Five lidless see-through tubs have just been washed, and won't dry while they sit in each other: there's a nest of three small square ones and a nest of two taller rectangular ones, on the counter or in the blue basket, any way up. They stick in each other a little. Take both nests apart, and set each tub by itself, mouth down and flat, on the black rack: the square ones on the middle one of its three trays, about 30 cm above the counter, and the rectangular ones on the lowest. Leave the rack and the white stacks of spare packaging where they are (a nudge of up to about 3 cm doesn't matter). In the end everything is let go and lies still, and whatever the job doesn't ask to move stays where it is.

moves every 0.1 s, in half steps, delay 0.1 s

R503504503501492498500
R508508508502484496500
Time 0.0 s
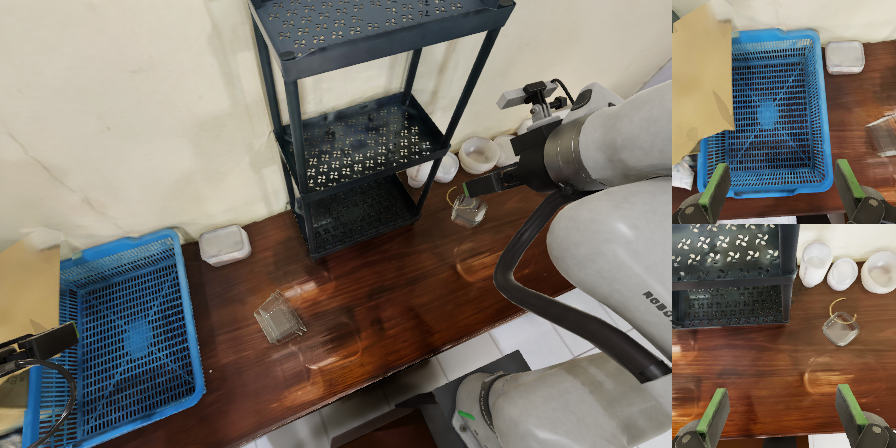C561 R562619337482588543593501537091e604574193 L396616269480587545594504534091e467576135

R517520516505462489460
R527530524507444483460
R534538532509430480460
R536542537509422478460
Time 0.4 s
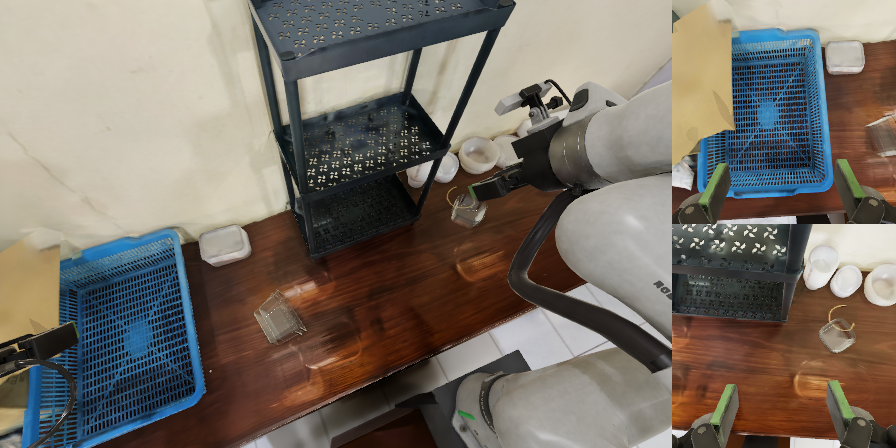C561 R566622339479589541583494556069e608573195 L396616269480587545594504534091e467576135

R536544539510420476460
R537542542510418476467
R538540542510418476476
R541540546513416475486
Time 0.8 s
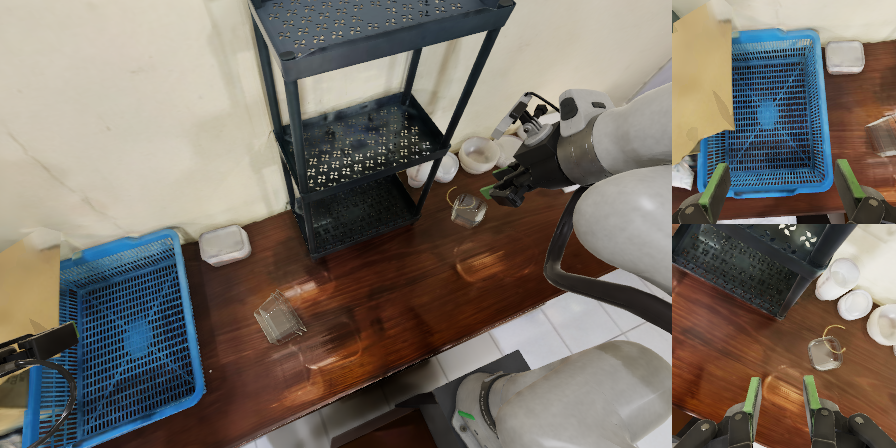C561 R571630343473590534553484583031e616571203 L396616269480587545594504534091e467576135

R546548550513416475495
R550556552513416475500
R555566554513416475500
R559574556513418475500
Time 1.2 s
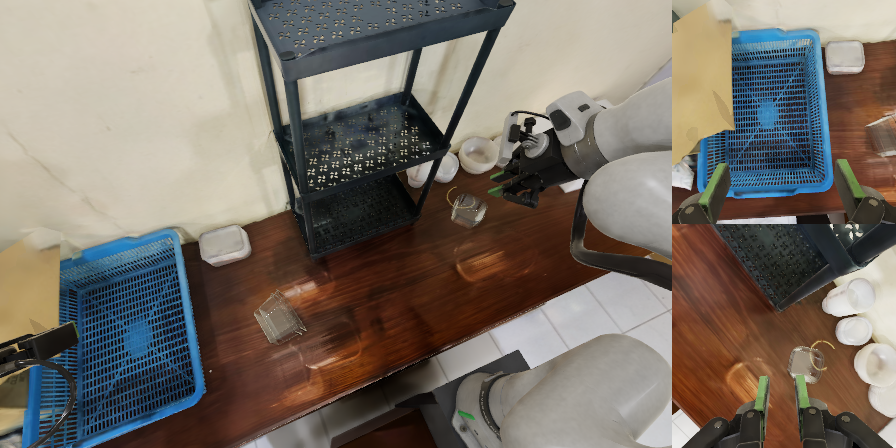C561 R577639348471592527512475596026e623569213 L396616269480587545594504534091e467576135

R563584557513418475500
R566592559512418477500
R570602560512416477500
R575610563513416475500
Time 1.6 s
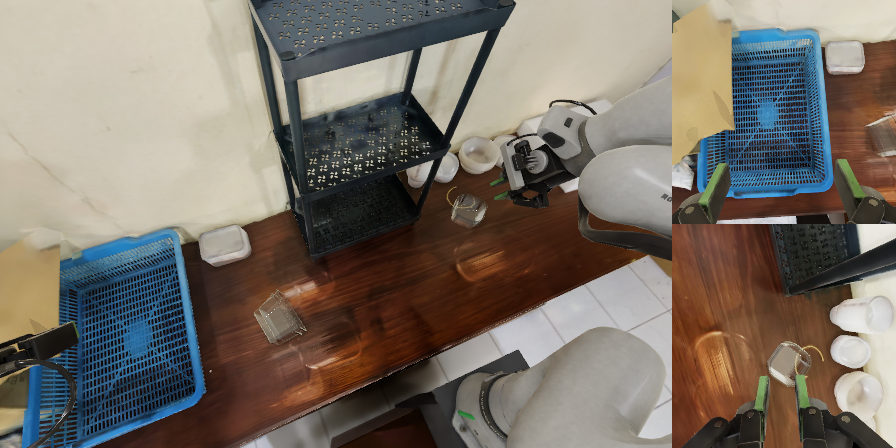C561 R586653354471593520471471591026e628566226 L396616269480587545594504534091e467576135

R577616563513416475500
R579618564513416475500
R579620564513418475500
R578618566515420476500
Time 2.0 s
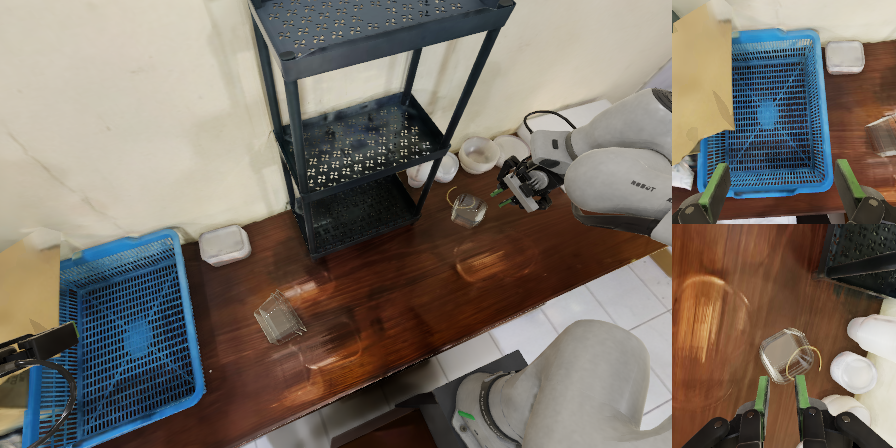C561 R596671361474596513433472569026e633566242 L396616269480587545594504534091e467576135

R556612557512440481500
R534606547508456486500
R516578535506474492500
R506554527504486495500
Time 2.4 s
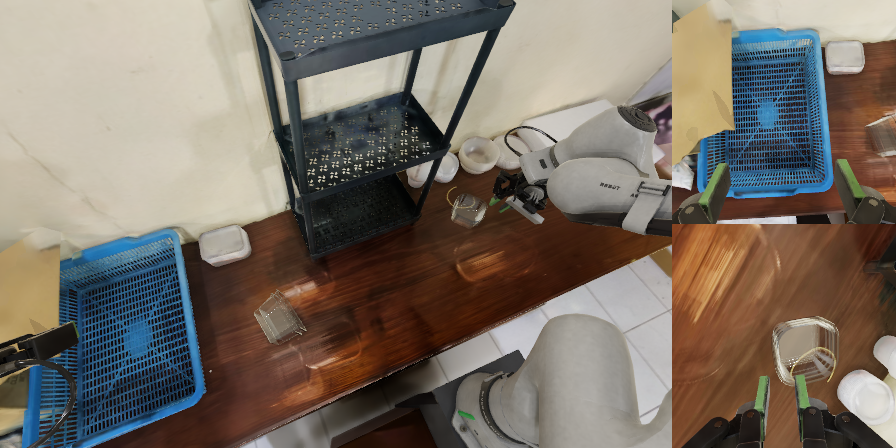C561 R602688366477597510416475549026e636568256 L396616269480587545594504534091e467576135

R507526520506492496500
R510510517505496498500
R513502514505496498500
R513500514
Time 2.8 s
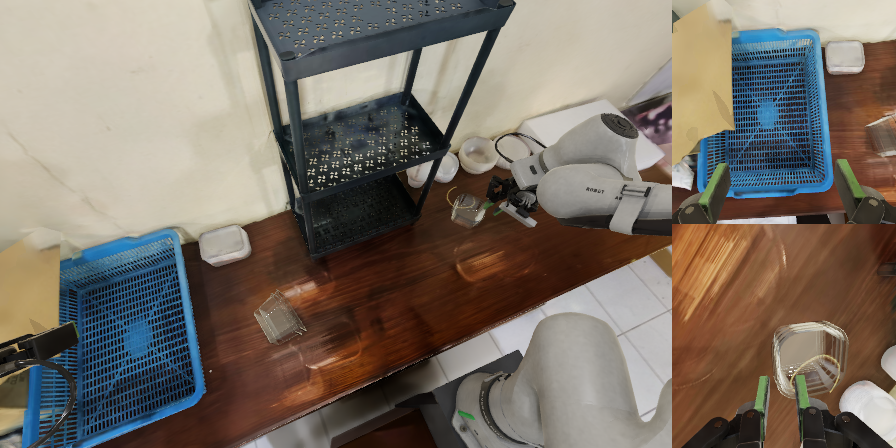C561 R601691367478597510415476547026e636569260 L396616269480587545594504534091e467576135

R512500514
R511500511
R509502510
R504502506
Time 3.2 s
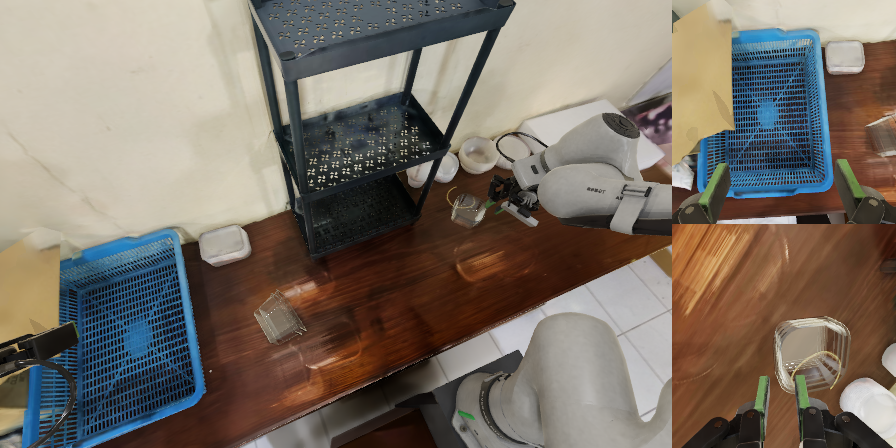C561 R602691368479597511415476546026e636569260 L396616269480587545594504534091e467576135

R500500504
hold
hold
hold
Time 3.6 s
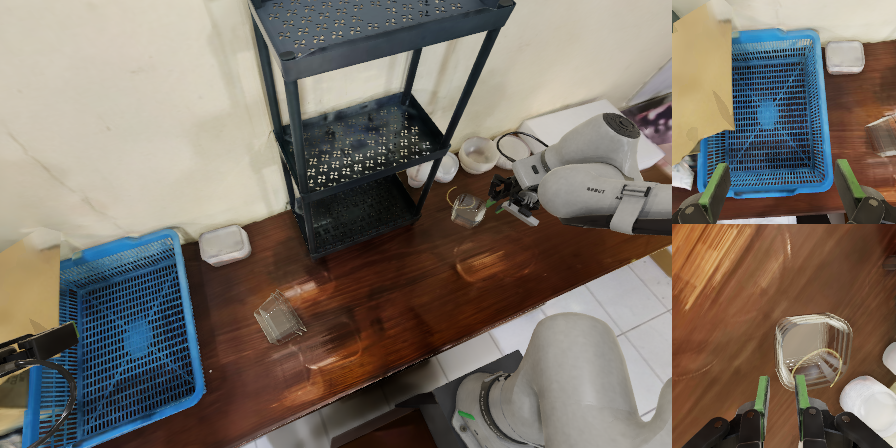C561 R603691369479597512414476545026e636570261 L396616269480587545594504534091e467576135

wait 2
R496508498
R494514498500502500500
R490534498500504500500
R484548496499506502500
R483554495499508502500
R480550496499508502500
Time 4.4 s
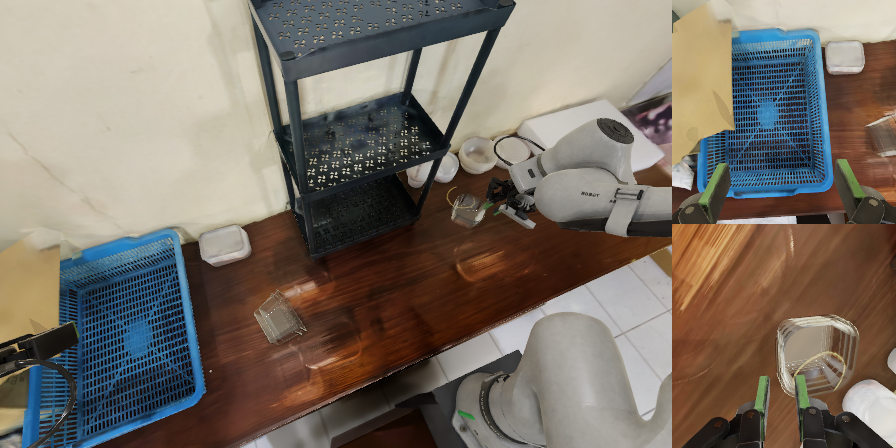C561 R602696369479597512414476545026e637570264 L396616269480587545594504534091e467576135

R482538497499508502500
R484526497499506502500
R488514497499506502500
R490506498499506502500
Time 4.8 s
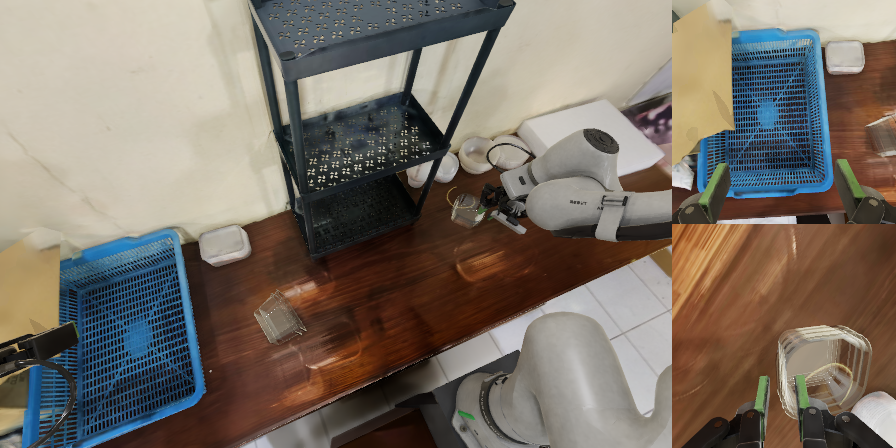C561 R601701369479597512414476546026e637572267 L396616269480587545594504534091e467576135

R494502499499506502500
R494502498499506502500
R494502498499506502500
R494502498499506502500
R494502498499506502500
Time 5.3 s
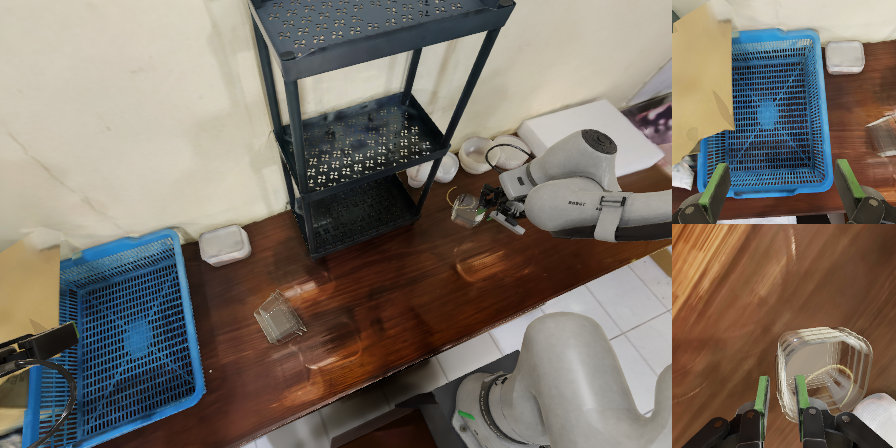C561 R600701369480597512415476547026e637572268 L396616269480587545594504534091e467576135

R494502498
R494502498
hold
hold
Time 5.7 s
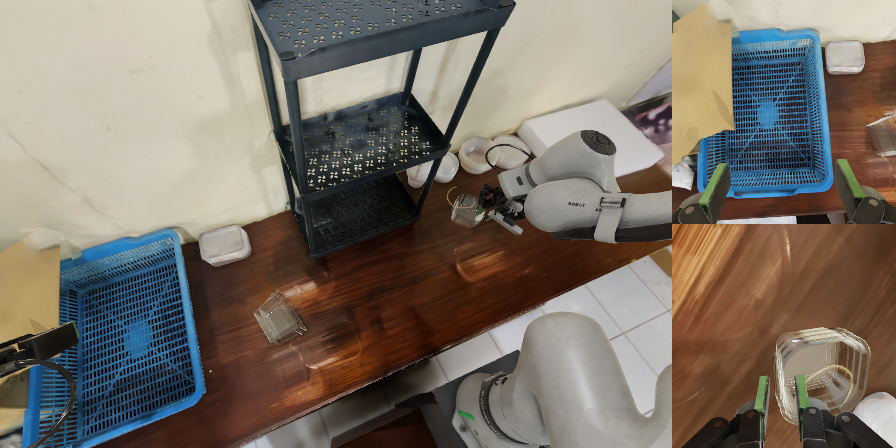C561 R600702369479597512416476548026e637572268 L396616269480587545594504534091e467576135

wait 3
R503498499
R503496499
R503496499
R503496499
R503496499
R503496499
R503496499500500500474
R503496499500500500474
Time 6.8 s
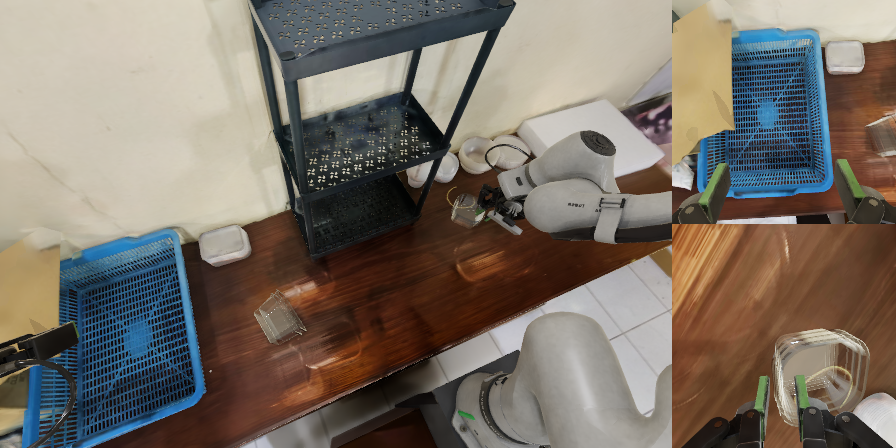C561 R600702369479597512416476548018e637572268 L396616269480587545594504534091e467576135

R503496499500500500478
R501496498500500500487
R501496498
R499498497
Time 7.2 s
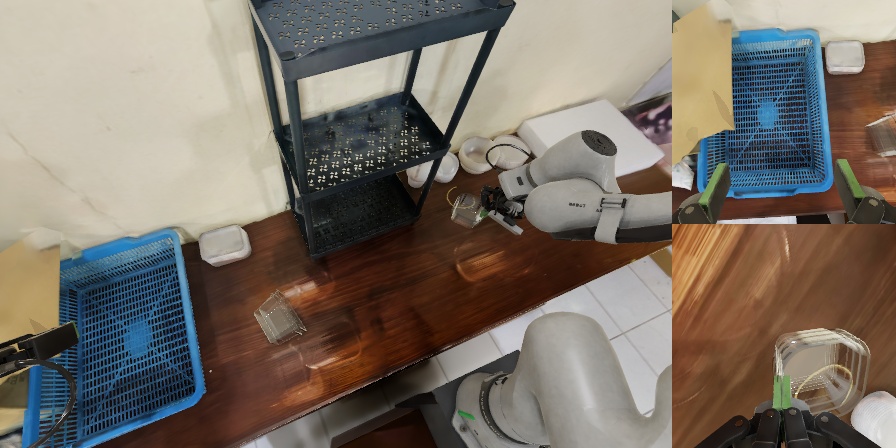C561 R600701369479597512416476549001e637572267 L396616269480587545594504534091e467576135

R499488497
R499478497
R502444496
R502416494
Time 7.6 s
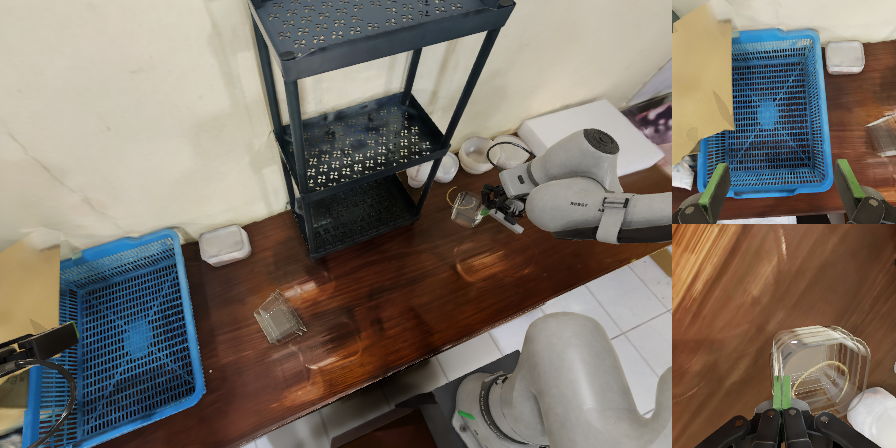C561 R600698370479597513416475548001e637571264 L396616269480587545594504534091e467576135

R501404492
R502406490
R501436487
R498464488
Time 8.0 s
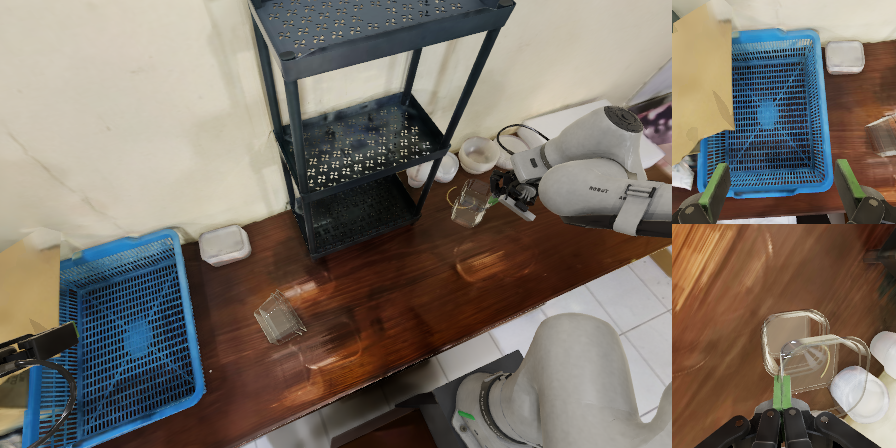C561 R601683370480597514417475549001e636569257 L396616269480587545594504534091e467576135

R496486490496496500499
R494498489495496502499
R493502491497496503499
R495504491497496503499
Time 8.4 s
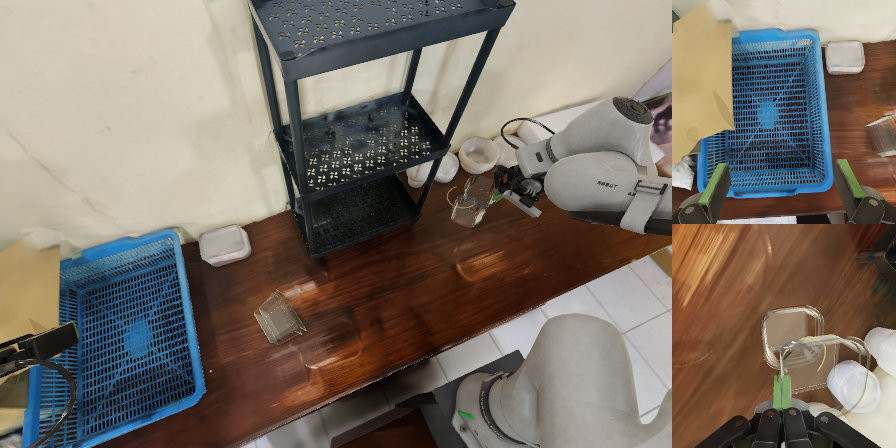C561 R601681370480597514416476549001e636568255 L396616269480587545594504534091e467576135

R495504491497496503499
R495502491497496503499
R494502493
R498502495
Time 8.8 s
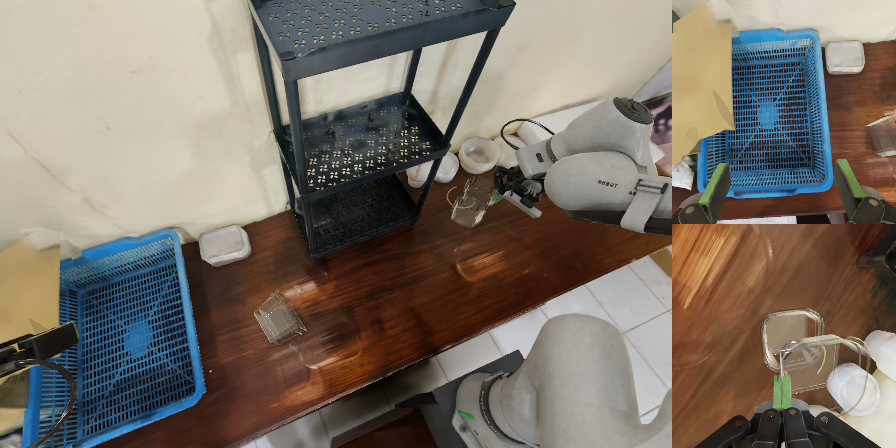C561 R600682369479597513416475548001e636568255 L396616269480587545594504534091e467576135

hold
hold
hold
hold
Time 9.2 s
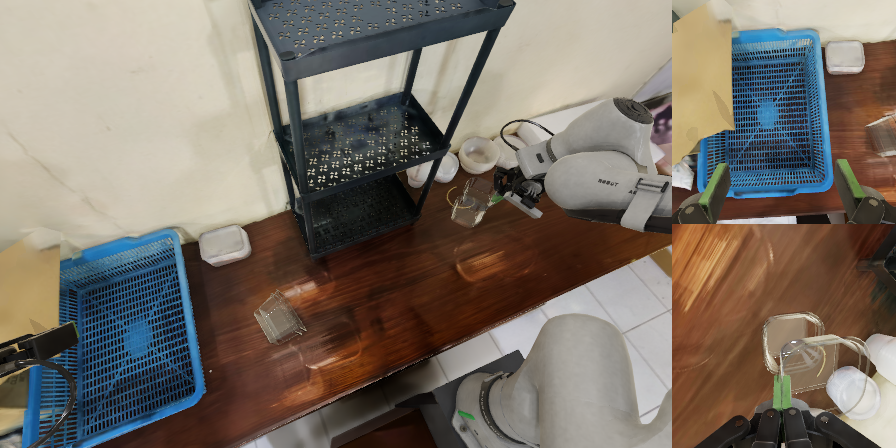C561 R600682369478597512416475548001e636568255 L396616269480587545594504534091e467576135

R497492497496502505499 L517498507501498498500
R495486491489506511499 L533498514
R488466482476512527499 L580496532502492494500
R486446477468518540499 L619494548507488490500
R481428474460522553499 L653492559507486488500
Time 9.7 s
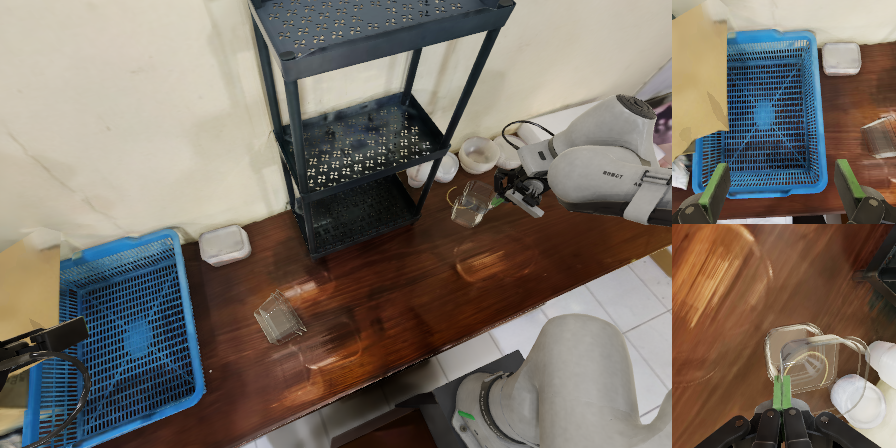C561 R598680364471596502421475555001e637569254 L403616273480587545593502536091e467576136

R479420474457526560499 L669490563508484486500
R475416472455528565499 L673486563511482485500
R473418471452528567499 L672480565511482485500
R475420472450530566499 L672478567513482484500
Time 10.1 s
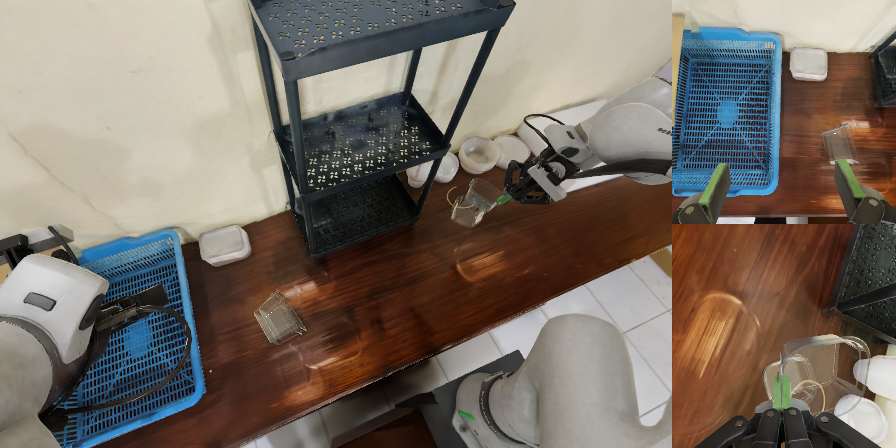C561 R595668358445582487436469571001e643575253 L428615282482587547590495543091e468576136

R476424475447530564499 L672480571514482482500
R476424479443526563499 L673484574515482480500
R477426482441522562499 L675486575518480479500
R480426485439518561499 L677488573519480476500
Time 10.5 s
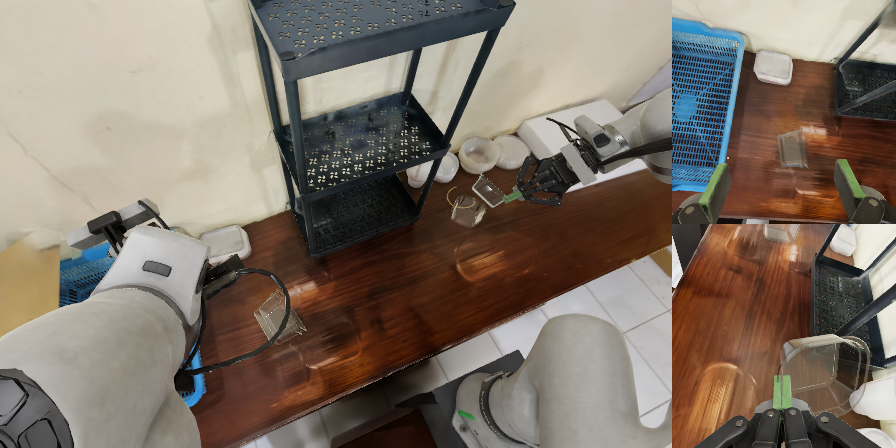C561 R592656351420556478456471585001e649583251 L453614291484584551585486551091e469575138

R481426488439514561499 L681488571522480474500
R487426490439510561499 L680488568525480472500
R491426492437506562499 L679488565527480472500
R493426495437500562499 L676488566530480471500
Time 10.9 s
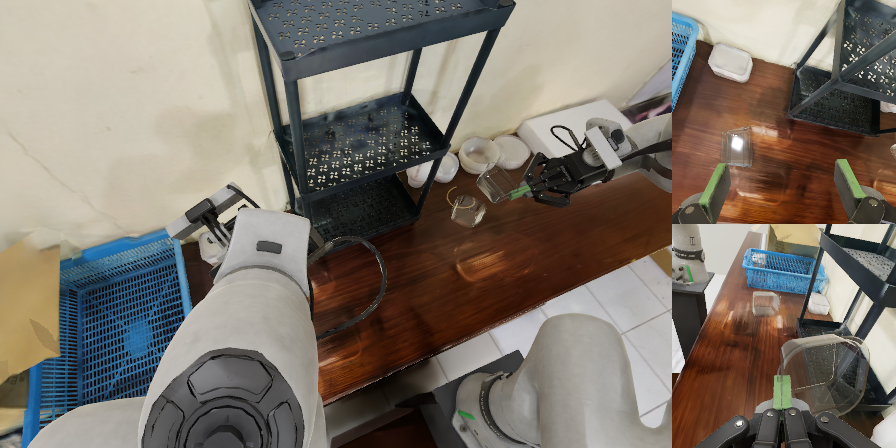C561 R589644347406521473469484594001e655592252 L480613299488579560578470555091e473573142

R497426497437496562499 L674488566529482473500
R498426499438492565499 L673486567527484472500
R500428500438490565499 L673484567524486473500
R501430498438488563499 L675482568522488474500
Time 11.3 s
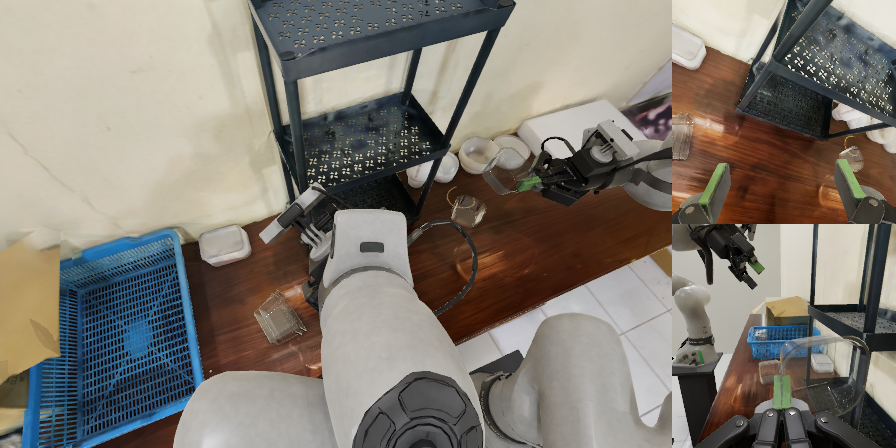C561 R588629346407477472471502596001e660604253 L508613308493570571568452555091e482574149

R500434496439486561499 L677480569521492476500
R498444490447486553499 L680478568519494476500
R497452488452486547499 L682478569518498477500
R497468488464488533499 L682476567517500477500
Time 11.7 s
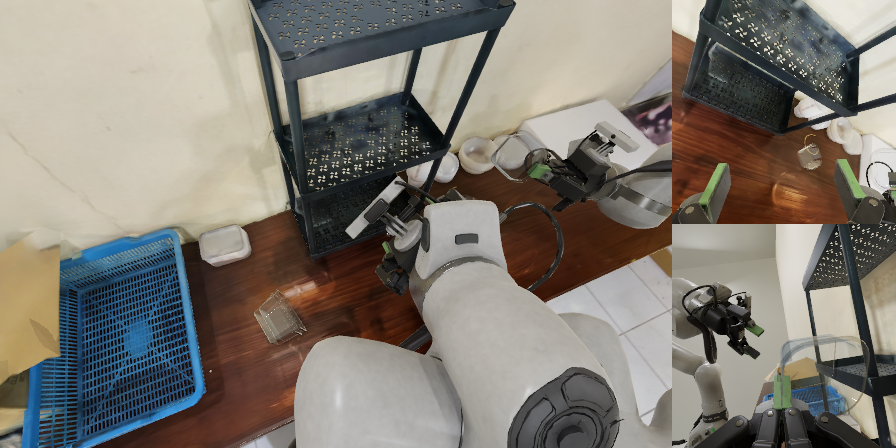C561 R588620346417450477466514593001e662611252 L531612315497564576563442552091e491576156

R498480488473490523499 L682476567516500478500
R498494490480490511499 L682476567516502478500
R496502494485492504499 L684474568516502478500
R494508498487492501499 L682476569518500479500
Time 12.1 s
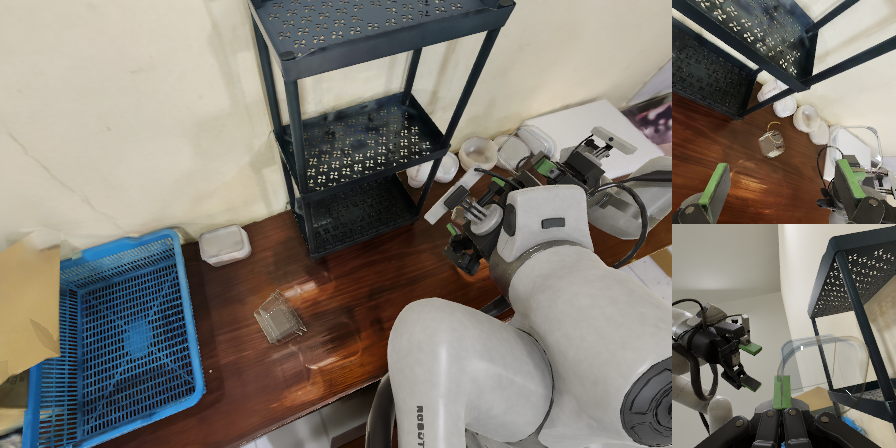C561 R589616345423440479463517591001e663614250 L556610322504560580558433547091e501580167

R494510498489492500499 L679478570519498482500
R494512499489492500499 L642496580516498487500
R494512499489492500499 L608516589515498491500
R496512500491494501499 L565532593509496495500
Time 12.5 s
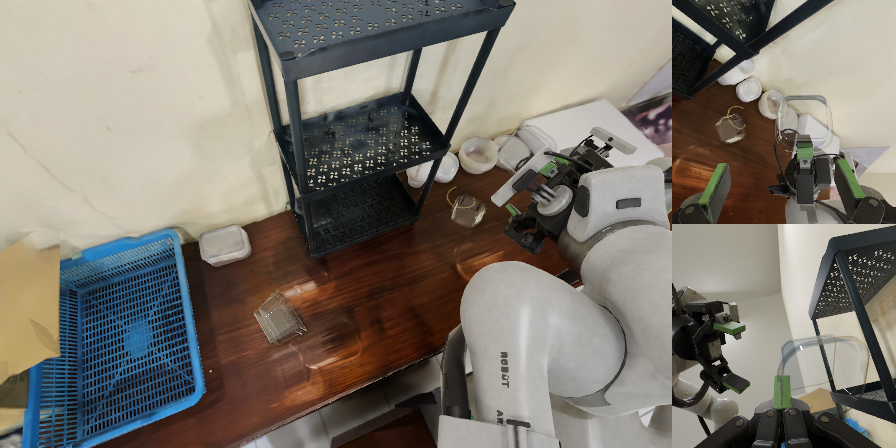C561 R588616344423440480461519590001e663614249 L578609331510554583553426542091e509586179

R496510500494496499499 L540536591506496496500
R497508503 L530532582506498496500
R497506501 L527528575506500496500
R497504501 L526522561506500496500
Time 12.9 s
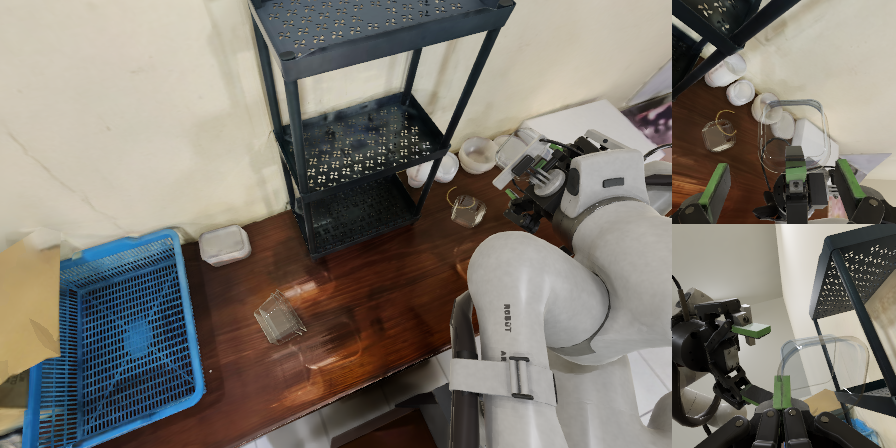C561 R588617344424438480460521589001e663616249 L580616342508554584552426542091e514592189

R496504498 L526516552506500496500
R496504498 L525508539505500498500
L522504529506500496500
L520500519504500495500
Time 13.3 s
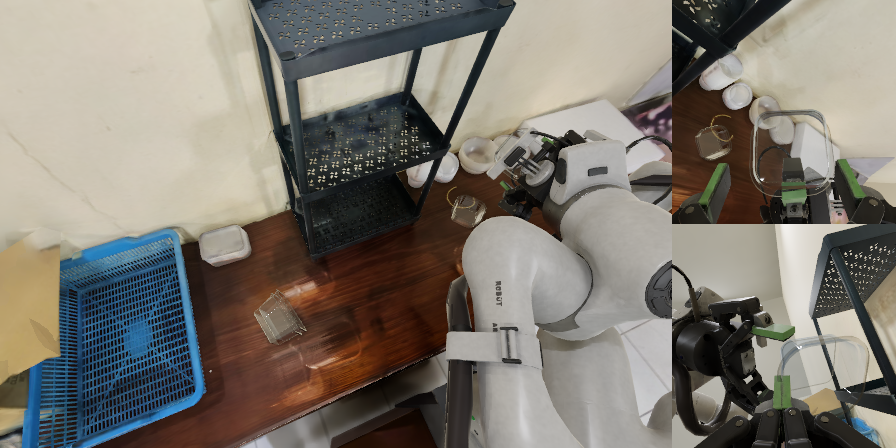C561 R588618344424439480460522589001e663616249 L581618348508553584552426542091e515595194

L519498512
L518496510
L516496509
L515498511
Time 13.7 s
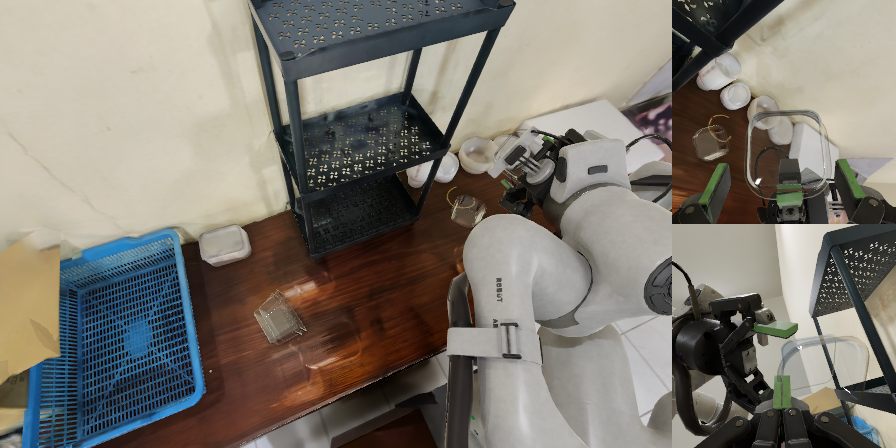C561 R588618344423439480459522589001e663616249 L582618348509553584551425542091e515596196

L511500511
L507500509
L504498506
L504498502
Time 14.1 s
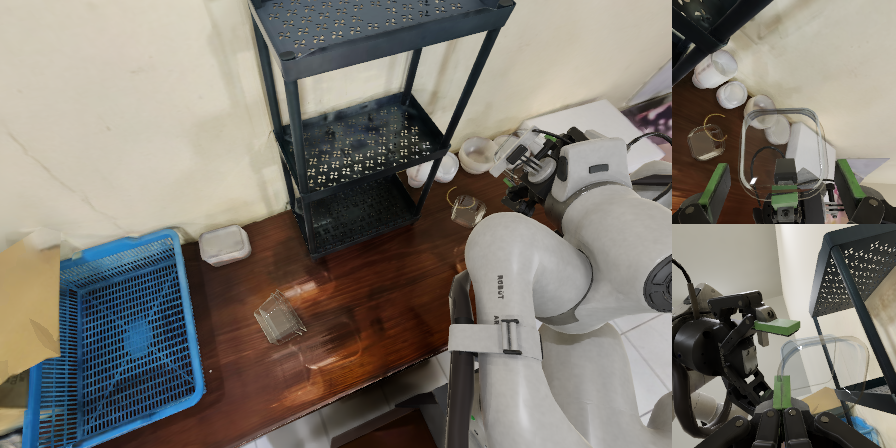C561 R588618344423439480459522589001e663616249 L583619350509552585551424541091e516597197

hold
hold
hold
hold
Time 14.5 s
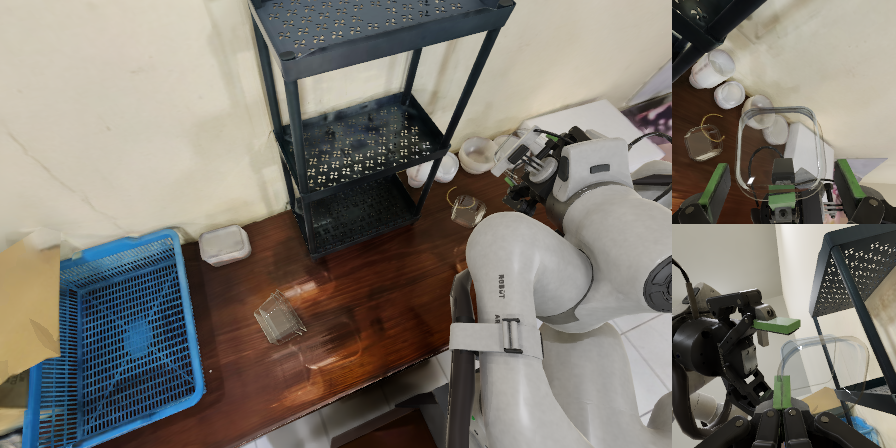C561 R588618344423439480460521589001e663616249 L584618350509552585551424541091e516597197

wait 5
L496498498500500500460
L496498498500500500460
L496498498499500502460
L496500498499500502460
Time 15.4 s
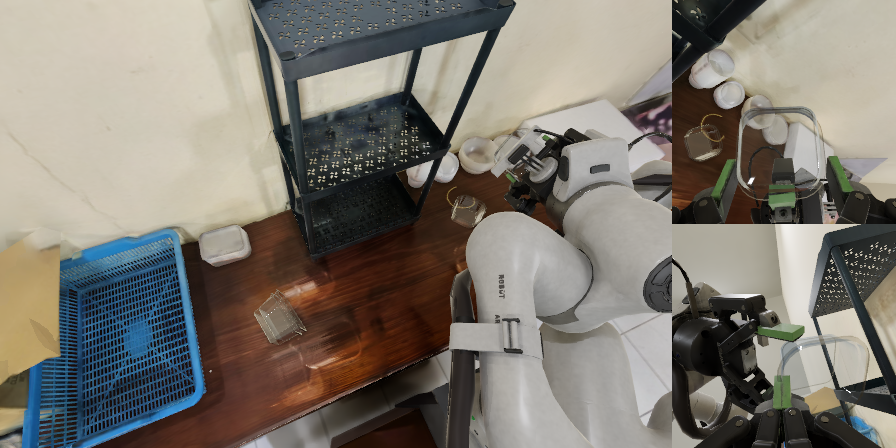C561 R588618345423439480460521589001e663616249 L584619350509552585550424541074e516597197

R499500497500500500525 L496496498500500500460
R499500497500500500525 L496496498500500500460
R499500497500500500523 L490490493500500500460
R497500497500500500514 L482484486
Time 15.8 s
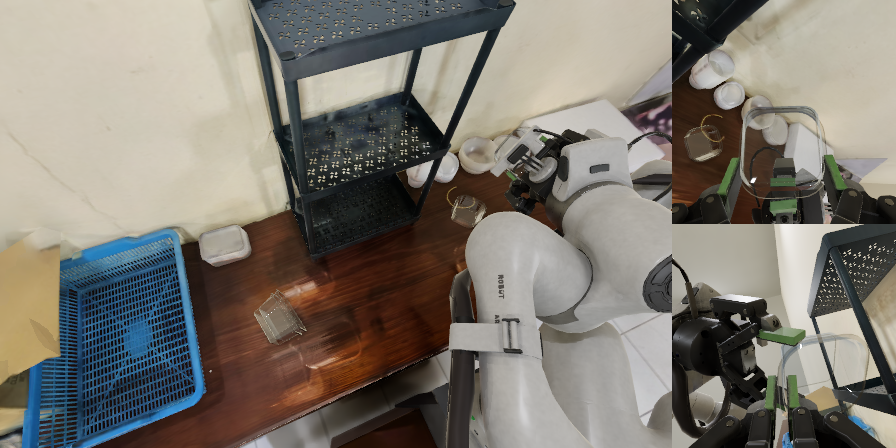C561 R588618345423439480460521589021e663616249 L584618350509551585550424541073e516597196

R499500497500500500505 L465470474498500504490
L448460463
R499508497507500494500 L432470460485496515490
R499516497512498488500 L420490464473492528490
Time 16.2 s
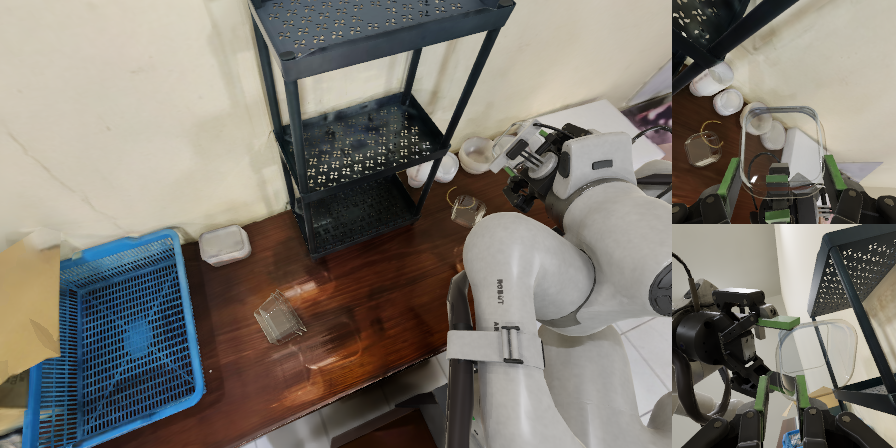C561 R588618344422441479461521590027e663616250 L577611347505552585552425542073e514594194

R500534500524498473500 L410516472460486544490
R504548506537496459500 L406530482453482554490
R508560512548496449500 L403536487452488562490
R511568515555494443500 L402534495455498565490
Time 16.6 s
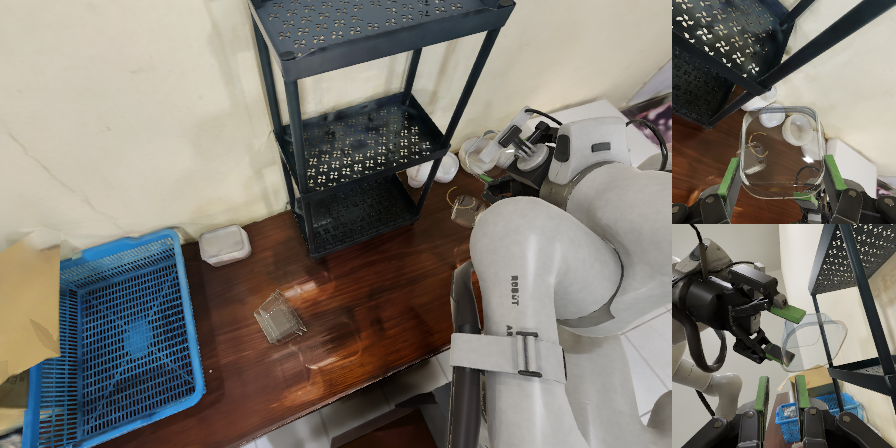C561 R586625343414457472463514592027e663615252 L564615344486566574562447559073e513590194

R514572519558494440500 L391530510458504563490
R514574519558494440500 L381528519462508558490
R519576521558492440500 L365518536467504547490
R520578524556492439500 L354510546472502540490
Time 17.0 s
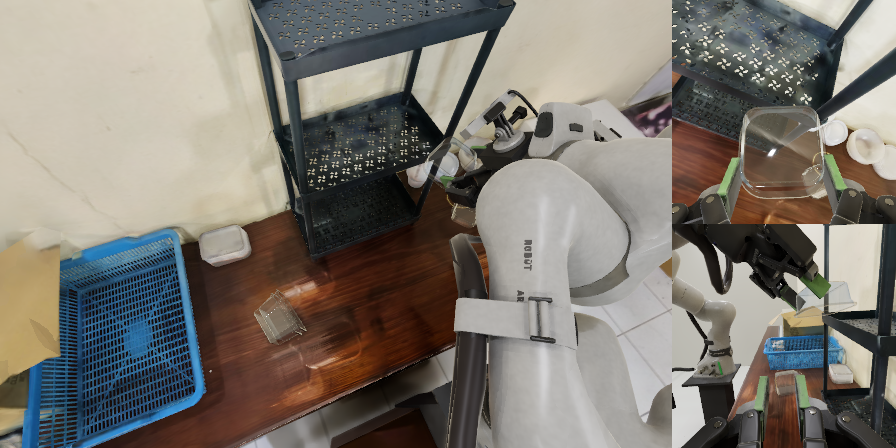C561 R587638345408499460460495592027e661610257 L543620348465571561574481565073e512590202

R523578532556492441500 L356506556476502531490
R526580537557490442500 L364508559480504526490
R527578540556490446500 L388514559483508519490
R528574540552488448500 L408518557487512514490
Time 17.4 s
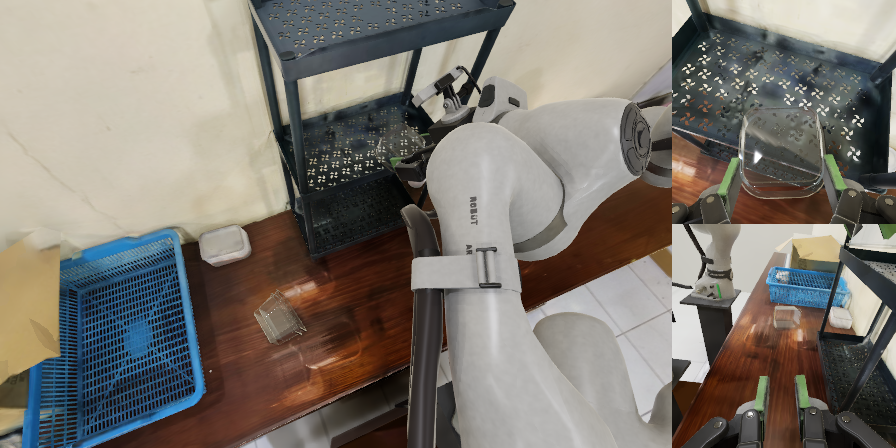C561 R590650348415533460453484587027e659604258 L524620357456571556575495566073e510589208

R528570540551488452500 L435522561492518509490
R526570537548488453500 L448526565495522507490
R526570537550488454500 L455528570497526503490
R526570535550488454500 L456530573497528501490
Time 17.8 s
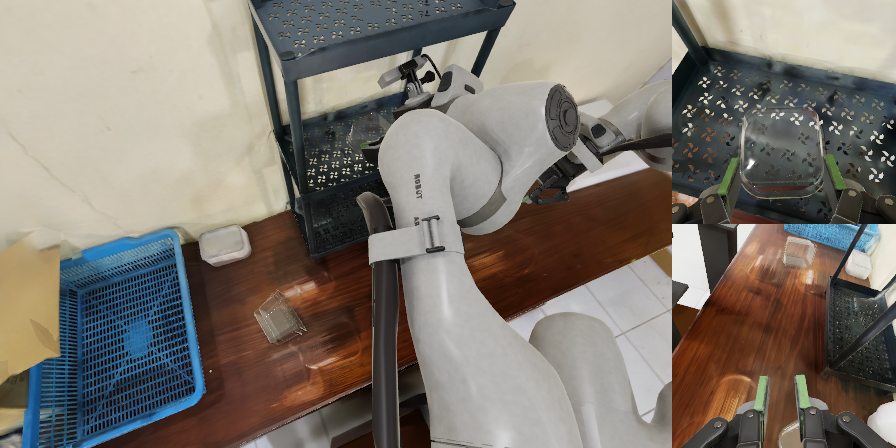C561 R595661353429561466441476577027e657599259 L514623367457569558580499560073e508589214

R527570533555488452500 L463534567493526497490
R530570532558488451500 L468540560490522493490
R531570530559488449500 L482542542486516492490
R531570530561488450500 L495540526487512490490
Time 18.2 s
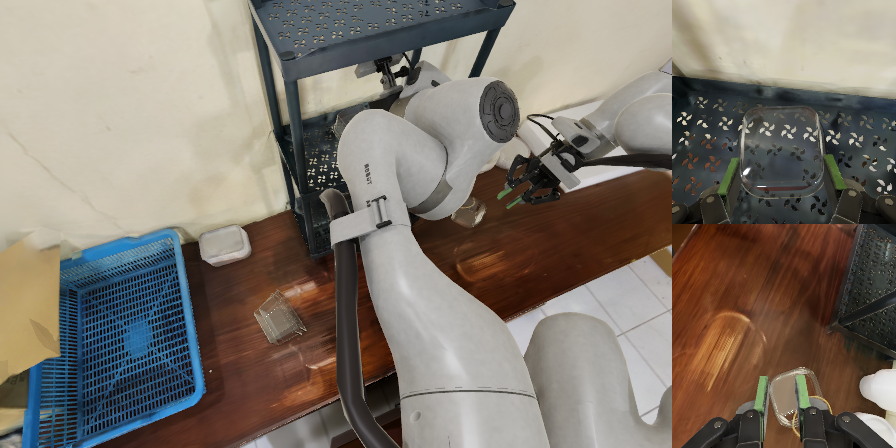C561 R600673361453587484427472563027e655594255 L506629377463571560586501552073e505588220

R528570531560486452500 L509532515491508492490
R526570531557486453500 L517522507493506495490
R513576525544490464500 L518514503495506496490
R501584518532496477500 L517508505495506496490
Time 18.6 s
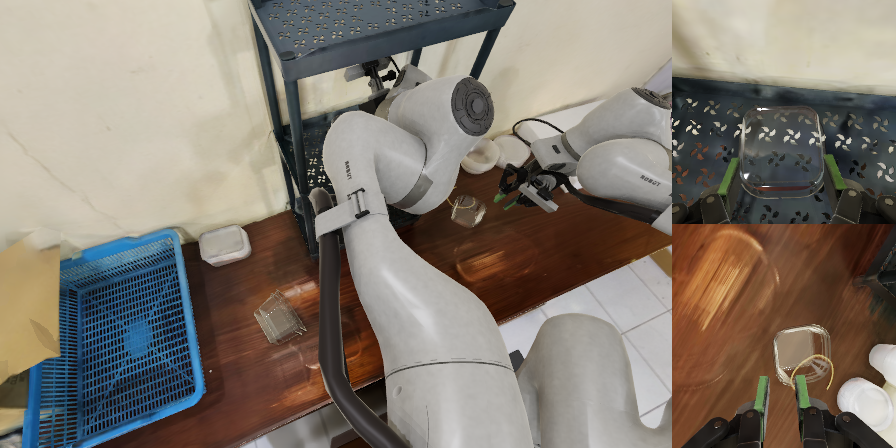C561 R603683366474597505416475549027e654590252 L506632377465573558586501551073e504588223

R495570511517502490500 L513506505497506497490
R492552509510506498500 L513502505497504497490
R491526511504508502500 L510502507497504497490
R495510513504510502500 L510502507
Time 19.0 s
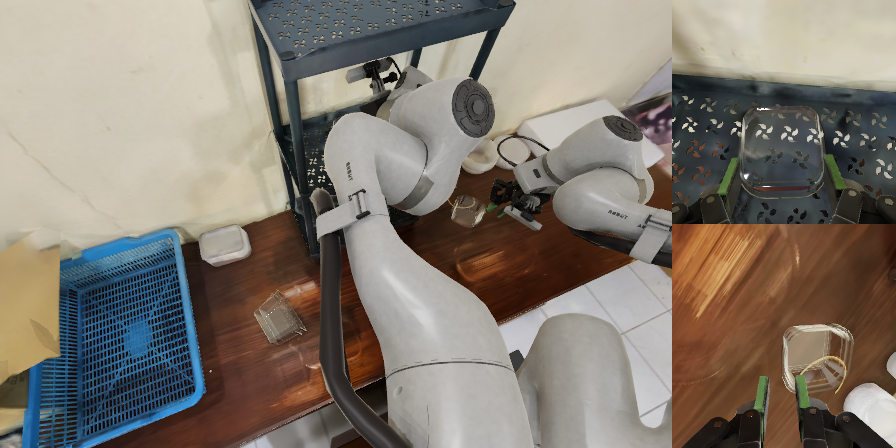C561 R603693366479597510413477544027e653589252 L506633377465573558586501551073e504588223

R495502513504510502500 L510502507
R497500512504510502500 L508502506
R498500510503510503500 L506500502
R498500510503512503500
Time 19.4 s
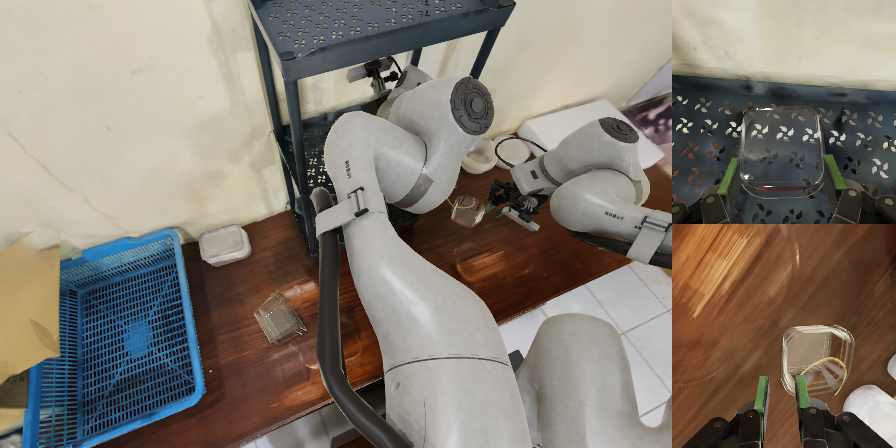C561 R603693366479597511414477545027e653589253 L507633378467574558587500549073e504588223

R497500507501510503500
R498502506501506503500
hold
hold
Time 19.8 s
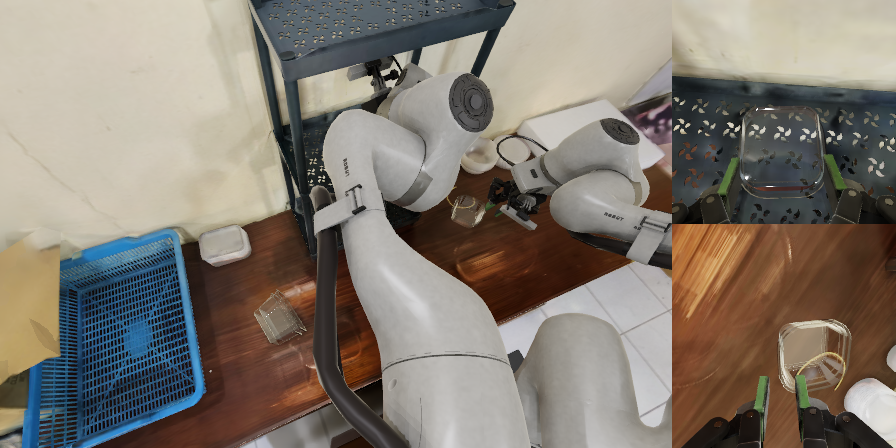C561 R602693367479597512416475548027e653589253 L508633378468575558587500549073e503587224

hold
hold
hold
R497506501 L498502499499500502514
R497514501 L498502499499500502511
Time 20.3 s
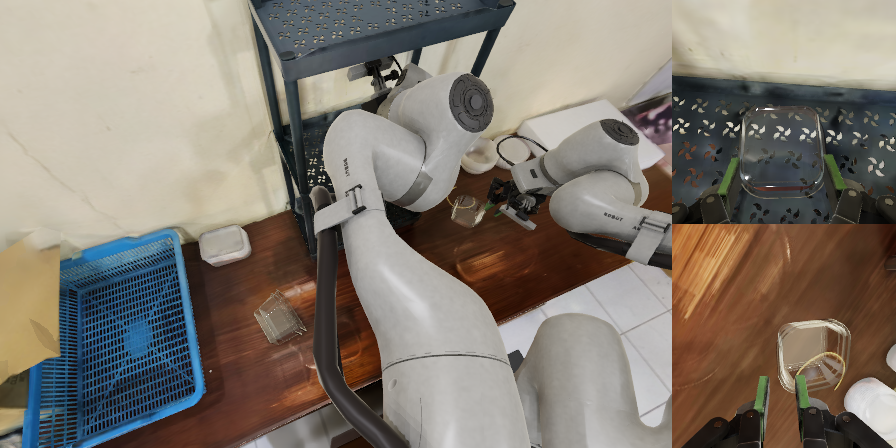C561 R602693367479597512416475548027e653589254 L508633378468575558587500549073e503587224

R494532504 L498502499499500502511
R491548507 L498502499500500500505
R488550508 L501496494
R487548510 L505492489
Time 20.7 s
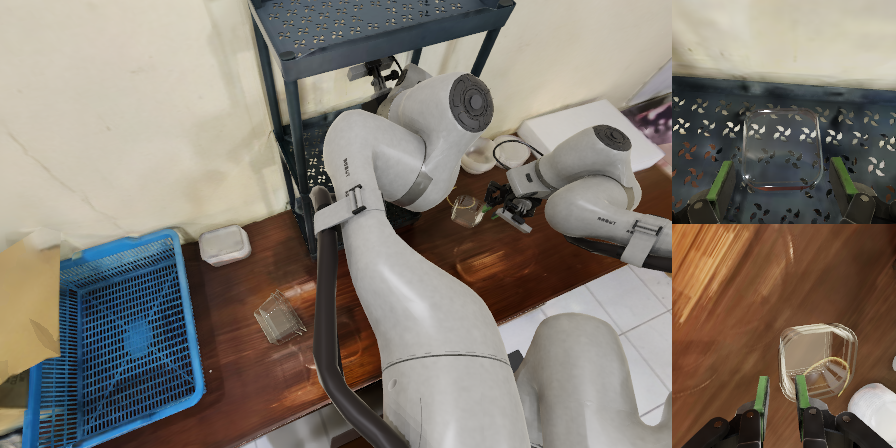C561 R601699367479597512416476548027e653590256 L508633378468575558587500549084e503587223

R493532512 L513482475
R497522512 L519470460
R501510513 L530460439498496499500
R503504512 L536456422496494498500
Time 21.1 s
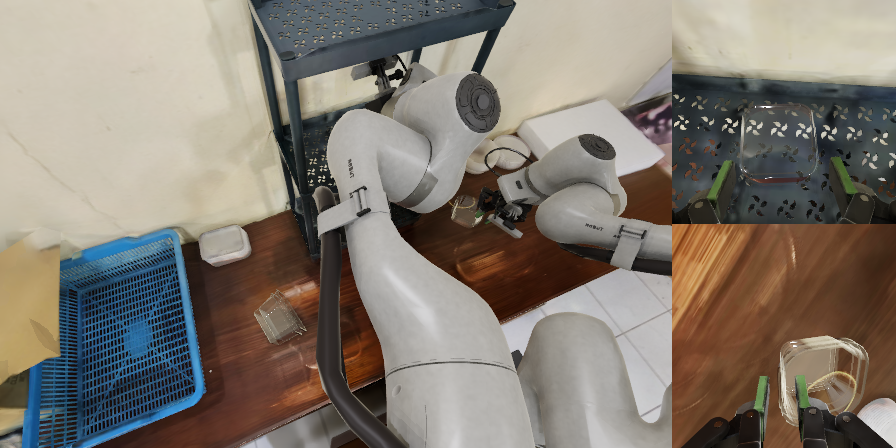C561 R600703367479597512415476548027e654591259 L511630376468575558588500548083e504587221

R503500512 L538462405492490494500
R503500512 L539468397488486493500
R503500512 L526480420490488493500
R502500510 L510488446495490496500
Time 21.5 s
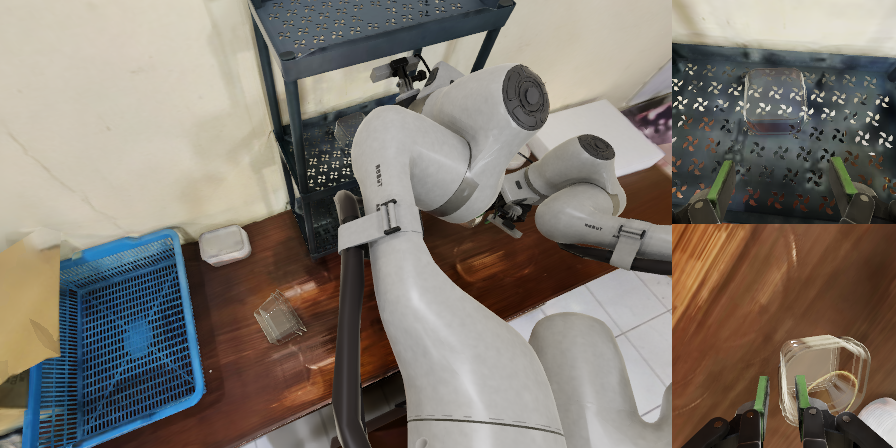C561 R600703368479597512416476548027e654591259 L519625363468579553586501550083e505584215

R499500506 L495494472499492497500
R497500503 L485498485501492498500
L485498489503492499500
L487496490502494501500
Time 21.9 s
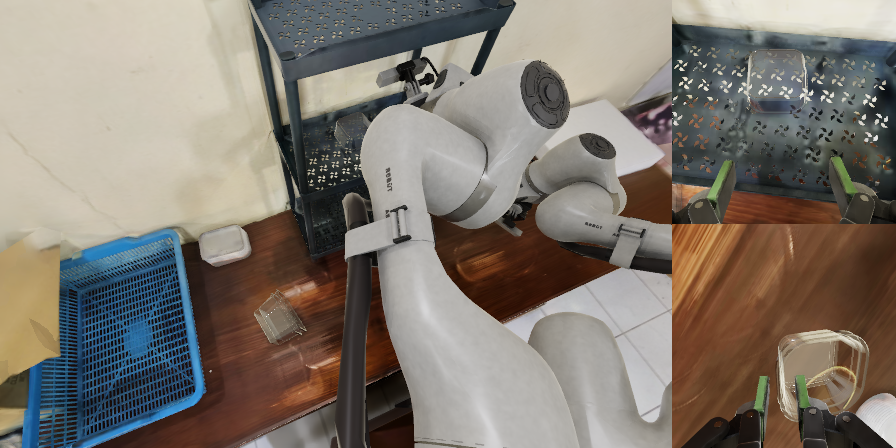C561 R600703369478597513416475548027e654592260 L519625361469580551586501551083e505583212

L489496489
R503500497 L489496489
R503500497 L491496490
R503500497 L495496491
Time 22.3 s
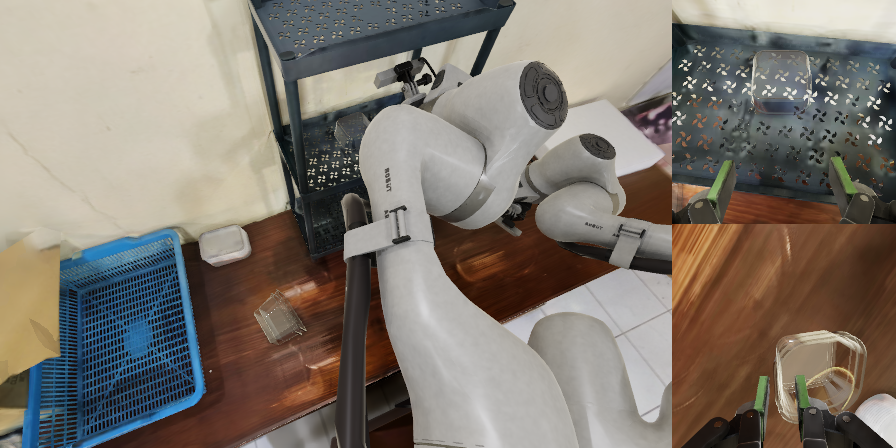C561 R600703369478597513416475548027e654593260 L518625360467580551585501553083e505583212

L498498495
hold
hold
hold
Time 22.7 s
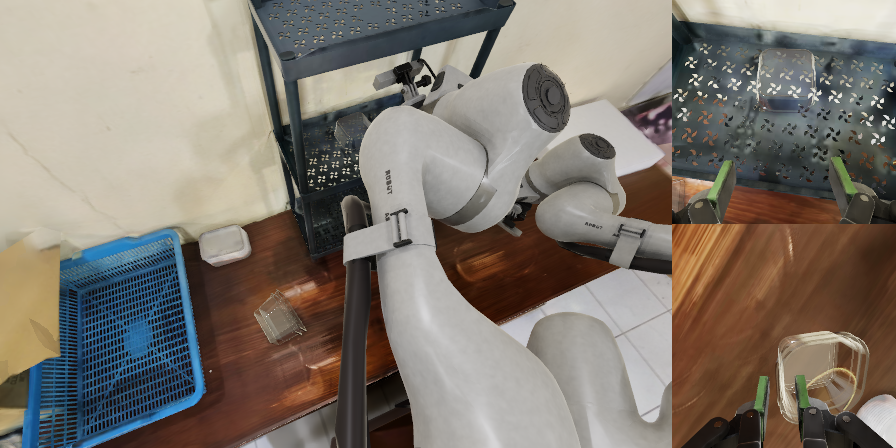C561 R600704369478597512416475548027e655593260 L518624359467580551584501554083e505582211

hold
hold
R500498500501500498474
R500498500501500498474
R500498500500502500477
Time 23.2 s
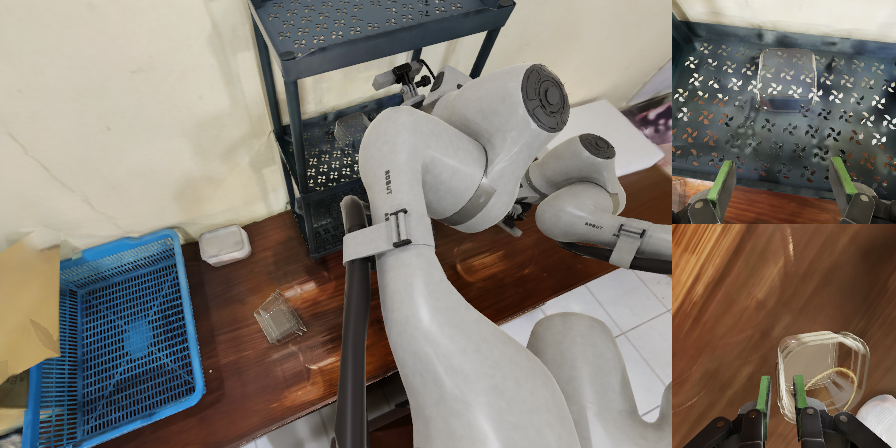C561 R600704369478597512416475548014e654593260 L518624359467580551584501554083e505582211

R499498497500502500486
hold
hold
R499488497
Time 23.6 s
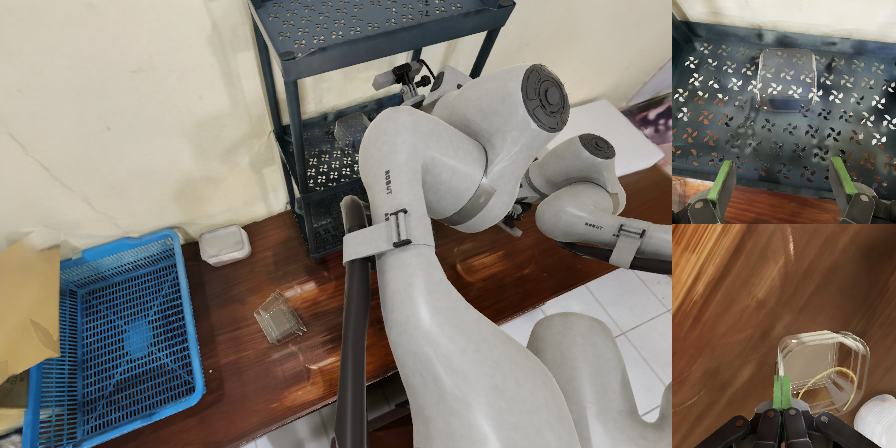C561 R600703369479597513416475548001e654592259 L518624359467580551584501554083e505582211

R501476498
R501442498
R502412494
R502400490
R502402486
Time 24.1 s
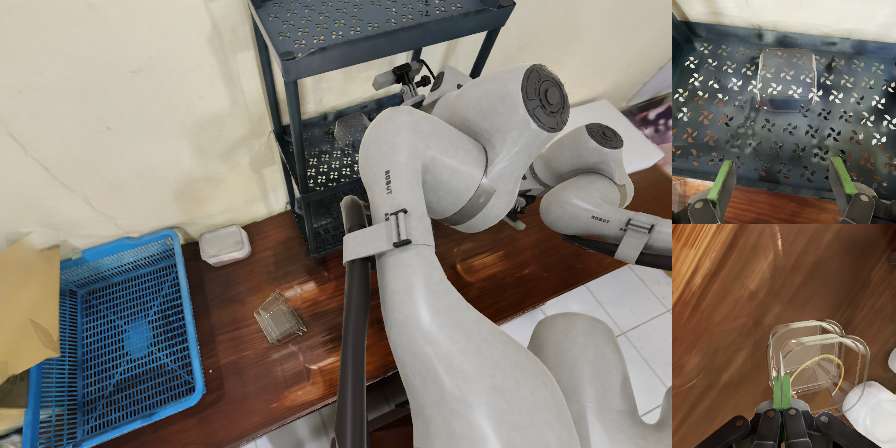C561 R600691371479597514417475549001e654590256 L518624359467580551584501554083e505582211

R501434483
R498462480
R496488479496496500499
R493500480495496502499
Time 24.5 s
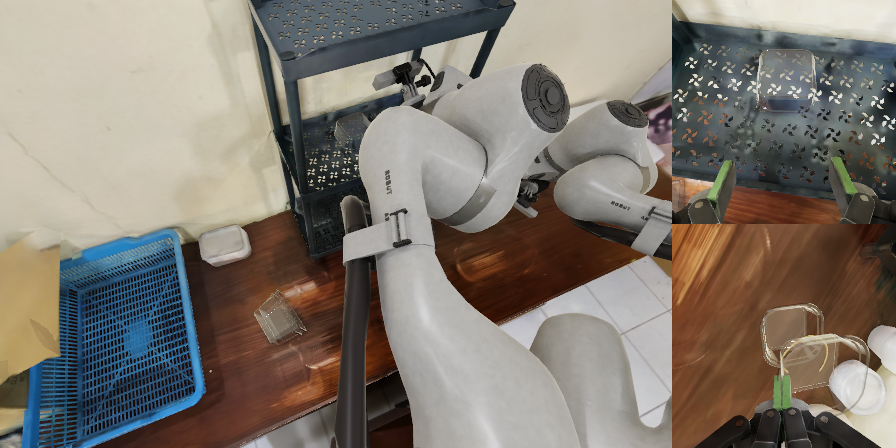C561 R601684371480597514417476550001e653588253 L518624359467579551585500553083e505582211

R494502482495496502499
R494502482497496503499
R496502485497496503499
R496502485
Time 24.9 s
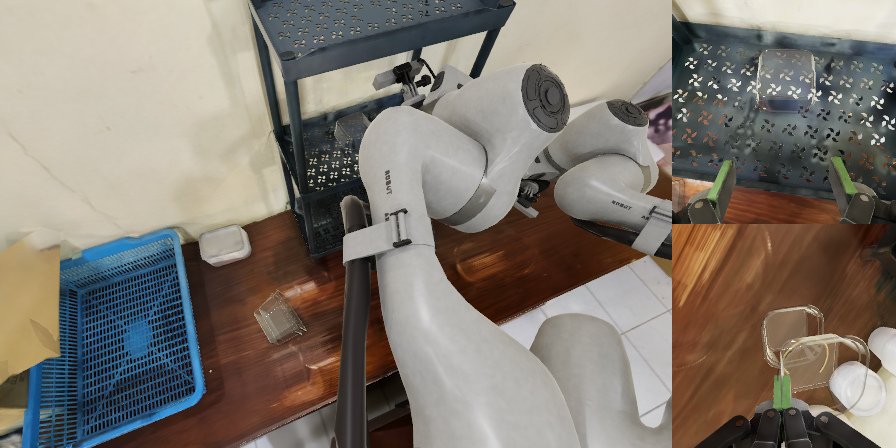C561 R601684371480597514417475550001e653588253 L518624359467579551585500553083e505582211

R497502486
R500502489
R501500494
hold
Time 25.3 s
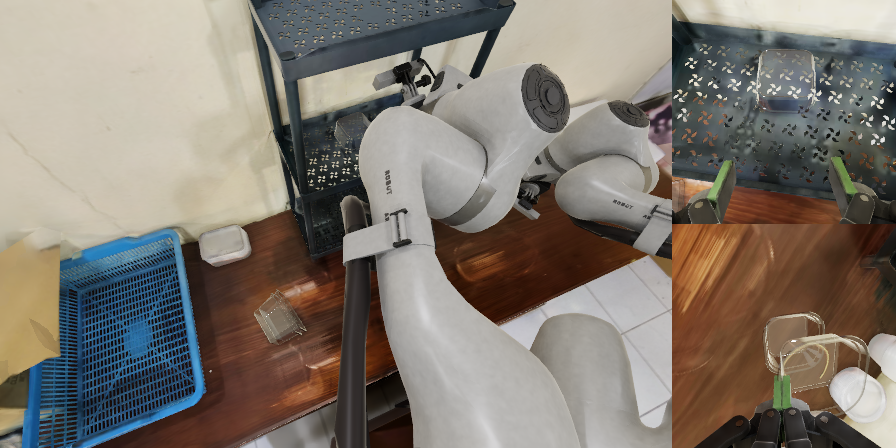C561 R600684369479597512416476549001e652587252 L518624359467579551585500553083e504582211

hold
hold
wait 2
R495490496496502505499
R491480490489502511499
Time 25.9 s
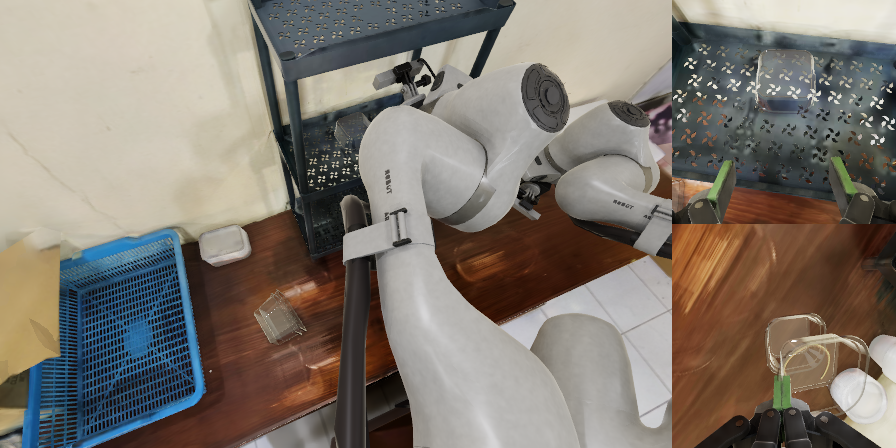C561 R600684368478597512416475549001e652587252 L518624359467579551585500553083e504582211

R485452474474506526499
R483428462462510538499
R481406457453512549499
R478396456448514556499
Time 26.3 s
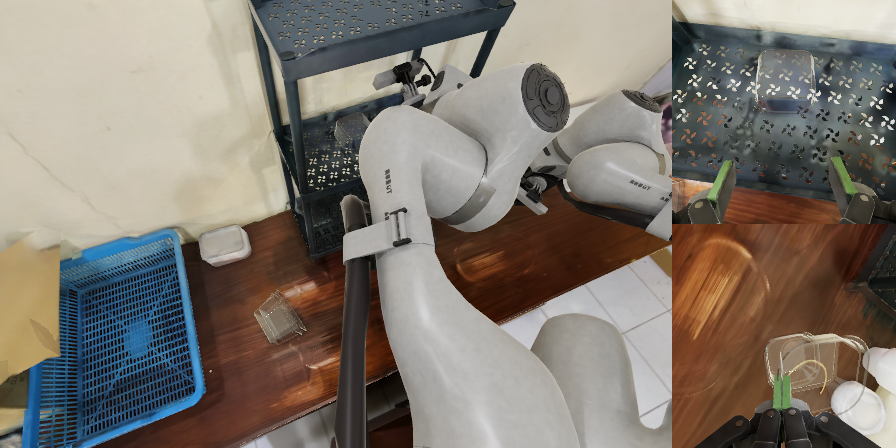C561 R597676362465594497423474558001e652587251 L518624359467579551585500553083e504582211

R474392454445514562499
R469392454445514563499
R468394458444514565499
R468398462441514562499
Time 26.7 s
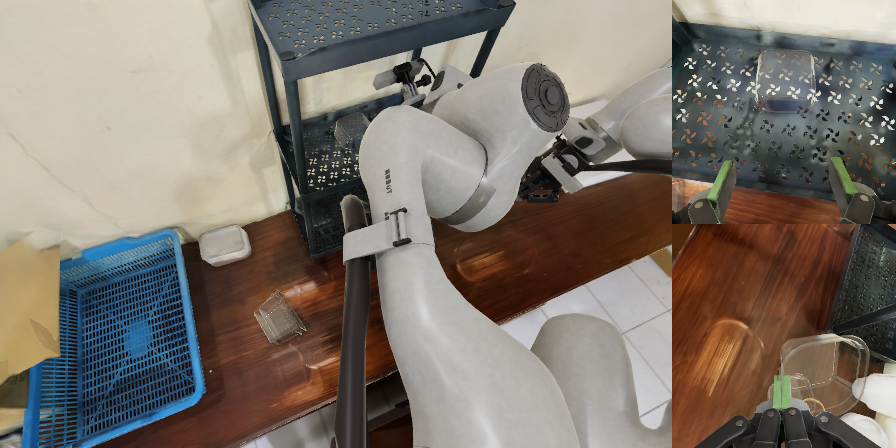C561 R593660353439576477436470571001e654591251 L518624359467579551585500553083e504582211

R472406469437514562499 L508500497501500498500
R475412472435512561499 L518498494502500496500
R479418478435510561499 L557494479507498488508
R484420482433510561499 L594490464512498481508
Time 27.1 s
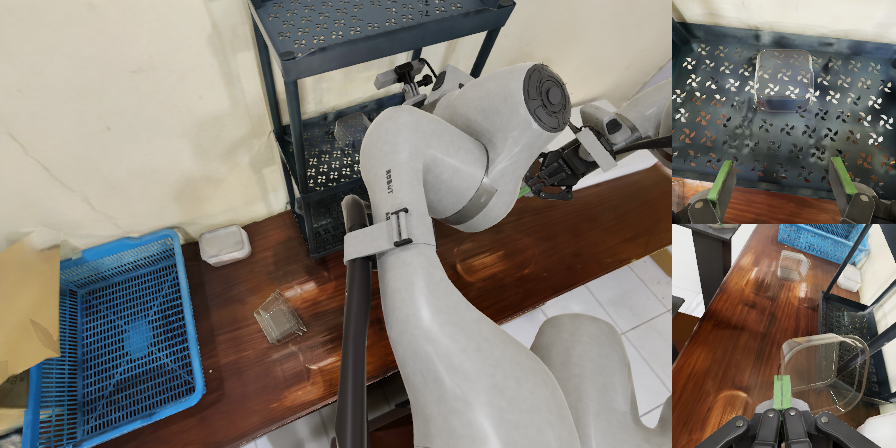C561 R589645346418546465450475583001e657597252 L520624359468579552585500553085e505582210

R488424488433508561499 L634484446518496473507
R493428491433506561499 L658480435523494466500
R498434495432502562499 L664470431527492462500
R501438498432500562499 L660464431531492459500
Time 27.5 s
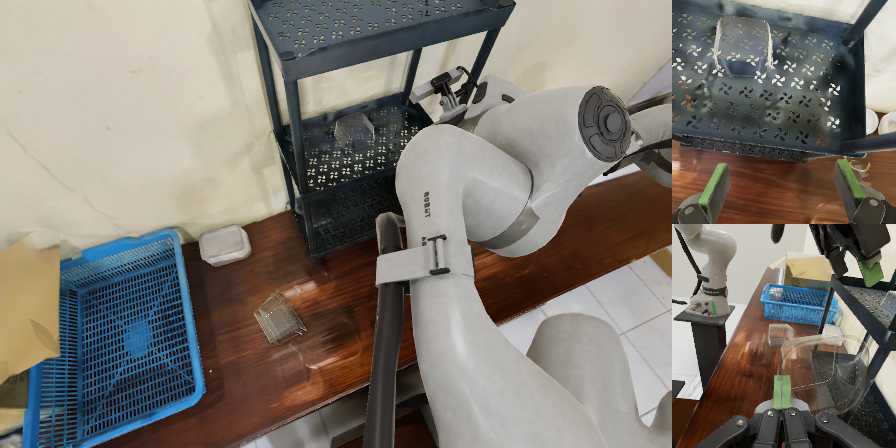C561 R587632344407502463463490592001e661607253 L545621350482577561583480551091e507583203

R502442501432498562499 L652456434532490455500
R502444501432496562499 L645452436534488451500
R500448496435494559499 L628450435536486446500
R499450493438494558499 L613448433540484441500
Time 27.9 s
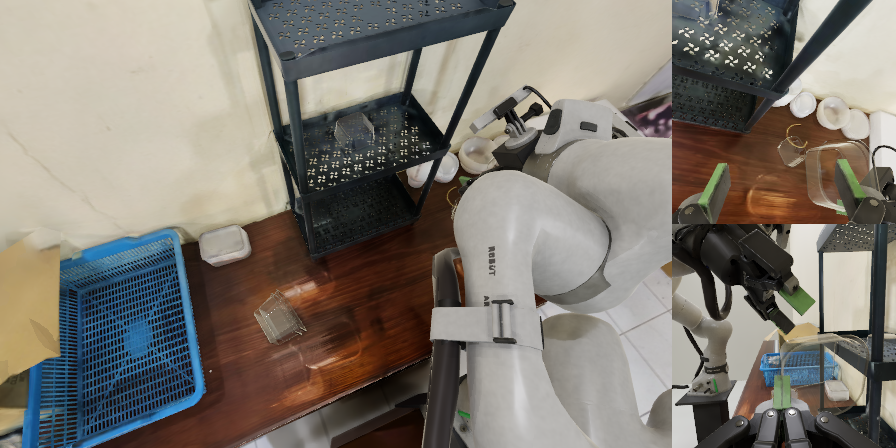C561 R588623345412464469465507593001e663616251 L570614341498569573574452547091e511587192

R499458491447496549499e506542466 L589454440540482441500
R499466491455496539499e503526467 L569460445540480441500
R497480492467496525499 L538488488530482456500
R494490493477494514499 L512512529519486471500
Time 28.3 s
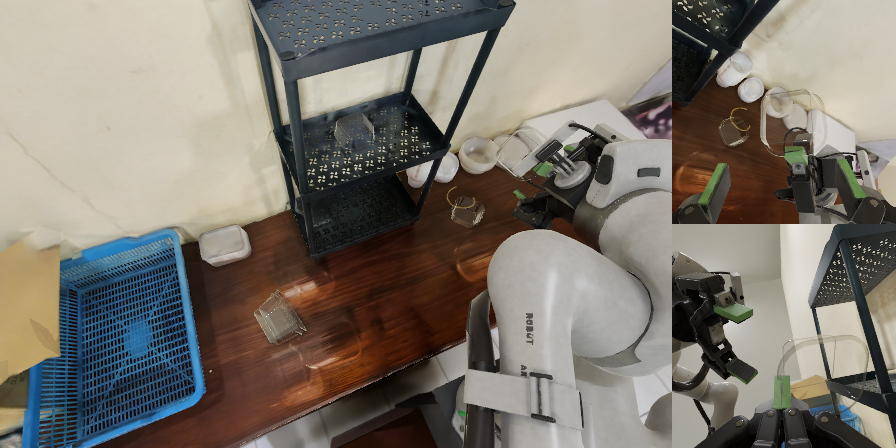C561 R589617344421443478463516592001e663620248 L584610334509556582558430541091e514592186

R492498494484494506499 L493526558512488483500
R493504497488492503499 L488530573505492487500
R493508497490492502499 L496526570504494491500
R494508498491492501499e499494508 L506522563502496490500
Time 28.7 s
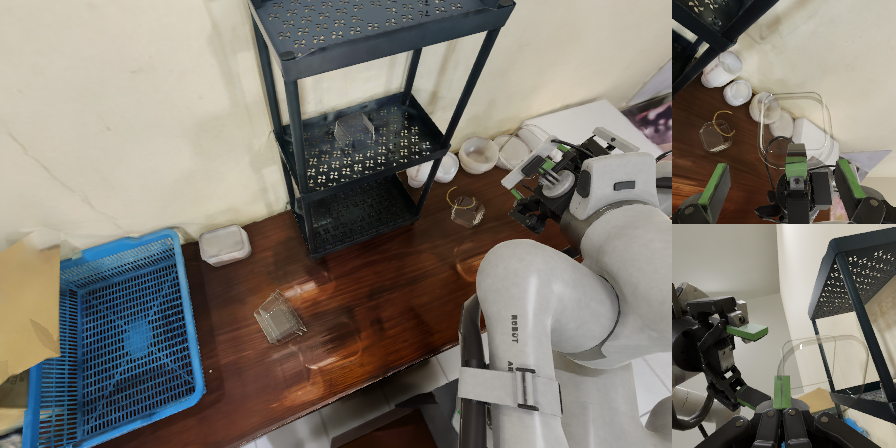C561 R589616344422440480463518591001e663620246 L582616343508552585554426541091e516598189

R494510498491494501499e499494508 L511514546501498492500
R494508498493494501499 L514508534501498492500
R494506498496496500499 L511500520501498492500
R496502500 L511496509501498492500
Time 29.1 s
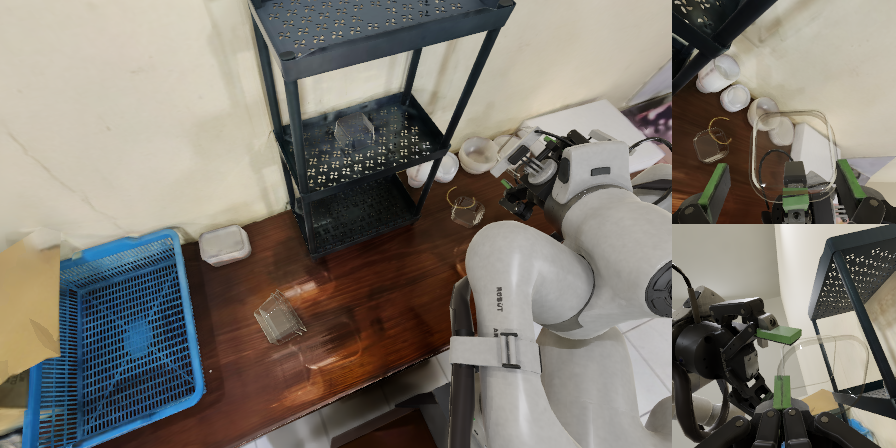C561 R588617344423438481461521590001e663620246 L582619349508552585554426541091e517600195

L509492504501498492500
L507492499501498492500
L504492500501498492500
L503492499501498492500
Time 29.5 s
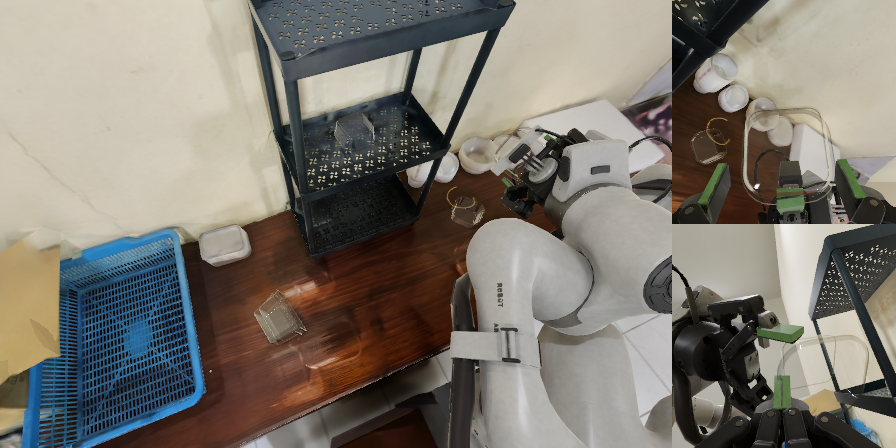C561 R588617344423439481460522589001e663620246 L583619350508552585554426540091e517601196

L502492501501498492500
R505500498 L500494500
R504500500 L500494500
L498496499
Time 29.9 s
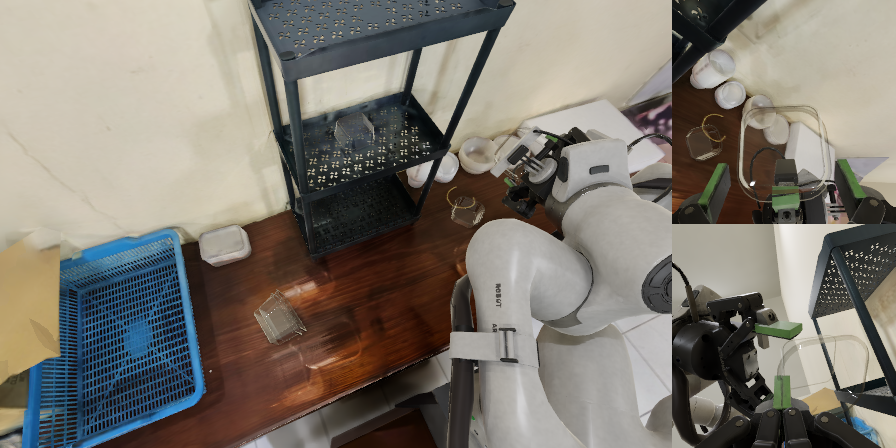C561 R588617344423439481460522589001e663619247 L584618350509552585551424541091e517601196

L497498501
hold
hold
hold
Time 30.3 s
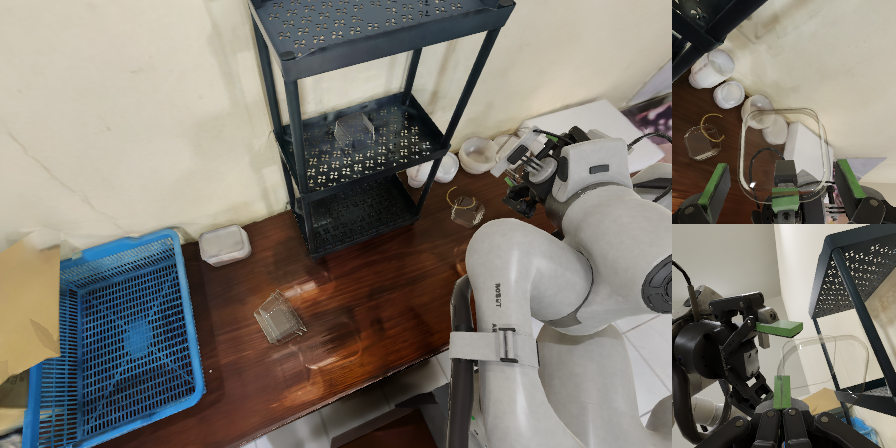C561 R588617344423439481460522589001e663619247 L584618350509551585550424540091e517601196

hold
L498500499499500502460
L498500499499500502460
L498500499499500502460
L498500499499500502460
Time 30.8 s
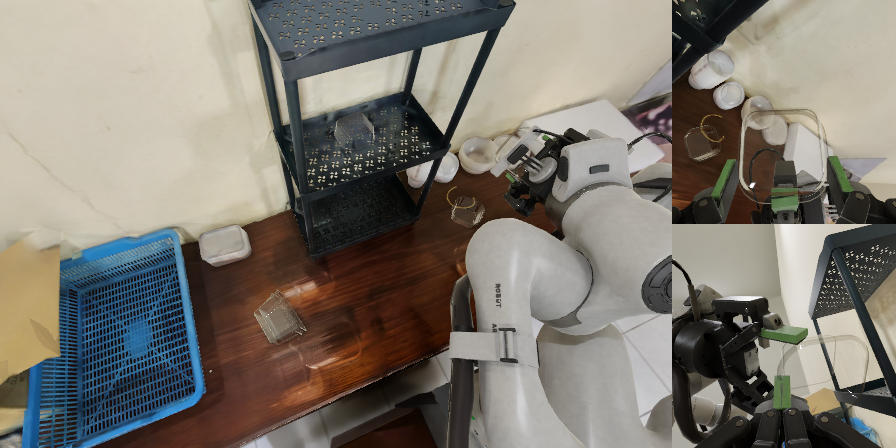C561 R588617344423439481460521589001e663619247 L584618350509551585550424540076e517601196

R500500500500500500525 L498502499499500502460
R501500498500500500525 L498502499499500502460
R501500498500500500523 L490494493499500502460
R501500498500500500514 L483484488
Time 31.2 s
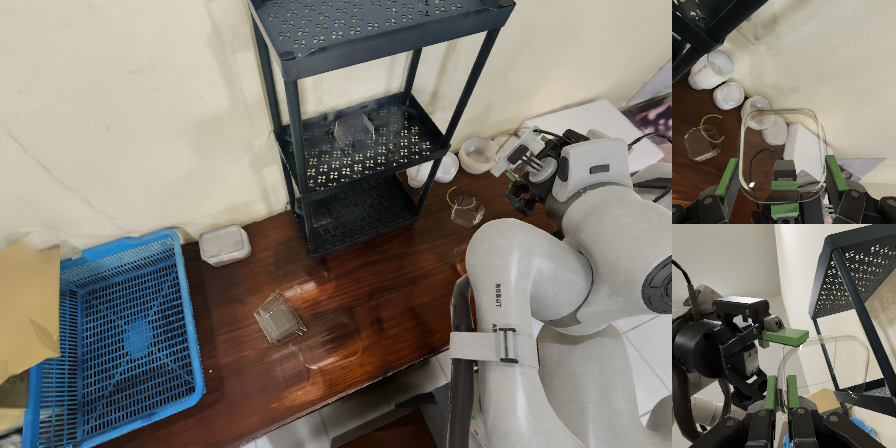C561 R588617344423439481460521589021e663619247 L584618350509551586551424540075e517601196

R500500500500500500505 L462468477
L444456463497500503490
R500508500507500494500 L415470459485494515490
R500516500512498488500 L394490457474490526490
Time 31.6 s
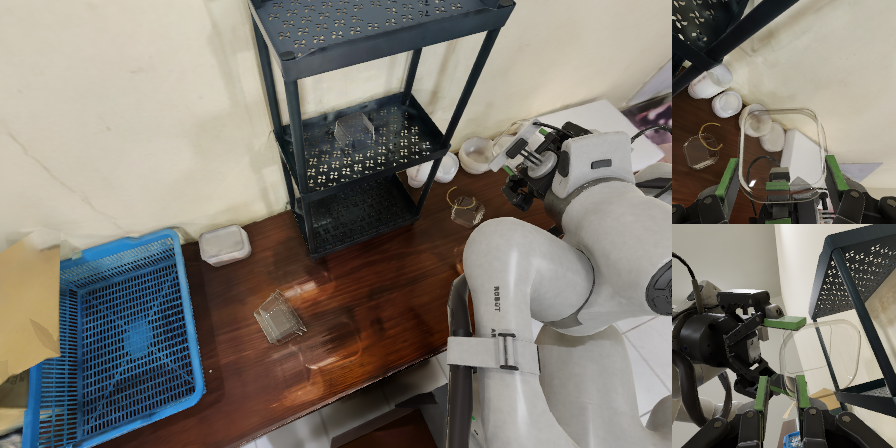C561 R588617344423439481461521590027e663619247 L578611349506549587551424540075e517599194

R501538498527498472500 L364516466460486542490
R500556500540498456500 L345532475456484553490
R500568504551498446500 L330544480453488558490
R503574508556496439500 L324546484453492558490
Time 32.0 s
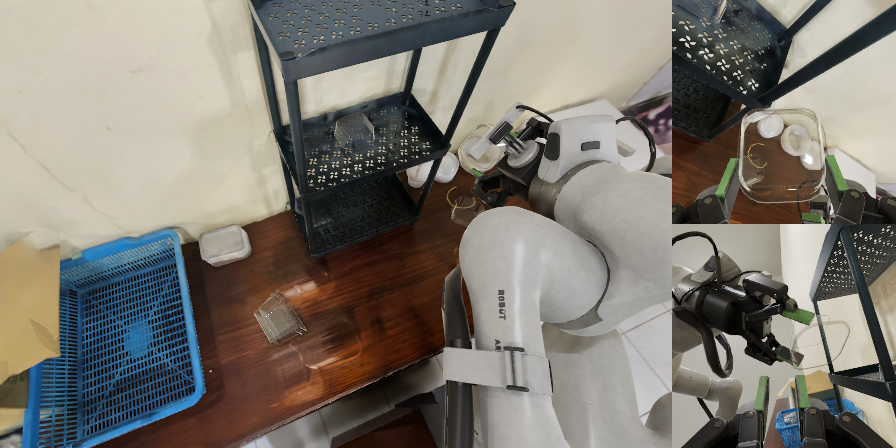C561 R588624343415454473463513592027e663618250 L557613346484562577562446556075e515595191

R504580510560496436500 L320546488452494556490
R507586514561494435500 L317544490453496554490
R510594517561492433500 L318534494455496544490
R515598522561492433500e487448525 L321528497458498537490
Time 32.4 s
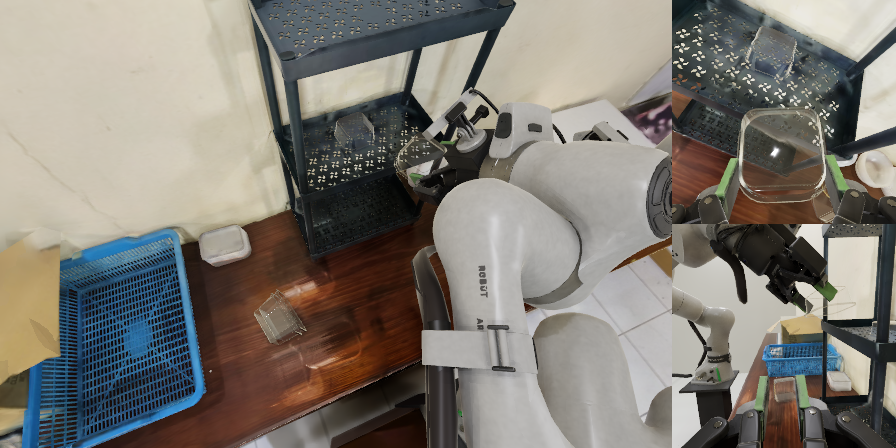C561 R589636344408490462463496593027e662614255 L530618346462568562570477568075e514592194

R518604529561490433500e487450521 L332522507463498526490
R519608536561492435500 L344522514466500518490
R522612544562492435500 L370524529474502511490
R523612547562490435500 L391528541480504507490
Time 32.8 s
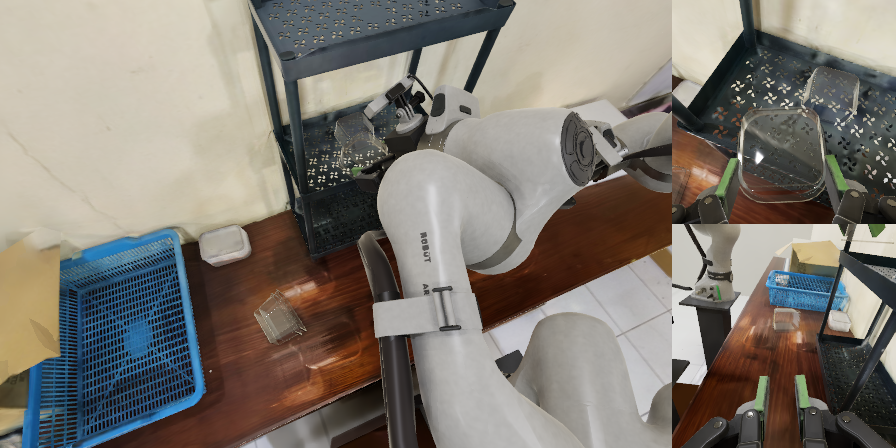C561 R592652347413530460454482587027e661609257 L505620351451570552569495572075e512590200

R524608545562488435500 L419534548484506502490
R523602543562488435500 L439542552489508500490
R526594541564486436500 L464552539490508498490
R528588540564486436500 L485558526493508497490
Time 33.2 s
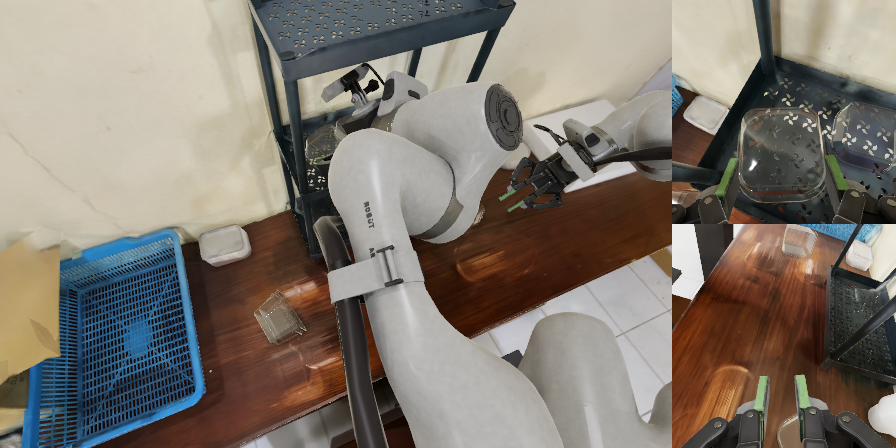C561 R595668355430565469442473576027e659603258 L492624358449571549569500572075e511590207

R534578538566484437500 L502558512493508495490
R535572535565484439500e482446446 L510556502493508495490
R535566535565484439500e480448446 L510550498496508494490
R534560536566484441500 L508542497496506494490
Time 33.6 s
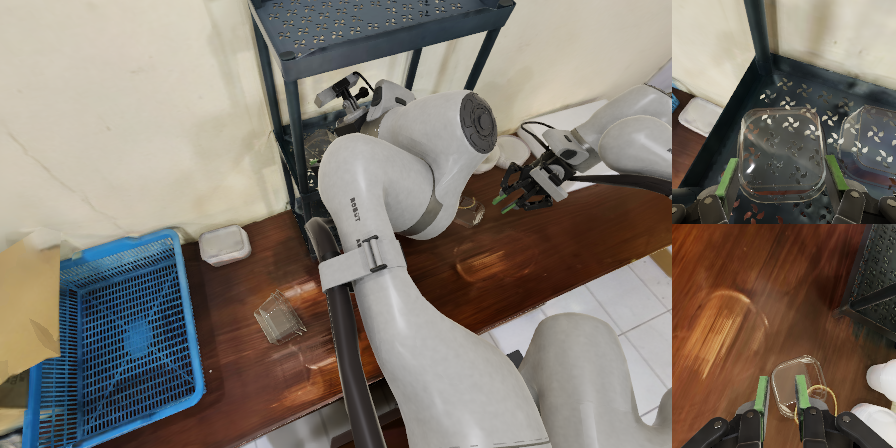C561 R600680362456589488427472562027e657597255 L491630360450572548570501572075e510590209

R522562531557486453500 L506534496497506497490
R511568526546488463500 L507526494497506497490
R497566516529494478500 L509520495497506497490
R488560512518500488500 L509518495497506497490
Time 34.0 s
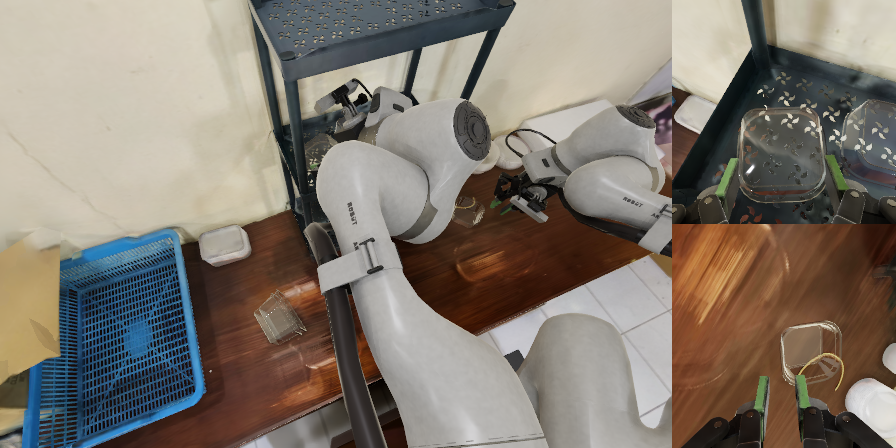C561 R604691366477597507416476549027e656594252 L491632360450572548570500571075e511591209

R486534513511504494500 L509518495497506497490
R487514514510504498500 L509518495497504497490
R489500515509506499500 L508516492497504497490
R492494514509506499500 L507510494
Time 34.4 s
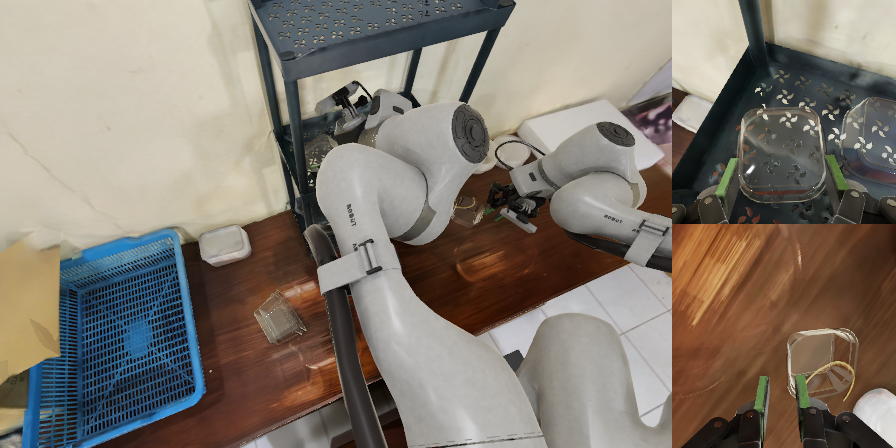C561 R603696366478597509415477547027e656594253 L492634360451572549571500571075e511591209

R495494513507506499500 L505504493
R495494511507506499500 L504500495
R494496508504504500500
R494498504
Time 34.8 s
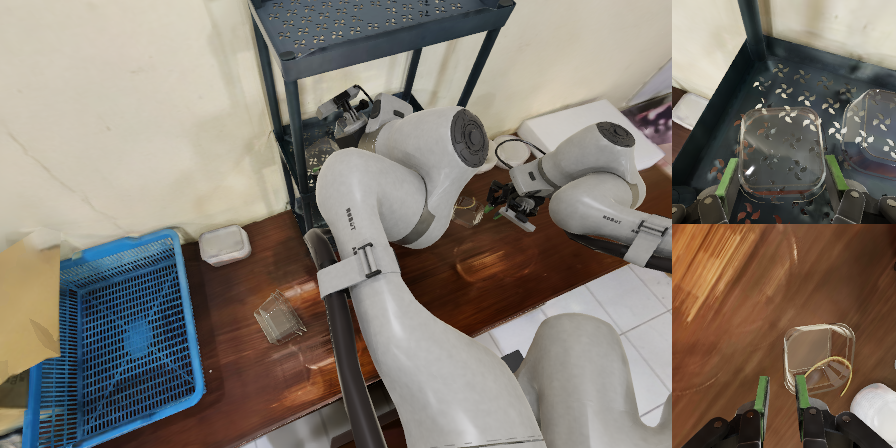C561 R603695367479597511416476548027e655593254 L492634359452573549572500570075e511590208

hold
hold
hold
hold
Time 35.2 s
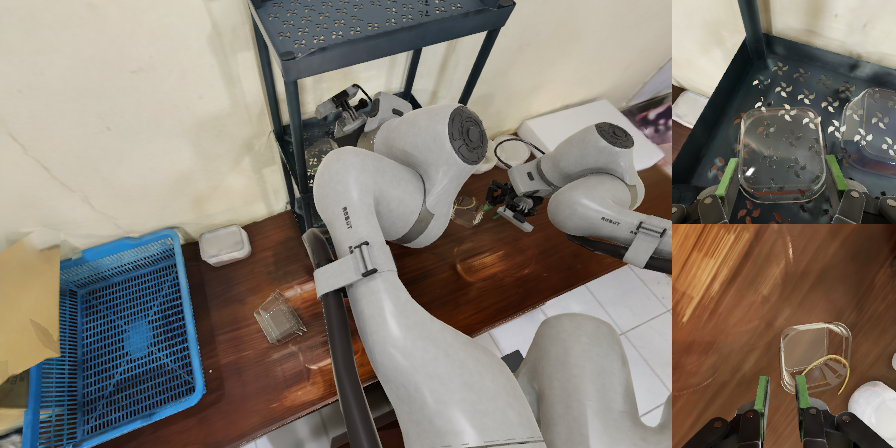C561 R602695367479597512416476549027e655592254 L492634359453574549572500570075e510589208

hold
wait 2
R499506502 L497498503499500502514
R497514503 L497498503499500502509
R492532508 L497498503499500502509
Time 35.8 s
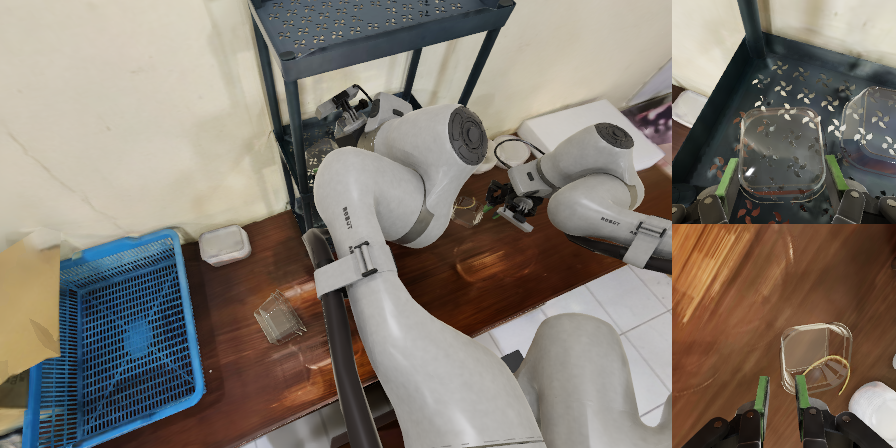C561 R602696367479597512416476549027e655593254 L492634359453574549572500570080e510589208

R491546511502498501500
R487552514 L500492500
R489550515 L503486497
R493536517 L512472488
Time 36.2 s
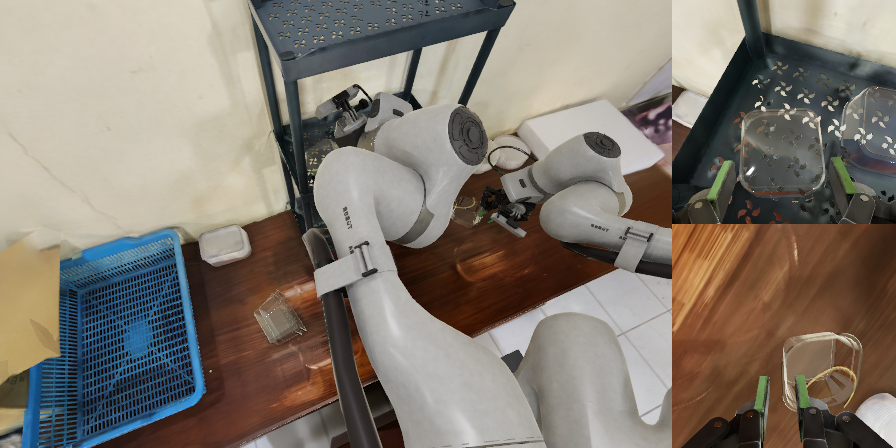C561 R601703367479597512415476548027e655594257 L492634359453574549572500570084e510589208

R497526518 L519456480
R499512517 L535446463
R500506515 L547444446
R501502513 L563446429
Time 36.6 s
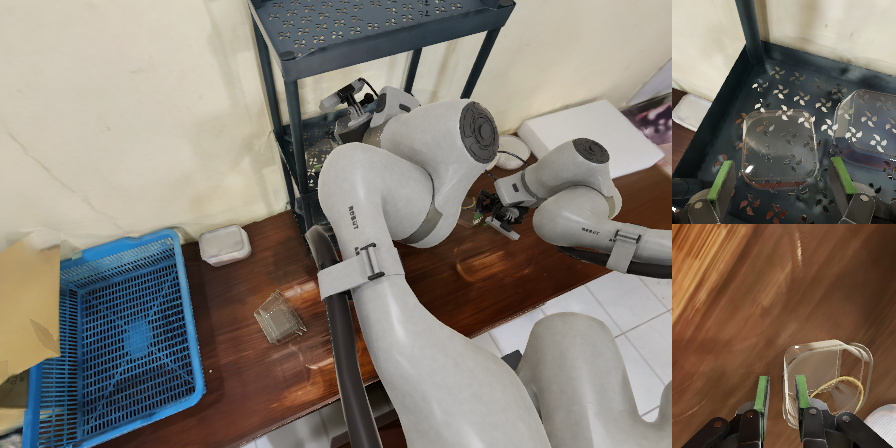C561 R600706368480597512415477547027e655595260 L496628357453573550573500569084e510588205

R501500513 L573450416495496496500
R499500513 L563460425497494497500
R499500513 L551470437497494497500
R498500510 L526482459497494497500
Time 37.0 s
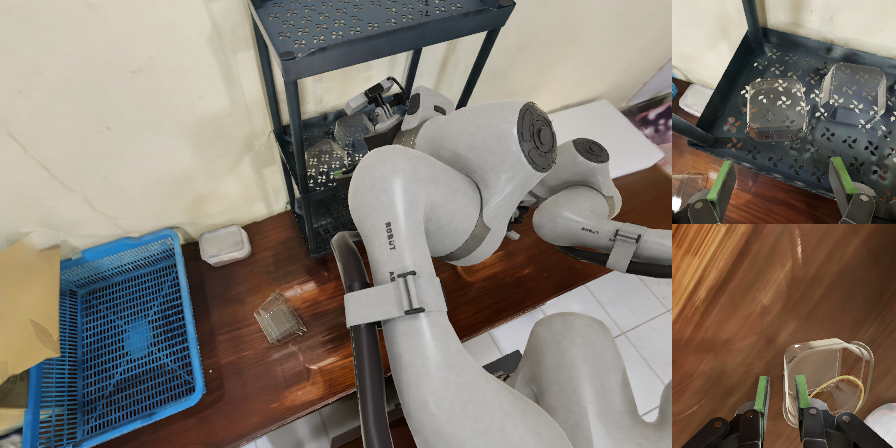C561 R600706368480597512415476548027e656595260 L506622347454574550574500568084e510587199

R499502508 L510490476498494499500
R498502504 L502494486498494499500
L499494487498494499500
L499494487499494497500
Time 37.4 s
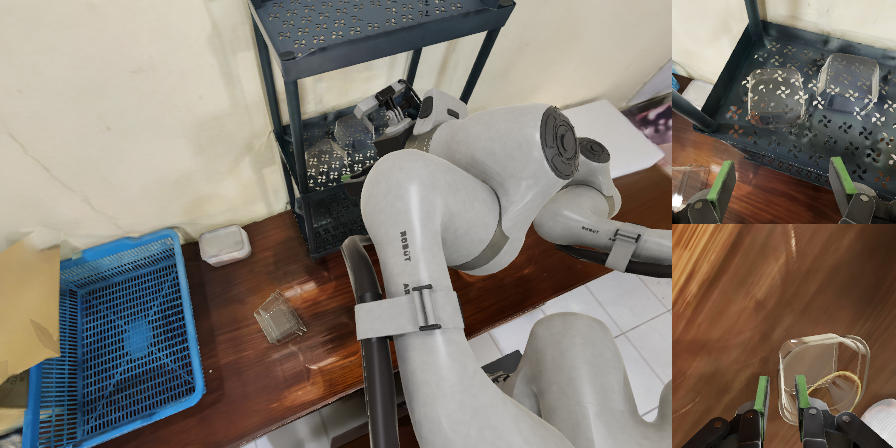C561 R600707370478597513416474548027e656597260 L507622346454574550574500568084e510587197

L501494487499494497500
R503500497 L503494488499494497500
R503500497 L504496491
L505496493
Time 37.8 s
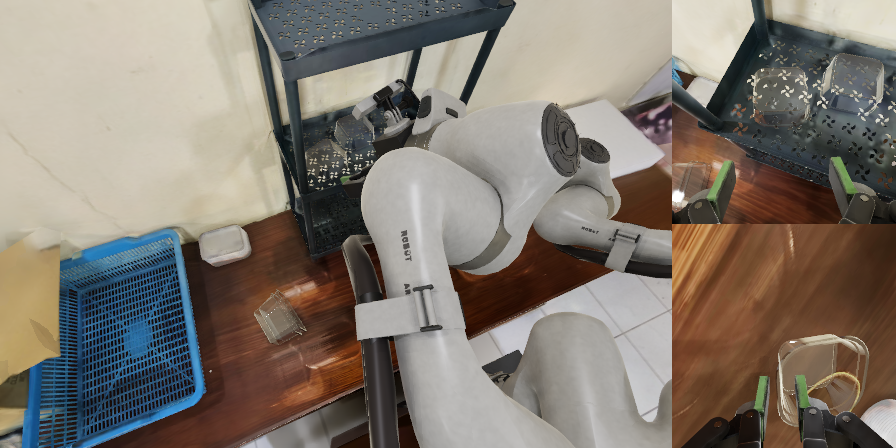C561 R600707369478597513416475548027e657598260 L507621344453574548572500570084e510587197

L503498497
hold
hold
hold
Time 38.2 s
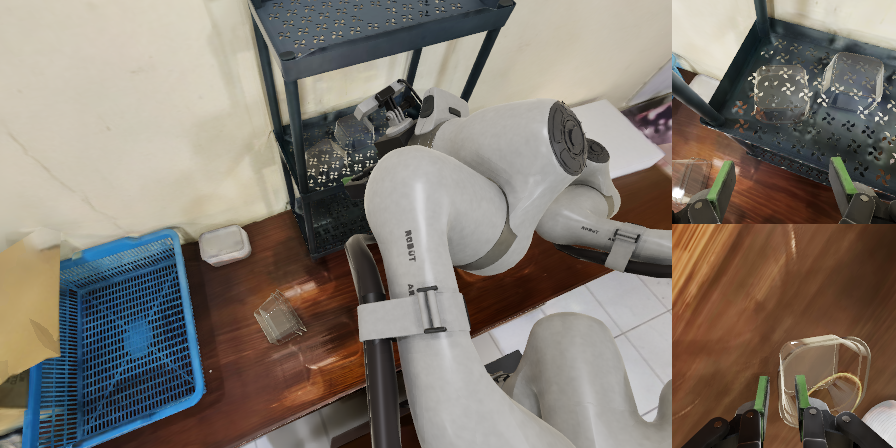C561 R600707369478597512416475548027e657597260 L507621344453575548571500570084e510586196

hold
R501498498499498497474
R501498498499498497474
R500498500501498498477
R502498501500500500486
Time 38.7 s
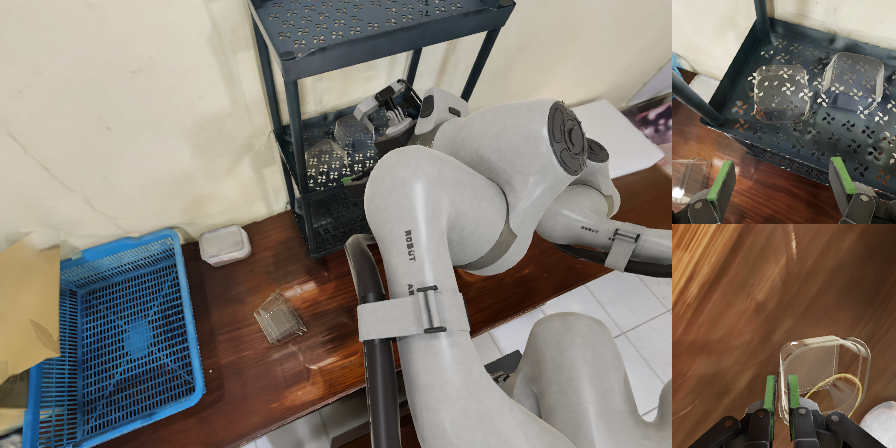C561 R600707369478597512416475548004e657597261 L507621344453575548571500570084e510586196

hold
R503498499
R501488498
R501478498
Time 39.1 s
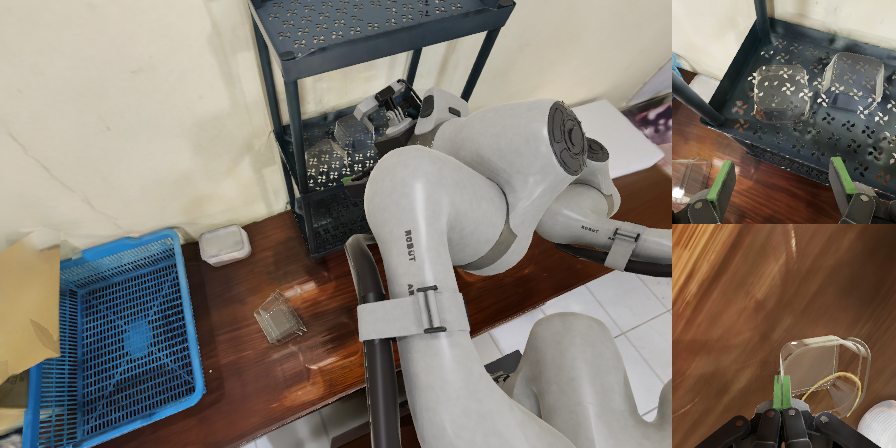C561 R600707370479597512416475548001e656597260 L507621344453575548571500570084e510586196

R502442496
R502412494
R504398491
R504398486
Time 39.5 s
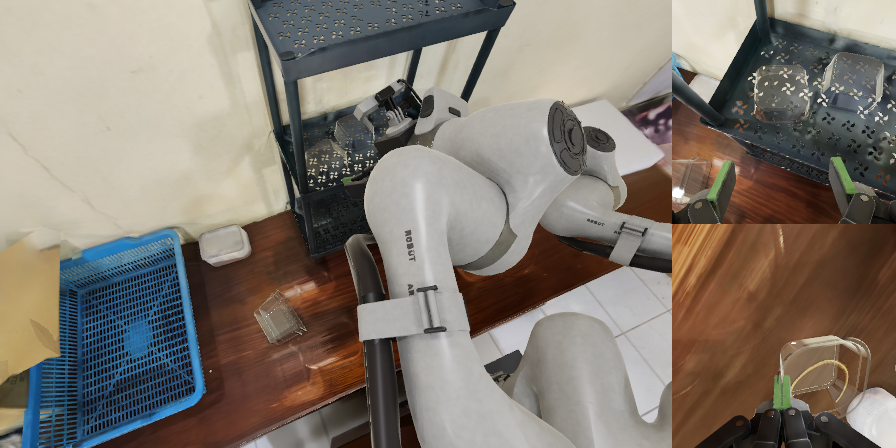C561 R600696372479597513416476548001e656595258 L507621344453575548571500570084e510586196

R500430480
R496460479
R494486478
R492498479
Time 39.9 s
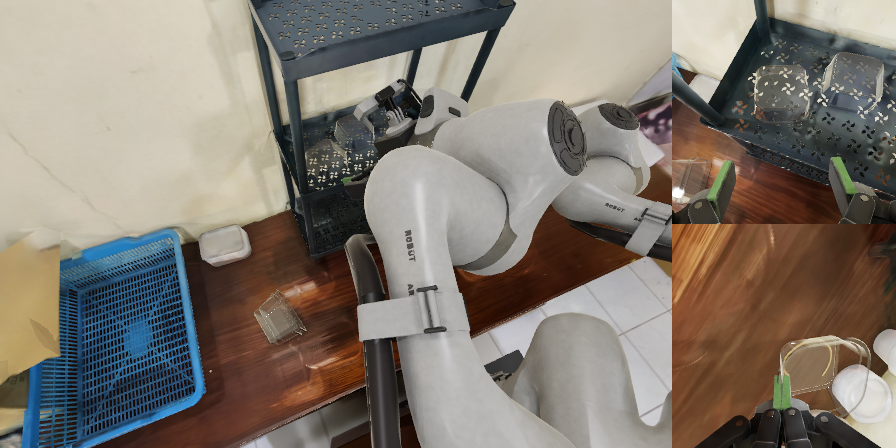C561 R601687372481597513416477548001e654591255 L507621344453575548571500570084e510586196

R492500479
R492500479
R493500482
R494498484
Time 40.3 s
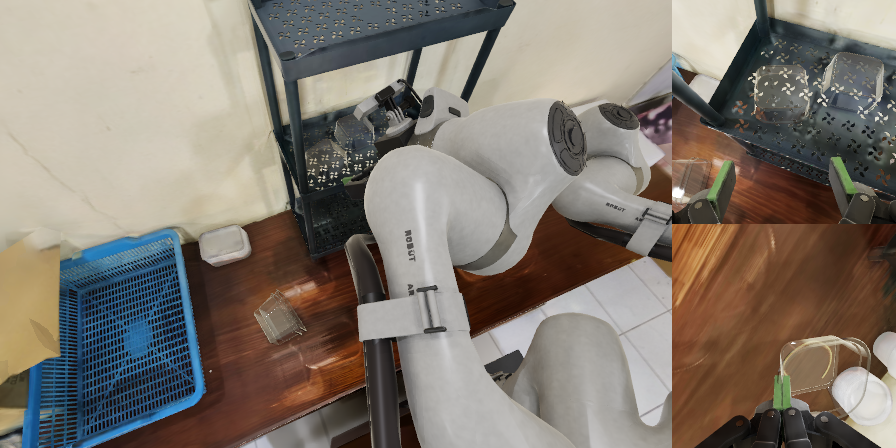C561 R600687371480597512416476548001e654591255 L507621344453575548571500570084e510586196

R498498490
R498498495
hold
hold
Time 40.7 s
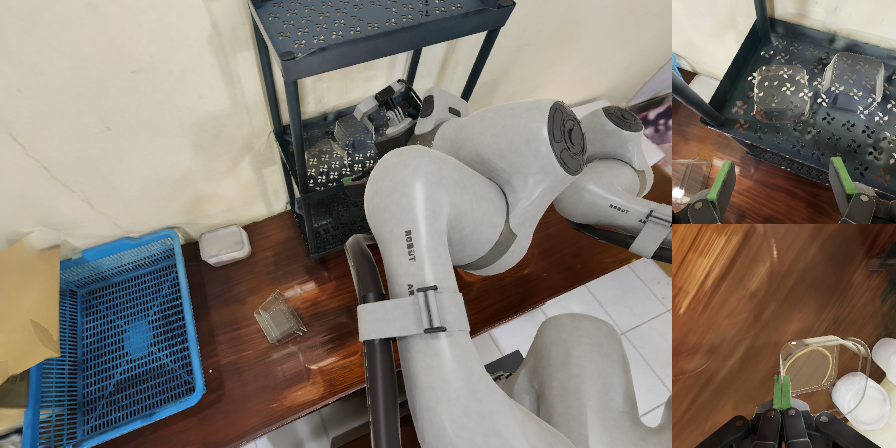C561 R600687369478597512416475548001e654591253 L507621344453575548571500570084e510586196

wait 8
R496490500494502504500
R491482496489502511500
R483456488473504523500
R479436482457506534500
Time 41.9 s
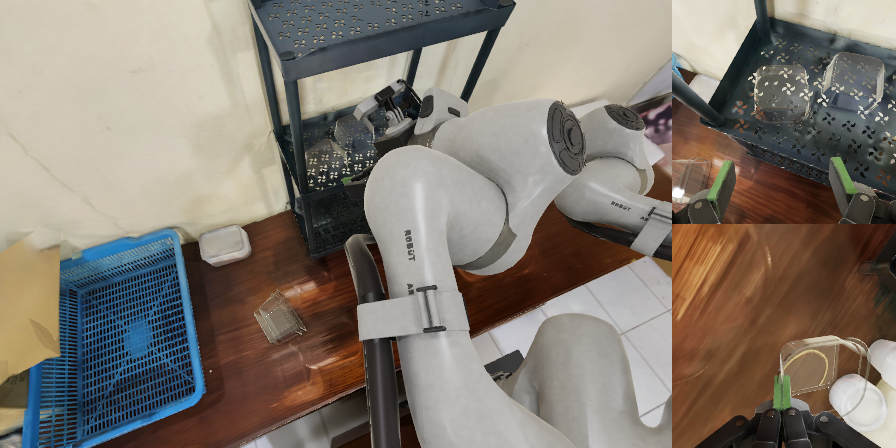C561 R598685368474596508418473550001e654590254 L507621344453575548571500570084e510586196

R473416482448508545500
R467406486443508552500
R461404484441508557500
R462404482439508561500
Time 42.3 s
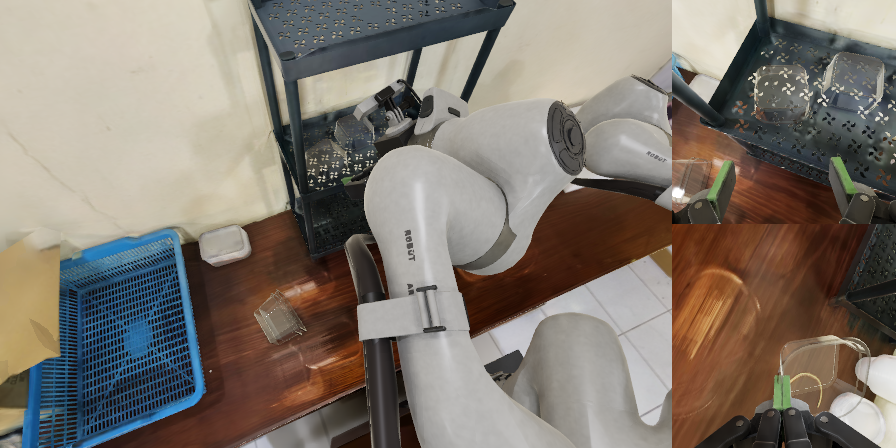C561 R594672363454587485427472563001e654591258 L507621344453575548571500570084e510586196

R465406481438510563500
R468412478435510561500
R473416477433512561500 L504500500
R475416476433510561500 L509498499503502499500
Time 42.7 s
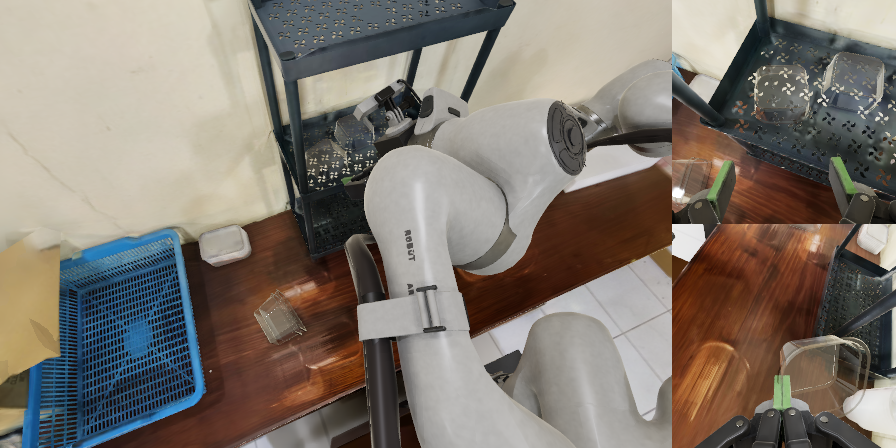C561 R589657359430563466439473575001e656597264 L507621344453575548571500570084e510586196

R482416475430510562500 L544492493509502489508
R488416473430510562500 L582484487516504478508
R495418470431508560500 L629476477526506465506
R501418468431506560500e529608493 L661470469531508457500
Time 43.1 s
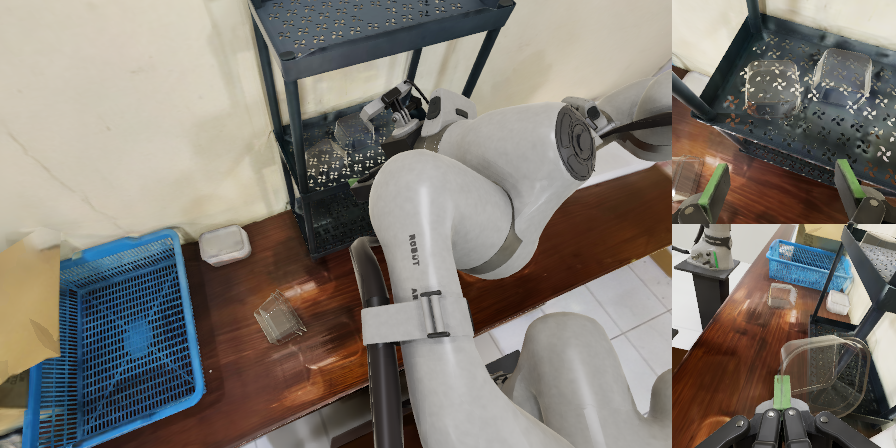C561 R586644355413527458452482586001e658605267 L515620344459575552573492568091e510586194

R504418465431506560500e530602476 L676464464536508450500
R510418461432506562500 L677462462537506448500
R513418455432504562500 L672462465539504449500
R511420448434502563500 L666462467539502449500
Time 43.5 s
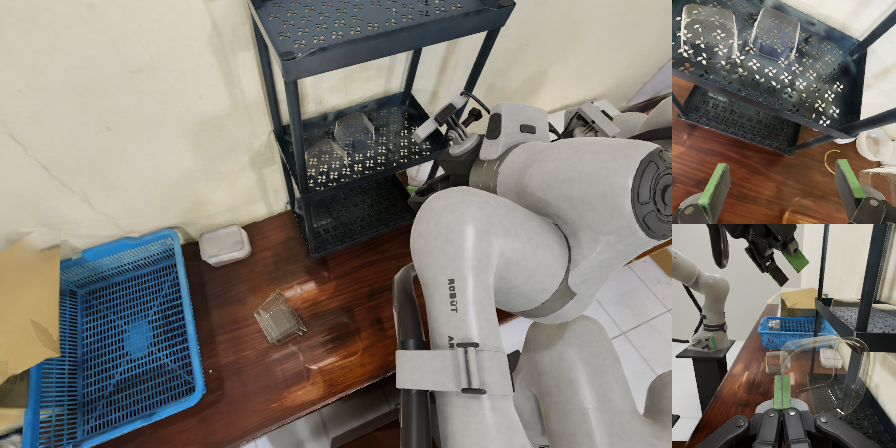C561 R586632353409487462462498592001e661614263 L543615338482573566571463560091e511587186

R508422445435502559500 L665464470541502450500
R505424448439502557500e512534410 L667466471541502450500
R500436454448502545500e507518416 L661472480539502454500
R498448460458500538500 L653476489538502457500
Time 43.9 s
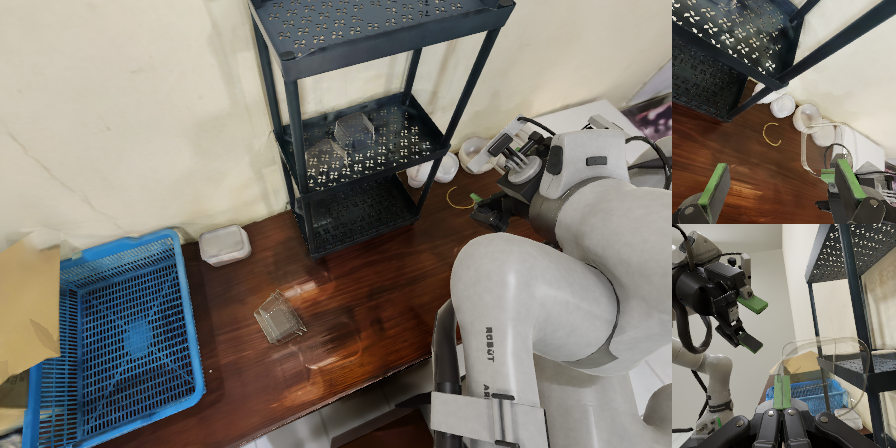C561 R588621348416452475464514592001e663619253 L568610333502562578560437549091e512591181

R494466469470496524500 L610498523528500471500
R493478475480494517500 L569518553519498482500
R493488482487494510500 L534530578513496490500
R493494486491494505500e499496493 L519530588509496493500
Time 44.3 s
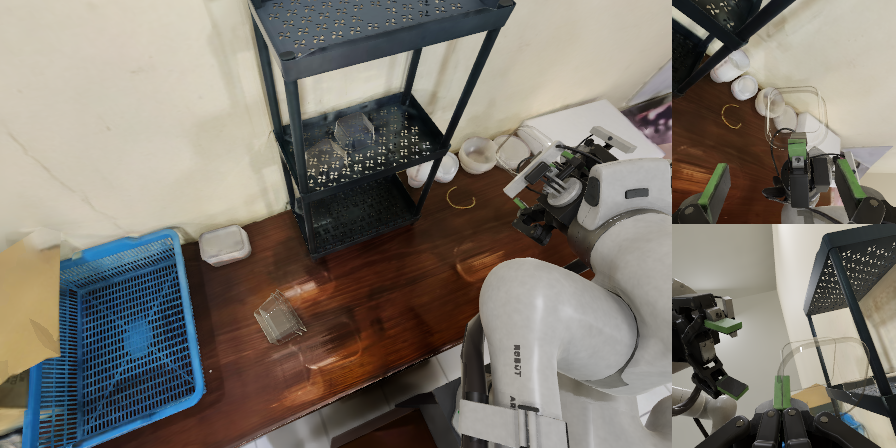C561 R588617345421441482464520591001e663620246 L581612336509555583553427542091e515597183

R495498487494492504500e499494497 L517528581507496494500
R497500486495492502500 L521524568507498494500
R497502486496492500500 L524520551506500496500
R497500486496494500500 L525516539506500496500
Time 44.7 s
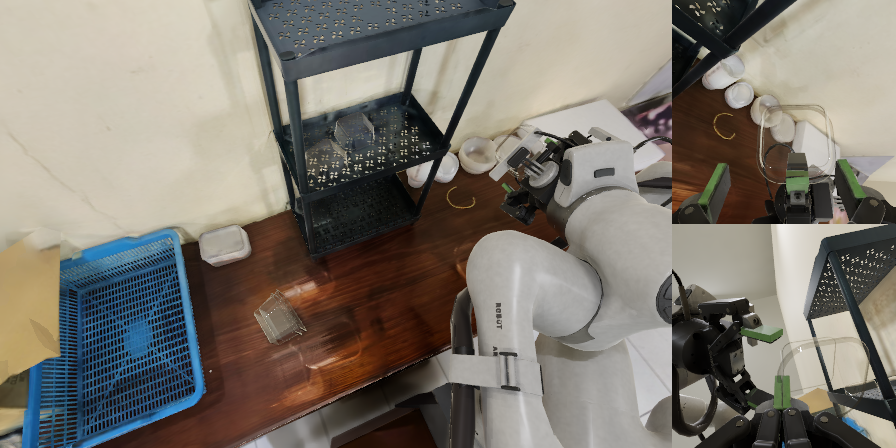C561 R587616345422440482463522590001e663619246 L581617347508554584553426542091e517601192

R500500489497494501500 L522510525506500496500
R502498490 L519504517506500496500
R503498493 L517500512506500496500
R503498497 L516500509506500496500
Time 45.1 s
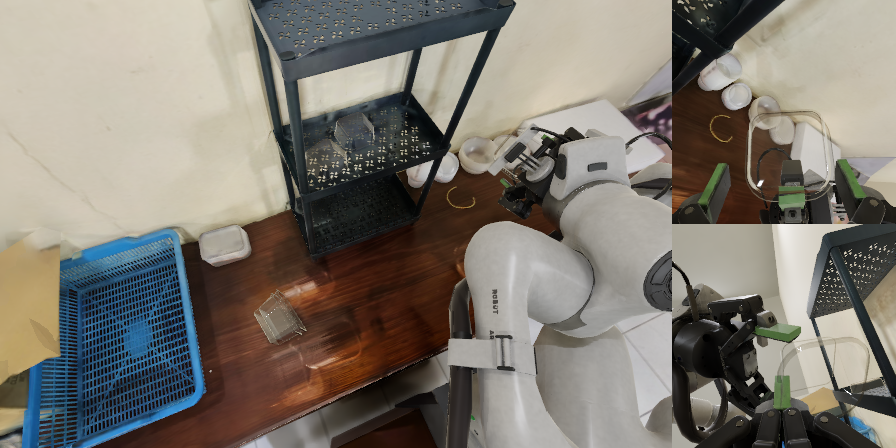C561 R587616344423439481461522589001e663619246 L582618349508554584553426542091e518602195

L514500508506500496500
L512500507506498496500
L510502507504498495500
L507500505
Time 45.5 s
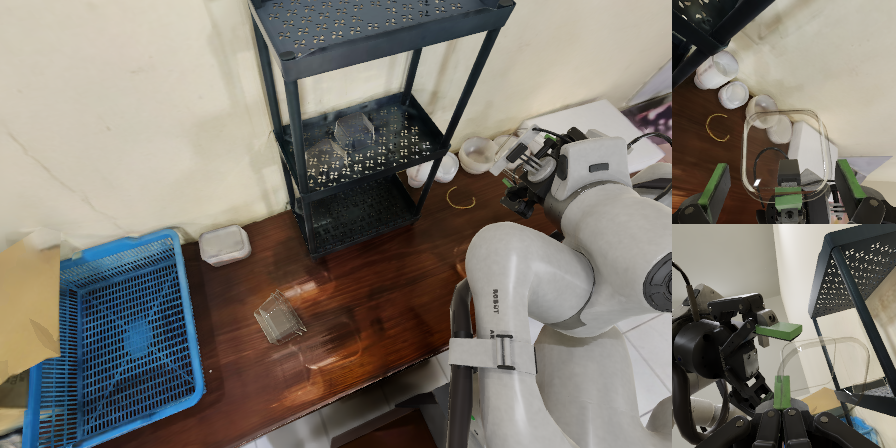C561 R587616343423439481461522589001e663619246 L583619349509553584552425541091e518603195

L502496505
L499494502
L497492501
L496494498
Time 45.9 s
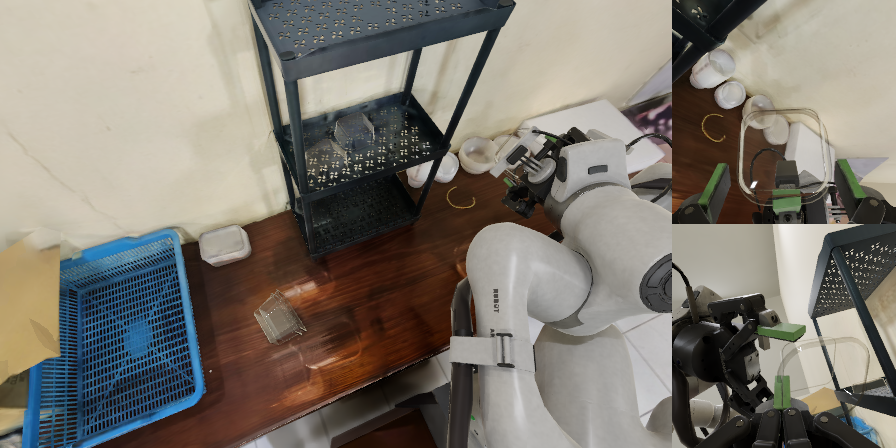C561 R587616343423439481461522589001e663619246 L584619350509551585551424540091e519604196

L497498497
hold
L499502497
L499504497
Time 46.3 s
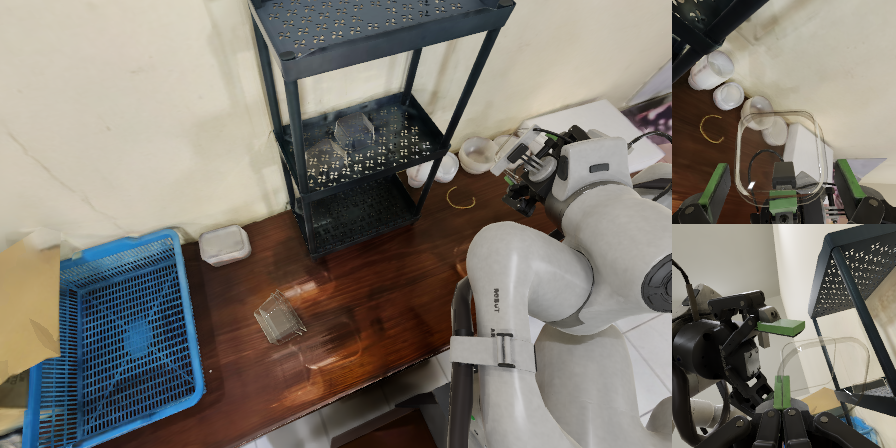C561 R587616343423439481461522589001e663619246 L584618350509551585551424540091e519604196

L499504497
L499504497
L499502497499500502460
L499502497499500502460
L497502497499500502460
L499502497499500502460
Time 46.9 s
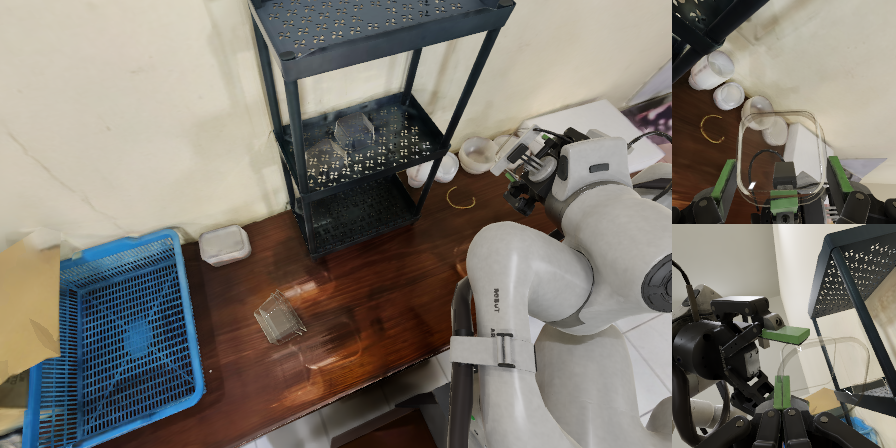C561 R588616344423439481461522589001e663619246 L584618350509551585551424540076e519604196

R498502499500500500526 L497502497499500502460
R498502499500500500526 L497502497499500502460
R498502499500500500522 L491494492499500502460
R498502499500500500513 L481486488
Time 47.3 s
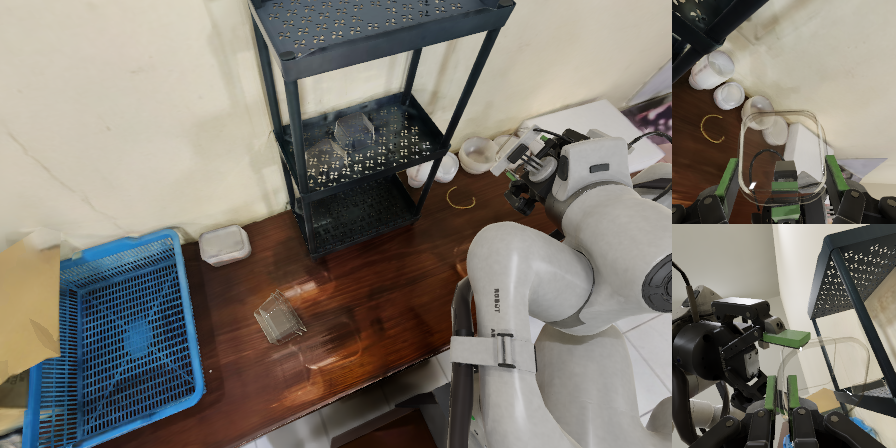C561 R588616344423439481461522589022e663619246 L584618350509551585551424540075e519604195

L462468477
L442454467497500503490
R483510493504500495500 L414462472483504514490
R469518487508500492500 L392480478469506526490
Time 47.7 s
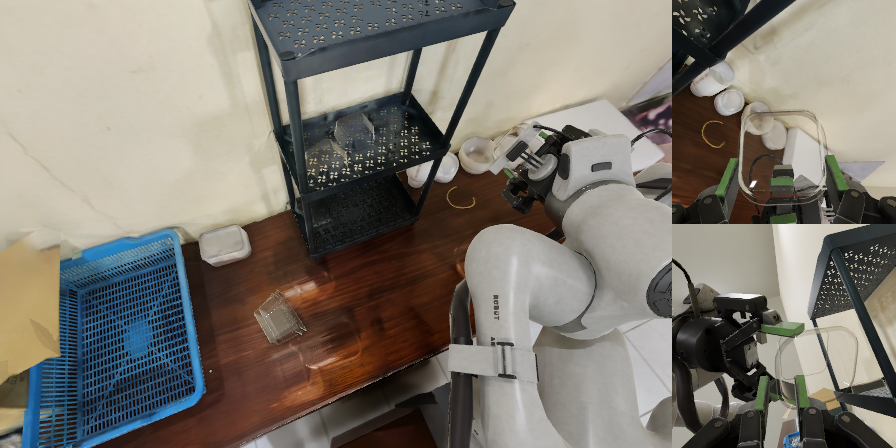C561 R587616343423439481461522589026e663619246 L576612348506552585554427541075e517600193

R427542471514500482500 L378502491458514538490
R390564457522500474500 L372516500450520546490
R359582449529502467500 L393526496447534547490
R344590442533502464500 L417526491451546544490
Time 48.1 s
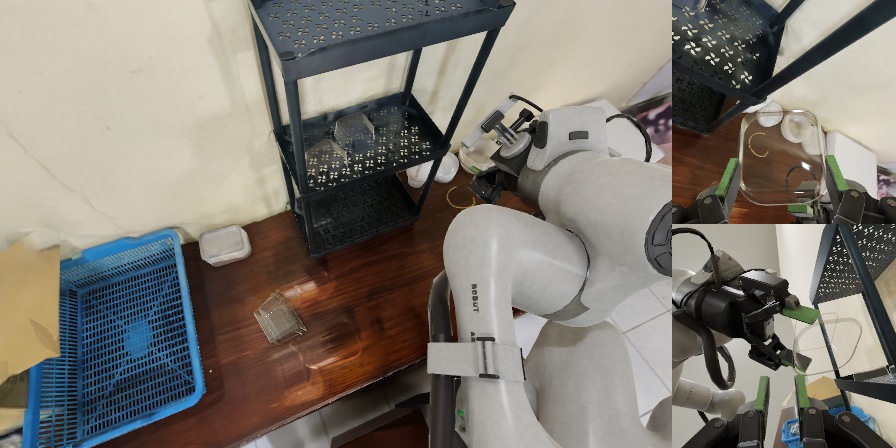C561 R577623339419447476461519590026e663618247 L559614348497567574569448550075e513592193

R343598440534502462500e496470516 L441528486452558541490
R346602439536502461500e495470517 L456528481456564538490
R358606440535502463500 L452526495464560534490
R368608442534500467500 L443524512472556534490
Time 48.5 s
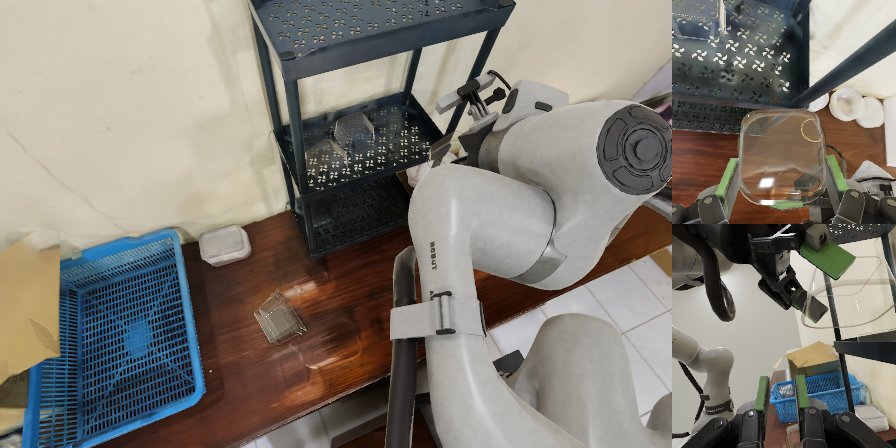C561 R555636330412465469463512592026e663617250 L549618347497581559589476538075e508583198

R381610447533500468500 L429522539486546533490
R389616448532498470500 L416524560495540533490
R399616451531498474500 L424522572503534528490
R407616454530498476500e494494554 L436518579512532523490
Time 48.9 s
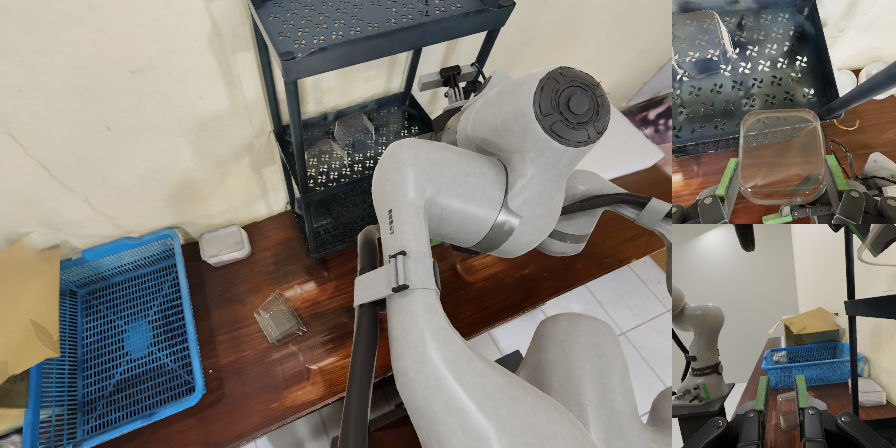C561 R536652322409483463462504592026e662615256 L535622356493583556598495520075e504579205

R416608458529498478500e492500553 L461512577517530516490
R425598462528498481500 L478506571519528512490
R434586465525498482500 L495502563519524506490
R439578470522498483500 L504498558518522503490
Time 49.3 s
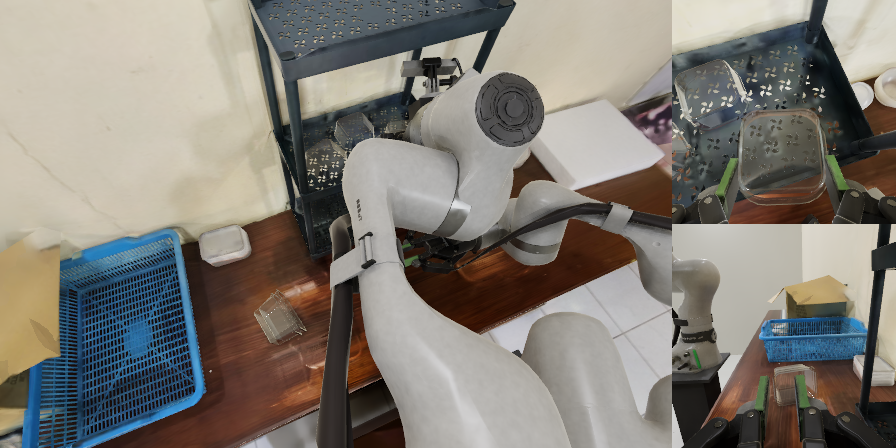C561 R526664316408494460460500592026e661616263 L530624365493578562600501510075e504580210

R441574470520498483500 L507500551515520500490
R442574469520498483500 L508502547514518497490
R439576465519498480500 L509506541510516498490
R436580462520498478500 L511510535508514497490
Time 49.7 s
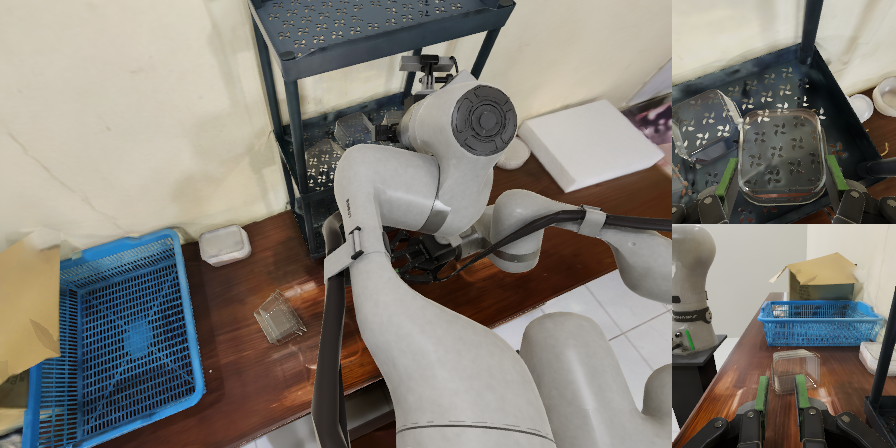C561 R517672312409502459459497591026e660616272 L529625371496574568600502503075e503581213

R427586456520496474500 L512516529503512497490
R423590450519496471500 L514520523502510496490
R413596443519494467500e446488612 L515524522500508496490
R407602438518494464500 L517524520500506496490
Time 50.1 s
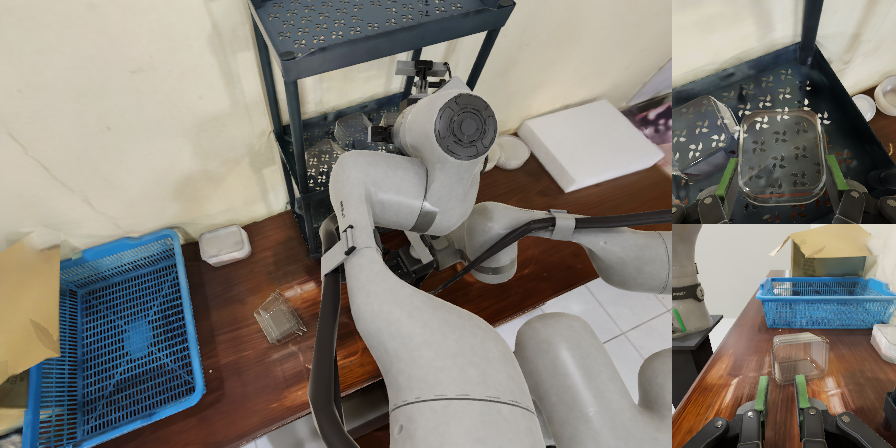C561 R505683306410515458457497590026e654616284 L528630374498574567600502501075e503582216

R402598439517494466500 L516522520500506496490
R401592441513496469500 L516518518502506496490
R416572453512496477500 L514512517503504497490
R430554466510498487500 L514506517505504498490
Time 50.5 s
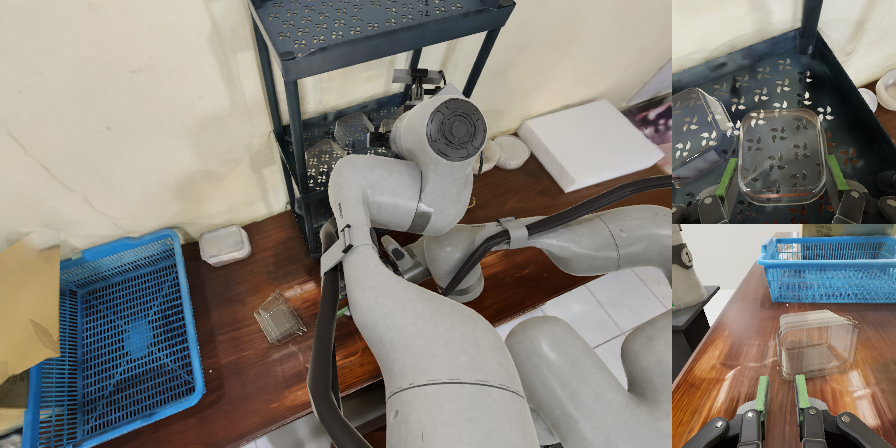C561 R490695295415530456454500589026e643617302 L529634374499576565600501500075e503582217

R458532486507502494500 L514500517505504498490
R478518506504504500500 L514496517504504500490
R492510518504506502500 L513496514504504500490
R497506523504506502500 L513496514504504500490
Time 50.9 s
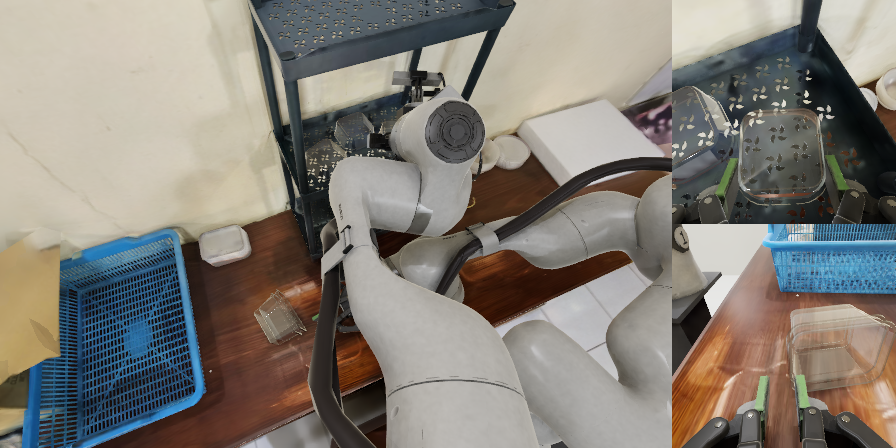C561 R485699291418534455452501588026e635618310 L529635374499576565600501500075e503583218

R498504521506506502500 L513496514504504500490
R497502518506506502500 L512496514504504500490
R496500514504504502500 L508496512
R496500509 L503496508
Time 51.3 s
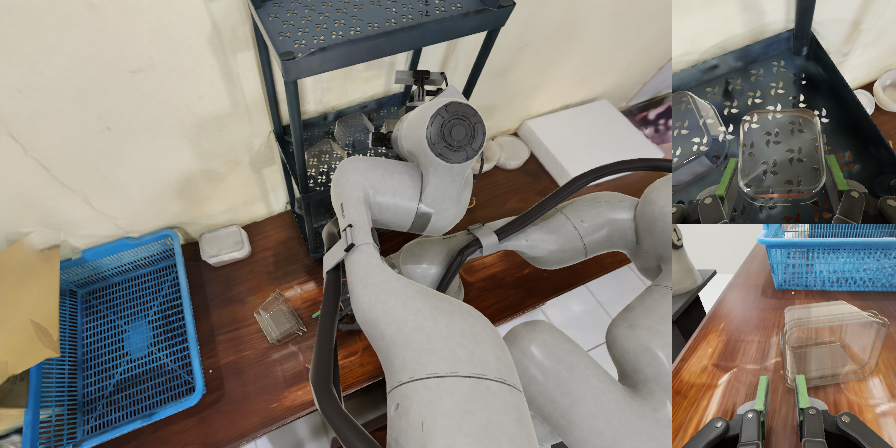C561 R484699293417534457454499589026e635619310 L530635376500575567600501499075e503584219

R498498506 L501496503
hold
hold
hold
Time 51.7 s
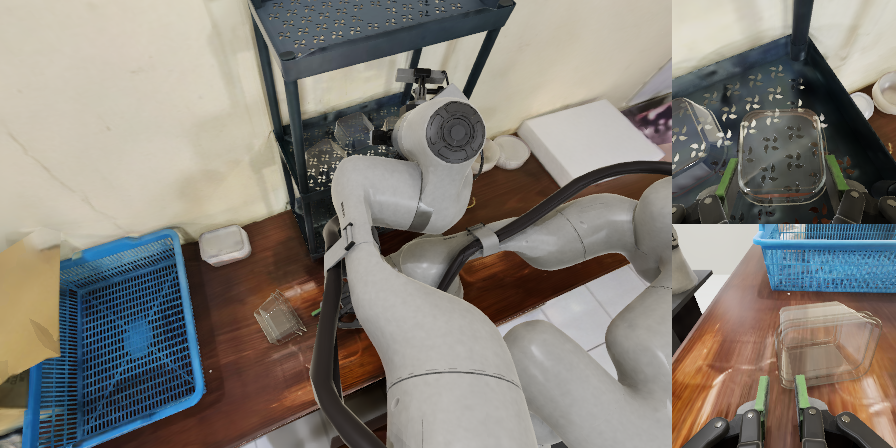C561 R484699294416534457454499589026e635620310 L531634376500574567600501498075e503584219

hold
hold
R495502496 L499500497500500500514
R488504493 L499500497500500500509
R472508484499498502500 L499500497500500500509
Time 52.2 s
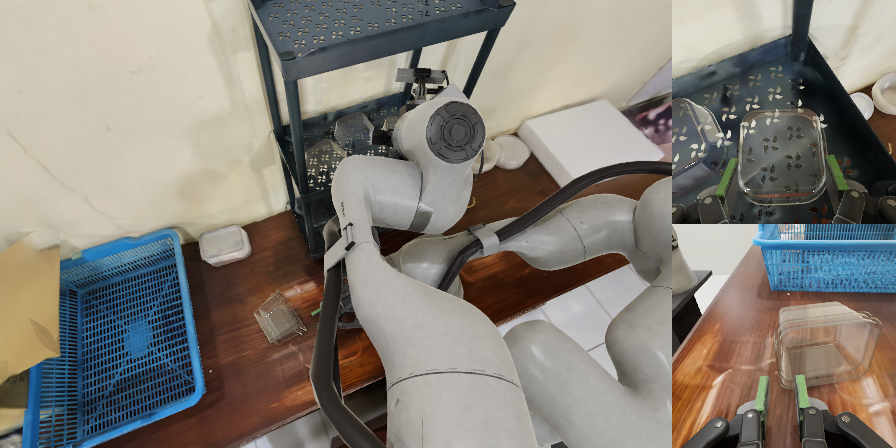C561 R484699294416534458455499589026e635620311 L531634376501574567600501498081e503584219

R456512475
R452516471 L500498496
R450518474499496502500 L499496493
R460516481 L498488488
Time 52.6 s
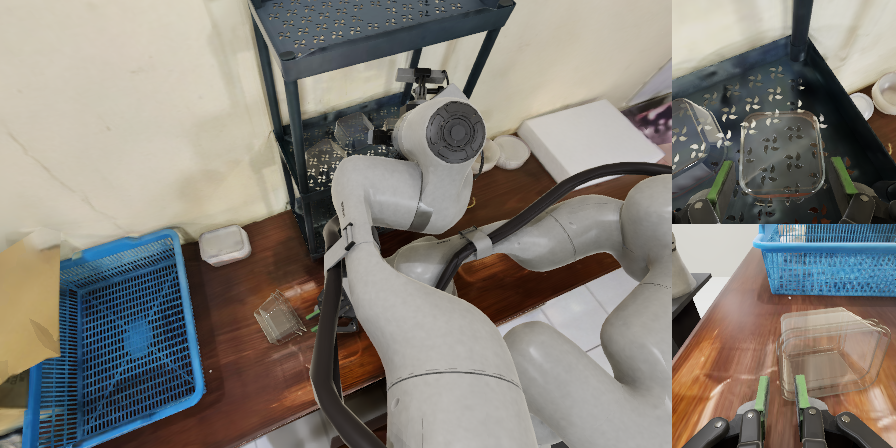C561 R479700290416533457454499589026e632624314 L531634376501574567600501498084e503584219

R470516489 L499482482
R478512495 L499474476
R484510496 L498470469
R490508498 L494468463
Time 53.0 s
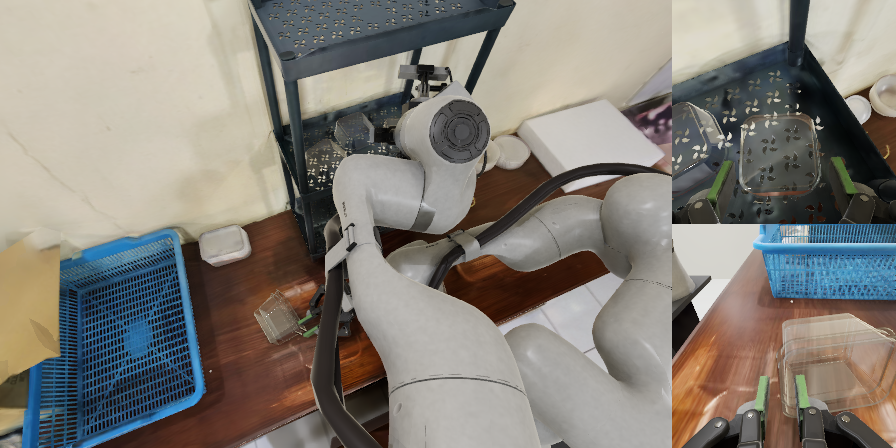C561 R476701289416532456454499589026e628627316 L532631376501573569600501498084e503583218

R493508497 L492468457494498498500
R494508498 L489472445490500498500
R494508498 L487476434486500498500
R494508498 L487484414478504500500
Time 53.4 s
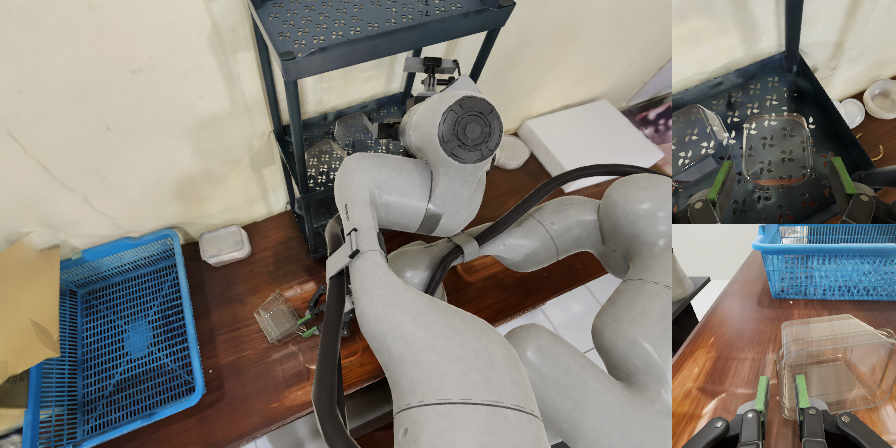C561 R475701289416532456454499589026e628627317 L532624371501573569600500498084e502580212

R494508498 L487490399471506501500
R496506498 L486498396469508502500
L484502400470508500500
L485508424476506501500
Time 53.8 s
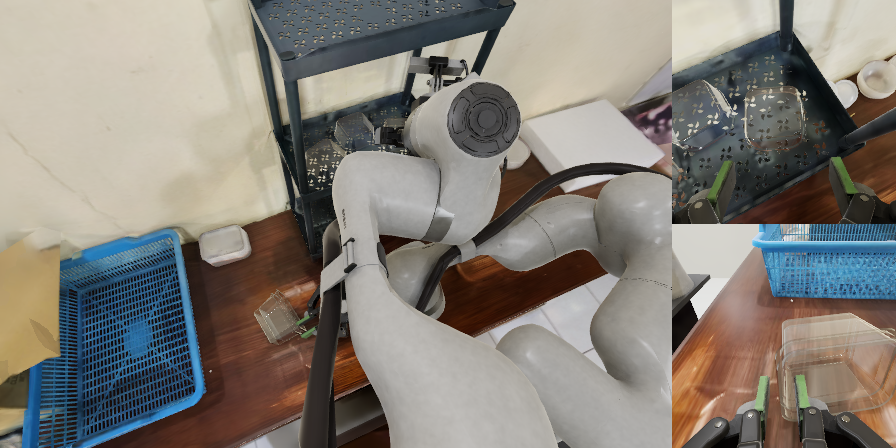C561 R475702288416533456453499588026e627627317 L532622361503578562600501495084e500576207

L484512445482504501500
L483514462487502501500
L483514473490502502500
L483514478490500502500
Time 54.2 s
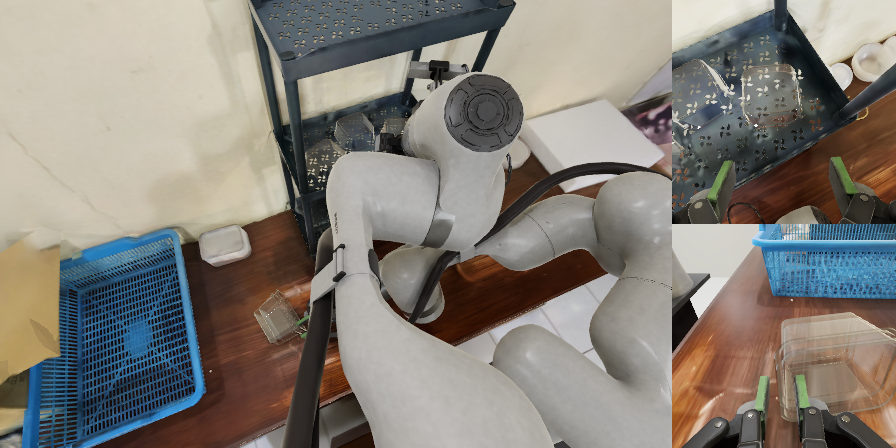C561 R475702288416533456453499588026e626627318 L532622357505581559600499493084e498572205

L485512478490500502500
L487510479492500503500
L491506481493500501500
L493502486
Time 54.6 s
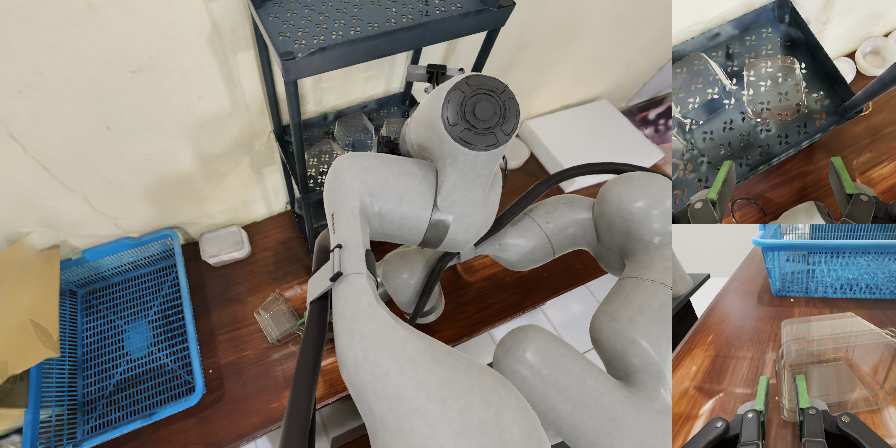C561 R475702288416533456453499588026e626627318 L531623356504582557600501493084e497572204

L497502492
hold
hold
hold
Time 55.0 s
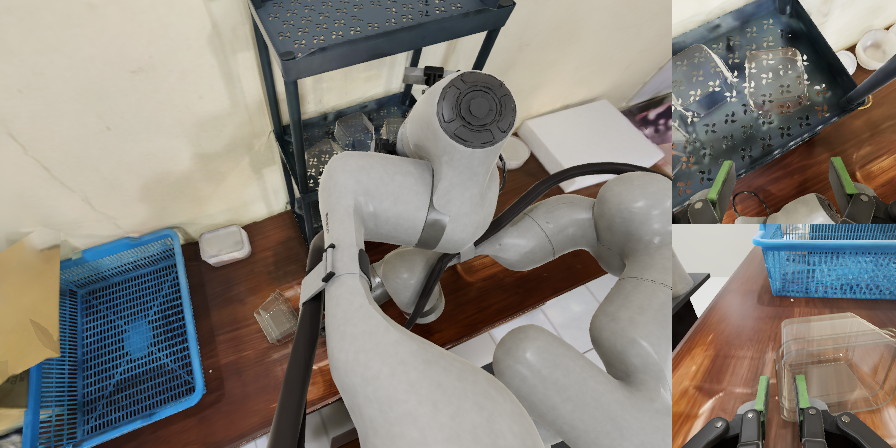C561 R475702289416533456453499588026e627627318 L530623354504583555600500492084e496570204

hold
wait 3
R499498497499500502474
R499498497499500502474
R499498497498500499478
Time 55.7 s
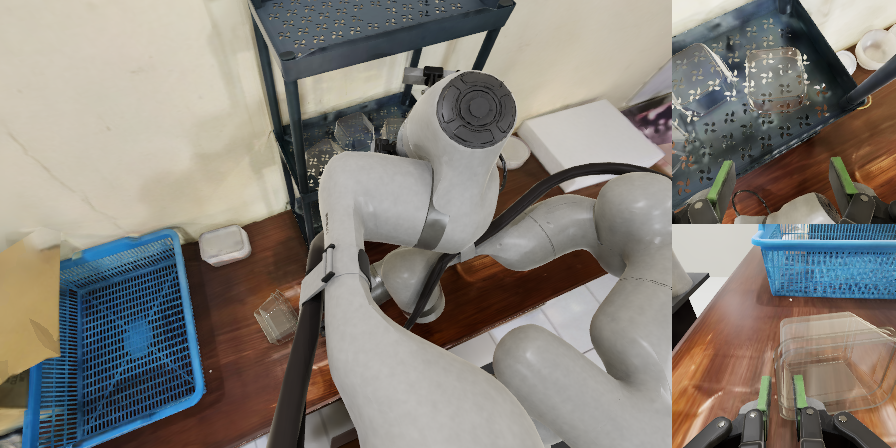C561 R475702289416533456453498588008e627627317 L530623354504583555600500493084e496570204

R499496497498500499487
hold
hold
R501486498 L498498504
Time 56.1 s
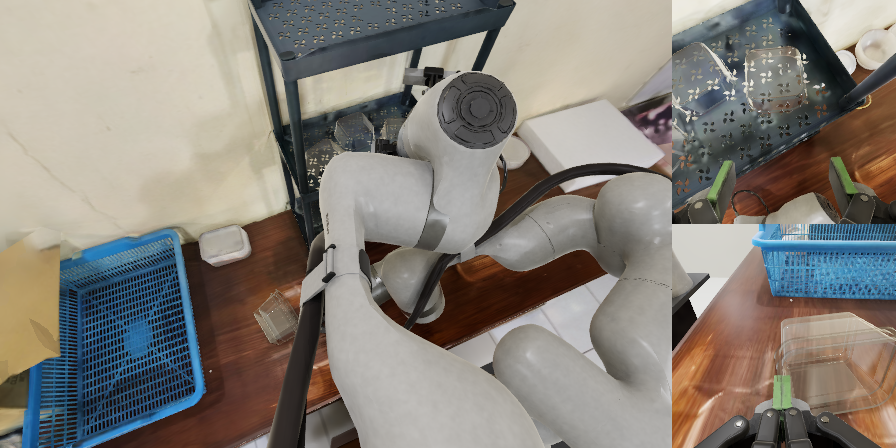C561 R475702288416532456453498588002e627627317 L530623354504583555600500493084e496570204

R500476500 L498498504
R500442500 L498498504
R501410503 L498498504
R504388500 L498498504
R512384498501500494499 L498496504
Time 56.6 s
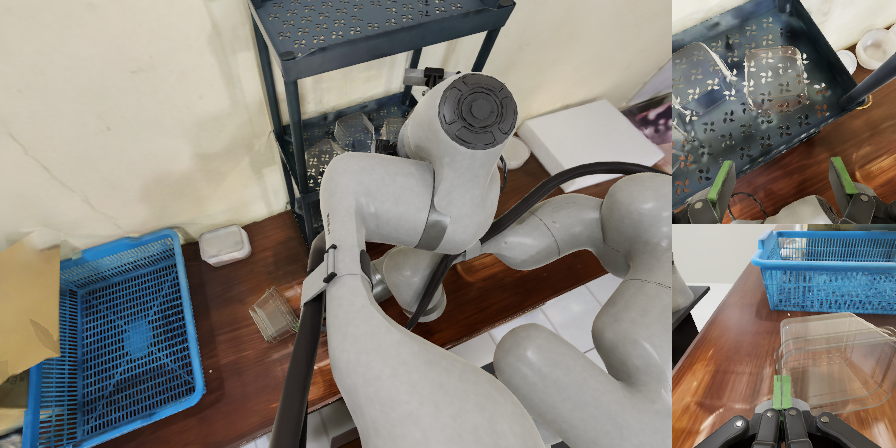C561 R473691290414529457455497589002e629624316 L530624354504583555600500493084e496570204

R517406492499498491499 L498496504
R518428488500496489499 L498496504
R516462487498496488499 L498496504
R514482488498496488499 L498498504
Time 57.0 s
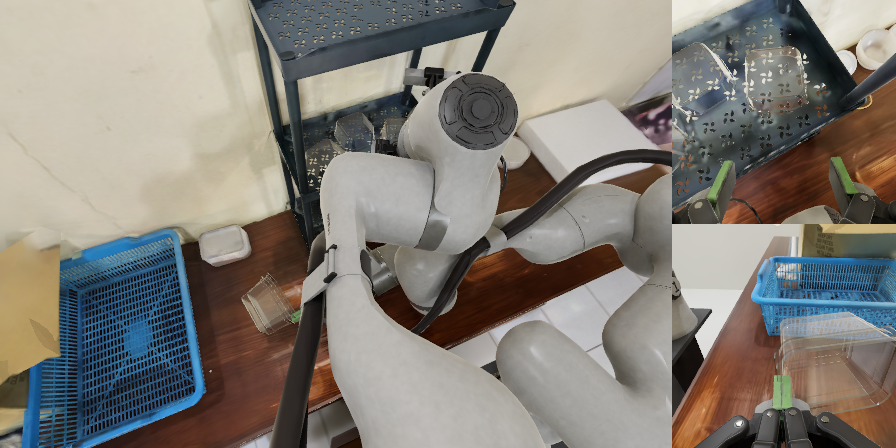C561 R474677290414529458455496589002e632616312 L530623354504583556600500493084e496570204

R509498489498496490499 L499498502
R507502490497496492499
R507504490499496493499
R506502492499496493499
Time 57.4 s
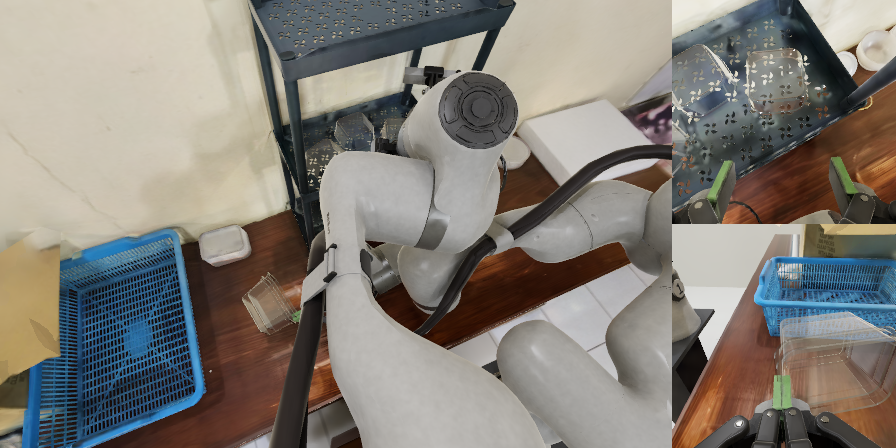C561 R474676290415530458455497589002e633614311 L530623355504583556600500493084e496571204

R506502492499496493499
R506502492499496493499
R505504493499498493499
R503504497
R503504497
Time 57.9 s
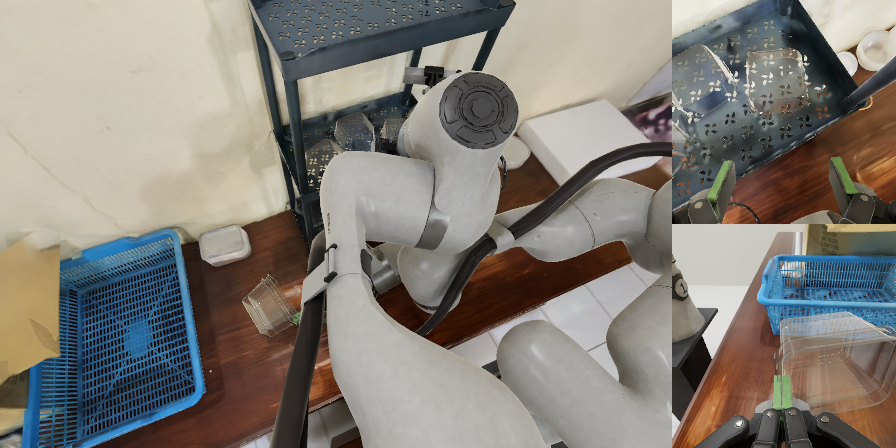C561 R475676289416532457454498589002e633612311 L530623355504583556600500493084e496571204

R501502498
hold
hold
R496498500
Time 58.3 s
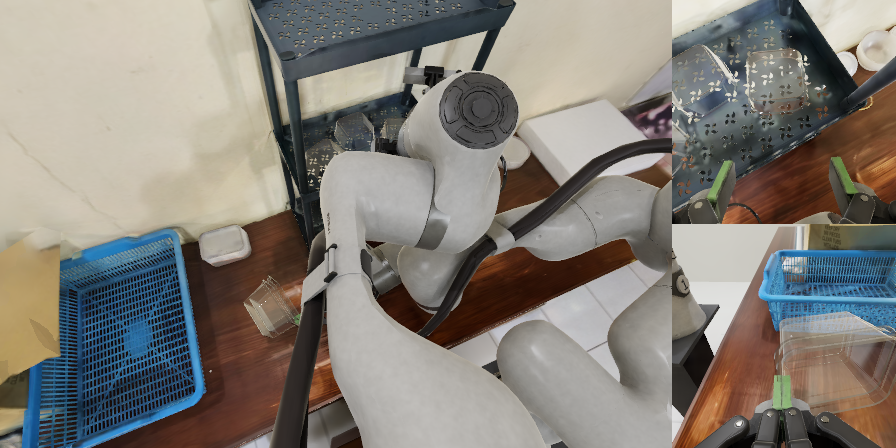C561 R475677288416533456453499588002e633611310 L530623355504583556600500493084e496571204

R496498500
R496498500
R496498500
R496498500
R512494507494500504499
R529490514488502508499
R574478531472504514499
R613468550459508520499
R646456566450512526499
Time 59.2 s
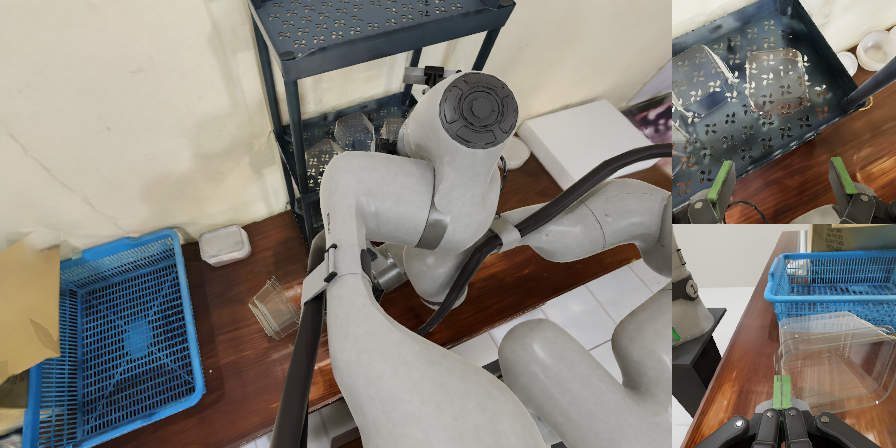C561 R482676290417528452452507588002e640611302 L530623355504583556600500493084e496571204

R661446575445516531499
R664442574446516536499
R661444571448516534499
R657450571453516534499 L503500499
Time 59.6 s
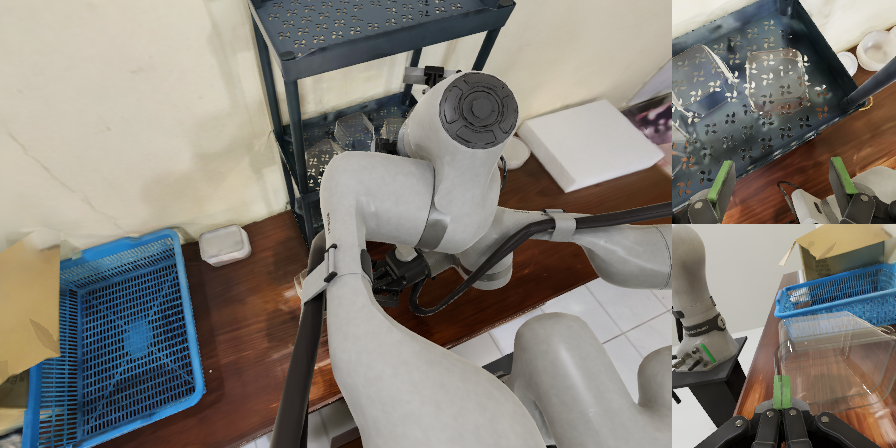C561 R510668301411500455457527586002e658614274 L530623355504583556600500493084e496571204

R655454570455516533499e537536368 L503500499
R656458573459518530499e526536378 L522504485497492488508
R658458574463520530499 L538506473495484476508
R659456576468522530499 L569510451489470460506
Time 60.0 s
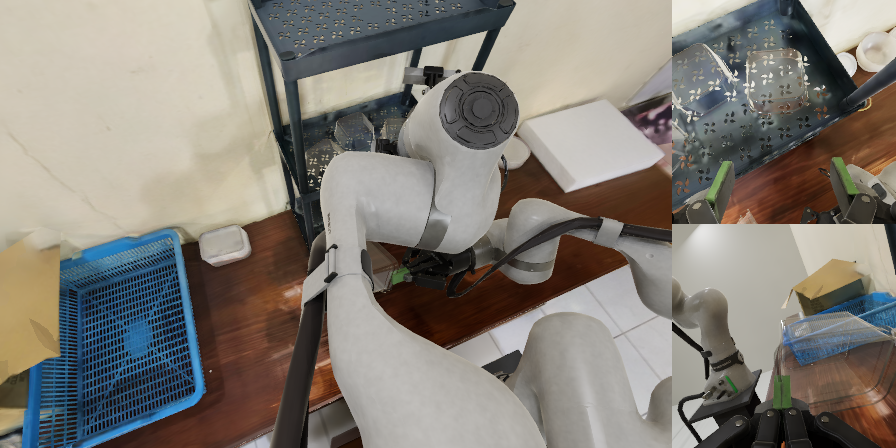C561 R531662310408482464460537584002e662615256 L532623354505583556600496496091e496571203

R661454577472524529499 L587514433485462448500
R662456578476526531499 L597518420482456440500
R664458579479528530499e499552410 L596522413479454437500
R663460576480528531499e498558419 L594522412479452437500
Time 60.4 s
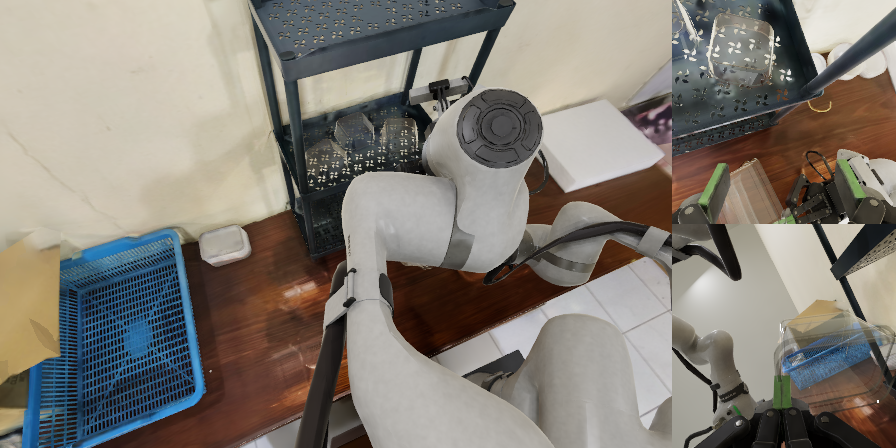C561 R554656321408467480466543584002e663617242 L547624345518583552593469517091e497570198

R660460575482528532499 L591522415480450435500
R640464564486524529499 L588522420482450436500
R622470554487520525499 L587526424481450438500
R586480539491514520499 L568544457487462455500
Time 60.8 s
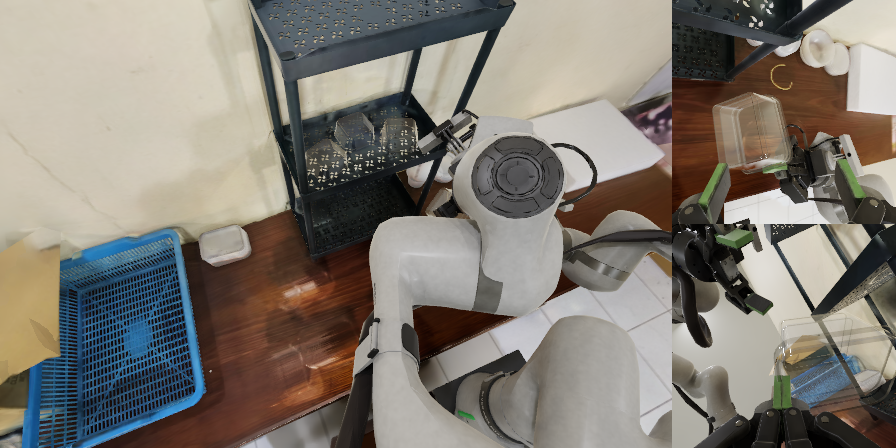C561 R577650332411455497474545585002e662621233 L565626331535579551568442544091e498571191

R561488526493508517499 L554560490491474470500
R535494515495504511499 L537570520496486485500
R521498507496502509499 L527572540499492493500
R514500504497500507499 L524562545
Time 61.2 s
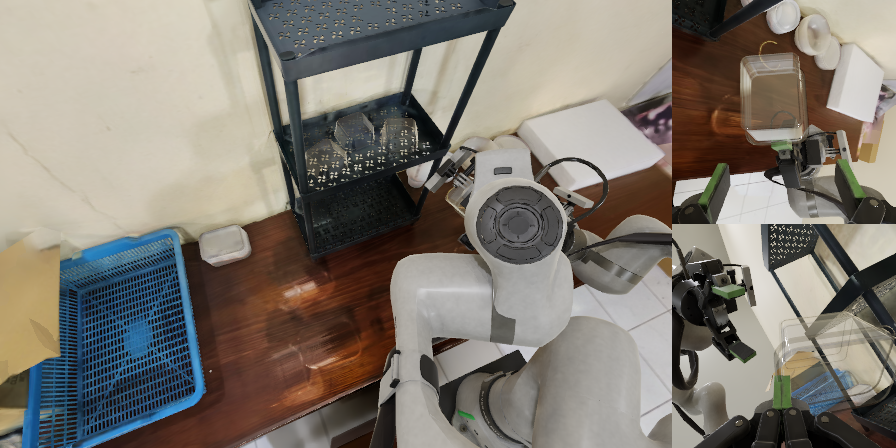C561 R582648334412452500475546585002e662623231 L570635331538577551559437551091e501574191

R513500501497500507499e502506505 L528552547
R513502501498500506499e501504507 L530544541
R511502500 L532540538
R509504499 L531536535
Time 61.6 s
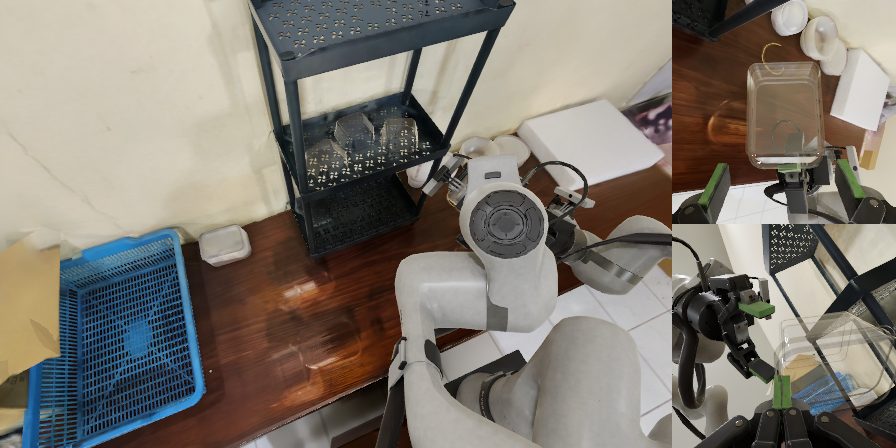C561 R583648335413450501474546585002e662623231 L572643336537577551557438553091e505578196

R504504500 L530532532
L527526529
L524520525
L520510519
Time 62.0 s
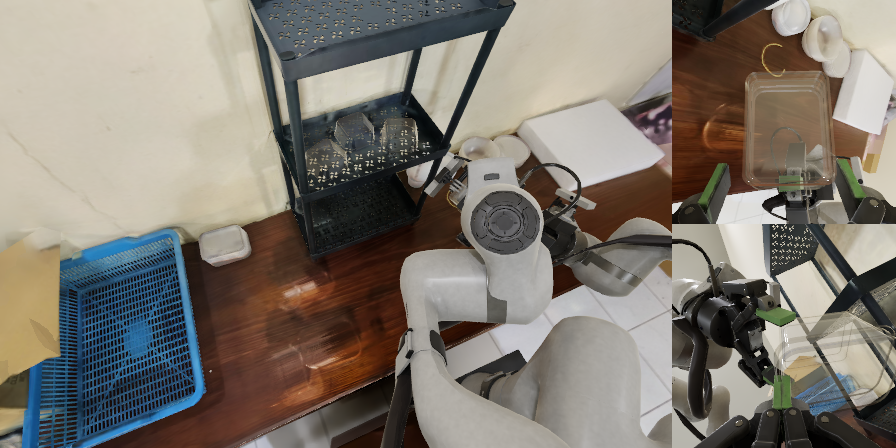C561 R583648334414450501474546585002e662623231 L575648339537578551557438553091e507582199

L518504514
L515500511
L514498508
L512496507
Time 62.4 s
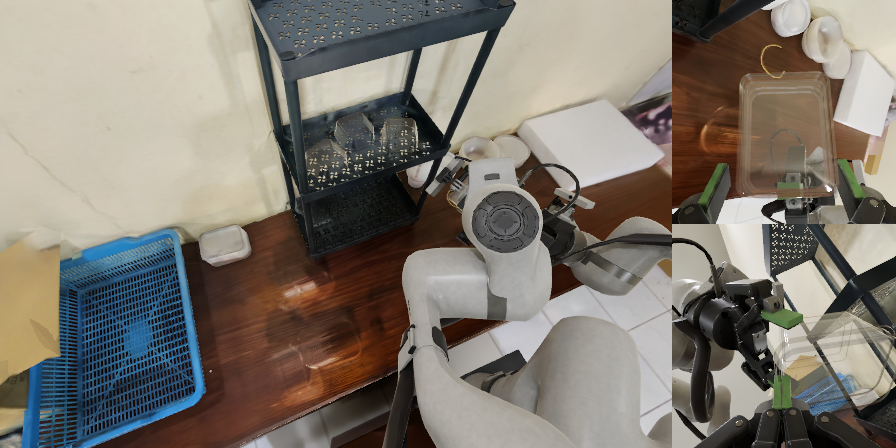C561 R583649335414450501474546585002e662623231 L575649340536578552558438553091e508584200

L512496507
L510496507
L507498505
L504500502
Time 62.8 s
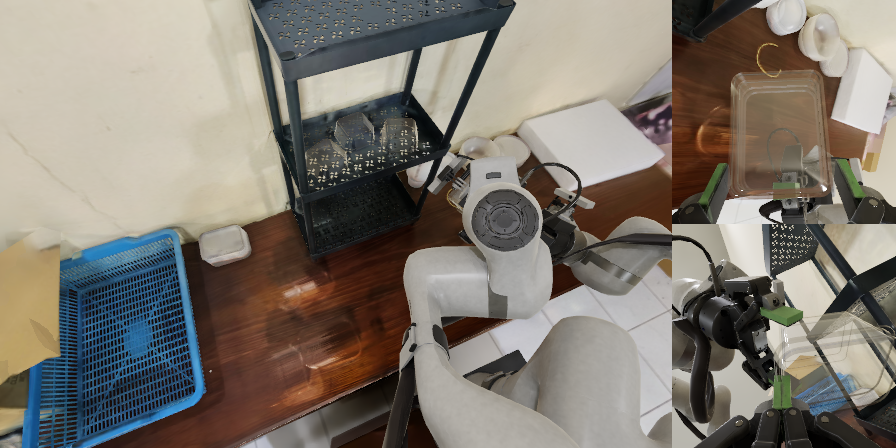C561 R583649335414450501474546585002e662623232 L577648341538577552558437551091e508584201

hold
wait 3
L497502497
L497502497
L495502496497500501460
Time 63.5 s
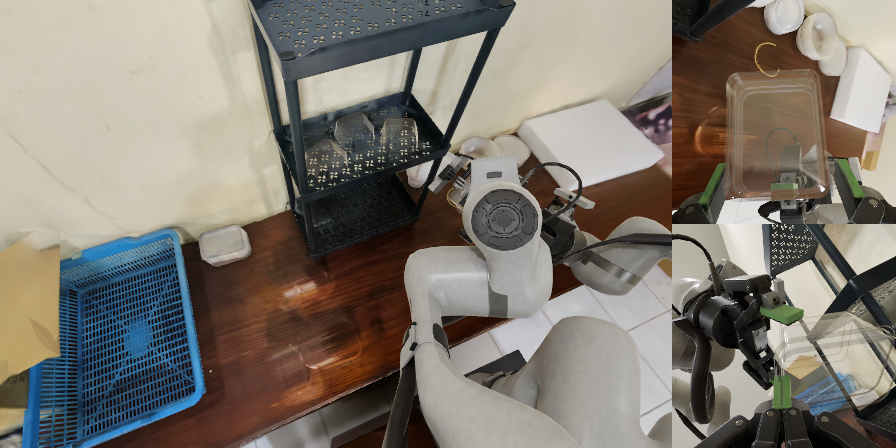C561 R583649335414450501474546585002e662623232 L577648341538577552558437551091e508584201

L495502496497500501460
L495502496497500501460
L497502497497500501460
R495500496 L486494496497500501460
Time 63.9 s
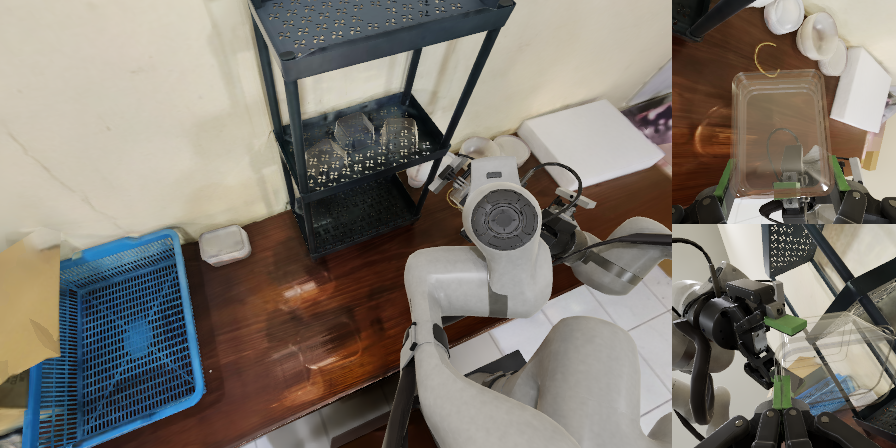C561 R584648335414449501474546585002e662623232 L577648341538577552558437551076e508584201

R495500496 L478486495497500501460
R495500496 L457464493497500501460
R495500496 L437444490
R495500496 L418428489
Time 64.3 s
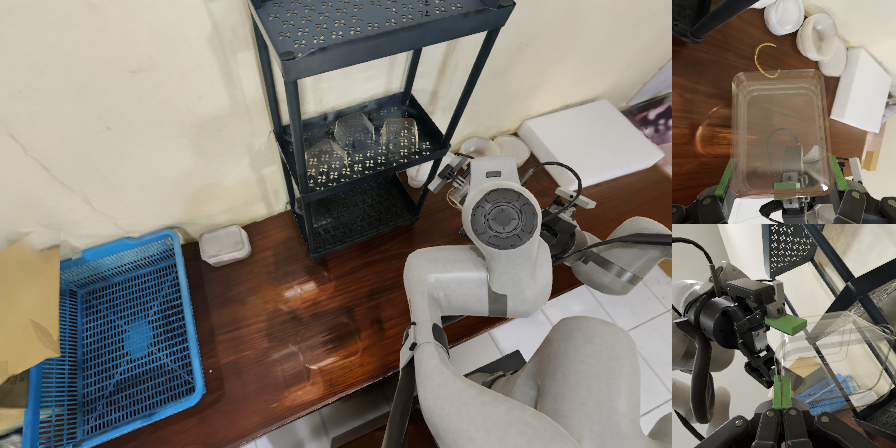C561 R584648335414449501474546585002e662623232 L575646342538576552558437551076e507583201

R495500496 L409422483
R495502496 L409456474499504506490
R497502497 L410494466502506512490
L410560457506508522490
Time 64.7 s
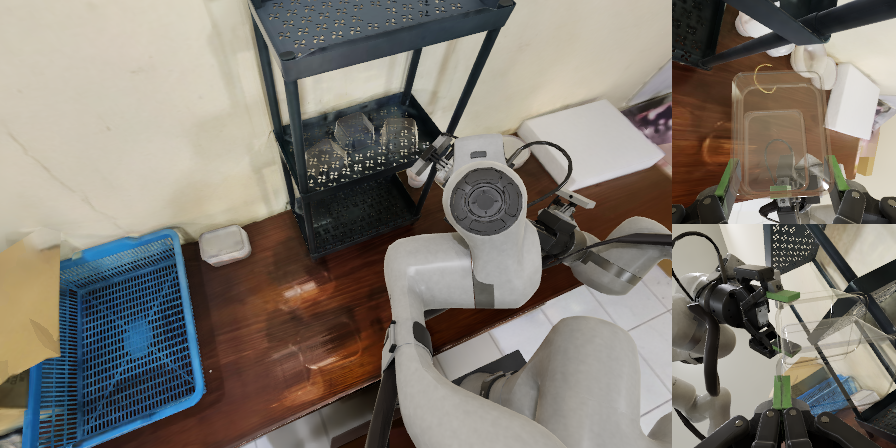C561 R583648334414449500473546585002e662623232 L563636343536575555560436549076e504578197

R504504502 L410608455510508533490
R504504502 L404638465514508543490
R503502503 L399648477517508551490
R503502503 L387646500518508560490
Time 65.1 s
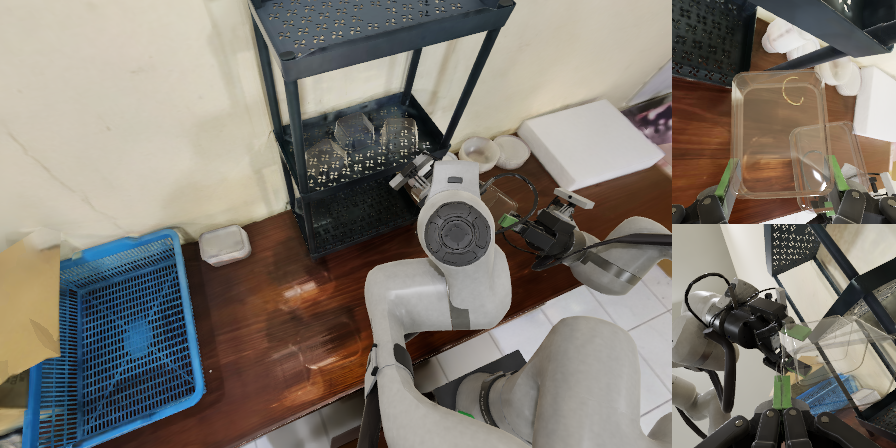C561 R583648334414449500473546585002e662623231 L551652339526577558572445542076e505580194

R503502503 L379642518518506569490
R503502503 L373638533519506573490
R503502503 L369638542519506578490
L370630545518506575490
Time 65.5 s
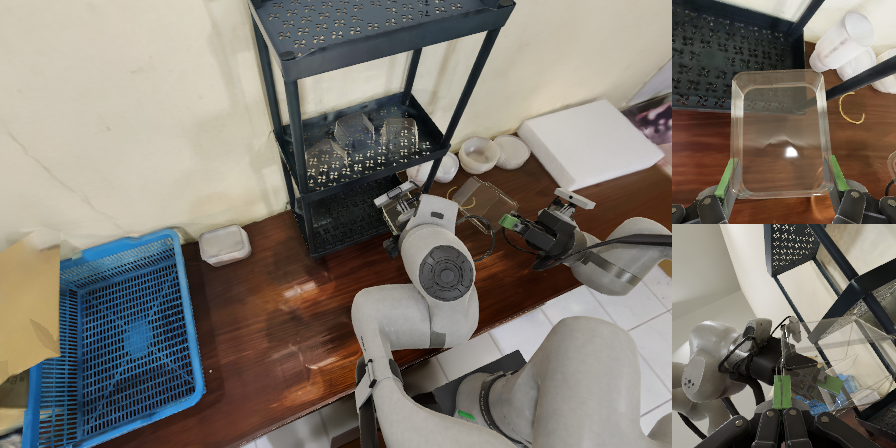C561 R583648334414449501473546585002e662623231 L535673342503578563588468535076e513592194

L372620545517504572490
L381588545511502557490
L387560545504500541490
L400528546499498523490
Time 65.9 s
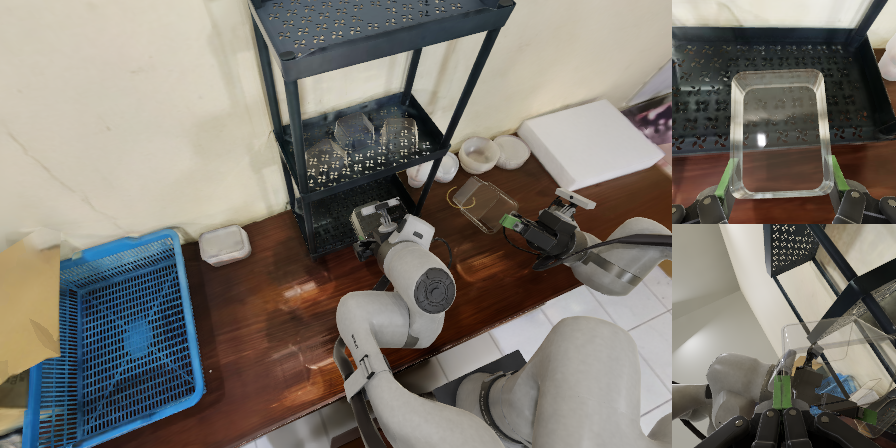C561 R583648334414449501474546585002e662623231 L516690347481572566594494533076e519607198

L408508543493498512490
L425490544494496504490
L440482544495494502490
L466490533494494498490
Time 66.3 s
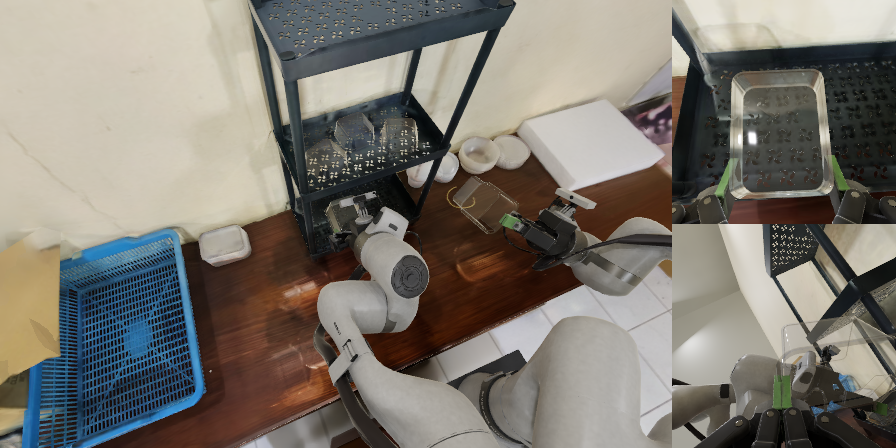C561 R583648335414450501474546585002e662623231 L502691355474572565593501536076e520611205

L486498522491496496490
L498514510485498494490
L504526502480498491490
L505534498476500490490
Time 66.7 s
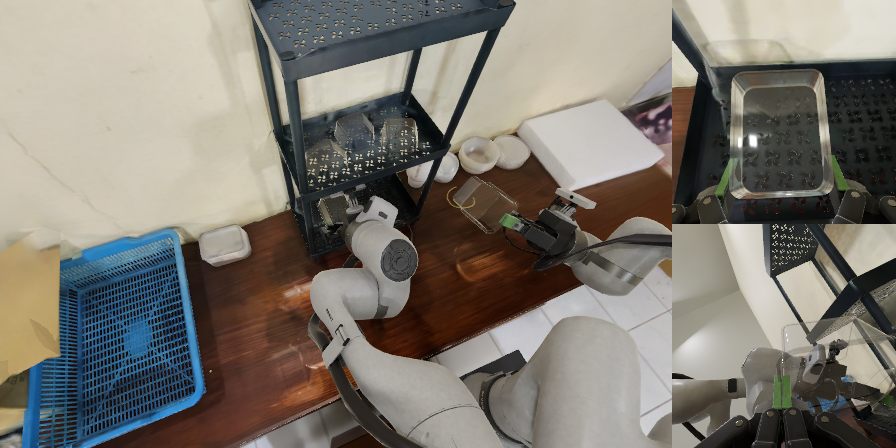C561 R583648335414450501474546585002e662623231 L499692359474574562592500538076e518611210

L506538496472500488490
L509536495474502489490
L511532494477502488490
L512524492482502490490
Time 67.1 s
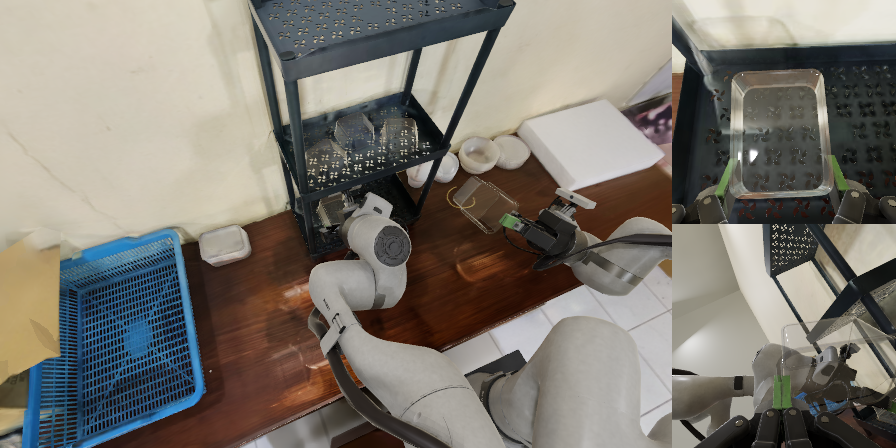C561 R583648335414450501474546585002e662623231 L498699359476580555592501539076e517611215

L513518490488502493490
L514508488490502493490
L514504488492500494490
L512498488493500495490
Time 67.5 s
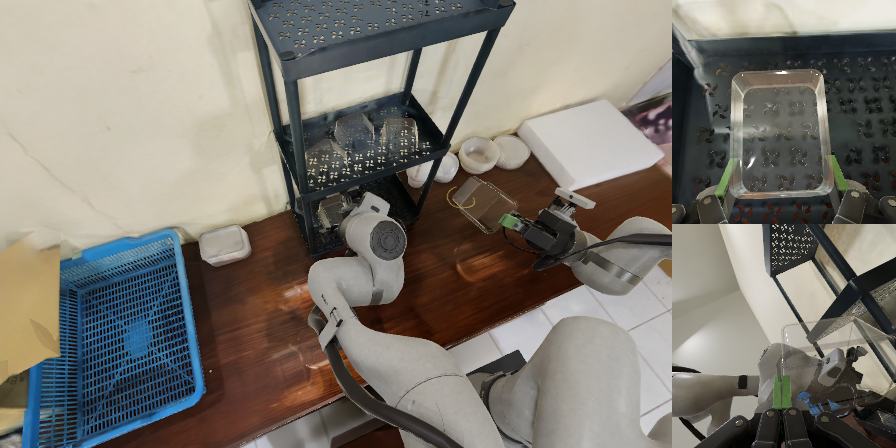C561 R583648335414450501474546585002e662623231 L499702360477582553592501538076e516611217

L511496489493500495490
L509496489493500495490
L509496489493500495490
L507496490493500495490
L504496491494500498490
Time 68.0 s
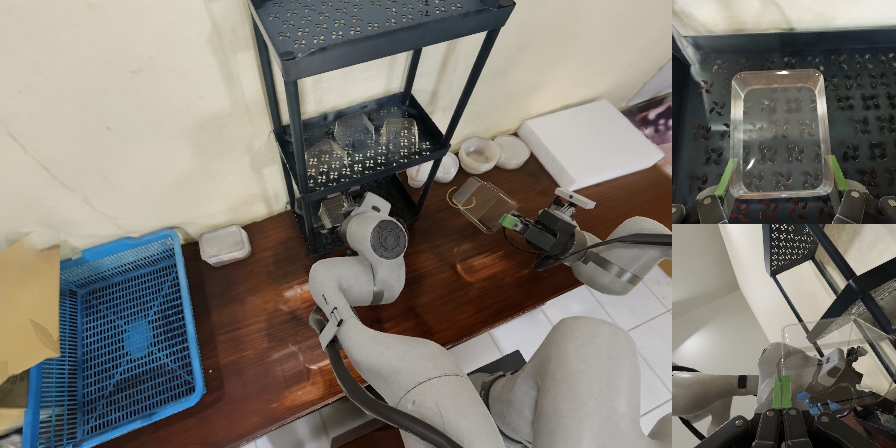C561 R583648335414450501474546585002e662623231 L500701359478583552592500538076e516610217

L501498494
L498500495
L497502497
L495504496
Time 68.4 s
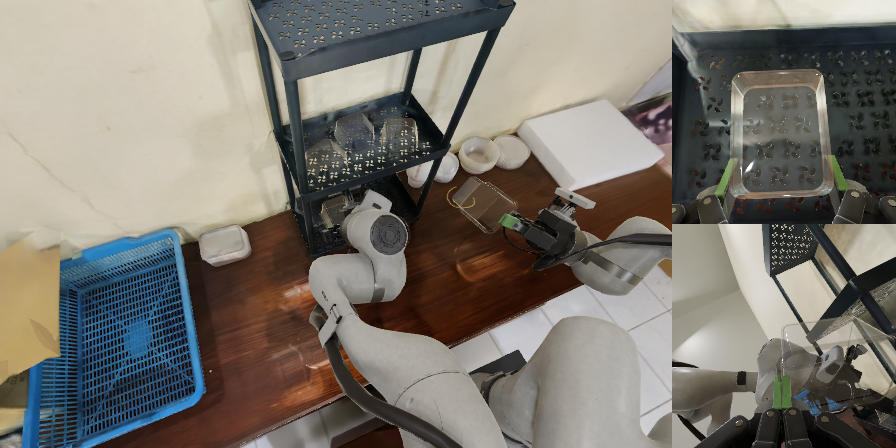C561 R583648335414450501474546585002e662623231 L501701359479584550593500538076e515608218

L495504496
L496502498
hold
hold
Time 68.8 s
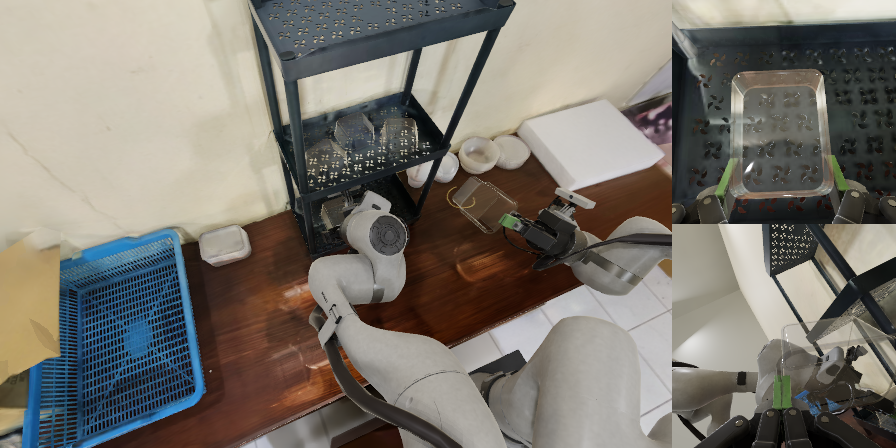C561 R583648335414450501474546585002e662623231 L500701358479584550592500538076e515608218

hold
L497498501502500501516
L497498501502500501516
L497498501502500501516
L499498502502500501510
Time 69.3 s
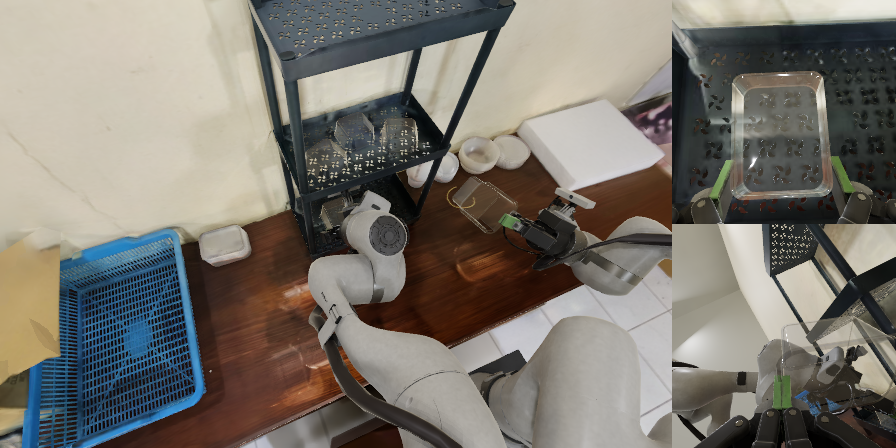C561 R583648335414450501474546585002e662623231 L500701358479584550592500538090e515608218

L501492498
L502488496
L505480489
L507474483
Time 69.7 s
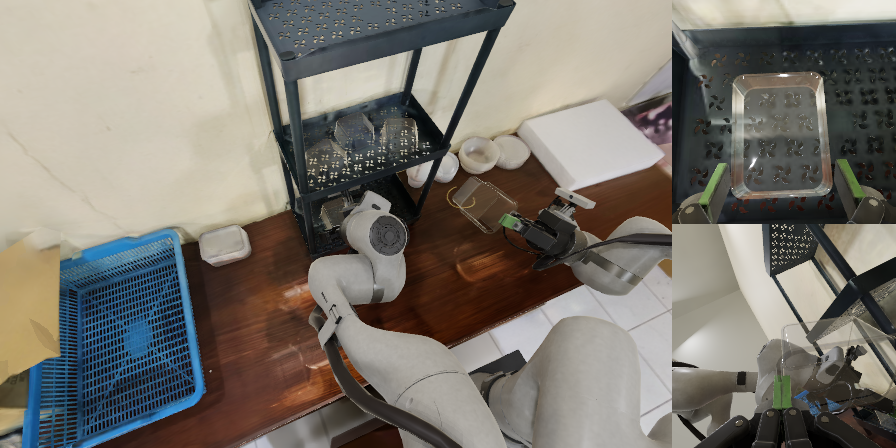C561 R583648335414450501474546585002e662623231 L500701358479584550592500538091e515607217

L511472474
L513474464496498498500
L516478452493496495500
L518480442490494493500
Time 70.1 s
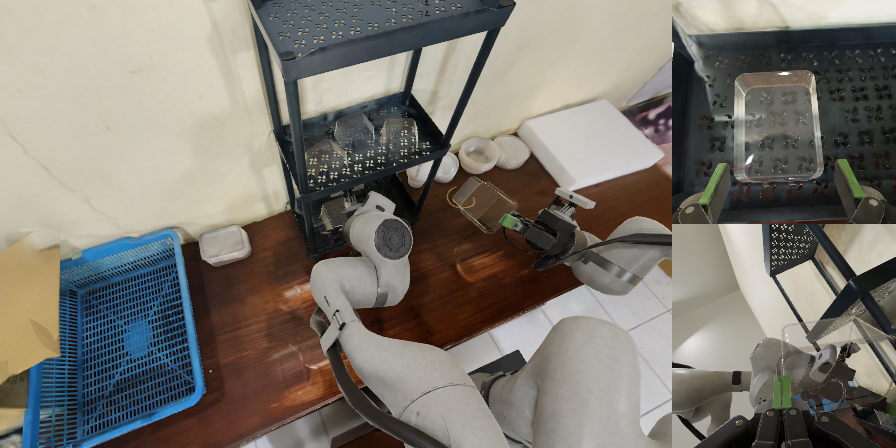C561 R583648335414450501474546585002e662623231 L502697354479583551593501538091e516605212

L524482430488492493500
L528482419484490491500
L543478410485490489500
L556472404487490486500
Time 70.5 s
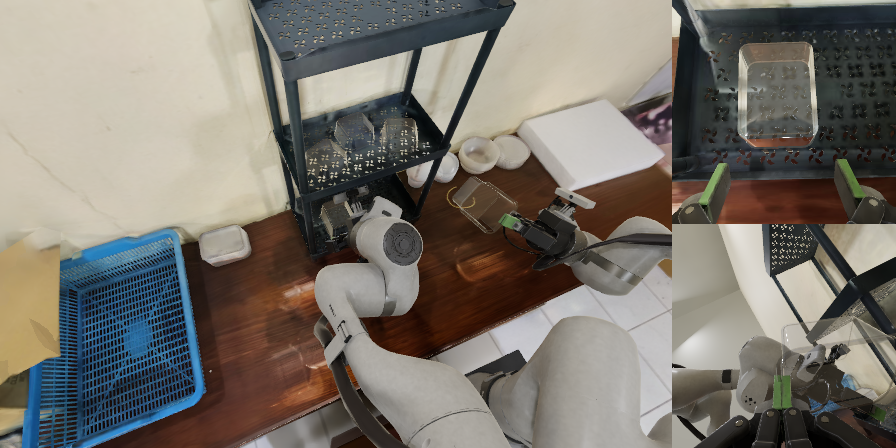C561 R583648335414450501474546585002e662623231 L507694345480586546591500541091e517601204

L587456413494490478500
L611442423499492471500
L625418440502492464500
L629400453503492458500
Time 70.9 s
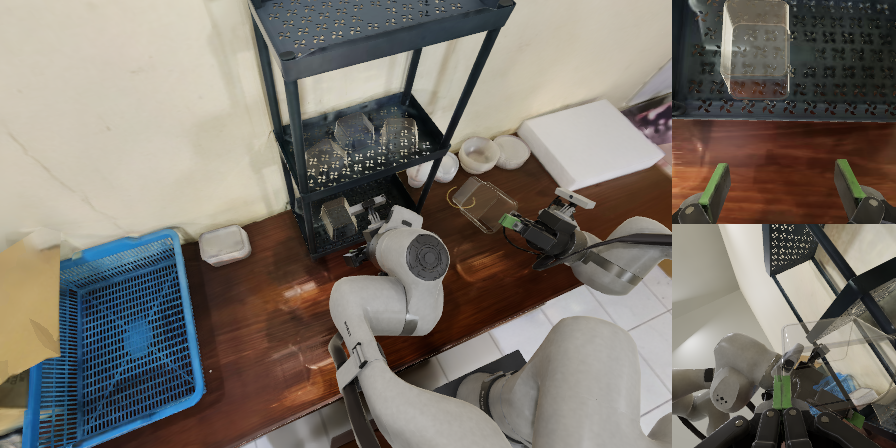C561 R583648335414450501474546585002e662623231 L521687336487587547590491543091e515596196

L622380465501492452500
L618368474499492447500
L616362478498494445500
L622358480496494444500
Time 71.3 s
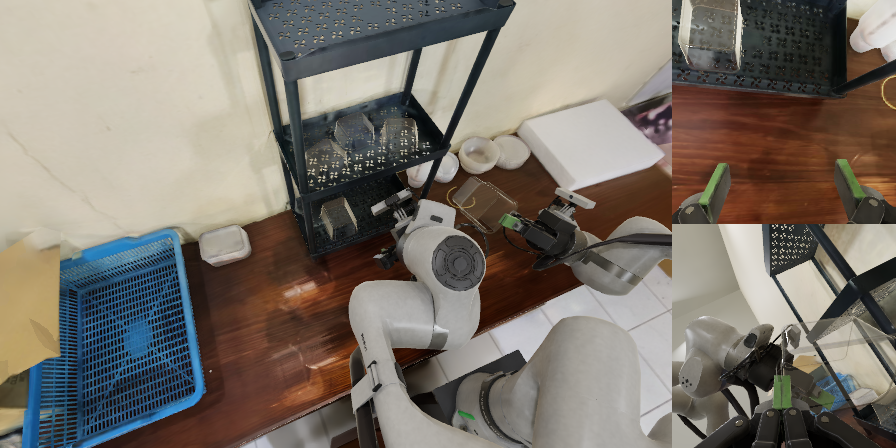C561 R583648335414450501474546585002e662623231 L538668332504586550584470544091e511588189

L624358479496494444500
L626356480495492446500
L627356478494490447500
L627354478494488447500
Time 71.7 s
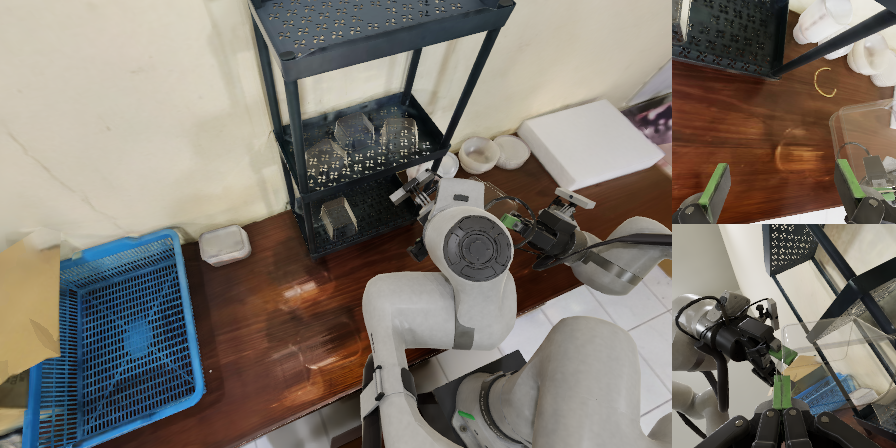C561 R583648335414450501474546585002e662623231 L554647330524582551572450547091e505579186

L614398492494490458500
L599444507494494467500
L574498525495496481500
L559534540497498488500
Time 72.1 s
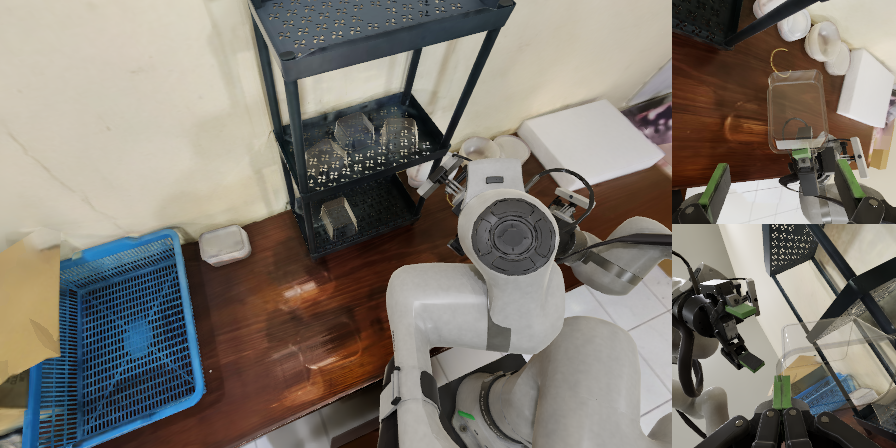C561 R583648335414450501474546585002e662623231 L569636329536578551561439551091e504577188

L549548549499498493500
L544550556
L542546555
L540542554
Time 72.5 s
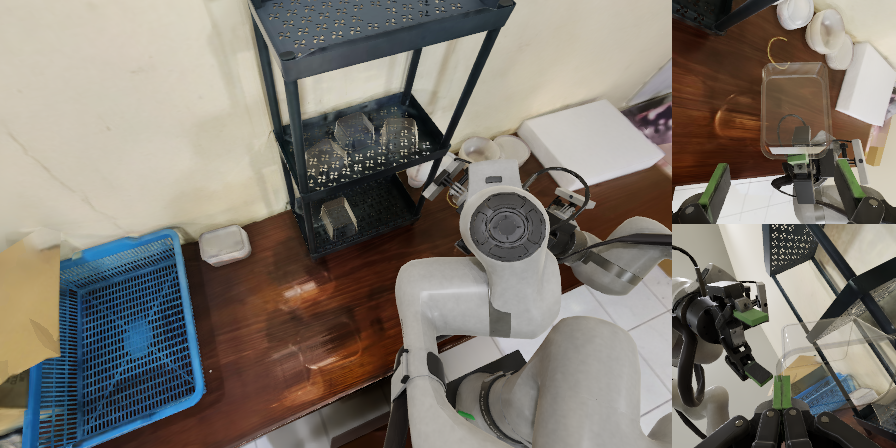C561 R583648335414450501474546585002e662623231 L572643333537579549559439553091e506580193

L538538549506500501500
L536534548506500501500
L534526543507500499500
L529526539
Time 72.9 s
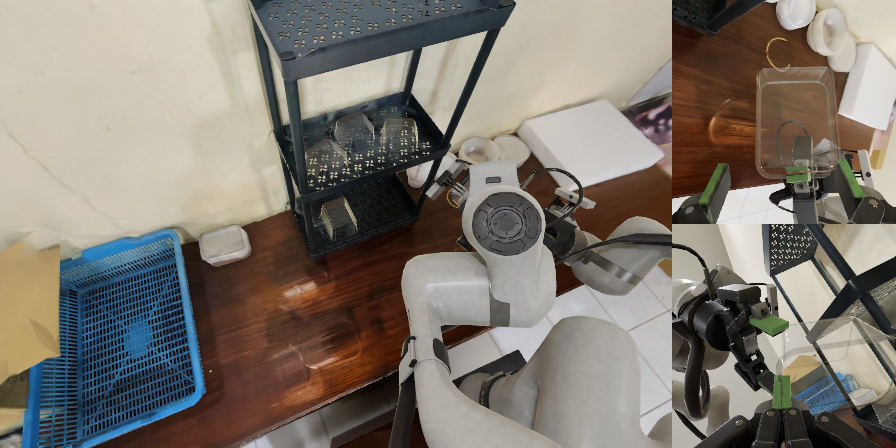C561 R584649335413450501475546585002e662623231 L575648337537579549559439553091e509584197

R497496497 L524520534
R494494493 L519518532
R493492491 L516514529
R496496494 L513512525
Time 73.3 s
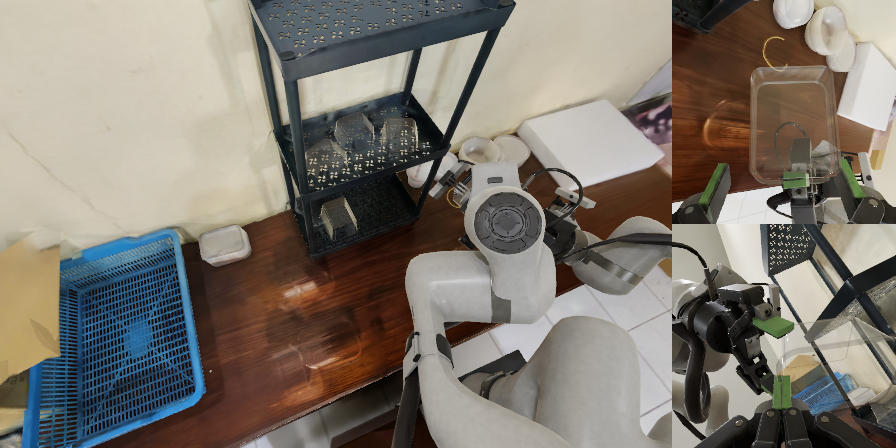C561 R583649335413450500474546585002e662623232 L577650338537579550559439553091e510587198

R499498497 L515508522
L516506520
L514504517
L510500513
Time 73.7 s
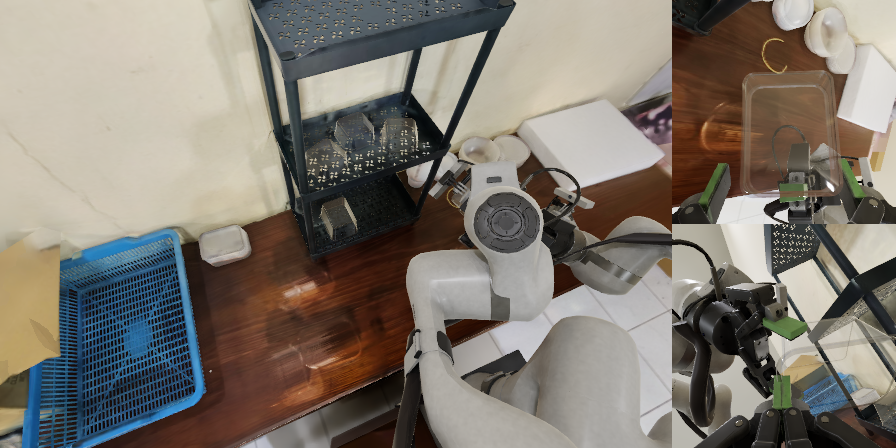C561 R583648334414450500473546585002e662623232 L578652340537578550559438553091e511588200

L506498507
L503494503
L500494500
L499496497
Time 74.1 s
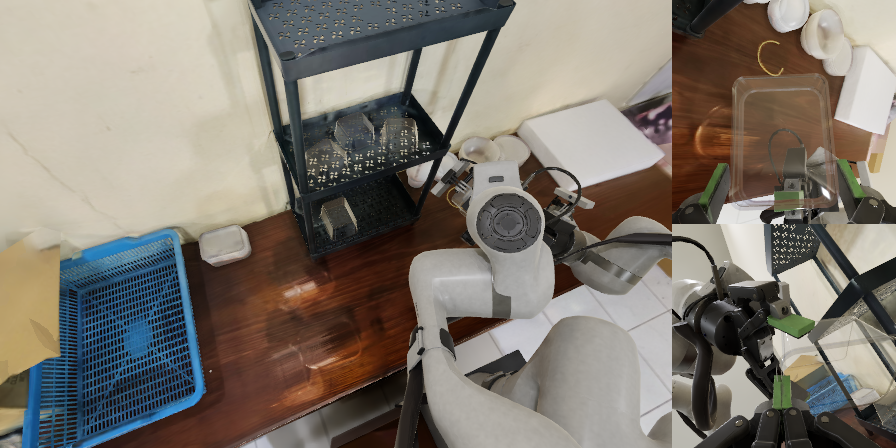C561 R583648334414450500473546585002e662623232 L579652341537577551559438552091e512590200

L497496497
L497498497
L497498497
L497498497
L497498497
L497498497
L497498497
L497498497
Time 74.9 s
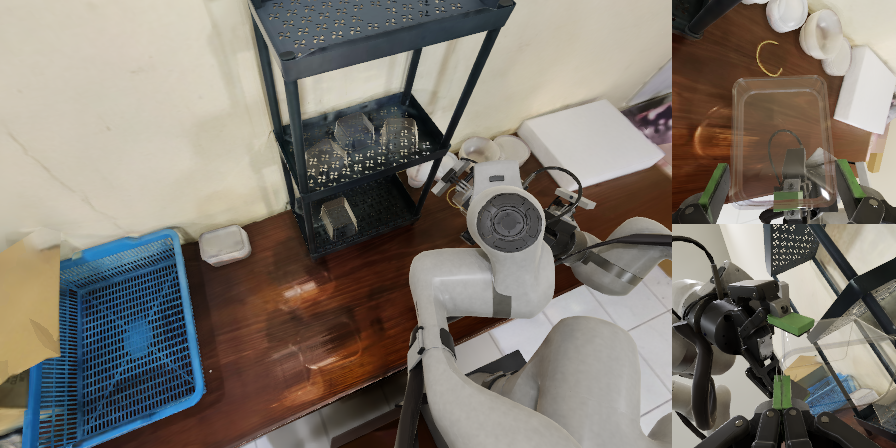C561 R583648334414450501474546585002e662623231 L579652342537577552559437551091e512590201

L497498497
L498500495
L498500495
L498500495
L498502495
L500502496
L500502496
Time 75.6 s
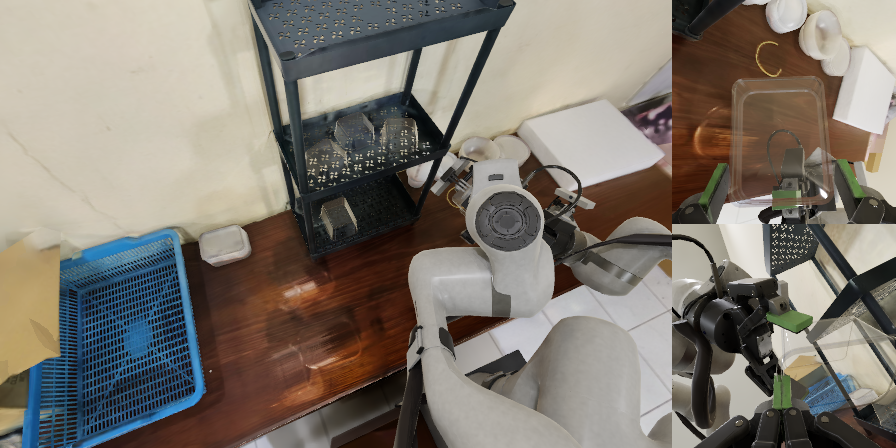C561 R583649334414450501474546585002e662623231 L578651342537577552558437551091e512590201

L501502494
L502502494
L502502496
hold
hold
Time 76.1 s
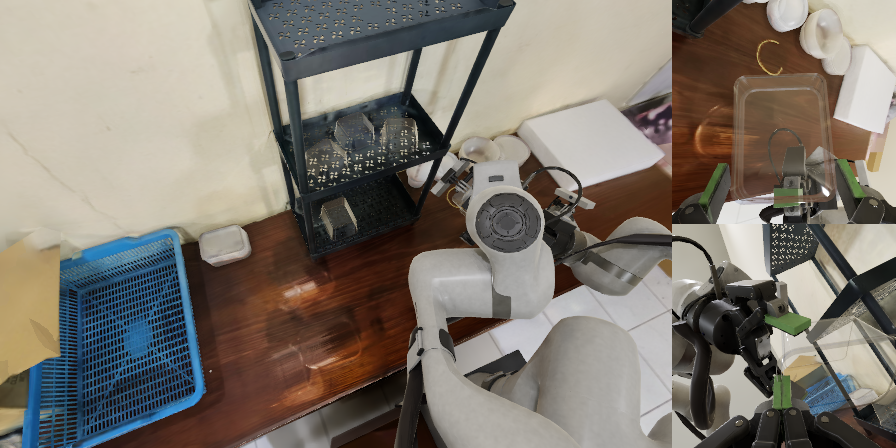C561 R583649334414450501474546585002e662623231 L579651341537577551559437551091e512589200

hold
hold
L500500500500500500460
L500500500500500500460
L500500500500500500460
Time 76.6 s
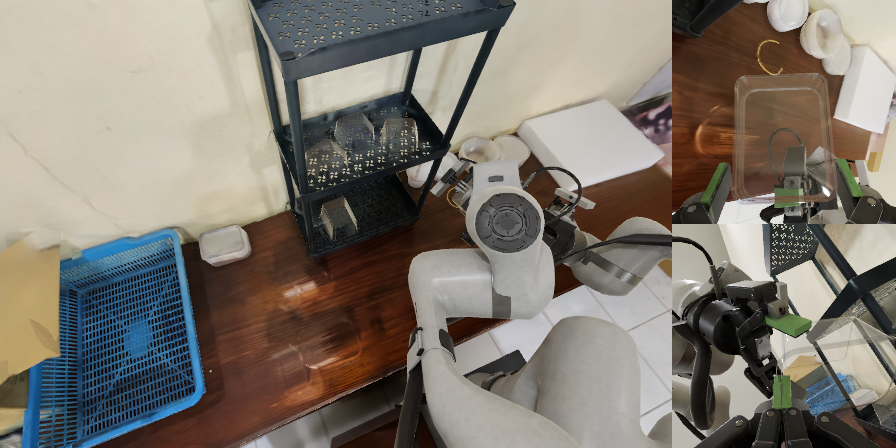C561 R583649334414450501474546585002e662623231 L579651341537577551559437551080e512589200

L500500500499500502460
R502498501500498500525 L500502500499500502460
R502498501500498500525 L497502501499500502460
R502498501500498500522 L489494500499500502460
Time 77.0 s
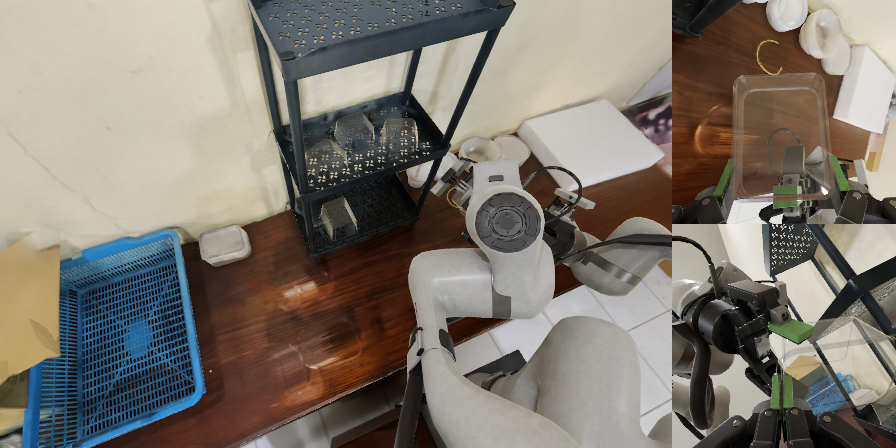C561 R583649335414450501474546585013e662623231 L579651341538577551559437552077e512589200

R502498501500498500513 L481484498
L462466497
L444452494497500503490
L427486486489502515490
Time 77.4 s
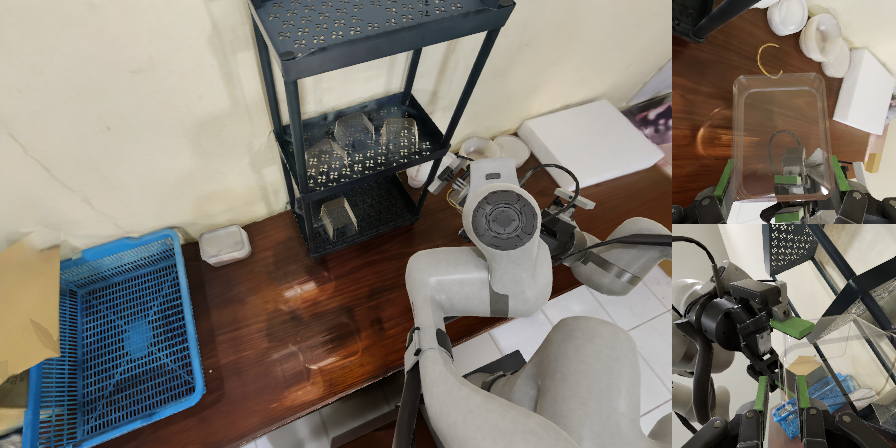C561 R583648335414450501474546585027e662623231 L575648342537577552559437552077e511588200

L418526478484502528490
L413582480481502544490
L411622484483502556490
L412644497490502565490
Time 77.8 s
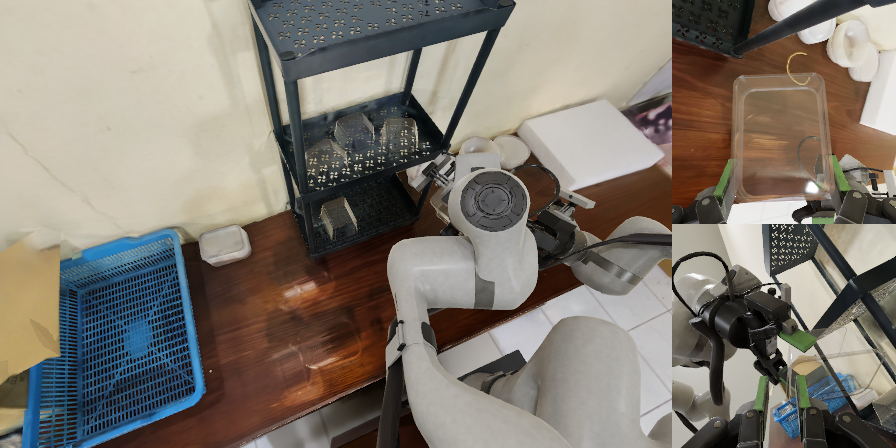C561 R583648335414450501474546585027e662623231 L563656337525587542570454555077e510587199

L413658515498504571490
L415662531504504571490
L417660541508504573490
L418632565513504566490
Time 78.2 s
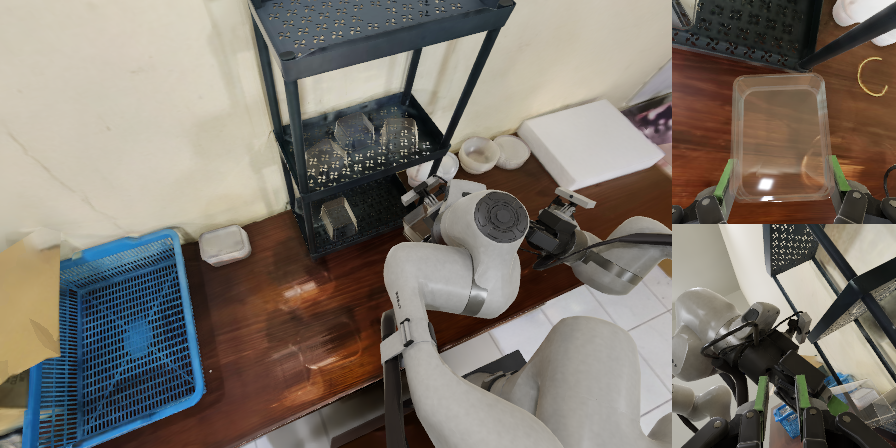C561 R583648335414450500473546585027e662623232 L550678336497593538583481553077e515597200

L417606587516504559490
L416564614522504546490
L416534636526504535490
L425508644532508527490
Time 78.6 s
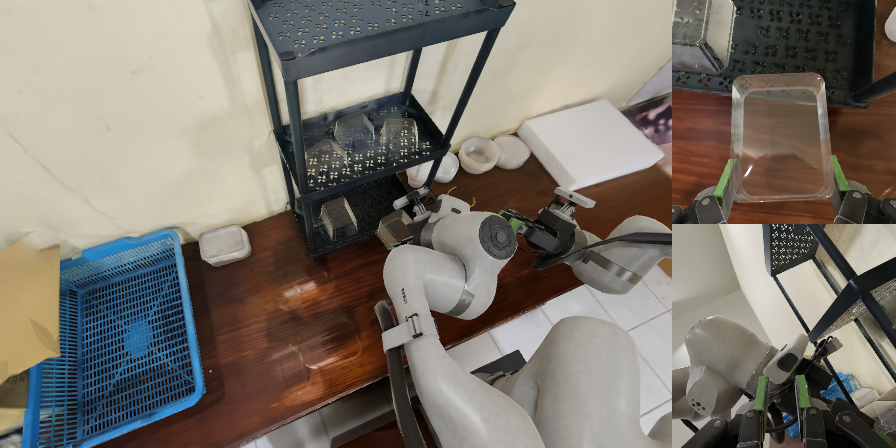C561 R583648335414450500473546585027e662623232 L536691346477587543586498550077e519612205

L432494645535514524490
L448494626534518521490
L463496608533522520490
L482512577521518513490
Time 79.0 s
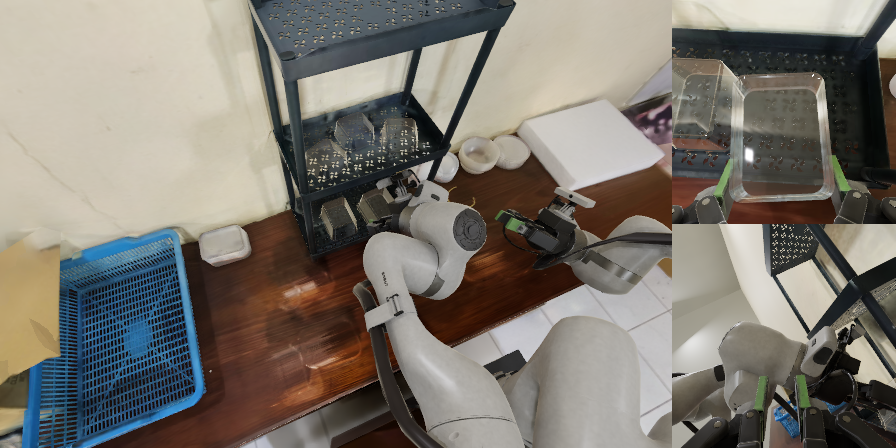C561 R583648335414450500473546585027e662623232 L525690364472577558590500543077e519619213

L497528553507514505490
L506538537494508498490e486508548
L511542531490506493490e482496553
L511542526485504489490
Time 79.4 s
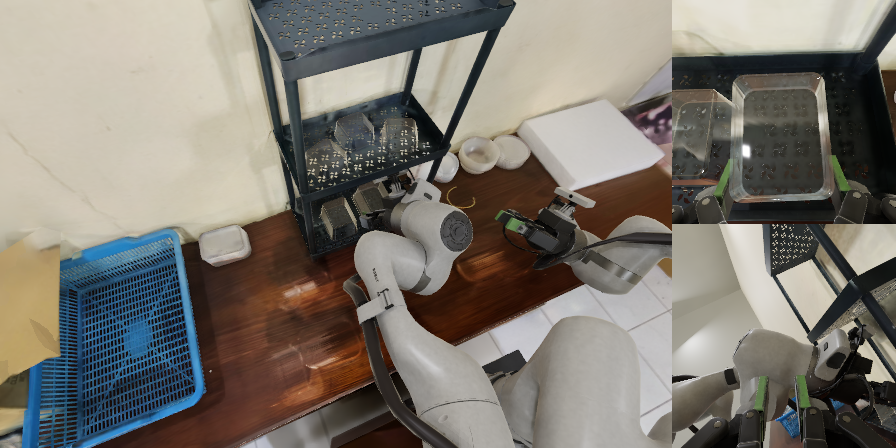C561 R583648335414450500473546585027e662623232 L523694367473577558592502540077e518621217

L513540521483502488490
L513534516485502489490
L514530513487502490490
L515524511492502492490
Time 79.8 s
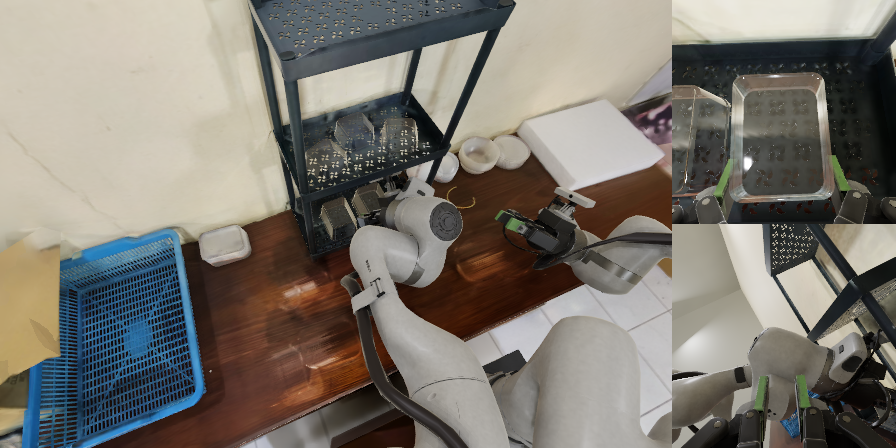C561 R583648335414450500473546585027e662623232 L523699369476581553592502540077e517621222

L514520508493502495490
L514514508495500496490
L512510507
L509506508
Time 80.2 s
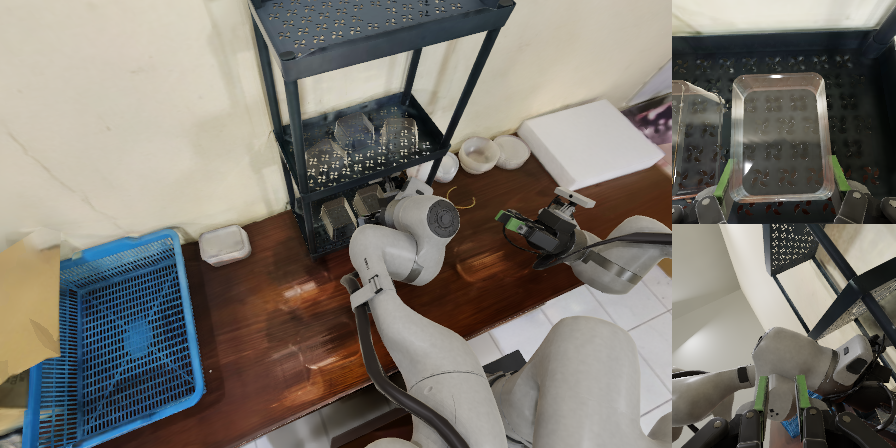C561 R583648335414450500473546585027e662623232 L524701368477582552592502539077e516621223

L507506509
L507506509
L505506509
L504504506
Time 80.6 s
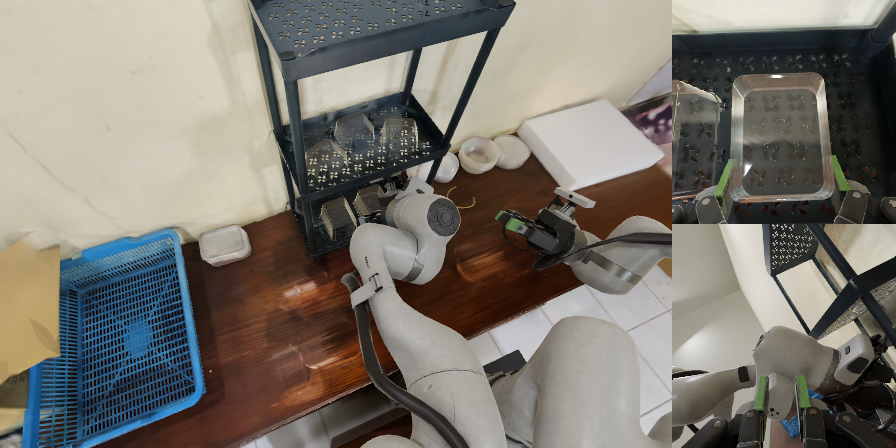C561 R583648335414450500473546584027e662623232 L525701369477583551592501539077e516621224

L503502503
hold
hold
hold
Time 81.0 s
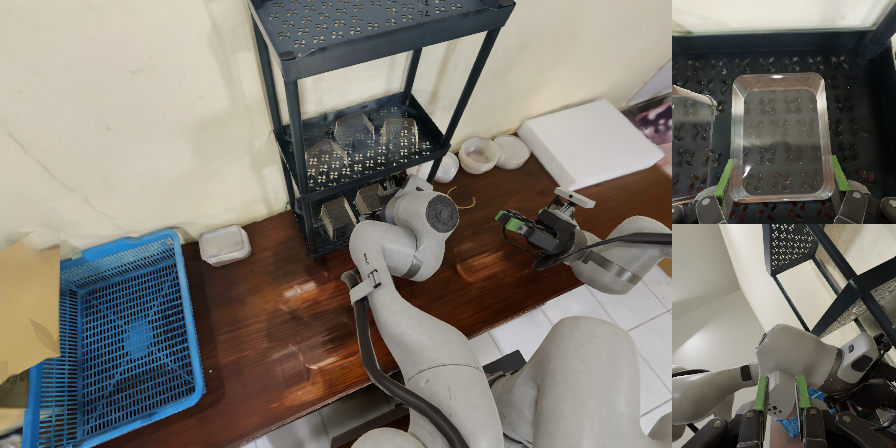C561 R583648335414450500473546584027e662623232 L525701370478583551592501539077e515621225

hold
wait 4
L499500497500500500515
L499500497500500500515
L499500497500500500515
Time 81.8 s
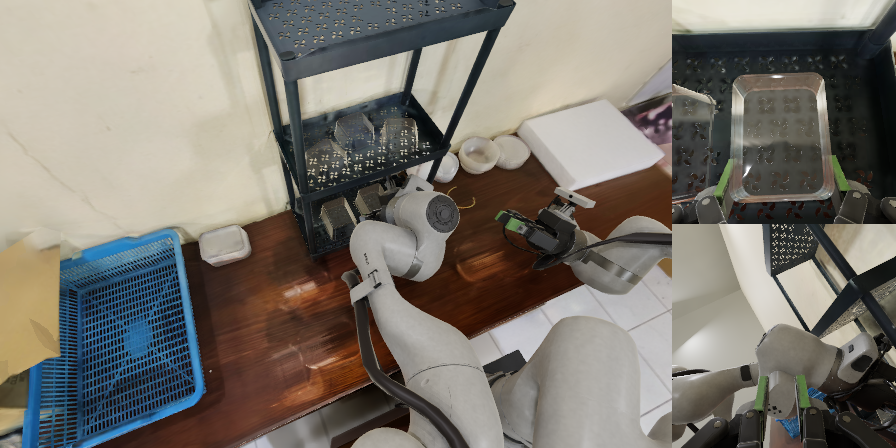C561 R583648335414450500473546584027e662623232 L525701370478584550592500539083e515621225

L498500499500500500509
L500496496
L501492494
L503484488
L503478482
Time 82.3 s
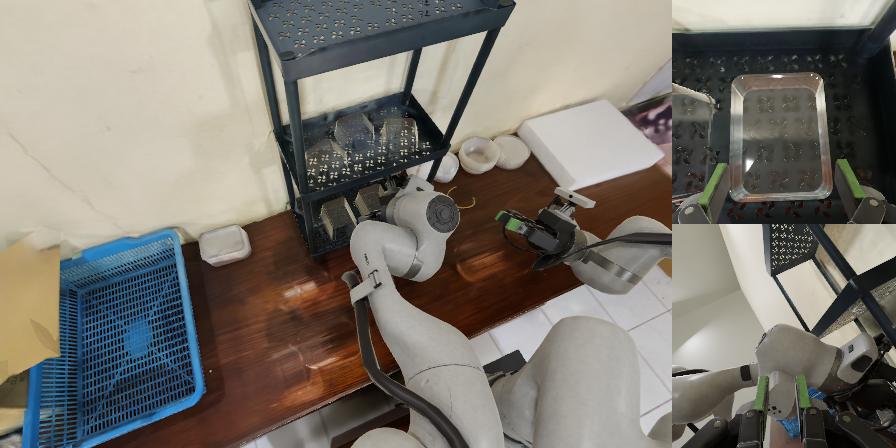C561 R583648335414450500473546584027e662623232 L526701370479584550592500539091e515620225

L505472474
L504470469
L505470463497500501500
L505474457
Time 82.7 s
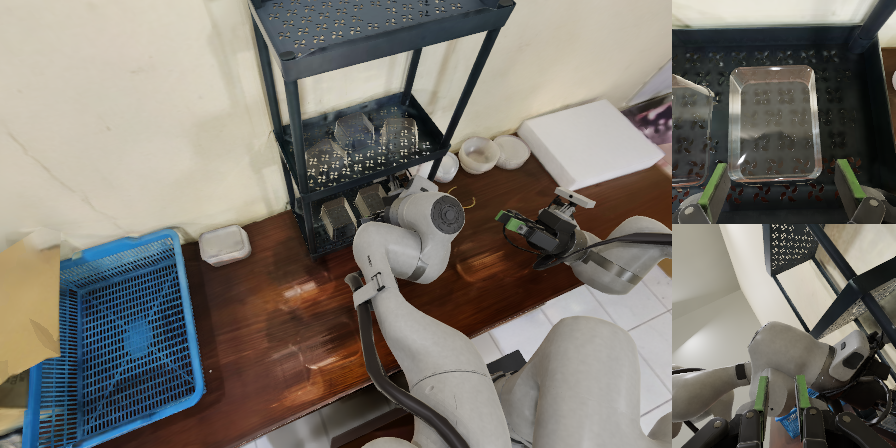C561 R583648335414450500473546584027e662623232 L528698367480584550592499539091e516618222

L507478449493498501500
L510482441489498500500
L515486430486498496500
L519488421484498496500
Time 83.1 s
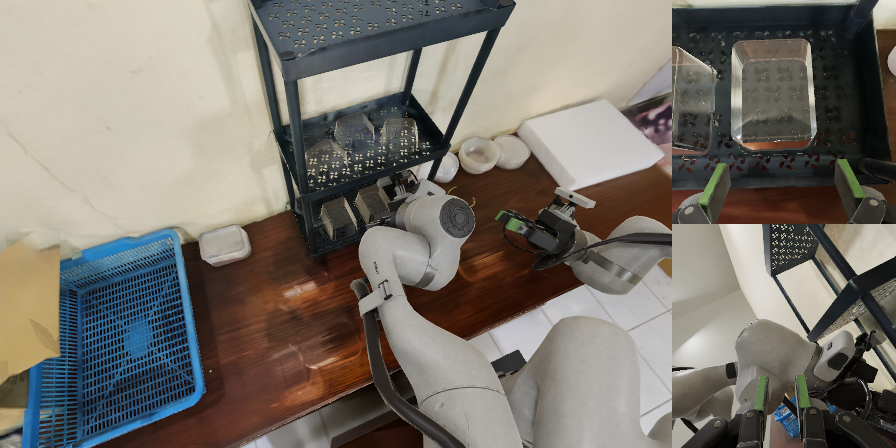C561 R583648335414450500473546584027e662623232 L531697359481587546592500539091e517614217

L515490428486498496500
L511492439488498497500
L501492461494498499500
L493492480
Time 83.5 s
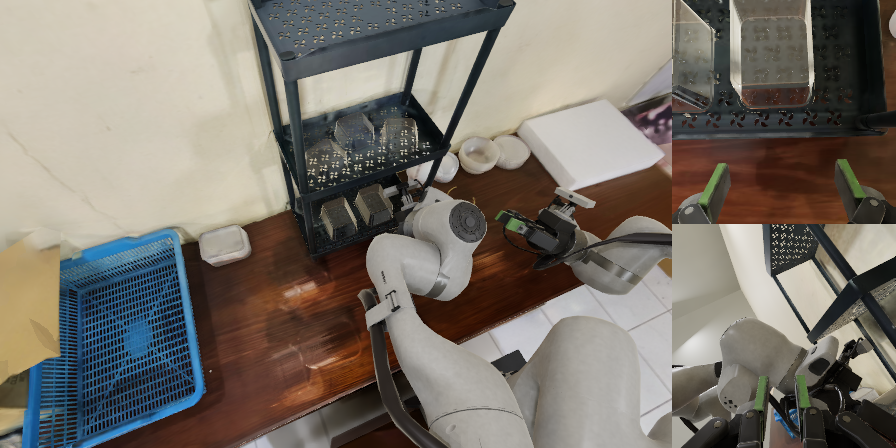C561 R583648335414450500473546584027e662623232 L535697349483590539592500540091e517610213

L490492493
L489492500
L491492501
L494492499
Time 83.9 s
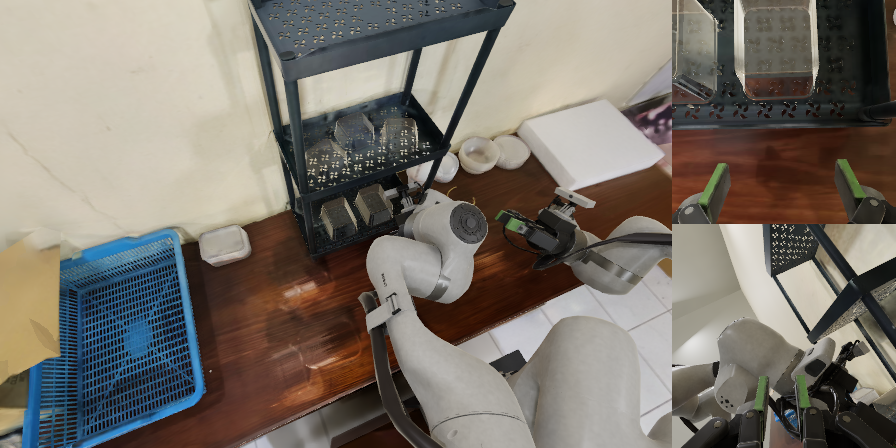C561 R583648335414450500473546585027e662623232 L534696349483591539592501540091e517609212

L496494500
L498496499
hold
hold
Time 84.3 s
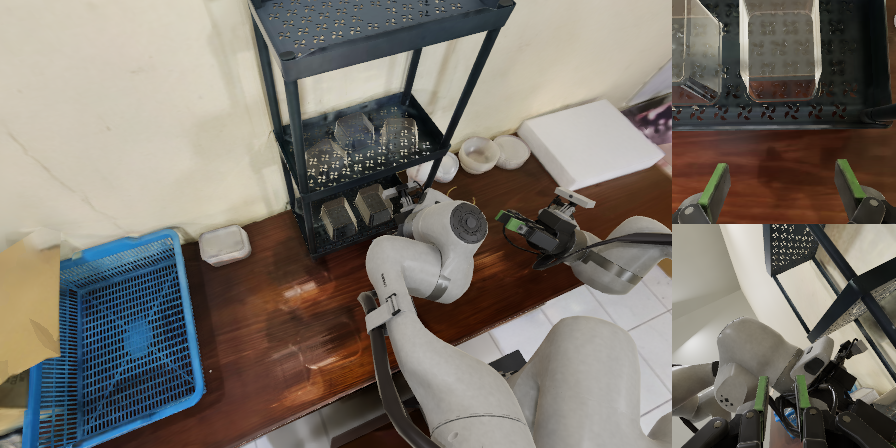C561 R583648335414450500473546585027e662623232 L534696349482590539592501540091e517608211

hold
hold
hold
hold
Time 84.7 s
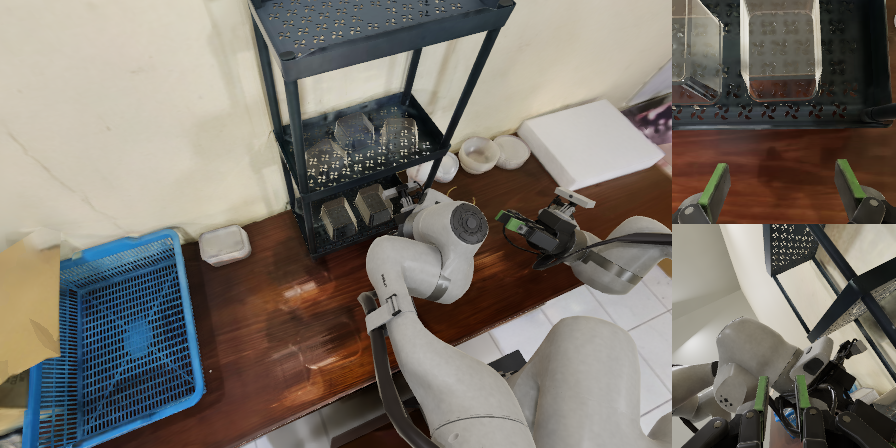C561 R583648335414450500473546585027e662623232 L534696348482590539591501540091e517608211

hold
hold
hold
hold
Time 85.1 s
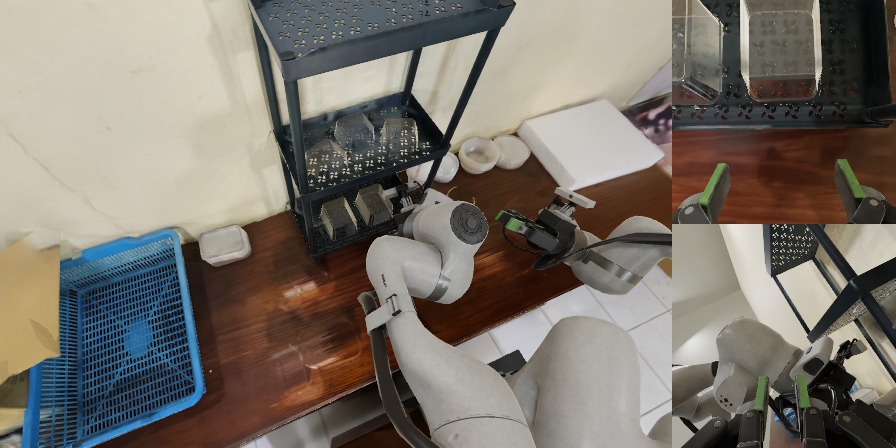C561 R583648335414450500473546585027e662623232 L534696348482590539591501540091e517608211

hold
hold
hold
hold
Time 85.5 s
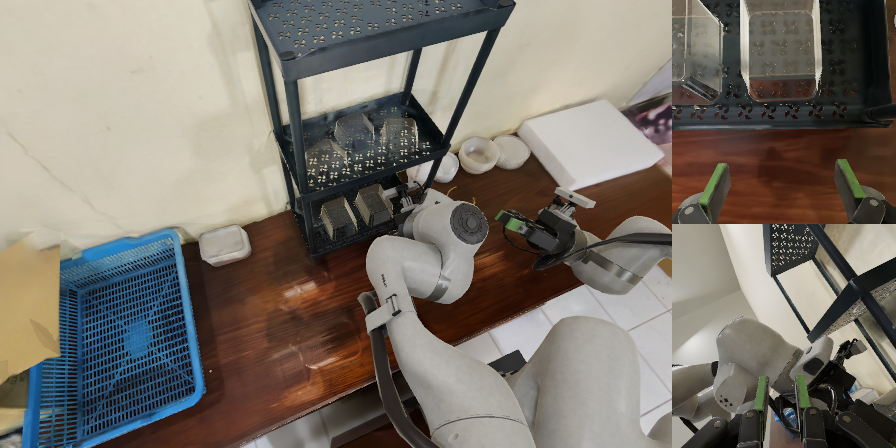C561 R583648335414450500473546585027e662623232 L534696348482590539591501540091e517608211

done
